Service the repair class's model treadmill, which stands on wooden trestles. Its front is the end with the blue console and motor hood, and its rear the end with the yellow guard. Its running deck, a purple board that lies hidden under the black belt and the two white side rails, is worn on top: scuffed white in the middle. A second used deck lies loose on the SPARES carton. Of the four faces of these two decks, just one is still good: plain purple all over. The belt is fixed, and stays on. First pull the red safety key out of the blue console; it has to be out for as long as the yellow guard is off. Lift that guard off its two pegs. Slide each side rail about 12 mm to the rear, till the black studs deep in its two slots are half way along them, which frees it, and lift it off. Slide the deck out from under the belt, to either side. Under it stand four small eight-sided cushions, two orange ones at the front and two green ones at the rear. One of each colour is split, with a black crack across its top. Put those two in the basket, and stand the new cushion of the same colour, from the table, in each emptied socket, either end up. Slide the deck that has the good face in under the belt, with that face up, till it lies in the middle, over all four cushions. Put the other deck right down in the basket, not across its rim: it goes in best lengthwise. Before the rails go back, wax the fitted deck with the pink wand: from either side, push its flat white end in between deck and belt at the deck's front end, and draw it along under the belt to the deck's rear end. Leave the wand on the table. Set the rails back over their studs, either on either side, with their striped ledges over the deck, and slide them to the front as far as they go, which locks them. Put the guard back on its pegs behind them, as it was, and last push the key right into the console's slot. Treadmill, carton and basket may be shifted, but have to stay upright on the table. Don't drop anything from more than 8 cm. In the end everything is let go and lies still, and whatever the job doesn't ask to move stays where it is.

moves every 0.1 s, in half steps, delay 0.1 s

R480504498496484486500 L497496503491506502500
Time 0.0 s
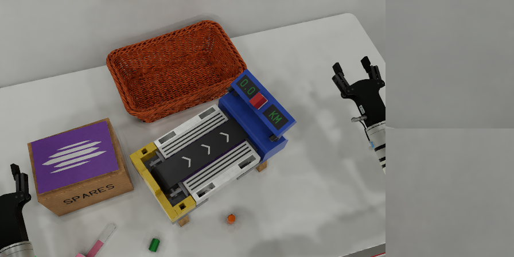C563 R584653368473487595596505528061e594619265 L409661307459495591590482539062e451612218

R461506497493470473500 L492492506484512504500
R455504491490458462500 L476480497471518506500
R449502488487448457500 L476480497462524510500
R456488485490444454500 L481472495450530507500e379370436
R457480484488442455500 L485470494440532508500e393346453
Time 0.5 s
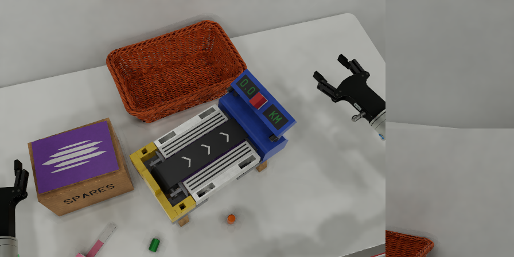C563 R568654365432513572570483569061e602615265 L410658310480527594597496522062e426589209

R457464477488442455467 L507458490438536507500
R453454474488442455467 L518454487436536505500
R451446467490442455478 L546438486441538504500
R448438464490442454495 L565430483443540504500
R445432459491444450500 L587434479453540503500
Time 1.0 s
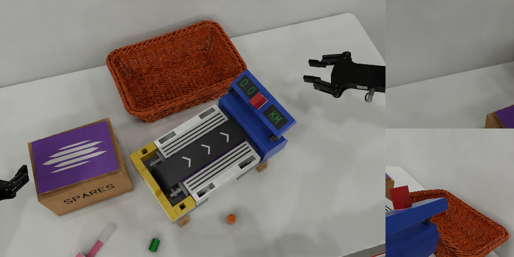C563 R556645356417546532524478595029e612602278 L422650305506570571600500491062e414556210

R444428457496444449500 L595434481464538502500
R443430452498446448500 L603448475470536502500
R441432452501448446500 L607448483479538502500
R439440451504450443500 L613456484484540506500
R438446453506454441500 L616462485488542507500
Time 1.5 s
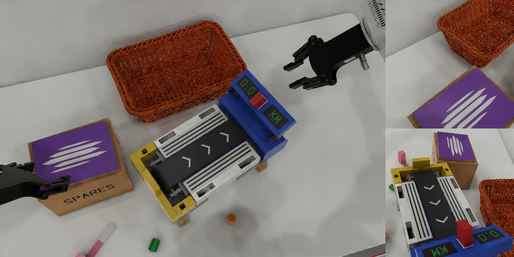C563 R542631341444582494470487595029e605581298 L448637299524586546592496460062e417537221

R443458461509460446500 L618470488488550511500
R447470466509466453500 L620480488487552515500
R463488475506474464500 L615494499491554518500
R471496484503480476500 L601510502490554520500
R487500494501490488500 L566528502490538514500e533532580
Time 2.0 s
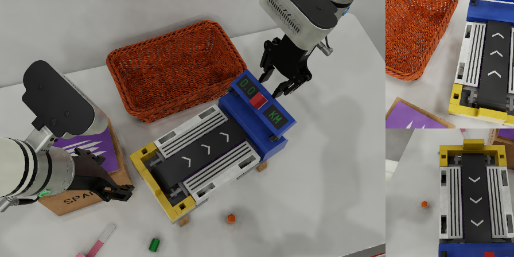C563 R533627334481597488444499583029e585566308 L475634297527593525566501425062e424534236

R492498498 L545534504491526510500e524540561
L520524502495512505500
L515508500
hold
hold
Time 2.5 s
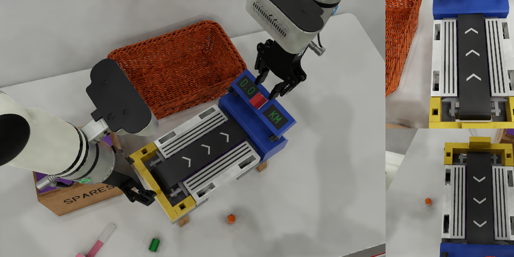C563 R532626333482598488442500582029e581565308 L480638297525595518557500418062e428540247

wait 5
R496530505 L502526507
R493558509 L507552512
R494562507 L508568509
R495548503 L510566507
R497536503 L509552505
R497530503 L506540502e502544509
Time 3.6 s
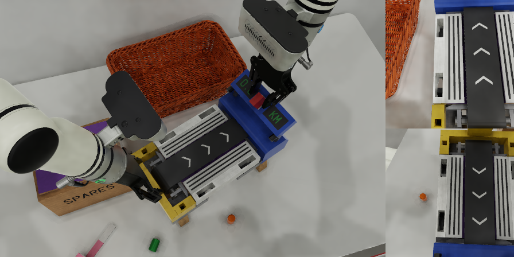C563 R531638335483598488442499581029e580570308 L482651301525595519557501418062e430547251

R498518501500502500471 L503530503e499540504
R498508499500502500471 L502528499
R500502500500500500484 L503516497498500499460
R499502502500500500489 L501506498498500499460
R499502502500500500489 L497502497498498499460
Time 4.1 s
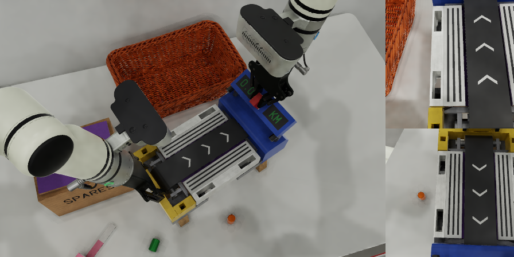C563 R530640335483598488442499582012e580572307 L483656302526595518557500418044e430553253

R500502500500500500489 L496502499500498500460
L496502499499498502460
L496502499499500502460
L496502501
L496502501
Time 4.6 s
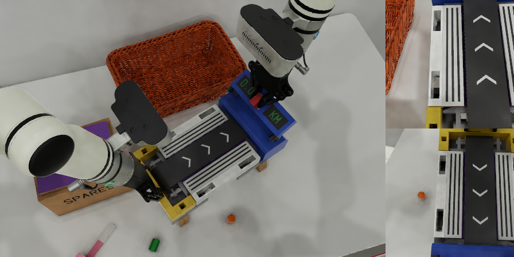C563 R530640335483598488442499581013e579571307 L483656302526595518557500418044e430553253

L496502499
L496502499
L496502499
L496502499
L496502499
L496502499
L496502499
L496502499
R491482495 L496502499
R482464489 L496502499
R484452489511490497490 L496502499
R495454495523480494490 L496502499
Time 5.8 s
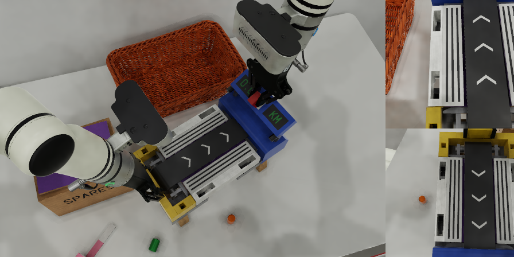C563 R528635334484598490441498580013e581570307 L483656302526595518557500418044e430553253

R526466505538468492490 L496502499
R550478514551460490490 L496502499e495512495
R580504517553456488490 L496484499e494500492
R595522519553454488490 L496468499
R604552513546458490490 L480456496500498500490
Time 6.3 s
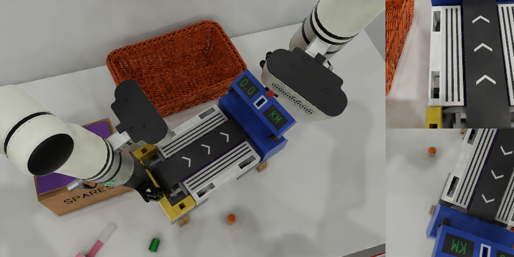C563 R540632336488595528415476546013e597574302 L483653302525595518557500418044e429553251

R603570504540462491490 L464454494500496500490
R590592490532466490490 L429458486499490502490
R574602482530468490490 L404464479501486502490
R546608469529468487490 L382476475501484502490
R526610462529466487490 L380482474501482502490
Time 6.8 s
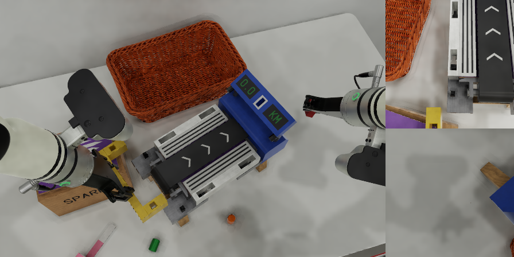C563 R559654335484583553403478505013e622589281 L465644298523595520561502421044e422546240

R495602459529464485490 L379490474501478502490
R485600456530466482490 L380496474502480501490
R469592462529468485490 L383510473502480501490
R470588466525472486490 L385524471502478501490
R479572477517482490490 L401548470501482498490
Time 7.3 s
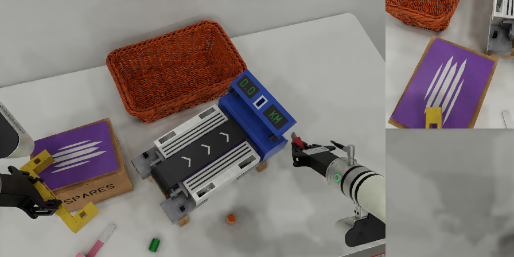C563 R555679326475569568405497468013e624605256 L433647291516595525573505432044e416548224

R487556486510490495490 L413566469501486496490
R495540495 L445590468498490493490
R497530497 L462604473496494491490
R498514499 L485602479496498491490
R500504500 L498596485498498493490
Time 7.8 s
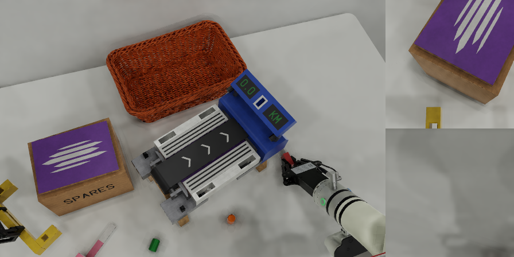C563 R553687325474567570406500465013e620610250 L418667284517595524577502436044e414560220

L507574496
L509556498
L508538500
L508528500
L506514502
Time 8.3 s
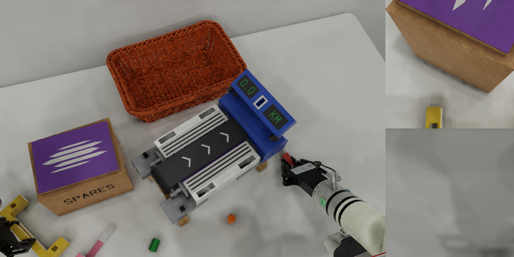C563 R553687325474567570406500465013e620610249 L419681283519595524577501436044e416571222

L504504501
hold
hold
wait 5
R500500500500500500516 L501500502501500498515
R500500500500500500516 L501500502501500498515
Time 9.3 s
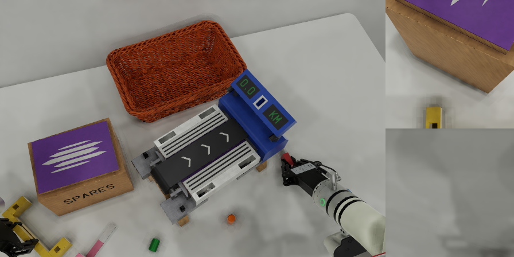C563 R554687325474567570406500465014e620610249 L419681283520595524576501436044e416572222

R500500500500500500514 L502500501498500499514
hold
hold
hold
hold
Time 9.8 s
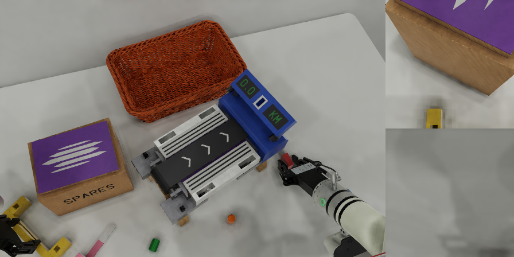C563 R554687325474567570406500465028e621609250 L419681284520595524577500436058e416571222

R504480487 L497478495
R507458475498502501500 L494454492
R501450469479508515500 L498426506502502501500
R490450470463514527500 L511412520502504501500
R477446477456514531500 L535406545502508499500
R470448475450514529500 L549410560502510499500
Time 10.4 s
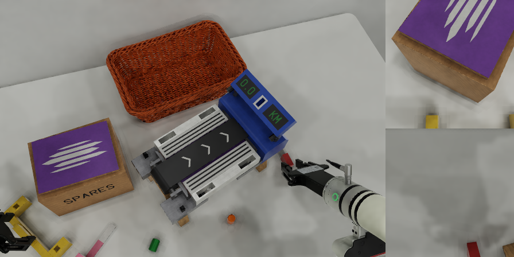C563 R550674317466578552406473480028e626600259 L425663287522595522574498433058e415561225

R468444472447518524481 L569424572502514499460
R467442470446520520481 L579438572501514498460
R464440467447526510488 L592458572499514498462
R463440469446532501500 L597472567499516498481
R451444474450538492500 L605484563501516498493
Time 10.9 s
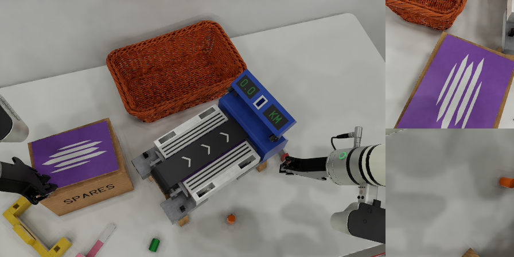C563 R543661309467592519411463526008e619589282 L446651304526595519567496426008e421556239

R451452482454546485500 L607492562501512498500
R442462492461548483500 L610500558501512498500
R444474501467550478500 L610504558502512499500
R448486508474546480500 L611510555502512501500
R451496511480542484500 L609512554504510501500
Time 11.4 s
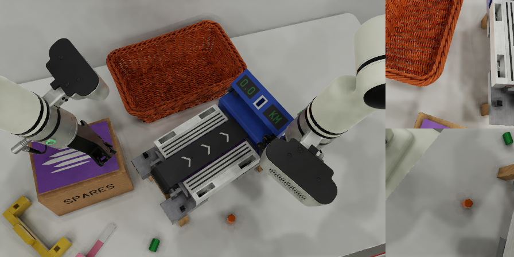C563 R532655309486599501429489570008e597586300 L469651318528594518562497421008e432558254

R466506509484532489500 L601516547504508501500
R473512507487522494500 L588518542504508501500
R487508501493510496500 L563520528504506501500
R494500498 L545522517
L519516507
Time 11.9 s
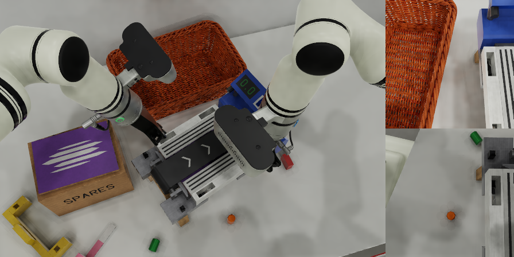C563 R527656311491599494443499582008e585585303 L487655327528594520558499419008e444562264

L508506502
hold
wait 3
R500506500 L498506499
R500512500 L498510499
R498512499 L499512498
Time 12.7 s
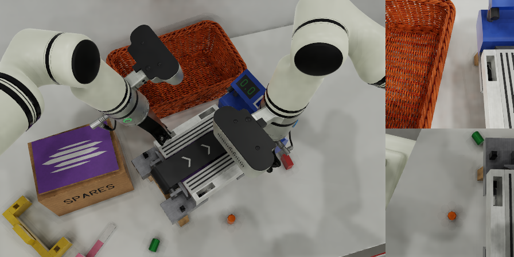C563 R527657311492599494442500582008e584585303 L488657328528594520558500418008e446563265

R500512500 L499512498
R500514500 L498514499
R500512500 L500512500
R498512499 L501512498
R498512499 L501514498
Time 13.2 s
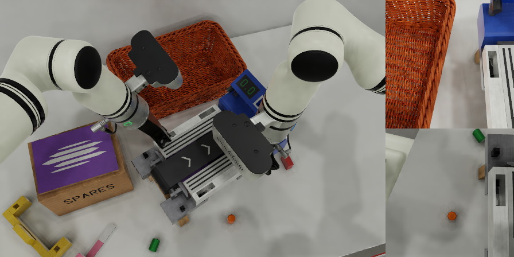C563 R527660311492599494442500582008e584587302 L488660327528594520558500418008e447565265

R500510500 L498512499
R500506500 L500506500
hold
hold
hold
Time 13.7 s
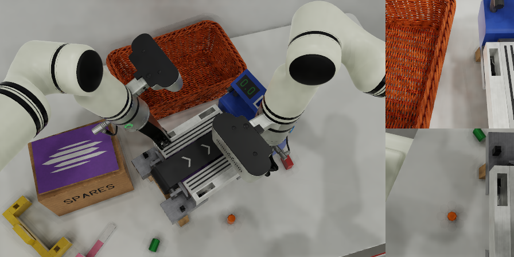C563 R527661311491599494442500582008e584587302 L488661327528594520558500418008e447566265

hold
hold
R500500500500500500492 L501500498500500500493
R500500500500500500492 L501500498500500500493
hold
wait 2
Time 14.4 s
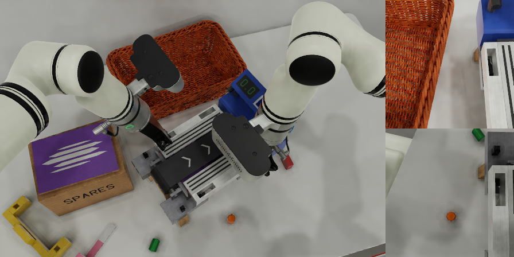C563 R527661311491599494442500582003e584588302 L488661327528594519558500418003e446566264

R495500496 L492500498
R491500493 L489500495
R488500490 L485500494
R486500490 L485500494
R492500491 L491500495
R495500496 L496500499
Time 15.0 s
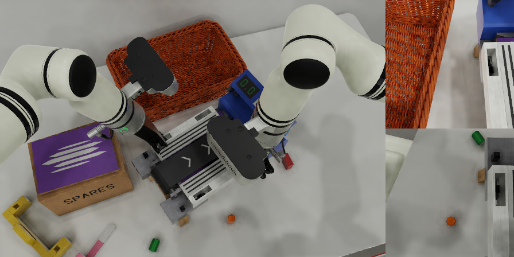C563 R525661310491599494443500582003e583588302 L486661326528594520558499418003e445565263

hold
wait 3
R501494498 L498494501
R501490498 L498488501
R500484500 L499484502
R500484500 L501482502
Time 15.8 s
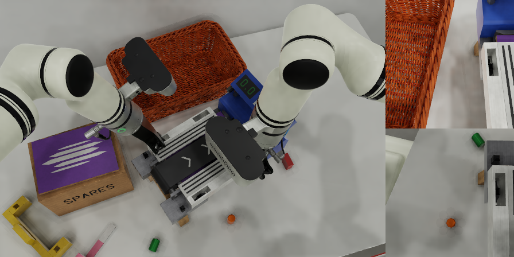C563 R525660309491599494442500582003e582587302 L485660325528594519558499418003e444565263

R500490500 L501486504
R500494500 L503492505
R499496502 L503494505
L503496505
R499498504 L503496505
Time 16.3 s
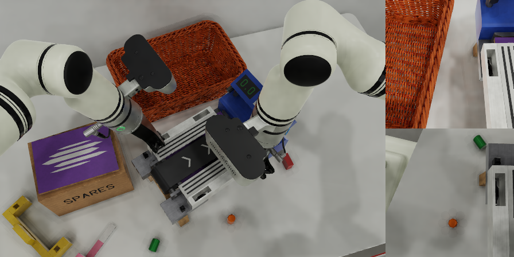C563 R525659309492599494442500582003e583586303 L485659325528594519558499418003e443562263

R499498504 L503496505
R499498504 L503496505
R499498504 L503496505
R499498504 L501496504
R499498502 L501496504
L501496502
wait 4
R511474491 L507470490502502501498
R524450480500502500498 L515442477504504501498
R562472466499506498498 L527436441508512500498
R596504457500512494498 L533446412513520499498
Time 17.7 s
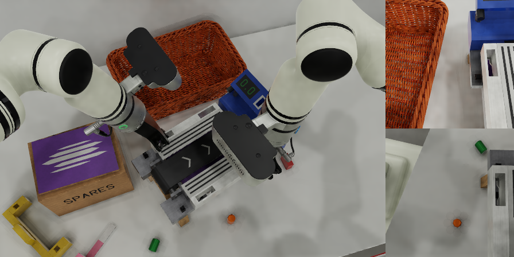C563 R529652305491599495444499583003e588587301 L490649320529593522555502417003e438557259

R610546473498516493498 L533468391516524494498
R600570499499518496498 L531484392519524491498
R595586517501524496498 L532514388516524486498
R588590521500522500498 L537532392514522481498
R576588518499520502498 L538564403504510485498
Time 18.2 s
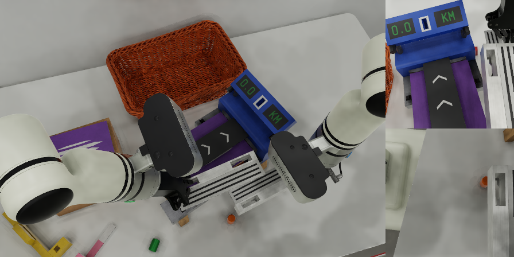C563 R553668305492600496457500590003e607594292 L501647293544585528536511408003e427555248

R570586512501520502498 L544584417498502487498
R543572502501514502498 L555602430488492497498
R528558498500508500498 L559610440479480507498e547656497
R507540496 L565600460480476513498
R503530497 L564596466477474516498
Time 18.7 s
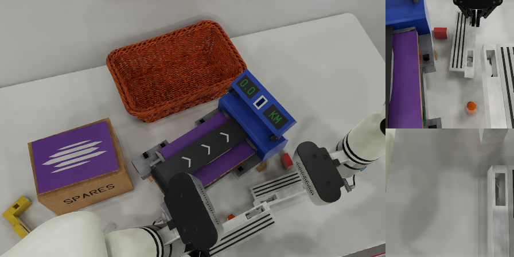C563 R563684307491600499466498594003e615599281 L510672280538589525549504413003e430580244

R499516498 L552574479482482512498
R499506498 L540558484490492507498
L518544487495498505498
L510532488
L504516493e504518485
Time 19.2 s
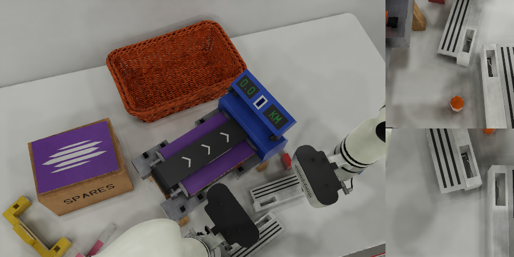C563 R563686307491600499466498594003e615600280 L517685278530593521557500418003e443595247

L502506492e501514488
L506502493
L504502495
L504502495
L501500496
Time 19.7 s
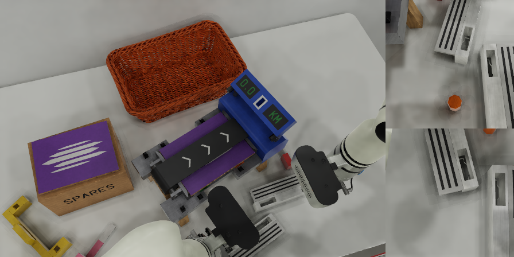C563 R563686307491600498466498594003e615600280 L517686277530593521557500418003e444597246

L501500496
L501502496
L501502496
L501500496
L502500494
L502502494
L501502496
hold
L503500497
L503500497
L501502496
L501502496
L503500497
L501500496
L501502496
L503502497
L503500497
L502500494
L502500494
L501502496
L501502496
L501502496
L503500497
L503500497
R500500500500500500514 L501500496498500499514
R500500500500500500507 L501500496498500499507
L501502496
L501502496
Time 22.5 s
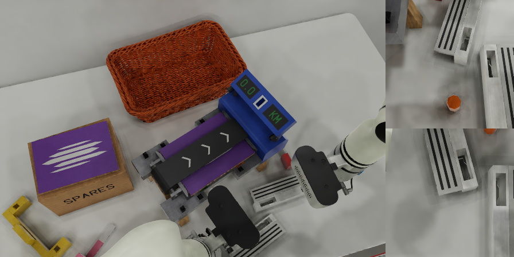C563 R563686307491600498466498594009e615600280 L517686277530593520557500418009e444597246

L501502496
L501502496
L501502496
R496478499503498503500 L501476496
R494454500504496507500 L501452496
R482458499518482524500 L481428507503504503500
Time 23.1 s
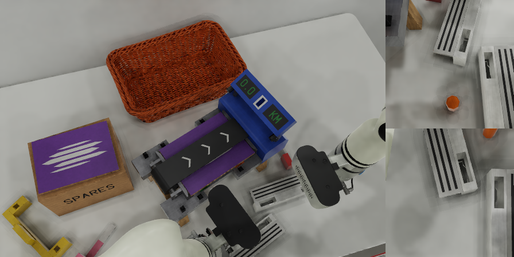C563 R561682307488599500465496594009e618600276 L518681277530593520557499418009e442593247

R470472498531470538500 L459420511504508507500
R465486490538470542500 L435420525503510511500
R460490493544472544500 L420424533502510515500
R456496487549476539508 L404434543503508518500
R455500489552482536508 L400442544506510516500
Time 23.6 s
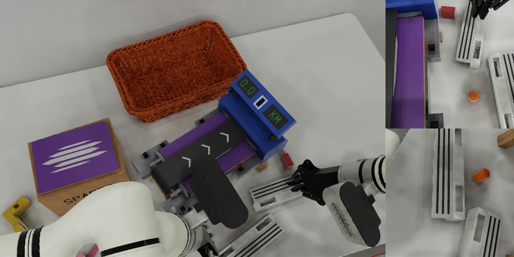C563 R548677307447579529449442563013e629599253 L501660284523595520548507413009e433576250

R451498488553488532505 L395454549506506516492
R459496492552494527500 L393462553503502518492
R456486487551500525500 L394472557503502518500
R460474495553504526500 L396478558504502516500
R446454487552510536500 L394486557502498515500
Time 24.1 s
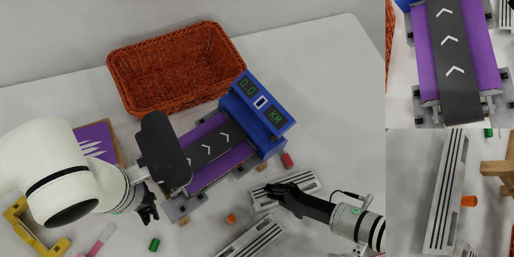C563 R536673303430543557465410524015e625604238 L475653298510597523542517411000e427562248

R435438486552514542500 L396490558502498515500e493466496
R425430493539516546500 L399496556504500514500e497474497
R425434501526516549500 L397500554504500516500
R437452517515510534500 L396504551502498515500
R448474523508504517500 L400506553502500513500
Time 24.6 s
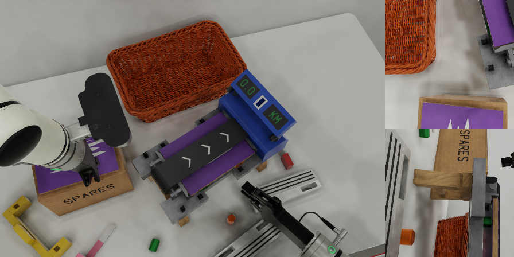C563 R522661303430503571497400501015e612615237 L452651312499596527539525411000e426558247

R474488518504502509500 L403510549503502511500
R490496505 L403514547504502509500
L414516540504502509500
L426516533504502507500
L454520522503504505500
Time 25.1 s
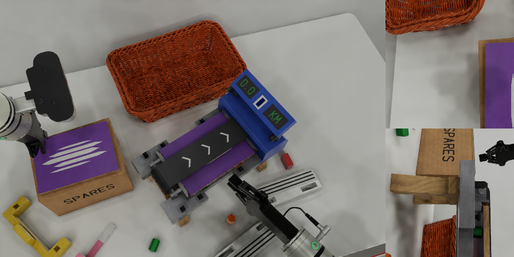C563 R519660305431499572501400500015e606618238 L426653326490594532532533411000e427561249

L469524514501502502500
L491518504
L501510498
L505504497
L505504497
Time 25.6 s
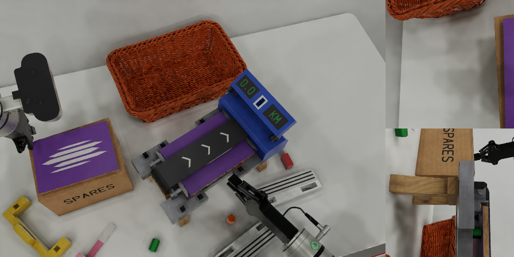C563 R518659305430499572501400500015e606618238 L423655327489594532531534411000e428563250

L503504497
L503504497
L503504497
L503502497
L503502497
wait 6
R488500511 L502512501
R479500523 L501522502
R477498523 L502528501
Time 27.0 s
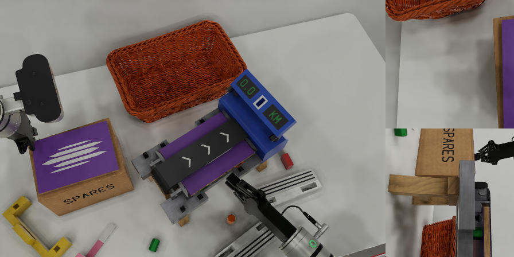C563 R516659307430499572501400500015e605619239 L424658327490594532532534411000e429565250

R481500517 L502528499
R484500514 L501520496
R485500515 L499510498
R491500510501500498485 L496504499
R499502504501500498485 L497502497
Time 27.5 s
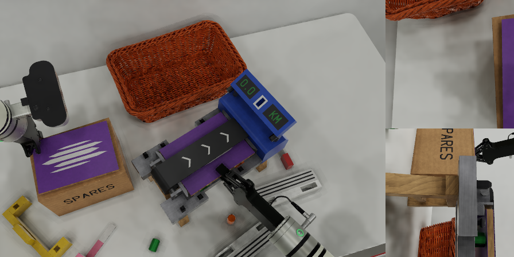C563 R513660310430500572500400500008e603620241 L425661327490594532532534411000e429567251

R502500501500500500493 L499502498
R501498502500500500493 L496502499
R501498502500500500493 L494502498
L496502499
hold
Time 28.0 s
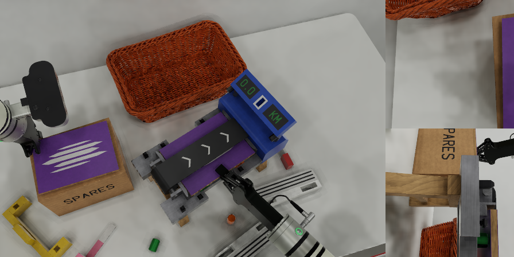C563 R513660310430500572500400500008e603620241 L424661327490594532531534411000e429567250

hold
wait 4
R514500479 L503500488499496502500
R528500460 L506500479500490500500
R538502448 L506500473500486500500
R540502449 L501500469499484502500
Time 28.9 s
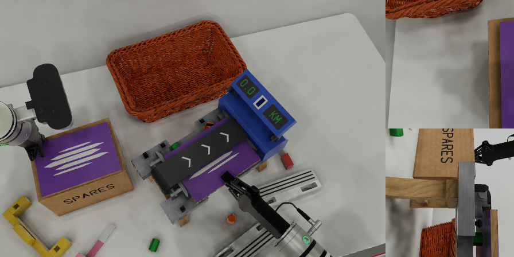C563 R517659304430500572501400500008e606618238 L426661324488594532537534414000e428566249

R538502446 L507500469499484502500
R538502446 L507500469499482502500
R534504454 L507500469499482502500
R530504461 L509500469498484499500
R517504478e500492471 L508500471498484499500
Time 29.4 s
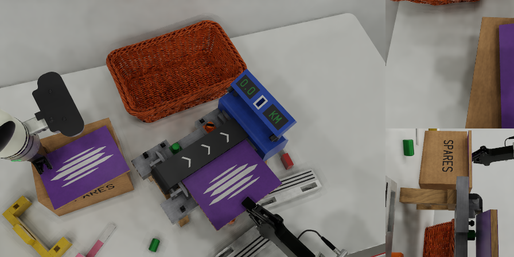C563 R525659293430499572501400500008e610615231 L429661317483594529551534421000e426564247

R507504491e494496476 L508500473499484502500
R501502496 L504500485499492502500
L500500494
L496500499
hold
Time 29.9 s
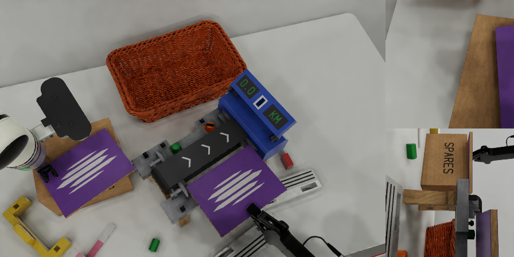C563 R526659292430500572500400500008e611614229 L430661314480594528556534424000e426563247

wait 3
R502480494510498495493
R503458488518494487493
R495452495536488475493
R488456505551482467493
R476456512557480462493
R471452515559480463493
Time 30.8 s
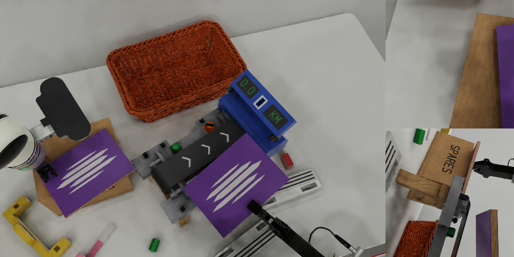C563 R524648292422494563479409464008e616611231 L430661314480594528556534424000e426563247

R466454517557480462493
R465458521555482460493
R462460524554482457493
R459462526554482455493
R456464531552482455493
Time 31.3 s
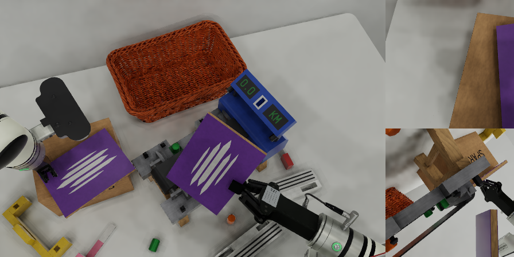C563 R514638298412498547460451422008e623607240 L430661314480594528556534424000e426563247

R455468533551482452493
R454472537550482450493
R454478539548482447493
R454482539544482446493
R456486537545482444493
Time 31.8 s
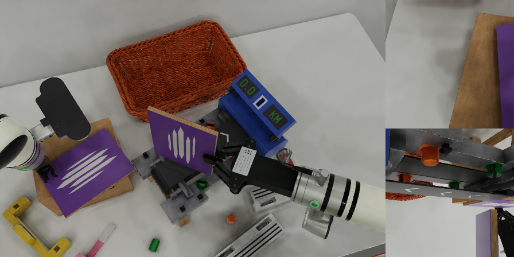C563 R504633308410523537463506407008e624601260 L430661314480594528556534424000e425562246

R460490537546480442493 L501474502502502499500
R463492535544480442493 L503450505505502497500
R466496532544480442493 L536442504525512486500
R468496531543480444493 L573448500542522477500
R473496528543480444493e387426603 L585460480544526475522
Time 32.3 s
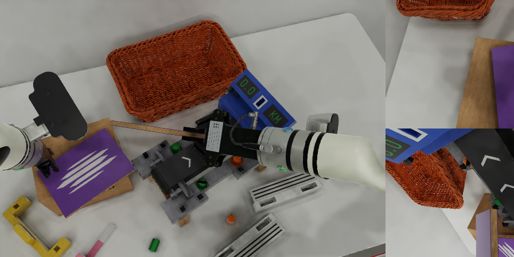C563 R497634317425554538493551414008e610587292 L439652314493590543552540425000e421560237

R476494524544480442493e373432580 L587462479546526478522
R478500519543482444493 L594462475544524477518
R479500517543482446493 L594462471542522477500
R480500511539482451493 L594460471540516478500
R481498509535484458493 L594458471540510478500
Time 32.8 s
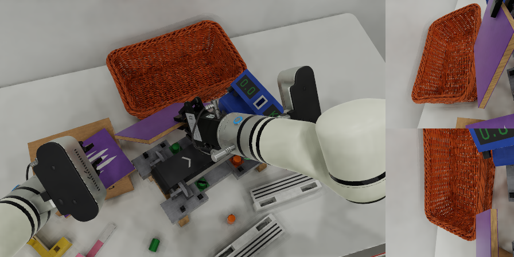C563 R494635323450569552537571440008e582572307 L463641309520565573546559434022e416571210

R488500507526486468493 L587458481539506480500
R491500504519488478493 L575462486535502481500
R495500503512494489493 L554472501527500485500e556570443
L538480511520500489500
L521494508510500495500
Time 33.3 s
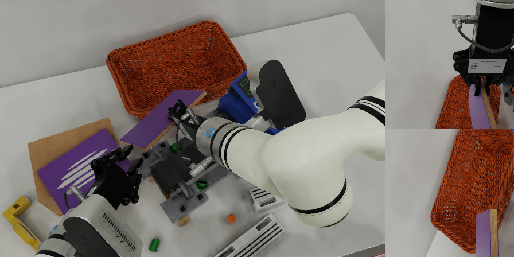C563 R492636324458569558553571454008e568567307 L479633307529540587552569450022e426590192

L512496503
hold
hold
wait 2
L506504514504500501500
L511510526508498502500
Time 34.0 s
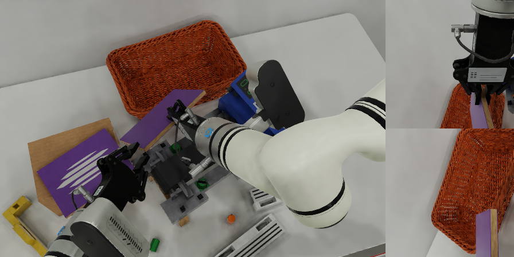C563 R492636324458569559553571454008e568567307 L480633308529538588553570452022e429595191

L513510527506498500500
L514506523
L511506520
L509506519
L505504510500500500479
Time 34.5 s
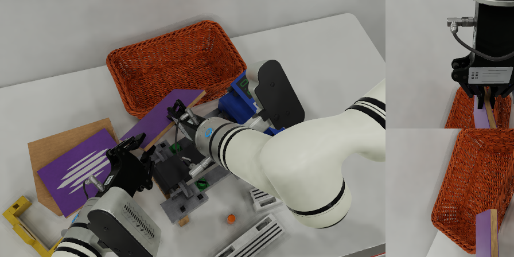C563 R492636324458569559553571454008e568567307 L482636314528536589553571454022e433600194

L503500505500500500479
L504498501502500501488
L502496501502500501494
L502496501500500500493
L502496501500502500493
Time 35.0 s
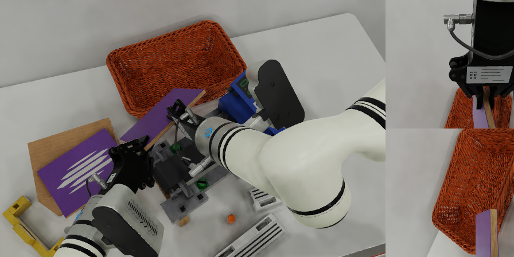C563 R492635324458569559553571454008e568567307 L482636314528536589553571454008e433601195

L501496502
L501496502
L502496501
hold
hold
L502496501
L502496501
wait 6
R500500500500500500515
R500500500500500500515
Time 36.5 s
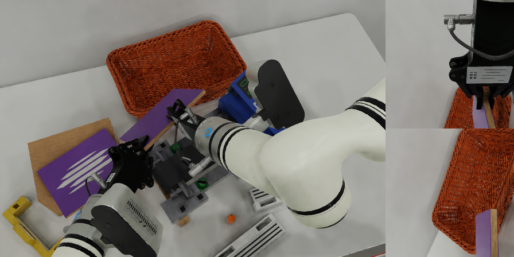C563 R492635324458569559553571454009e568567307 L482636314529536589553571454008e433600195

R500500500500500500513
L494508500
L494506500
L496504499
hold
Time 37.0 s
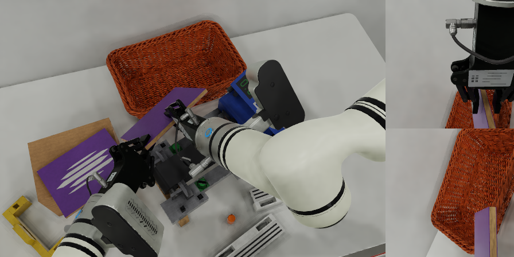C563 R492636324458569559553571454022e568566307 L483636314529536589553571454008e432599195

R510482486
R523464471
R525472470486514504500 L465500500501498502493
R524488476474528509500 L434498500505500505493
R523510477464538510500 L395498497505500512493
R523526477455544510500 L381498495505502512493
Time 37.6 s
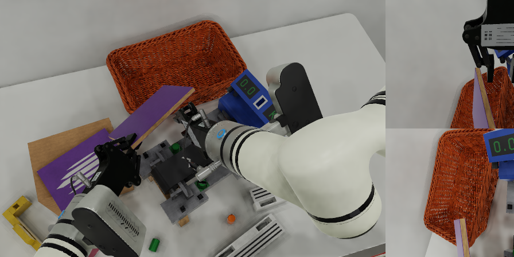C563 R497631317463576553539565435022e568566307 L472635314529534590551574456008e429595193

R524538476454548510500 L373494493506500514493
R524542474454550508500 L374492491506500514493
R523544469457552504500 L389492489507500510493
R523542469460556501500 L399492490507498510493
R519542468465556500500 L427494492504498507493
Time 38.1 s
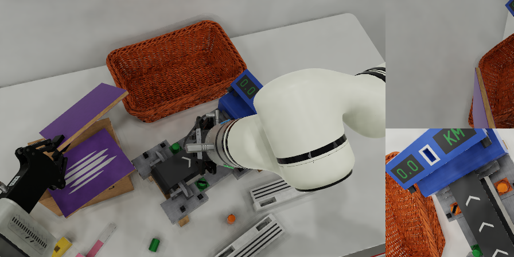C563 R503641310479592533491532406022e568573306 L442633312526531592542582461008e423584190

R515542469466558501500 L445494495503498505493
R510544472466558501500 L471494498
R507546477468558501500 L489494501
R505548483472550502500e496546484 L498496501
R504548485474542503500e502546484 L497496503
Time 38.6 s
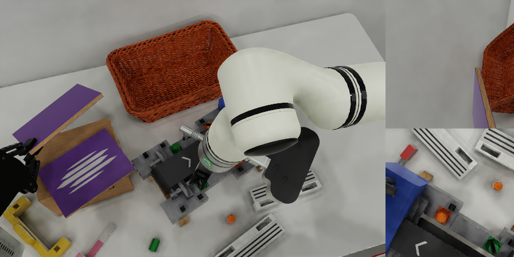C563 R505652305488598515446506416022e565581303 L437633311525530592541583462008e422582189

R505546489481530501500 L497496503
R502542494487520501500 L495496503
R499526498494510500500 L496498501
R501510498 L498496501
L497496503
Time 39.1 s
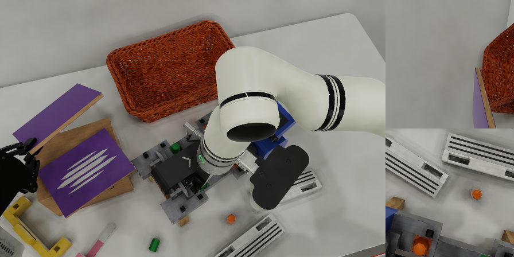C563 R505659304489599509436500423022e566586301 L437633311525530592541583462008e422582189

L495498503
L495498503
L498498501
L498496501
L498496501
L498498501
L495498503
L495498503
L496498501
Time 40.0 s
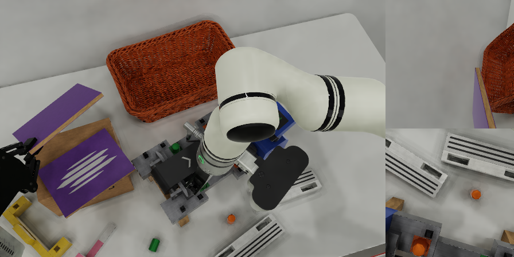C563 R505659304489599509436500423022e566586301 L437633311525530592541583462008e422582189

L498496501
L498496501
L498498501
L495498503
L495498503
L496498501
L496498501
L496498501
L496498501
L495498503
L495498503
L498496501
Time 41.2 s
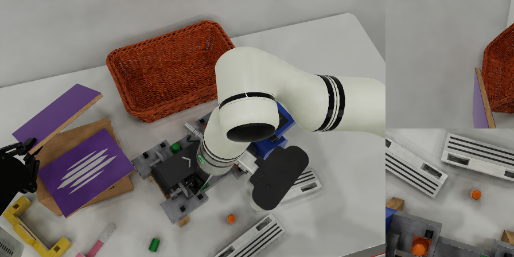C563 R505659304490599509436500423022e566586301 L437633311525530592541583462008e422582189

L499496502
L499496502
L498498501
L498498501
R500510500 L498498501
R502520501 L498498501
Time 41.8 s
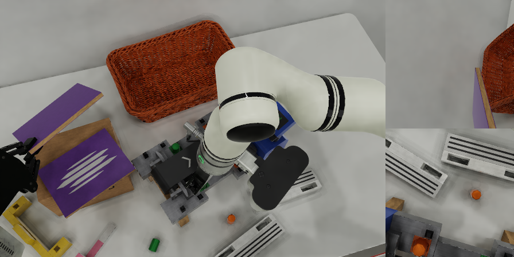C563 R505659304490599509436500423022e566587301 L437632311525530592541583462008e422582189

R501526498 L498498501
R500524500
R500514500499500502478
R500504500499500502478
R500500500500498500485
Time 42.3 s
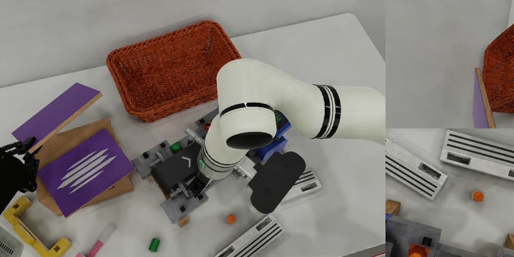C563 R505664304489599509436499423016e567589300 L437632311525530592541583462008e422582189

R500500500500498500485
R500500500500500500485
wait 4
R500478500
R500456500
R504430509503506497490
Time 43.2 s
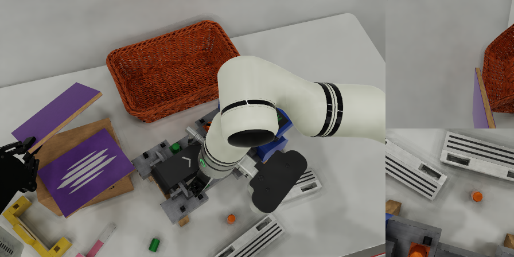C563 R506660304489599508436499424016e565586301 L437632311525530592541583462008e422582189

R506414516505512495490
R493436560516522494490
R484468599524532494490
R471494616527530499490
R460508611528522504490
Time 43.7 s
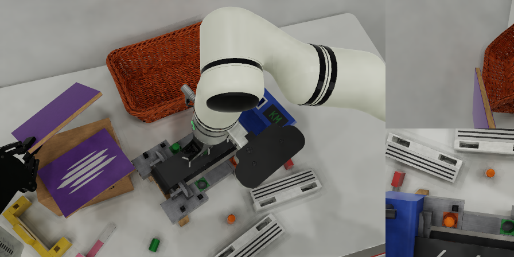C563 R503649325497596526419513443016e559578302 L437632311525530592541583462008e422582189

R458516611526518510490
R457520608523514513490
R460528609522514517490
R462534606523512521490
R470550598517512528490
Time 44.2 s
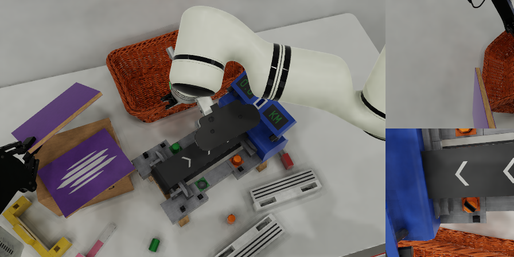C563 R494654351489588546411512456016e554580299 L437632311525530592541583462008e422582189

R479564594514512531490
R494576571508512529490
R501582548503510526490
R501568525500506515490
R499548512500502508490
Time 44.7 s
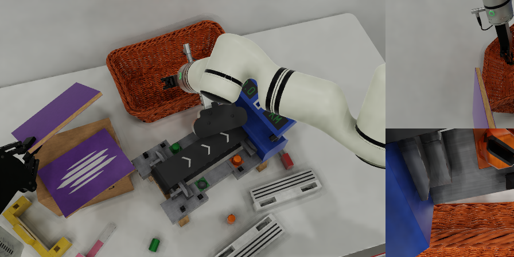C563 R492672368475580554407494465016e555589296 L437632311525530592541583462008e422582189

R490522499
R494506498
hold
hold
R496500499
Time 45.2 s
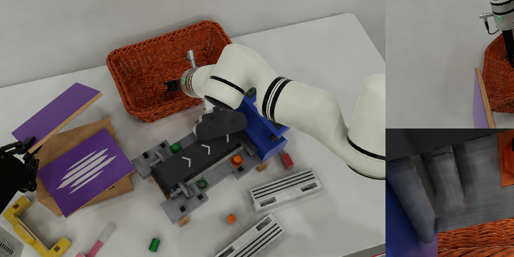C563 R491674368473580554407492465016e554591294 L437632311525530592541583462008e422582189

R496500499
hold
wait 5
R500500500500500500514
R500500500500500500511
R500500500500500500509
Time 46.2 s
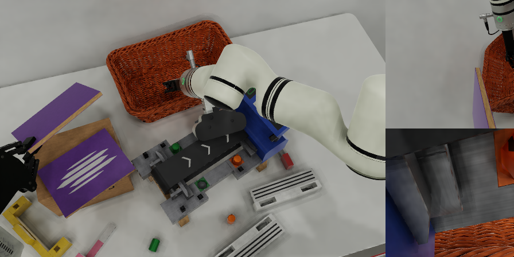C563 R491674368473580553407492465025e554591294 L437632311525530592541583462008e422582189

hold
hold
hold
R502476492499498498500
R506454487497496497500
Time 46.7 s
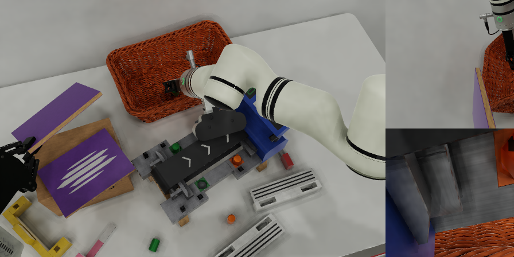C563 R490671366473581552407492463025e556588296 L437632311525530592541583462008e422582189

R515432475491488487500
R527426458485480479500
R525436434481480478500
R534458418477482477500
R542478410475486478500
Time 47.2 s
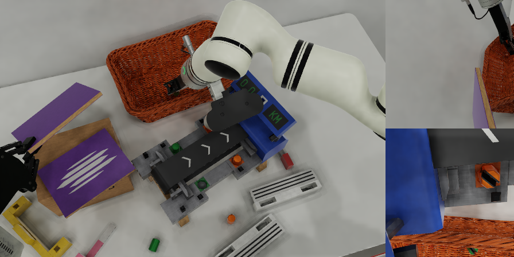C563 R496658349481592533414501449025e561582302 L437632311525530592541583462008e422582189

R549484414474488480500
R555494430474490482500
R555498447477494487500
R544506469482496491500
R534514483487496494500
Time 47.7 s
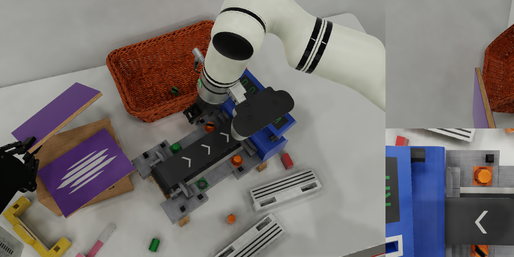C563 R507657335490599514418500442025e564579303 L437632311525530592541583462008e422582189

R518510495493500496500
R509504498
hold
hold
hold
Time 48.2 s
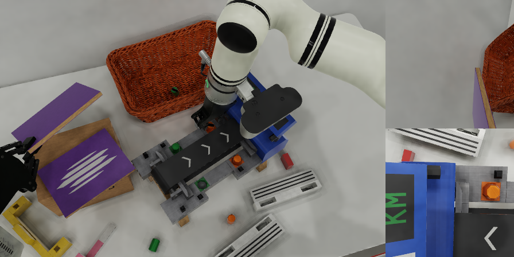C563 R509659334492599511418500442025e564579303 L437632311525530592541583462008e422582189

hold
R502510499
R502520499
R502526501
R502526501
R502516501500500500475
R504508501500500500475
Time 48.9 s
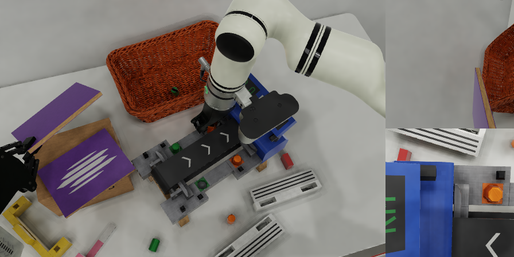C563 R509663334492599511418500442015e564581303 L437632311525530592541583462008e422582189

R502502501500500500486
R502502501500500500486
R502502501500500500486
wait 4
R499480502
R499456502502500501490
R470446525515504500490
R443450548527508499490
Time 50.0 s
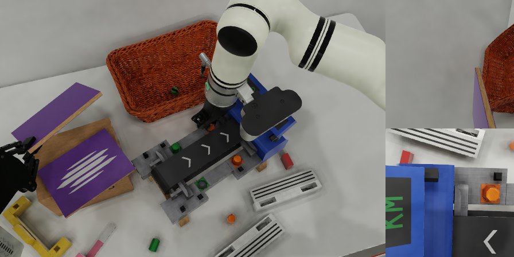C563 R508657336492599514417502444015e562579302 L437632311525530592541583462008e422582189

R419474573534512505490
R413498585537514510490
R427532589534512520490
R432552585532508528490
R459574570522502531490
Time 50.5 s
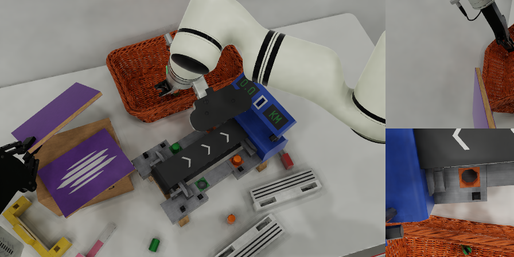C563 R489658358482588545411505455015e551580298 L437632311525530592541583462008e422582189

R472582548516492532490
R490574528508492523490
R500558515503494511490
R495528503500498506490
R498510499
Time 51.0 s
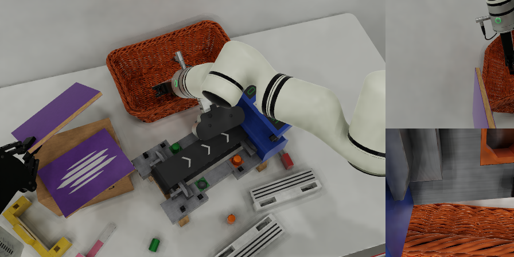C563 R484673365465579550414493450015e554590295 L437632311525530592541583462008e422582189

hold
hold
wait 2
R500500500500500500514
R500500500500500500512
R500500500500500500510
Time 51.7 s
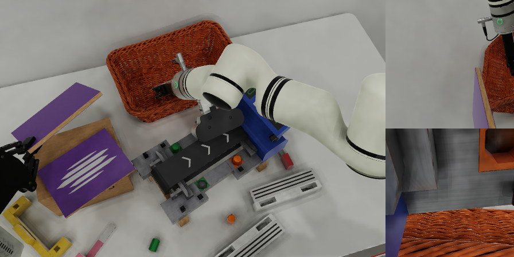C563 R484673365465579550414493450024e553590294 L437632311525530592541583462008e422582189

hold
hold
hold
hold
R507476490499500498500
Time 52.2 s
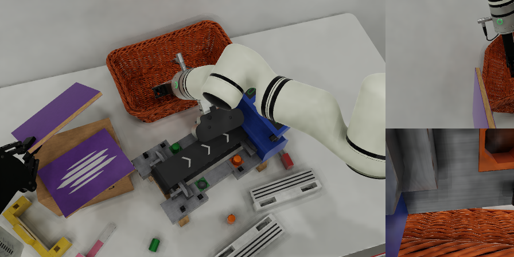C563 R484673365465579550413493450025e555589295 L437632311525530592541583462008e422582189

R512450480
R530426461492498491500
R546420440485500485500
R551426425484498485500
R553440415484496485500
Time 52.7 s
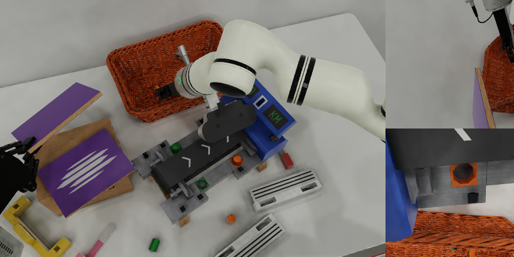C563 R490657350471587540414494450025e565585301 L437632311525530592541583462008e422582189

R555456408484496485500
R557468404484494485500
R558482400485492485500
R560492399487492488500
R559510396487492488500
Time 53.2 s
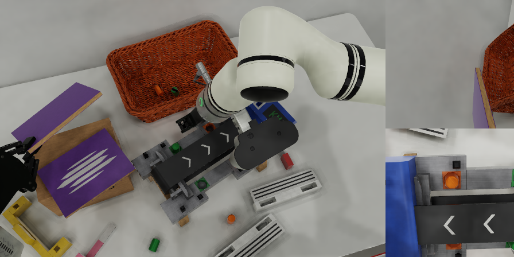C563 R503650324480594526416497445025e572582304 L437632311525530592541583462008e422582189

R560522399487494486500
R556540399487494486500
R549554402487496488500
R540562420488498490500
R531566436490498493500
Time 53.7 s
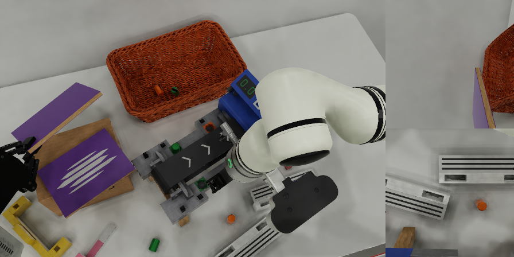C563 R517663299490599514418500442025e576589301 L437632311525530592541583462008e422582189

R518556459493500496500e507542477
R509546476e504534478
R505526491
R501508496
hold
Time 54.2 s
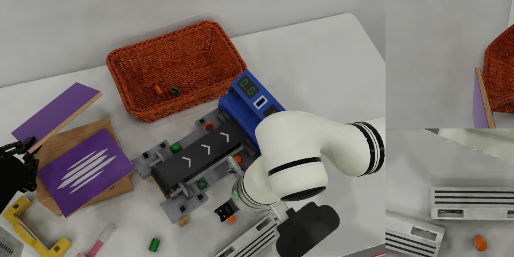C563 R519670294491599511418499442025e577596297 L437632311525530592541583462008e422582189

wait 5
R505526497501518498500
R510552493501538498500
R508558486498538499500
R504550485498530501500
R503538490498516501500
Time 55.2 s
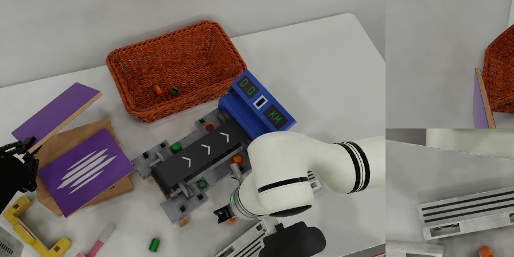C563 R521680294495599514406500465025e577601294 L437632311525530592541583462008e422582189

R502530492
R501528496
R501526496
R501516496500500500475
R501506498500500500475
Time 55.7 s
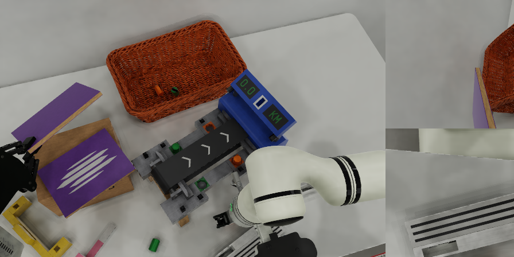C563 R521686293495599513406500467015e577604291 L437632311525530592541583462008e422582189

R499502498500500500486e498494506
R499500498500500500487
R501500498500500500487
hold
hold
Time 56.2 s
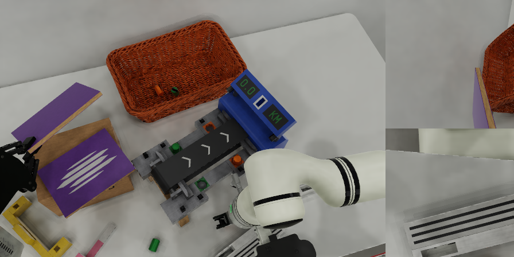C563 R521686292495599513406500467015e577603292 L437632311525530592541583462008e422582189

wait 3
R500472500498498499490
R502442501
R500412515496490499490
R502396523495484496490
R495394548499484498490
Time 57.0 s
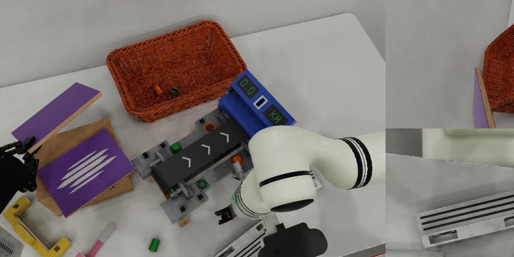C563 R521670294496600509408499462015e576596297 L437632311525530592541583462008e422582189

R484402562502484501490
R474416582506488502490
R466426590510490503490
R460438597513492506490
R455446599512492508490
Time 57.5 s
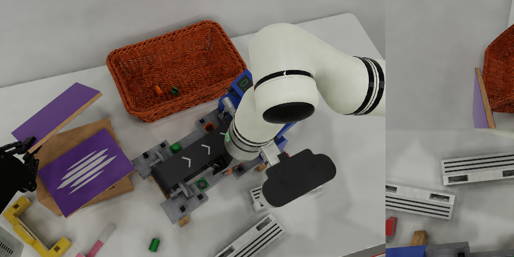C563 R513649316492599514413500450015e571581304 L437632311525530592541583462008e422582189

R460468605509492505490
R463486608508492502490
R483528574498492499490
R499560539491490495490
R508562509489494495490
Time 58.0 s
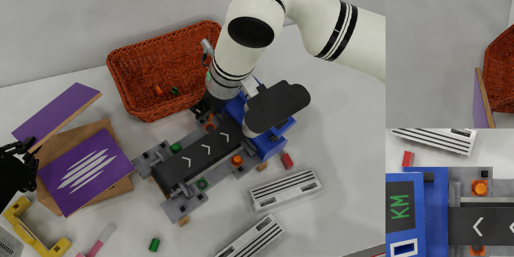C563 R509653335491599514418501443015e567576305 L437632311525530592541583462008e422582189

R501548498494498498490
R497526495
R501510496
hold
hold
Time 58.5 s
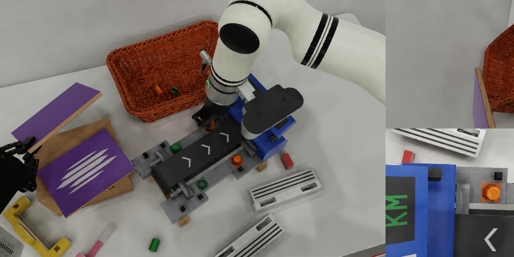C563 R509658334492599511419500442015e565579304 L437632311525530592541583462008e422582189

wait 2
R500506500
R500512500
R500512500
R500512500
R500514500
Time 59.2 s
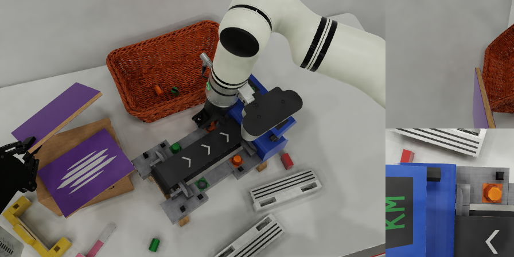C563 R509660334491599511419500442015e565580303 L437632311525530592541583462008e422582189

R500510500
R500512500
R500514500
R501512498
R500506500
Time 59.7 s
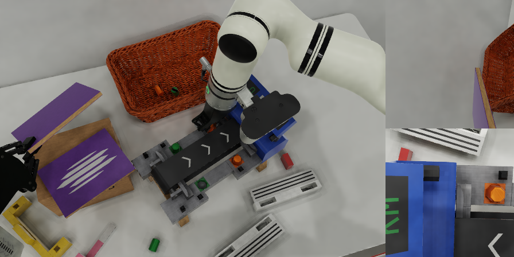C563 R509663334491599511419500442015e565581303 L437632311525530592541583462008e422583189

hold
hold
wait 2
R500500500500500500514 L524508503505496495493
R500500500500500500510 L550518506511494491493
R500500500500500500508 L578524510517490484493
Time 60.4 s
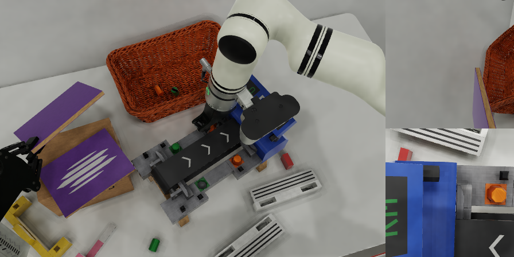C563 R510663334492599511419500442024e565581303 L443635312523525594544584467008e430591187

L590522513519486483493
L588522513516484482493
L573518513511484482493
L551512510508488488493
L540510507505492491493
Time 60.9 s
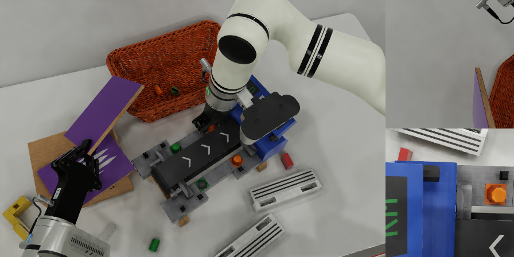C563 R510663334492599511419500442024e565581303 L460639315515513598555581481008e448607185

R496476499501506504500 L522508502502496494493
R490454499500512506500 L510504501
R466446501504534516500
R442448498508556523500
R433452487510560530500
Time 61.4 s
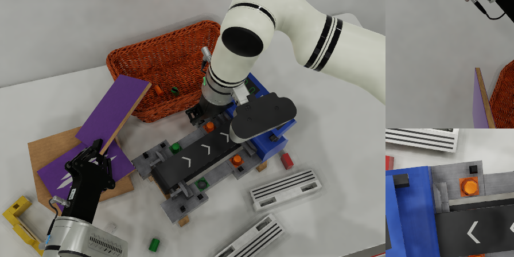C563 R503654334485597517407491466024e566581303 L462640315513512598557580483008e453610185

R433452481512558530500
R437452467514552539500
R437448459516548546500
R446450456509536557500
R448450456507524564500
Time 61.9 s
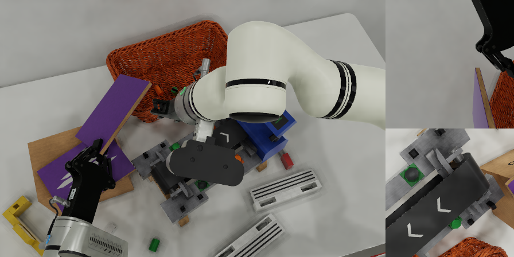C563 R486640327461583540411454508024e568588300 L462640315513512598558580483008e453610185

R459460468501516563500
R462468474496508557500
R474482490494508544500
R480494496493508531500
R492500500496504515500
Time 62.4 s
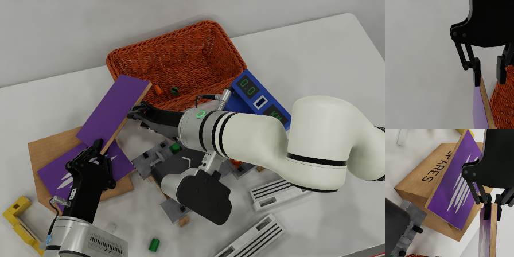C563 R476632322433559544441421516024e579603292 L462640315513512598558580483008e453610185

hold
hold
hold
hold
R490510507
R477518514
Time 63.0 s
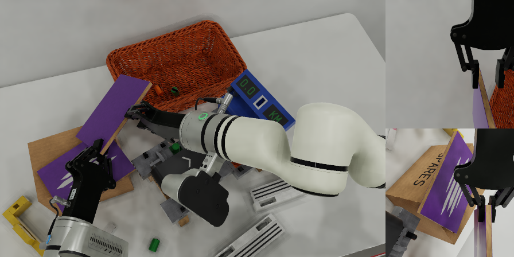C563 R475633323432558544443420518024e580605290 L462640315513512598558580483008e453610185

R476520512
R479512509
R483512508e490488512
R485510508e492486514
R491504508501500498476
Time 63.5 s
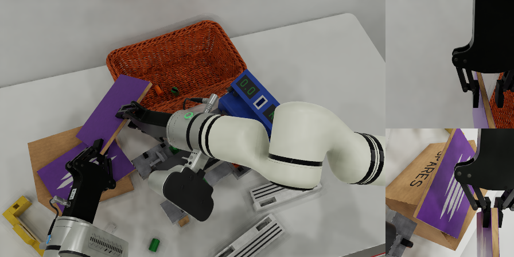C563 R471637325432558544443420518024e578604290 L462640315513512598558580483008e453610185

R497500503501500498476
R500500500500500500487
R500500500500500500493
R500500500500500500493
R500500500500500500493
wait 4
L500498500500500500515
L500498500500500500515
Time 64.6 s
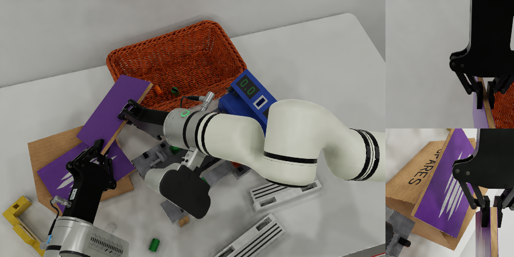C563 R470637325432559544443420517008e577603291 L463640315513512598558580483009e453610185

L500500500500500500513
L498504499
L498504499
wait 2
L495498474
L492496448
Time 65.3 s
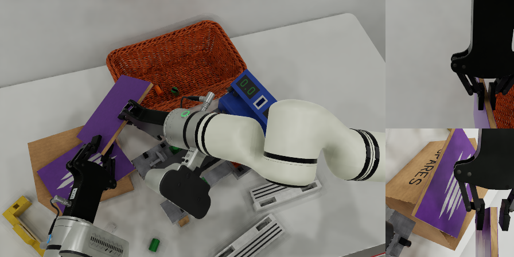C563 R470637325432559544442420517008e581604290 L462639314514511598558580483022e453609183

R532494497504498509493 L496514428492500491500
R566490494507496519493 L500528419486500484500
R601496481510488524493 L506550414479500473500
R617500463513478527493 L513570412475498464500
R619506447512476524493 L516578413473498463505
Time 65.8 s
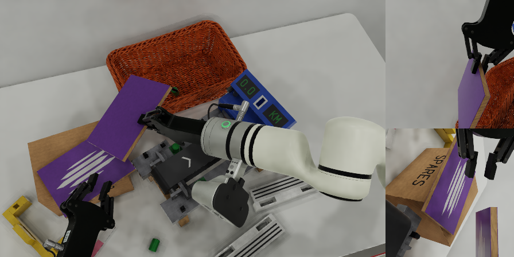C563 R484633319417541538457410504008e602604282 L464647295516520597572564475022e452602172

R618514438511476520493 L518580414471498465505
R610514429508478517493 L518578414470498466500
R608518429505482512493 L520578414469498468500
R602522425504490509493 L520576414469496468500
R601524423501498511493 L522574415469496468500
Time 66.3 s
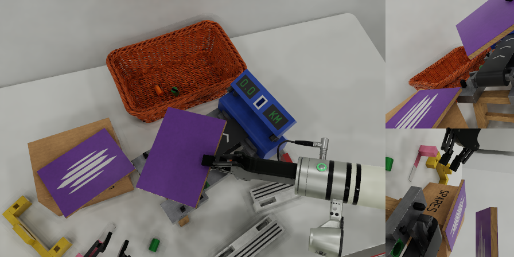C563 R512636298406524524473404490008e632592259 L470668272524540589590526464026e449595167

R602530425495512509493 L521566425471494471500
R603534430491524508493e528474379 L518556437475494472500
R603540444487544511493e504484349 L518542459479496477500
R608544464482562512493 L515532477484498483500
R590544484482566512493 L509516492492500491500
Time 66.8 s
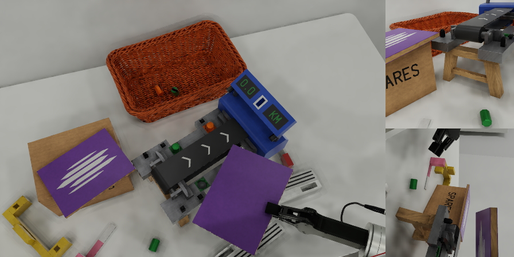C563 R535644285414519547480402502008e635588234 L474679261529549582594501466026e446593167

R576540503484562512493 L503506497
R554528515492544512493 L501502496
R541524516497528510493 L503502497
R521510512501512504493 L501502496
R505502504 L503502497
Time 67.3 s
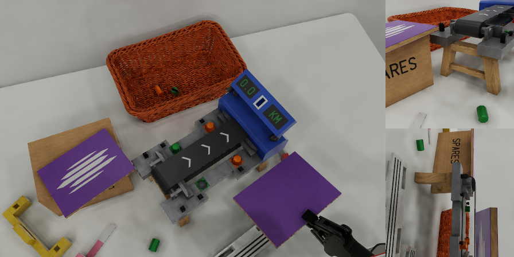C563 R548651287432517571490402514008e627591214 L474680261530550581594500465026e445593168

R499496502 L503502497
L503502497
L503502497
L503502497
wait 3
L510506524
L518512547
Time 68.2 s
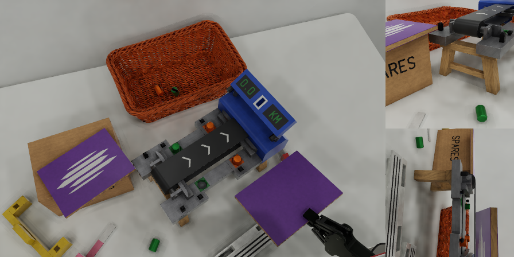C563 R548651287432517571490401514008e626591213 L475681261530551581594500465026e445594169

L527510566
L526510570
L517508557
L511506543
L504512528
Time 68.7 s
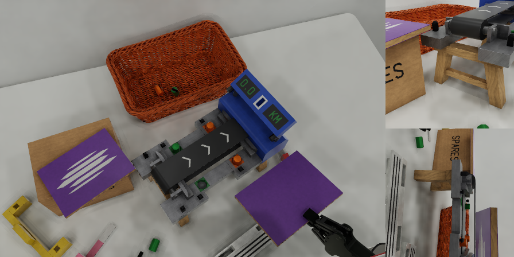C563 R548651287432517571490401514008e626591213 L481684274531551581594500465026e447601175

L502514523
L502514521
L502512521
L499504516501498498474
L497498512501498498474
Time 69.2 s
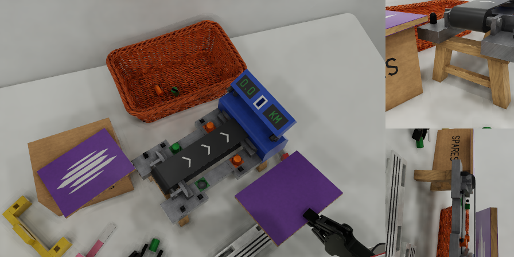C563 R548651287432517571490401514008e626591213 L482688278531551581594499465015e448605179

L496498505500500500485
L497498503502500501486
L495500503502500501486
L497500503500498500486
L499498504
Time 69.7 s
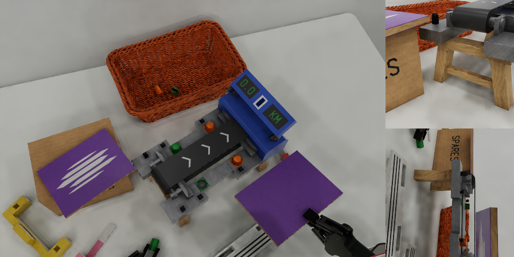C563 R548651287432517571490401514008e626591213 L482688278531551581594499465015e448605179

L499498504
L497498503
L497498503
L495498503
L495498503
L496498505
L496498505
L495498503
L495498503
L496498505
L496498505
L495498503
L495498503
L496498505
L496498505
L495498503
L495498503
L496498505
L496498505
L495498503
L495498503
L496498505
L497498503
L495498503
L495468505503502503490
L496438505502504507490
L492410512510516524490
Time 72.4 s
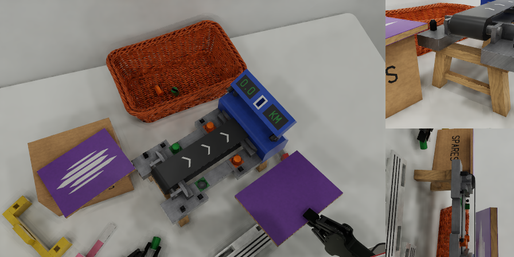C563 R548651287432517571490401514008e626591213 L483681279531550581593500464015e445602178

L489398518516526538490
L497392532520534547490
L507396541521538556490
L528410556517538557490
L544428565509536555490
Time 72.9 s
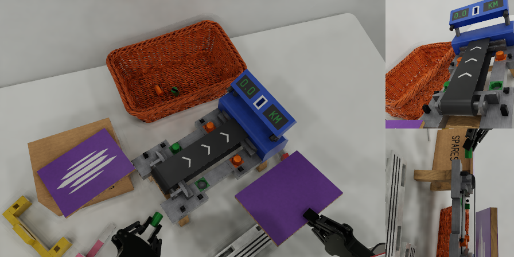C563 R548651287432517571490401514008e626591213 L485657287533552579569543442015e435594184

L567456565498538549490
L575478565489538547490
L578496555482542547490
L578504547482548549490e527462734
L561510534483550551490e550440704
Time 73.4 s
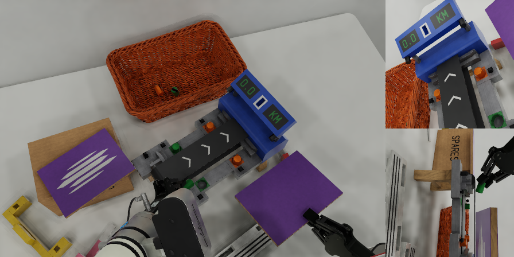C563 R548651287432517571490401514008e626591213 L502655300529578556516553417015e431589230

L550504529486548550490
L533502522489548553490
L527500516491548554490
L518502509492546556490
L515500506494546557490
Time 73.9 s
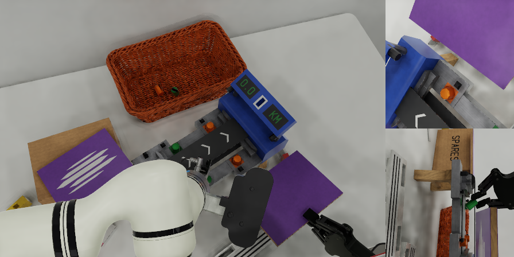C563 R548651287432517571490401514008e626591213 L506657304505592539457537418015e451575262

L510498501494544557490
L506496500497544555490
L504498499498540551490
L502498499499534546490
L503500497499526533490
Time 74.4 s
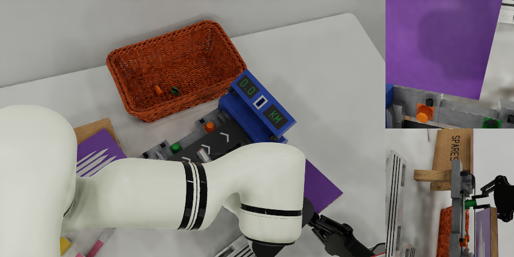C563 R548651287432517571490401514008e626591213 L505657305477589539423509436015e471567271

L503504497500518523490e553486503
L501504498501508513490e531488501
L506500500
L504500499
hold
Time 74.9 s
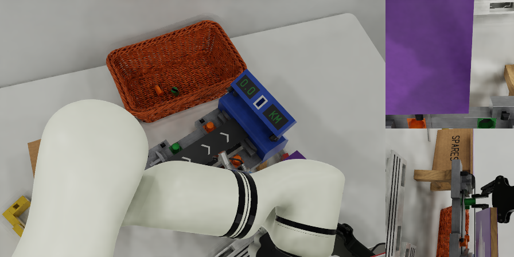C563 R548651287432517571490401514008e626591213 L505657304471586541418500442015e480566272

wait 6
L505504497
L507508496
L505506497
L502508501
L499512502
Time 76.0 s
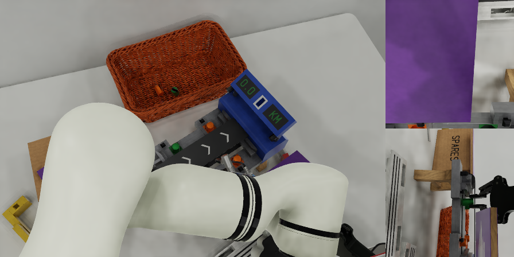C563 R548651287432517571490401514008e626591213 L506659304471587541418500442015e481567272

L499510502
L498512499
L500514500
L500500500
L500500500
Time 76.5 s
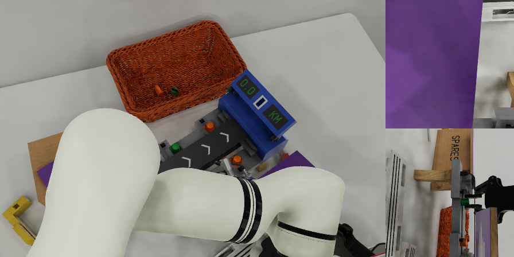C563 R548651287432517571490401514008e626591213 L506661303471587541418500443015e482568272

hold
hold
hold
hold
L500504500
L500508500
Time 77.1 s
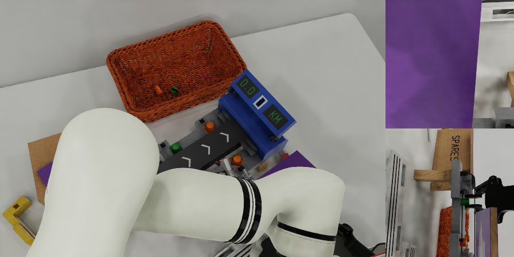C563 R548651287432517571490401514008e626591213 L506661304471586541418500442015e482568271

L500506500
hold
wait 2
L500500500500500500514
L500500500500500500508
L500500500500500500506
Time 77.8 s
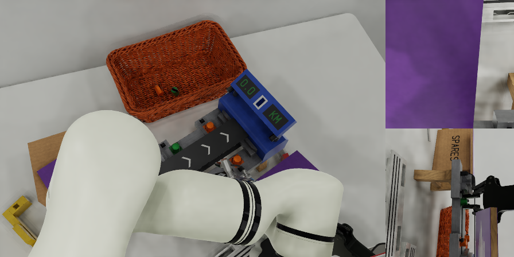C563 R548651287432517571490401514008e626591213 L506662304471587541418500443023e481568272

hold
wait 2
L501480498499498496500
L504460495497494489500
L495456503489488466500
L481466509482482447500
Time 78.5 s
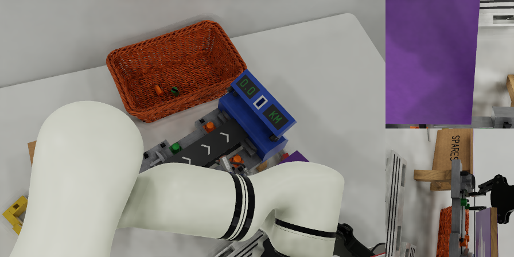C563 R548651287432517571490401514008e626591213 L508657302481591537420507441023e471566269

L458472515485476437500
L451474513488474434500
L432480504498476433500e310508379
L418482502511474432500e325516340
R477524485506492500493 L402492487525474441500
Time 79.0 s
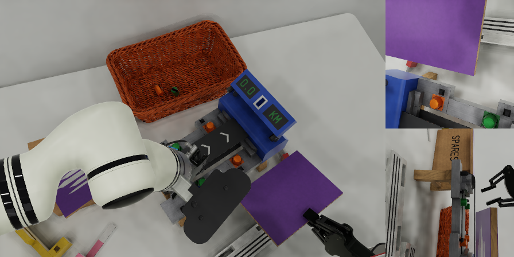C563 R548651287432517571490401514008e624594214 L499651303532589532445545430023e433566249

R454546470515482500493 L393498482538470448500
R424542474521488508493 L397510467542470462500
R410522489524498517493 L402516464543468473500
R425506508513510520493 L418520458543468479500
R452500528501518517493 L419520462544464484500
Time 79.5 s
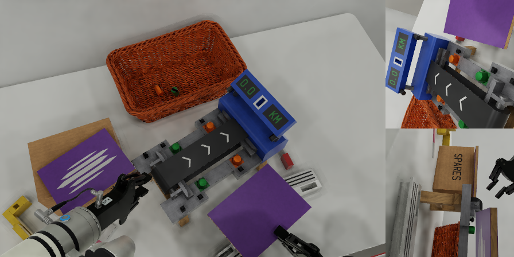C563 R533659283429501571498400500008e613608217 L474651298543551575482586452023e421580201

R479496523500512508493 L425526458547458488500
R492500506 L425526456548452491500
L434528456546446492500
L438526463545442496500
L451520476536444498500e639596479
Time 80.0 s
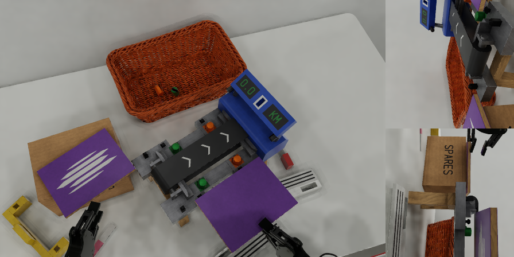C563 R531659285432500573500400500008e607611217 L456658288509516598498599484023e438598182

L460514487529448500500e627578505
L476508497519460499500
L484506506513470498500
L488500507509484498500
L495500505502494499500
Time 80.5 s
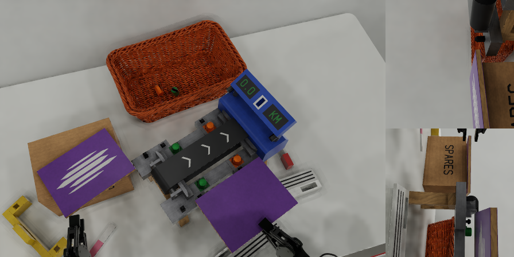C563 R531659285432500573500400500008e607611217 L450661287479501598501600499023e460612183

L495496503
L494498500
L492500500
L492498500
L492498500
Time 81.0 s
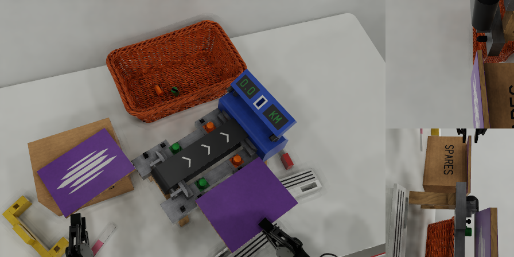C563 R531659285432500573500400500008e607611217 L450660287479501598501600500023e461613184

L492500500
L490500497
L492500500
L492498500
L492498500
L492498500
L492498500
L492498500
L492498500
L492498500
L492498500
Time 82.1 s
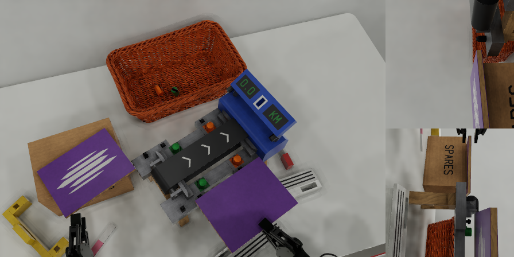C563 R531659285432500573500400500008e607611217 L450660287479501598501600499023e461613184

L496498501
hold
hold
hold
R492500512 L494500513
R485502523 L492500529
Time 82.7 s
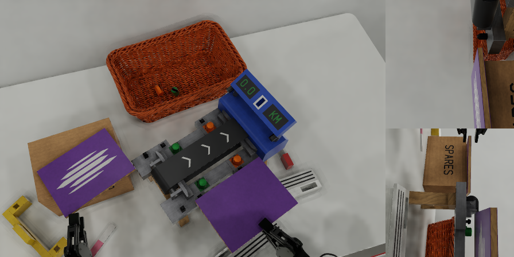C563 R530659286432500573500400500008e606612218 L449660288478501598500600499023e461613184

R475500537 L495498532
R471498544 L499498527
R468496547 L498498522
R466498545 L498498522
R466496546 L501498513502502501478
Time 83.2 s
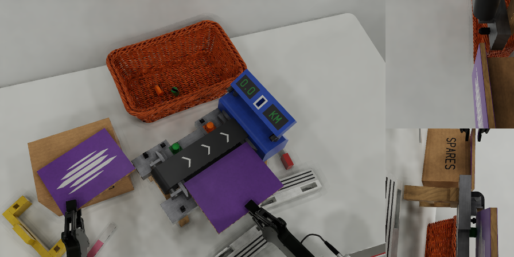C563 R523660297432500573499400500008e604615223 L447660294478501598500600499018e460614188

R466496546 L503500505502502501478e490502512
R466496546 L503500503500500500488
R464496546 L505500504500500500493
R470496541e494512536 L504500499501502498493
R474498534e496510534 L504500499501502498493
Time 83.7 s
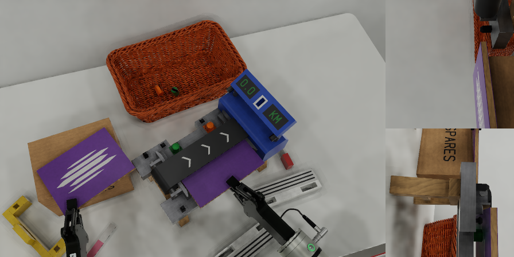C563 R516659307432500573500400500008e600619228 L447660294478500598500600500008e459614189

R480502526 L506500502
R484502520 L506500502
R490500512 L506500502
R495500505 L506500502
L506500502
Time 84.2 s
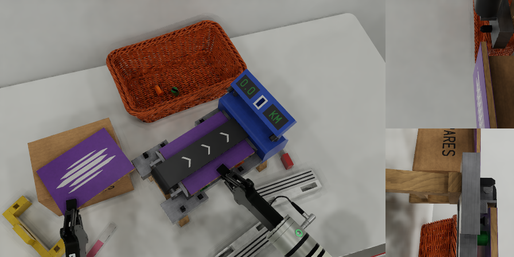C563 R513660310432500573500400500008e599620232 L447660295478500598500600500008e459614189

L506500500
L506500500
hold
hold
R500500500498500499514 L505484504500502500493
R500500500498500499510 L506466508499506498493
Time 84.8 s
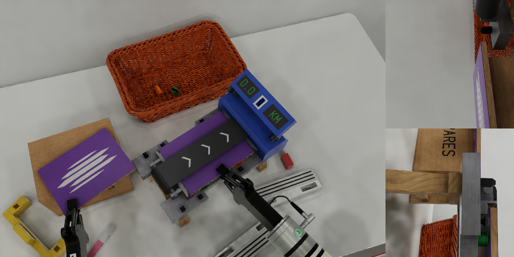C563 R513660311432500573500400500009e599620233 L448659295479500598500600500008e456613189

R502500501500500500508 L517456536498524493493
R502504499 L528456562496538491493
R502504499 L541458589492548491493
L552464602486550492493
L555474607481544495493
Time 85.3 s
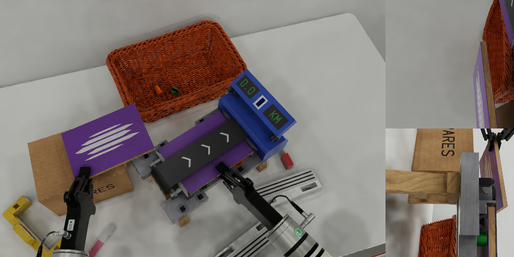C563 R513660311432500573500400500017e599620232 L457649312511508599510599491008e440605196

L556482610478540496493
R514502479e519494499 L558494610470532496493
R528500460e530488490 L553498613467524499493
R546510461495500495500 L551508614462512495493
R554518465490500491500 L546518615457502498493
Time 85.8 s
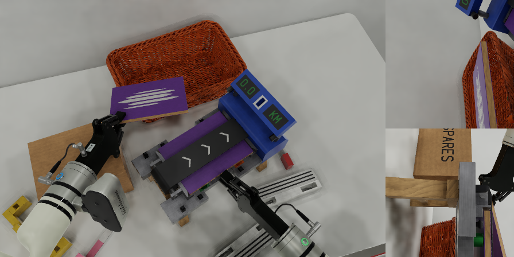C563 R517660305431501573500400501017e605617232 L470651339534534588513591460008e430593226

R572540496480496482500 L538530613453488497493
R587558525472492475500 L532536613449476496493
R595558546465492471500 L520548591454468493493
R591554551461492470500 L514548575462464493493
R592542555453494468491 L515540544478480496493
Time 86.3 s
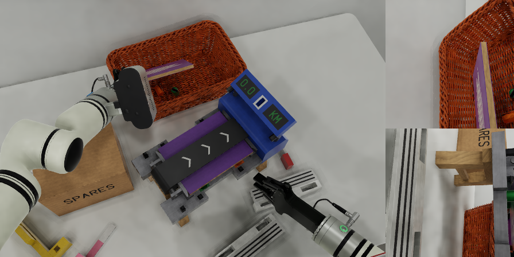C563 R539673313432538563478408532016e624604240 L470664365515568572530566431008e446588254

R594538558448496464491 L527526520493496496493
R591520551444500463495 L517522507
R591512547444504461500 L509518505
R585500539444508461500e512442603 L509506505
R585496537447512460500e493446612 L508502500
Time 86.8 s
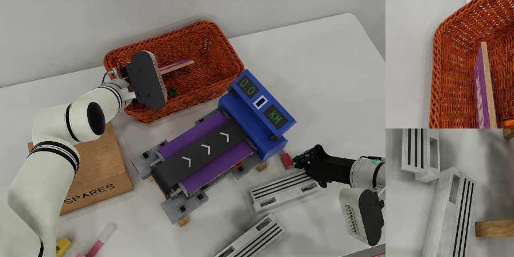C563 R561679324452579538459442570007e633590260 L473668366515569571532564430008e457588260

R578492526446518462500 L506498502
R586488533451522461500
R577484537460520466500
R568488530465518471500
R548492520474510480500
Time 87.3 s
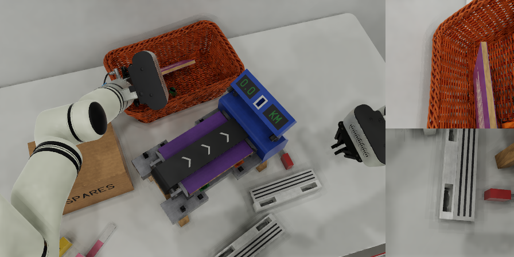C563 R583678330485599504465491593007e626580284 L473668367516569571532564430008e458589260

R527494514482504489500
R512498503489502495500
hold
hold
hold
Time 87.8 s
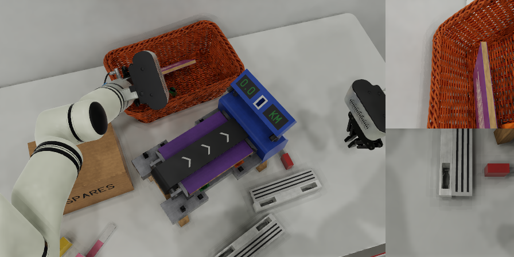C563 R586677332490599497467500594007e620578291 L473668367516569571532564430008e458589260

hold
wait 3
L500500500500500500514
L500500500500500500511
L500500500500500500509
hold
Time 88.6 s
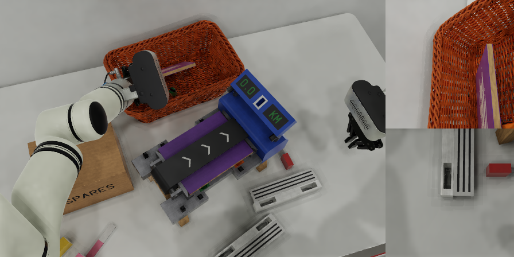C563 R586677331490599496467500594007e620578291 L473668367516569571532564430018e457588260

hold
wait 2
L498496493
L498490487
L485484481
L479478477
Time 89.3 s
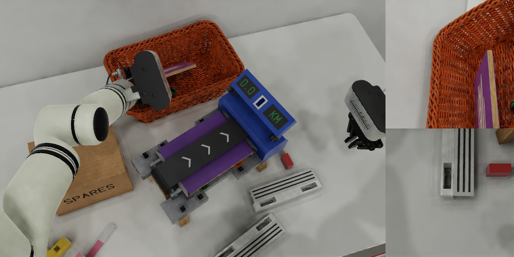C563 R586677331490599496467500594007e620578291 L475666365517569571534563430018e452586258

L473466463496506507500
L469458448491510508500
L454452427483516510500
L448456406473522513500
L445462395471522513500
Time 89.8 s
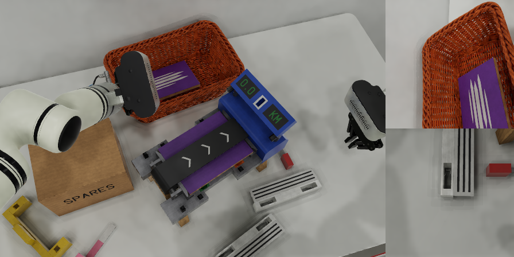C563 R586677331490599496467500594007e620578291 L471655349522578559521556420018e436577252

L450470392471522513500
L453484389472522511519
L457492388474522509519
L458508384475522507512
L460514385477524508500
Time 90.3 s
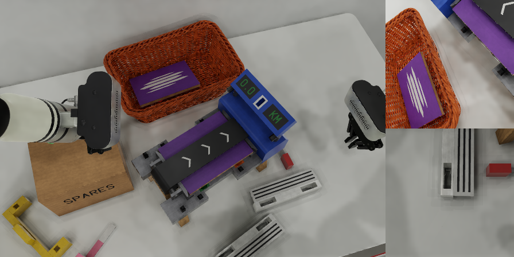C563 R586677331490599496467500594007e620578291 L461652318525591532493534406036e424565243

L462524385477524506500e474478466
L464530386477524506500
L460538385477524506500
L463544388477528506500
L462554387476530506500
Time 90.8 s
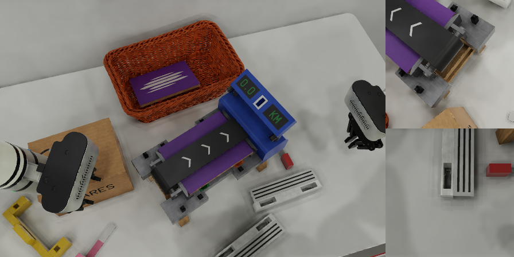C563 R586677331490599496467500594007e620578291 L453661290525596508467516407036e420564237

L464556392476530506500
L472558407476528504500
L478558423480526503500
L487552451485516502500
L493546467489510501500
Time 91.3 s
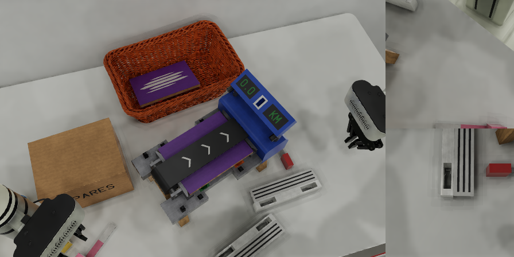C563 R586677331490599496467500594007e620578291 L447673273522597488448502415036e420568236

L501526484496506501500
L501510490
L498504493
L496504493
L496502493
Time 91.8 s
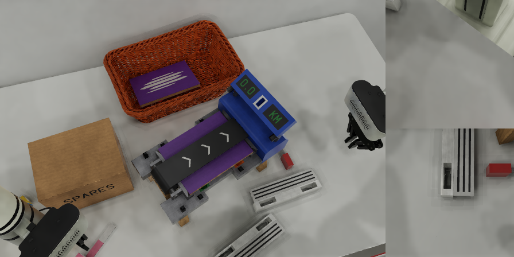C563 R586677331490599496467500594007e620578291 L448676272522597487446501416036e421571237

L496502493
L496504493
L496504493
L496502493
L496502493
L494504492
L493504494
L494502492
L496502493
L496502493
L496502493
L496502493
L494504492
L493504494
L493502494
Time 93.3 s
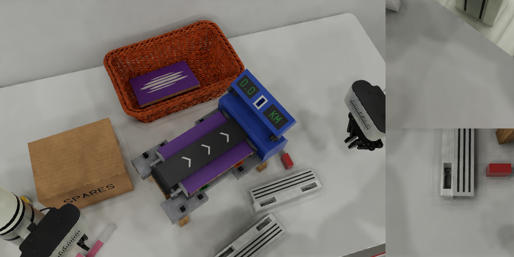C563 R586677331490599496467500594007e620578291 L448676272522597487446501416036e422572237

L496502493
L498502493
L498502493
L496502493
L496502493
L497518489
L498532487
L498534485496500501500
L499528487
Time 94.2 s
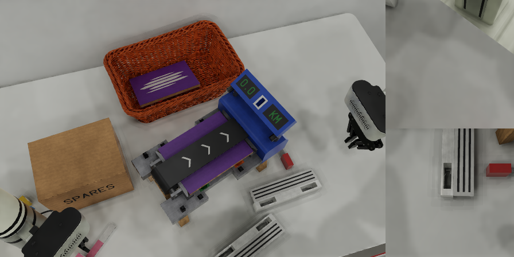C563 R586677331490599496467500594007e620578291 L448680271522597486446500416036e422573237

L499524487
L498522487
L497514489498500501465
L496506491498500501465
L496504493498500501477
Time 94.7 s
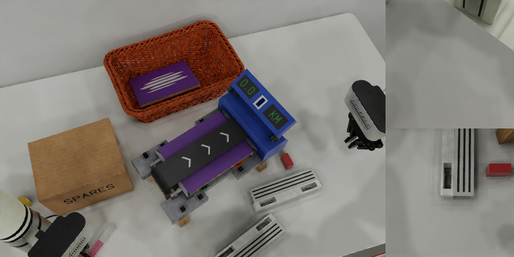C563 R586677331490599496467500594007e620578291 L448683270522596486446500416020e423576238

L496504493498500501481
L496504493499500502481
L496504493499500502481
L494504492
L494504492
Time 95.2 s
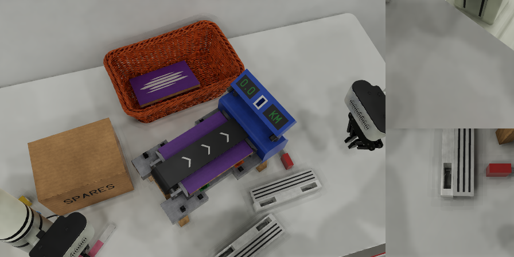C563 R586677331490599496467500594007e620578291 L448683271522596486446500416020e423575237

L494504492
L494504492
L494504492
L494504492
L494504492
L494504492
L496476493
L496448493
L513420506502492501490
L531406521504484501490
L550408529506482500490
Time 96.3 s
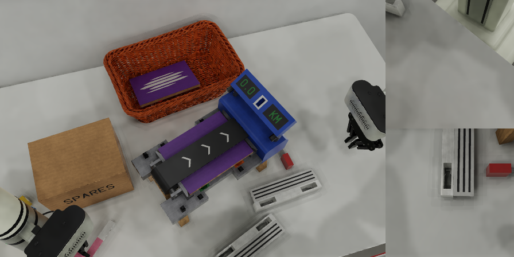C563 R586677331490599496467500594007e620578291 L453669271524596488452501412020e421568237

L560414532506480500490
L572424533506480500490
L579430537506480500490
L588440540507480498490
L592448541505480497490
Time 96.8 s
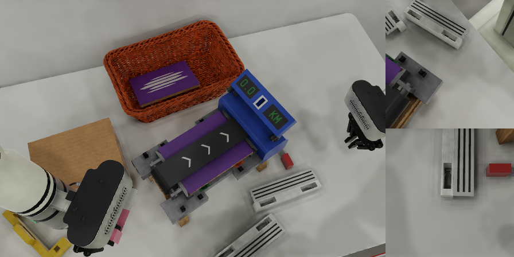C563 R586677331490599496467500594007e620578291 L473651280526596498472505404020e422557242

L599460539502478499490
L606466538501478498490
L609476535501478498490
L609486533498474499490e568482567
L611498527496472499490e580486569
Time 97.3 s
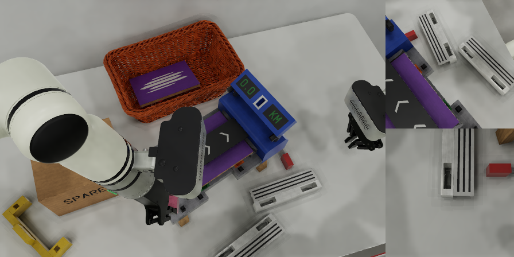C563 R586677331490599496467500594007e620578291 L499643290528596504498505400020e435553256

L615502529496470499490
L611514526496468501490
L611522526495466503490
L597528517495468503490
L585532514495472503490
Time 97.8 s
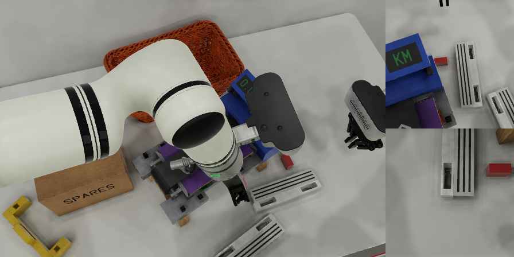C563 R586677331490599496467500594007e620578291 L526645298527596509532500405020e455553269

L554536507495480503490
L532536503498486501490
L509526498499494502490
L501510498
L496504501
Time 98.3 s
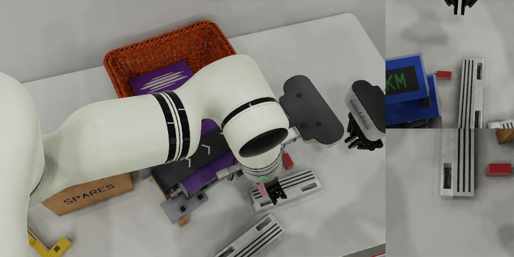C563 R586677331490599496467500594007e620578291 L535651299526596510542498409020e467556272

L494504500
L494504500
L494504500
L494504500
L494504500
L494504500
L494504500
L494504500
L496502501
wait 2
L495504509501500502490
L495506517
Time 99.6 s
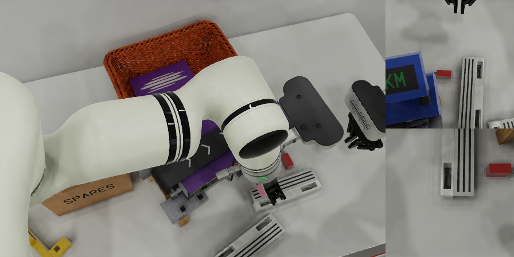C563 R586677331490599496467500594007e620578291 L534651300525596511543499409020e467557272

L490504526
L487502532
L484500535
L486500534
L487500532
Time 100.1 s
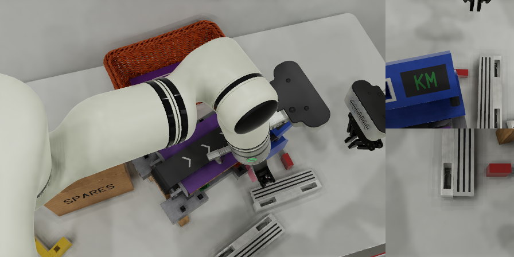C563 R586677331490599496467500594007e620578291 L530652308524597511542501409020e468558272

L487500530
L494500515
hold
L484500483500494500490
L465500469500490500490
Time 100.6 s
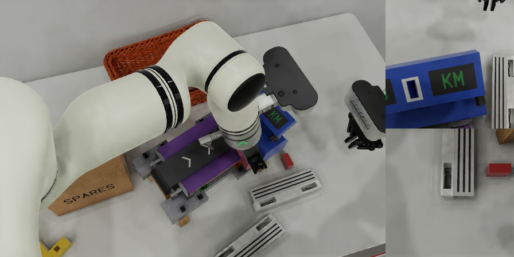C563 R586677331490599496467500594007e620578291 L528652311524596512544500410020e466558272

L447500468499488502490
L442500471499486502490
L442500469502488501490
L442500469502490501490
L442500469500492500490
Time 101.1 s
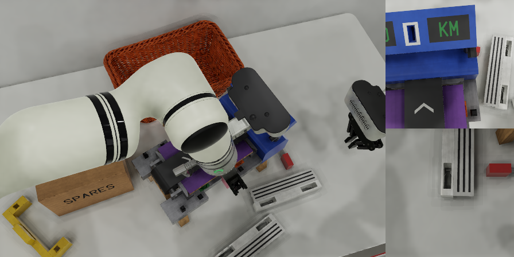C563 R586677331490599496467500594007e620578291 L516652302522596514553500415020e453555268

L442500469500492500490
L449500473500492500490
L457500477499492502490
L474500488
L490500499
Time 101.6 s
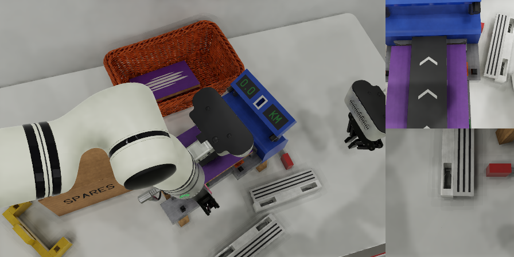C563 R586677331490599496467500594007e620578291 L506652295521597515557500418020e444553264

L508500486
L519500470
L526500460
L527500462
L524500467
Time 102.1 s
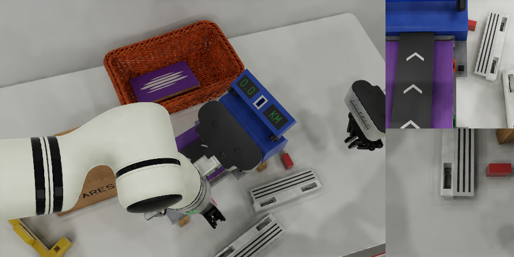C563 R586677331490599496467500594007e620578291 L511652288521597515558500419020e445552264

L520500473
L511500484
L504502495
hold
hold
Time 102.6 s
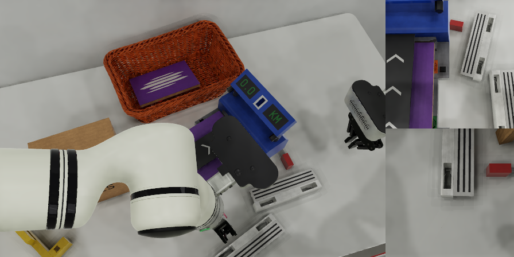C563 R586677331490599496467500594007e620578291 L512652284521597514558500418020e444551263

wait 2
L490476491498498499490
L482450484497494497490
L449464467494492492490
L417494447493492490490
L404540450501500488490
L411570468513510489490
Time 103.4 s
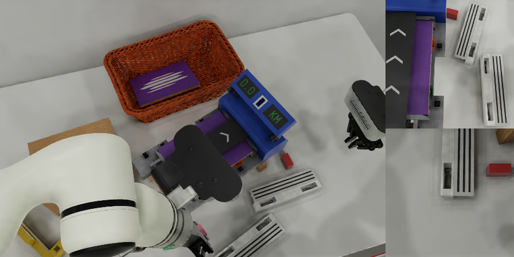C563 R586677331490599496467500594007e620578291 L497652275528595514556495417020e432554253

L432596489514502496490
L452606507513492499490
L477602516503474505490
L489594518491458510490e526618495
L506568516491466508490e534596504
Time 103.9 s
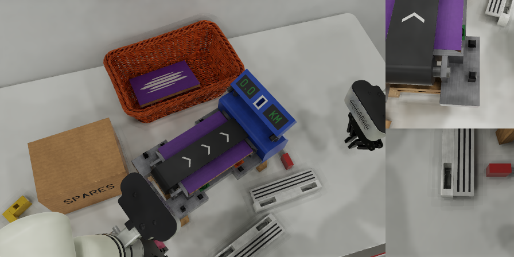C563 R586677331490599496467500594007e620578291 L485674278520595522569502427020e424570242

L511552505491472504490
L512534503494484500490
L509524505
L508510502
L502504501e501512490
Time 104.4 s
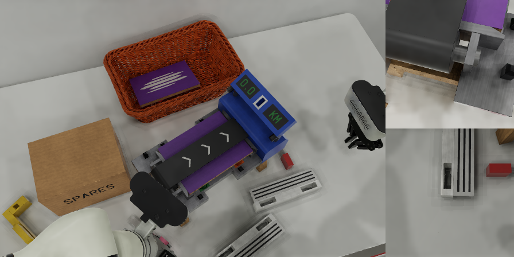C563 R586677331490599496467500594007e620578291 L487683279516597520577501436020e429582243

Le498510491
hold
hold
hold
R477504477 L501500498500500500515
R452506455 L501500498500500500515
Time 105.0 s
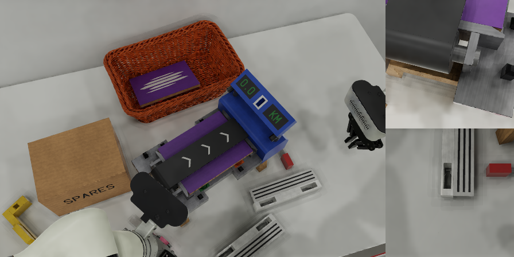C563 R583677328490599496468500595007e620579291 L487683279516597520577501436026e430584242

R430510430499498498500 L502500499500500500513
R421512419
R421512419 Le499510489
R431510428501494502500 Le499512487
R452514449
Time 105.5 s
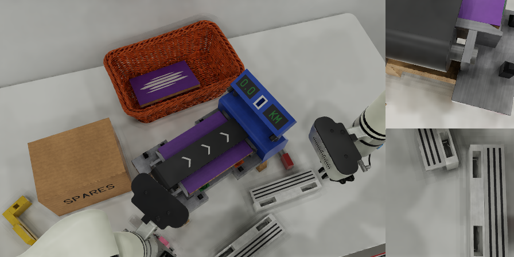C563 R567680311491600496468501595007e619582290 L487683279516597520577501436033e429584241

R468520466
R485514485e496522491 L499474502
R492504491e501514490 L498450499
L525450486507518496500
L556462472513536491500
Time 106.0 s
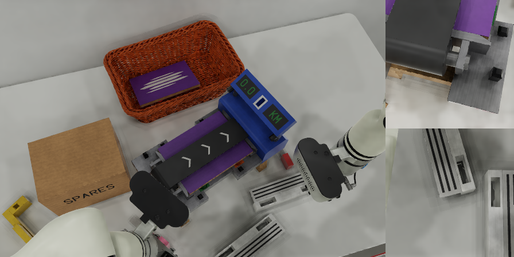C563 R563682307491599496466501594007e617586290 L489676278518596521574501432033e430584241

L588494477515536492476
L599522495514528496476
L605528505504516495484
L595524510495504496500
L568522509492498498500e563536528
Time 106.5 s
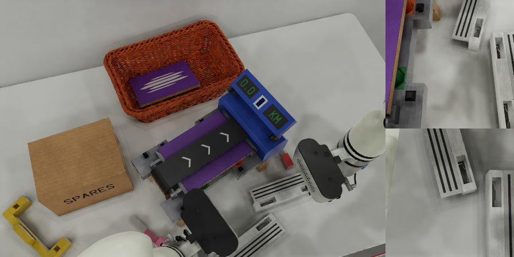C563 R563682307491599496466501594007e617586289 L512680277526594523559503419009e438591245

L551520504492500498500e546530513
L523514500
L511502499
L504498501
hold
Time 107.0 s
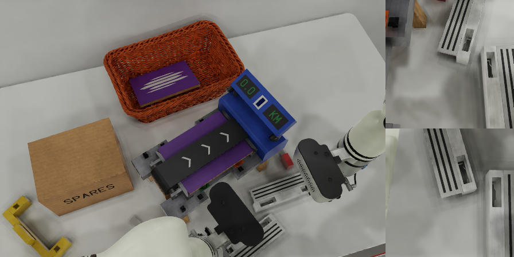C563 R563682307491599496466501594007e617587289 L517682277527594520559500419009e444595248

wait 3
R500506500 L499504502
R500512500 L499510502
R500510500 L500510500
R500510500 L499512498
R499512502 L499514496
R502512501 L497514495
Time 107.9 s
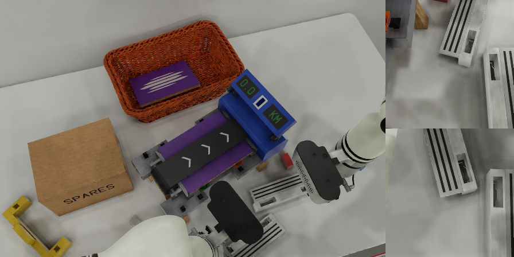C563 R563685307491599496466501594007e617588289 L518683278528594520559500420007e445595248

R500500500 L500500500500500500500
R500500500 L500500500
hold
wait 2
R499506502 L497500497
R500512500 L493498496
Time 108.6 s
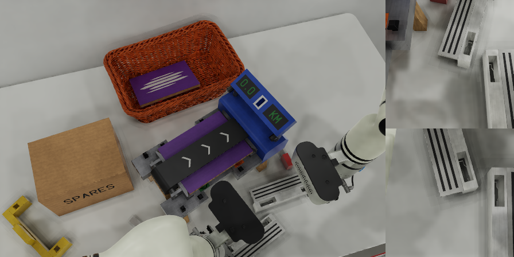C563 R563685307491599496466501594007e616588289 L518683278528594520559500419007e445595248

R500512500 L493498496
R500506500 L492506498
L496512499
L497514497
L500500500
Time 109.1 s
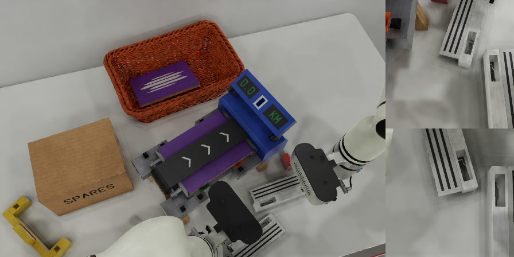C563 R563687307491599496466501594007e616589289 L518683278529594521560500420007e444596247

L500500500500500500500
hold
hold
hold
L497498495
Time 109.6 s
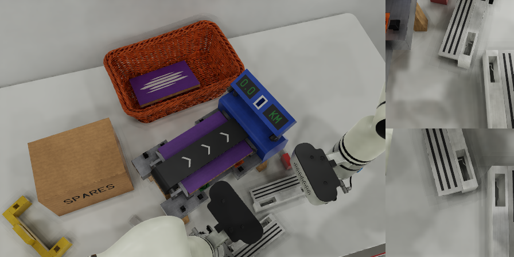C563 R563687307491599496466501594007e616589289 L518683278529594521560500420007e445596247

L497496489499502502500
L496500491
L497508495
L497514495
L499512496
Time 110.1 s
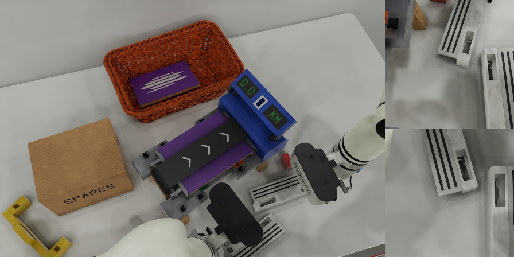C563 R563687307491599496466501594007e616589289 L517684277528594521559500420007e445596246

L502512494
L501514496e506516487
L500516494e506518485
L501508498
hold
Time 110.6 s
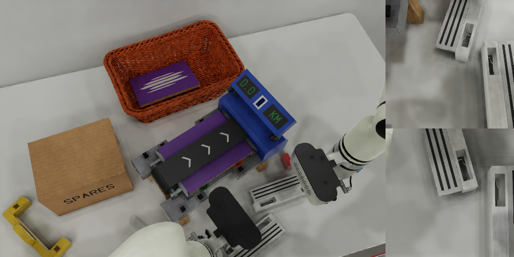C563 R563687307491599496466501594007e616589289 L517687277528594520559500419007e445598245

hold
hold
L502500499500500500493
L502500499500500500493
hold
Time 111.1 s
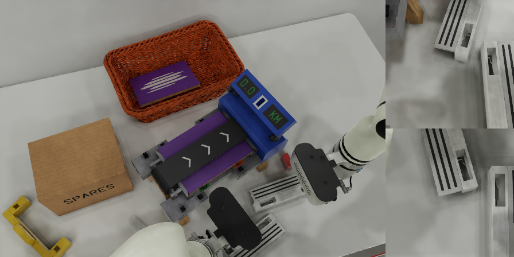C563 R563687307491599496466501594007e616589289 L517687277528594520559500419003e445598245

hold
hold
R500500500500500500493 L497470503
R500500500500500500493 L496440507
L485414531501504498498
L472404546499506498498
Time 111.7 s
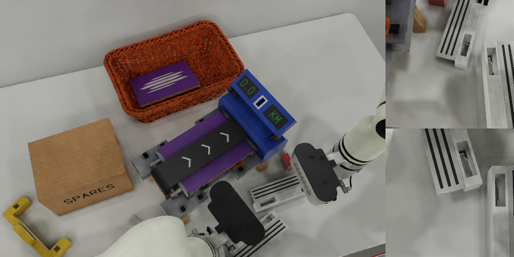C563 R563687307491599496466501594003e616589289 L517676278530594519558498419003e443592248

L458404567
L452410572500504500498
L446420578
L442426585
R494468498 L439440591501498504498e493432519
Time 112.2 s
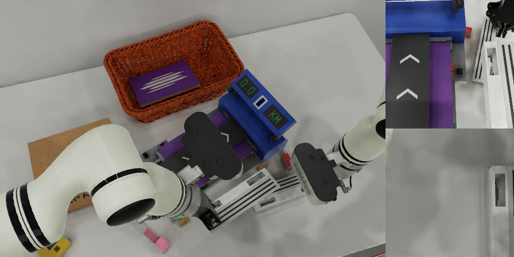C563 R563687307491599496466501594003e615588290 L507655296531593517555497417003e437576254

R490436497498498499498 L436452594e500442521
R463410491496488499498 L434470600503496503498
R445402482493482496498 L432486599503494503498
R422400476496476499498 L438508584
R417404476500472500498 L455518570501496498498
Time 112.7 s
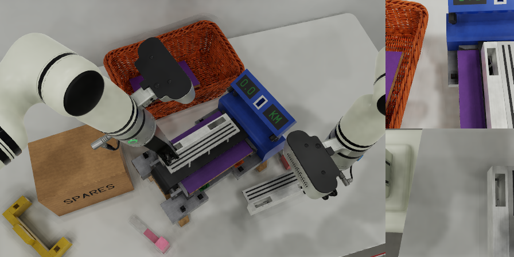C563 R551664302494599490456506589003e606580298 L487651321527594519557501418003e439568259

R405416490503472503498 L475526545
R396424506507476504498e408478538 L490528528
R399454525507484504498e409490526 L502516513
R409482536505490504498 L505502505
R438506534503496503498 L507494504
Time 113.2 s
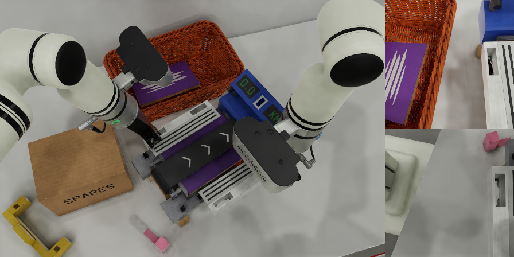C563 R530653306493599493443502582003e591576306 L484655326528594519558500418003e443571261

R458518523 L505496504
R483514510 L503496503
R491502504 L503496503
R496498499 L503496503
L503496503
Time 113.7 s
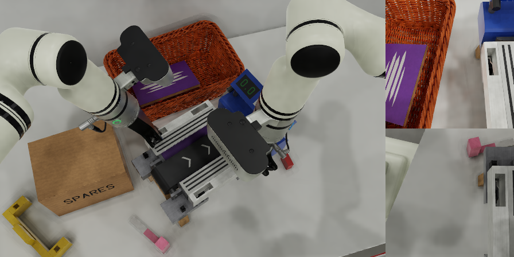C563 R526655309492599493443501582003e584576306 L484655326528594519558500418003e443571261

L503496503
L503496503
L501496502
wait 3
R498506501502500501498 L502504501
R498510501504500499498 L502510501
R500510500 L502512499
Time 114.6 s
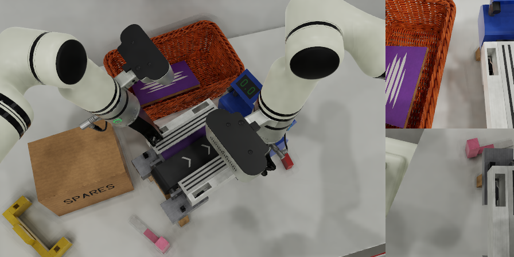C563 R525656309492600495443499582003e584577306 L485655327528594520558500418003e443571261

R500512500 L502514494
R499514502 L500516492
R501512502 L498516491
R501512502 L498518493
R501514502 L500518494
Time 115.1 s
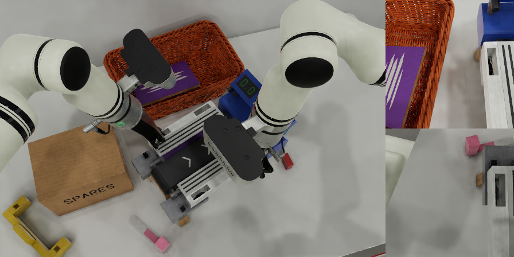C563 R524658309492600496443499582003e583578306 L486657326529594520558500418003e444572261

R502512501 L498518493
R502512501 L497518495
R502514501 L497518495
R502512501 L498518493
R500500500 L500500500500500500498
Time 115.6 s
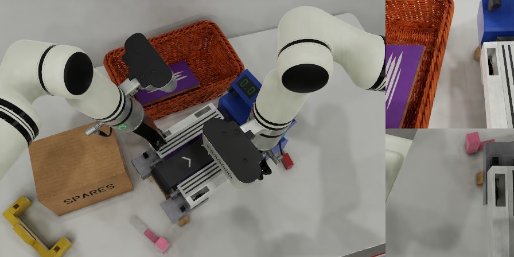C563 R524661309492600496443499582003e583579306 L486659326529594520558500418003e444573261

R500500500
L499500498
hold
hold
L496500499
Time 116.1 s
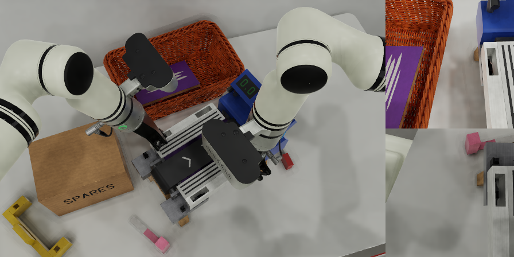C563 R524660309492600496442499582003e583579305 L486659326529594520557500418003e444573261

L495498496
L495502496
L495510496
L495510496
L497512497
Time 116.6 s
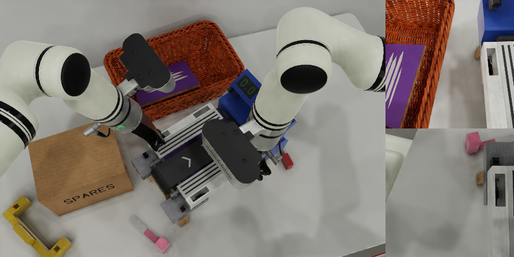C563 R524661309492600496443499582003e583579305 L485659326529593521558500418003e443573261

L500500500
hold
hold
hold
hold
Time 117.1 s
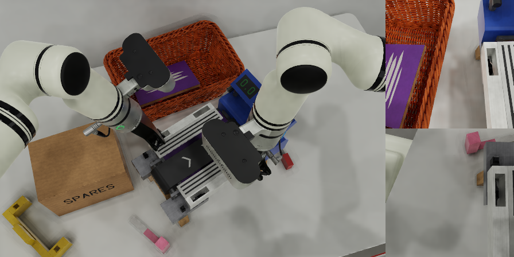C563 R524661309492600496443499582003e583579305 L485659326529594520558500418003e443573261

hold
L501500498
L503496497
L503502497
L501510498
L501510498
L499512496
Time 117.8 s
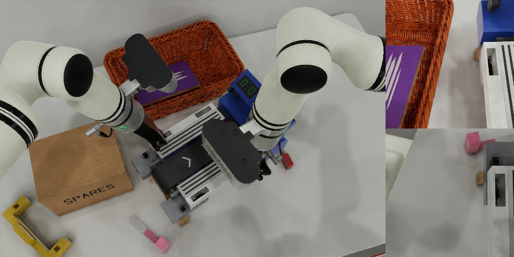C563 R524661309492600496443499582003e583579305 L486659326529593520558500418003e444573261

L499514498
L500500500
hold
hold
hold
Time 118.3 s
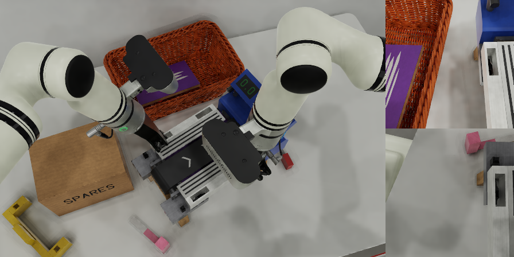C563 R524661309492600496443499582003e583579305 L487659326529594520558500418003e444573261

hold
L497498497
L495494496
L492500498
L490508497
L495512496
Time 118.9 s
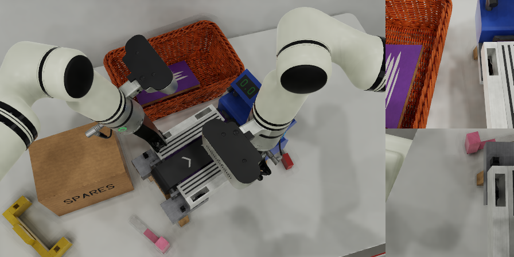C563 R524661309492600496443499582003e583579305 L486659326529594520558500418003e443573260

L497514497
L497514497
L499508498
hold
hold
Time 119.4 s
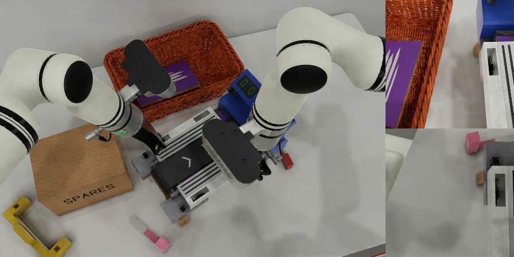C563 R524661309492600496443499582003e583579305 L485661325529594520558500418003e443574260

hold
R500500500500500500514 L498502499499502502514
R500500500500500500506 L498502499499502502506
hold
hold
hold
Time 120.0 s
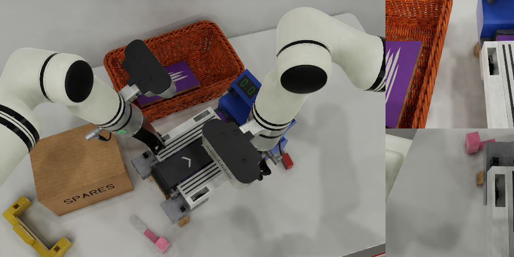C563 R524661309492600496443499582007e583579305 L485661325528594520557500418007e444574261

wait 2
R507500504 L507500504
R514500510 L514500508
R519500514 L520500512
R519498514 L520500512
R519498514 L521498512
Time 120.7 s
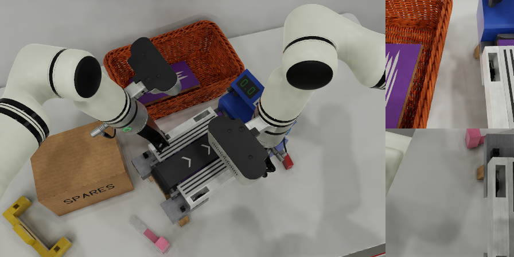C563 R527661311492600496442499582007e585579305 L488662327528594520557500418007e447574262

R517500513 L521498512
R510500507 L516496509
R505500504 L512496503
R500500500 L504496499
R497500497 L499496498
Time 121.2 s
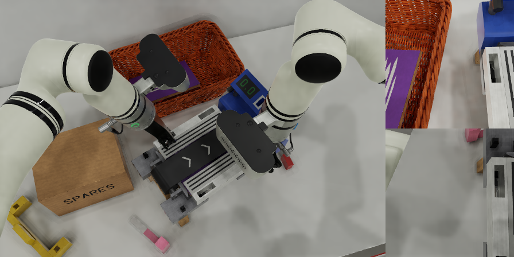C563 R529661313492600495443499582006e587579305 L490662328528594519556500417007e449574264

R497498497 L494496500
L496498501
hold
hold
L499496504
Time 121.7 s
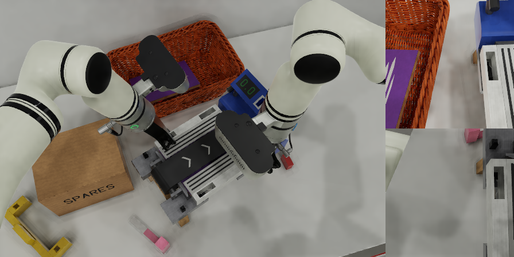C563 R529661312492600496443499582006e587579305 L490662328528594519557500418007e448574263

L499496504
L499498504
L501498502
L501496502
L503496503
L501498502
L501498502
L502496501
L504496501
hold
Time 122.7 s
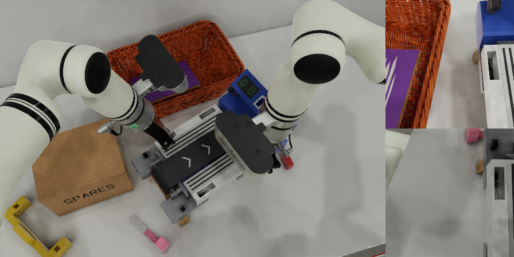C563 R529661312492600496443499582006e587578305 L490662328528594520557500418007e448574263

hold
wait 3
R503476497504494501500 L494474500
R507454496506490502500 L488450497501498498500
R524458488515468506500 L452452478499496498500
R542476483524450511500 L418466460
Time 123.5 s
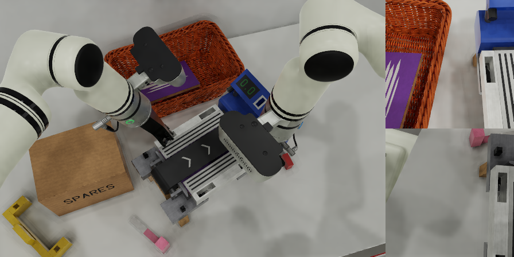C563 R531653310488599502429491570006e595576303 L485654325530593520557499418007e441571259

R554500484528444512500 L390484448496494501500
R557514491529444515500 L391486446496492499500
R556532501532446513522 L391492444496492499540
R555546512535448510522 L392496442496490501540
R550558521540454505514e589544415 L395502439498488501540
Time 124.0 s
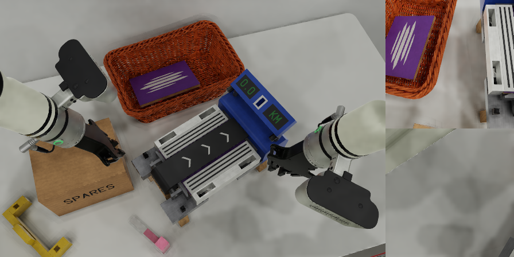C563 R541658309473594519408469523026e614579294 L462651313529594519561497421037e427568246

R548566528546460501500e574554407 L395504439498488501522
R538566526545468494500 L396514435498488501510
R530556527546474490500 L400518434499486502500
R524548526548478485500 L405530431499484502500e471490427
R525546522549480481500 L407536432499484504500e477494433
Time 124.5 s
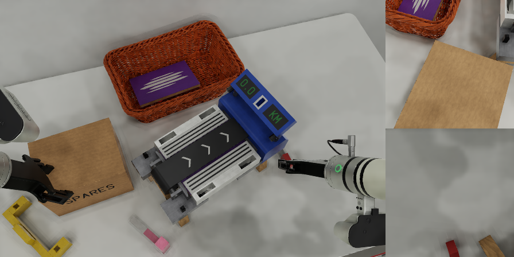C563 R551672319470582549405477480027e626591274 L437654298526594522569498428058e418568229

R518538518543484481500 L413550432499484504500
R518534511537486481500 L421558434499486502500
R510528509527488487500 L437564445499488502500
R507528506517492490500e488528455 L456566458500488500500
R501516504510496495500e491518473 L482556476500494500500
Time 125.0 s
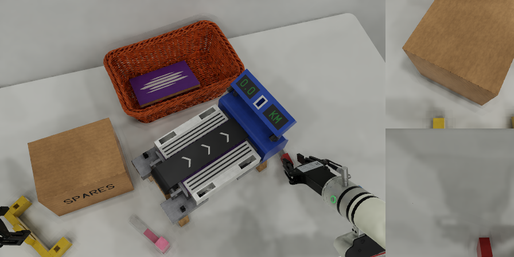C563 R554680323473567569407499464027e625603260 L419668284520595524576500435058e415571217

R501510498 L493548488
L503526497
L505512495
L505504497
L503504497
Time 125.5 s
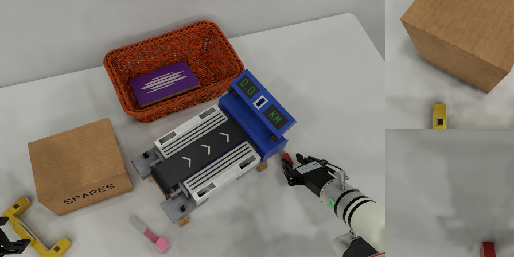C563 R554681323473567569407500464027e624604257 L418674283520595525577500436058e416575216

L503504497
L503504497
L504504495
L504504495
L503504497
L503504497
L503502497
hold
L501502496
L501504496
L501504496
L501502498
hold
R496512505500498500500 L502518499
R495526509500494500500 L504532501
R495524511 L506532502
R497518512 L507526504
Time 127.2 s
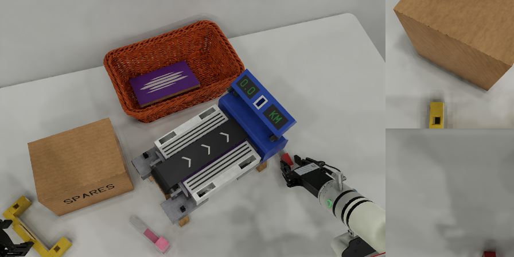C563 R554685324472567569408500462027e623605258 L418678282520595524577500436058e417578217

R495516511 L505522504
R495514511 L506520502
R494506507500498500473 L503510503498500499460
R497500503499498502473 L501504502498500499460
R499500502500500500484 L501500502500500500460
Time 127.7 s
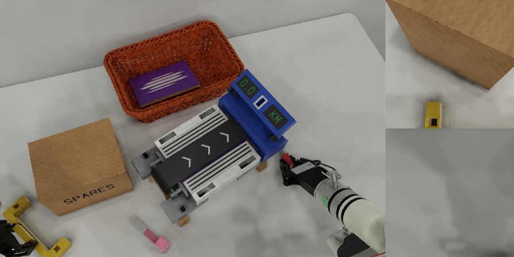C563 R553688325470567568408499461013e622606258 L418682283520595524577499437044e418580219

R503500503500500500489 L504500501500502500460
R501500502500500500488 L502500501500502500460
R502500501500500500488 L500500500500500500460
hold
hold
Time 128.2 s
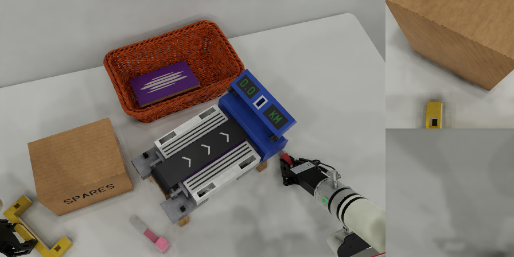C563 R553688326470567568408499461013e623604260 L419682283520595524577499436044e418578218

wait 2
R504470501498502501490 L502470501
R504442501493504502490 L501438502
R510418509481512509490 L502406509503500503490
R521410512469518514490 L508388517507498504490
R522410517465520513490 L523386523507502506490
R522414517466522511490 L535392524505502505490
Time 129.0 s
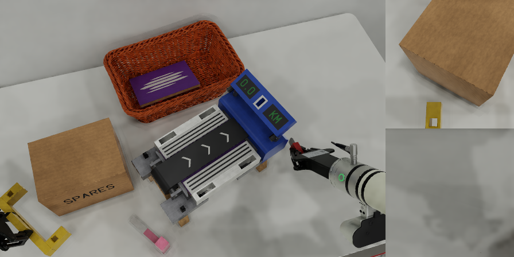C563 R557670326472578556404483476013e628590271 L424661285519595525578501438044e414568216

R509410519468522510490e507398564 L562408537503508503490
R505408518471524508490e497400555 L578424541504510501490
R488406513471528508490 L599450539502514501490
R478400519471532506490 L605470534498518499490
R452398522470538504490 L615486533497520497490
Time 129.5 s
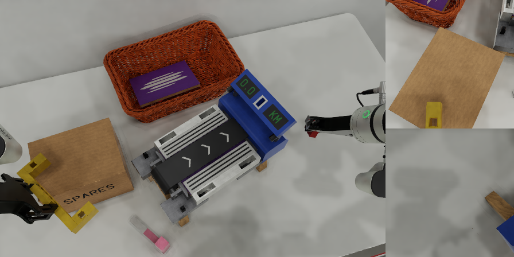C563 R556648329477590537405472509013e624567289 L444646292521595524573501432044e415558223

R438400520468544503490 L619494534499520498490e524498577
R413416515465546505490e384474577 L623502529499520498490e529500579
R406438509462550504490e373488568 L622500531501520498490
R403470497457548506490 L611506527502518501490
R407486496455544506490 L598510520502516501490
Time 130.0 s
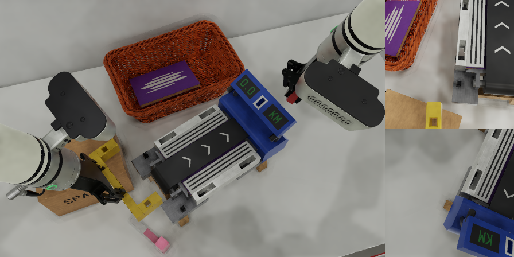C563 R539631334486598513422481560012e601558304 L472647299525595519563499422044e421559240

R431506495459538505490 L571514514502512501490
R441516494463532506490 L549516510502510501490
R466524495472522502490 L521512506
R480524496480514503490 L510502503
R489512495491506502490
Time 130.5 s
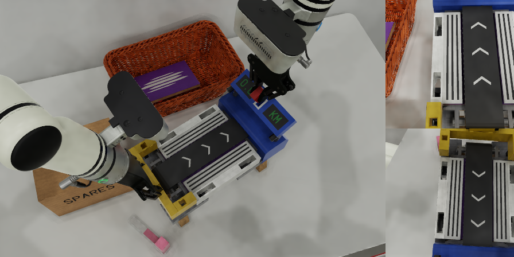C563 R529635334483598489442499581012e583560308 L483649301526595518558500419044e427562248

R495504496
R495498496
hold
hold
hold
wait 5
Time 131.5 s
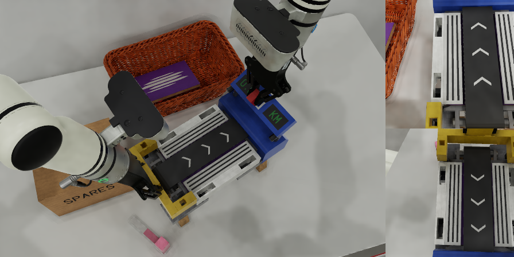C563 R528635334483598488442500582012e581561308 L483649301526595518558500418044e426562248

hold
L498506499
L497510497501498498490
L497512495
L498514493
L499514498
L501514496
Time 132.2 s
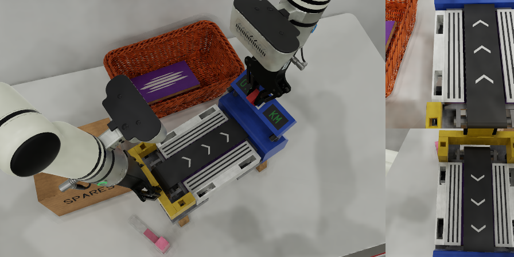C563 R528635334483598488442500582012e581561308 L482652301526595519558500419044e426564247

L501514498
L501516498
L501516498
L501516498
L501516498
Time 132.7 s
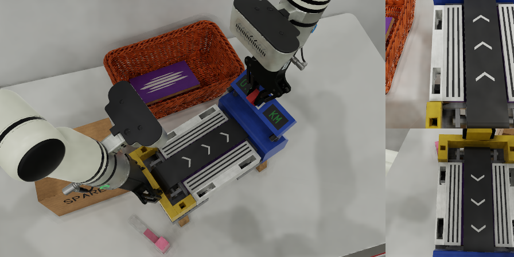C563 R528635334483598488442500582012e581561308 L482655301526595519558500419044e426565247

L499514498
L499508498
L499504498
L501504498
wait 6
L499502498498498499515
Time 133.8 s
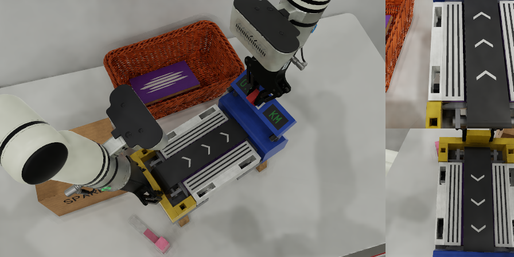C563 R528635334483598488442500582012e581561308 L482656301526595519558500419044e427567247

L499502498498498499515
L499502498498500499514
hold
hold
hold
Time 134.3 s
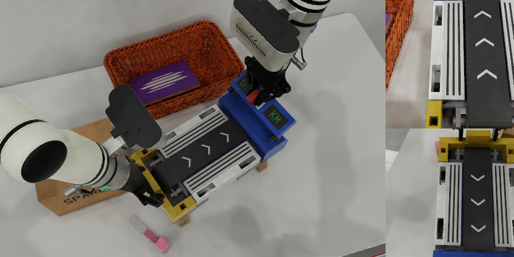C563 R528635334483598488442500582012e581561308 L482656301527595518559499419058e426566247

hold
L497480497
L495458496
L476446491
L458452480
L444460470
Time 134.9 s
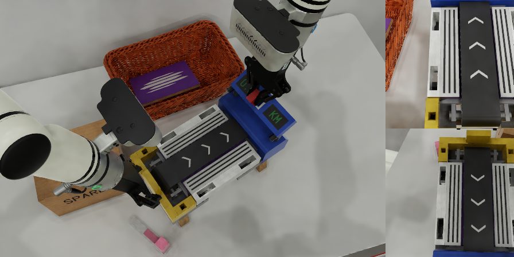C563 R528635334483598488442500582012e581561308 L479648297527595517558498418058e424561243

L443460467
L451468474
L461476483
L481486493
L492494500
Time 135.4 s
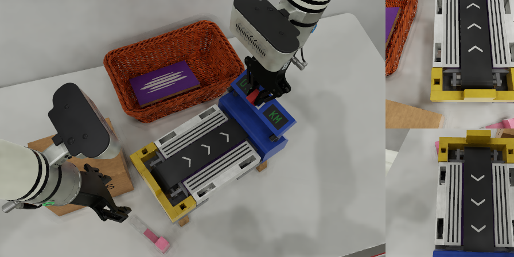C563 R528635334483598488442500582012e581561308 L469642291527595517559498419058e418556235

L499496502
L499496504
L499496504
L499496504
L499496504
L499496504
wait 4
R504506501
R505512504
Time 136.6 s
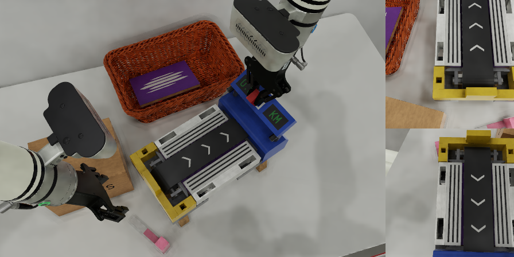C563 R528635334483598488442500582013e581561308 L469642291527595518559499419058e418555234

R507510504
R507510504
R509512505
R507512504500498500490
R507512504
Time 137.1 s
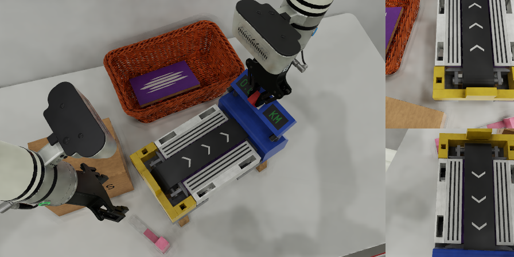C563 R529637334483598488442500581013e582562308 L469642291527595518559499419058e418555234

R507514506
R507510504
R508510502
R507512504
R507510504
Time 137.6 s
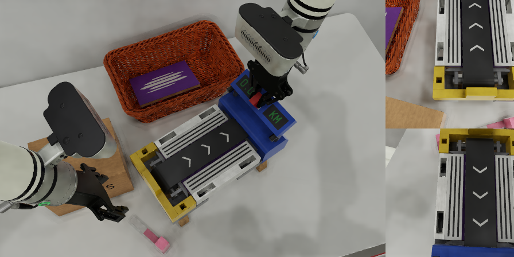C563 R530640335483598488441500581013e582563308 L469642291527595518559499419058e418555234

R503506503
R504504501
hold
hold
R500500500
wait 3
R500500500500500500516
R500500500500500500516
R500500500500500500514
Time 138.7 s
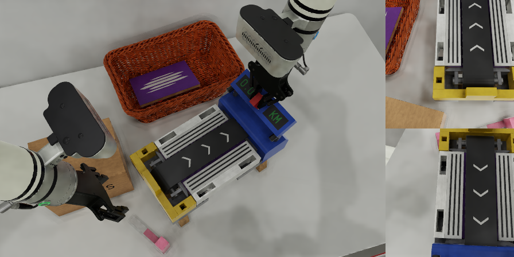C563 R530640335483598488441500581026e582563308 L469642291527595518559499419058e418555234

hold
hold
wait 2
R505476504
R509454507
R509434511
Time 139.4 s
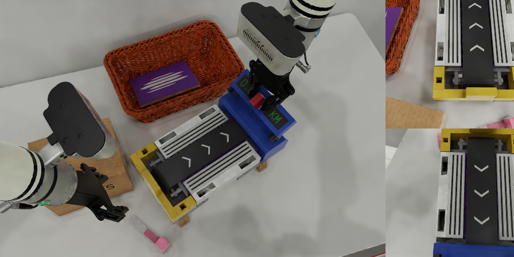C563 R531636335483598488441500581027e582561308 L469642291527595518559499419058e418555234

R510428509
R508420509
R508416509
R504430507
R503446505
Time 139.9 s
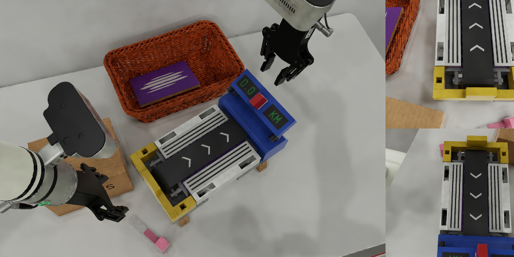C563 R534618337483598488442500581027e580552308 L469642291527595518559499419058e418555234

R501472502
R499488502
hold
hold
hold
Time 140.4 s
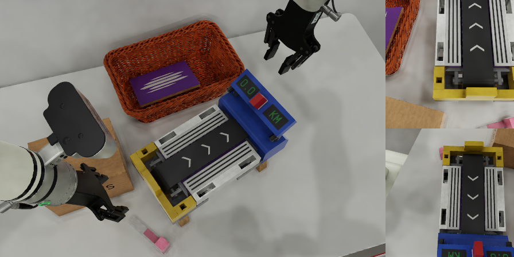C563 R534615338483598488442500581027e579549307 L469642291527595518559499419058e418555234

hold
hold
hold
hold
hold
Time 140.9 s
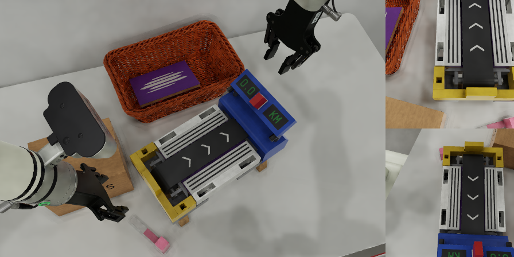C563 R534614338483598488442500581027e579549307 L469642291527595518559499419058e418555234

hold
hold
hold
hold
hold
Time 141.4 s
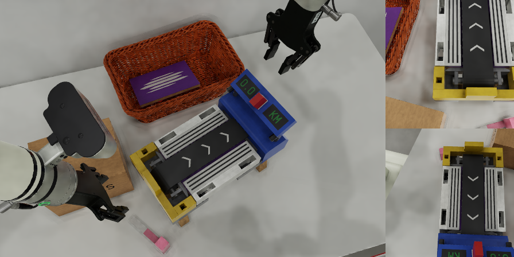C563 R534614338483598488442500581027e579549307 L469642291527595518559499419058e418555234

done
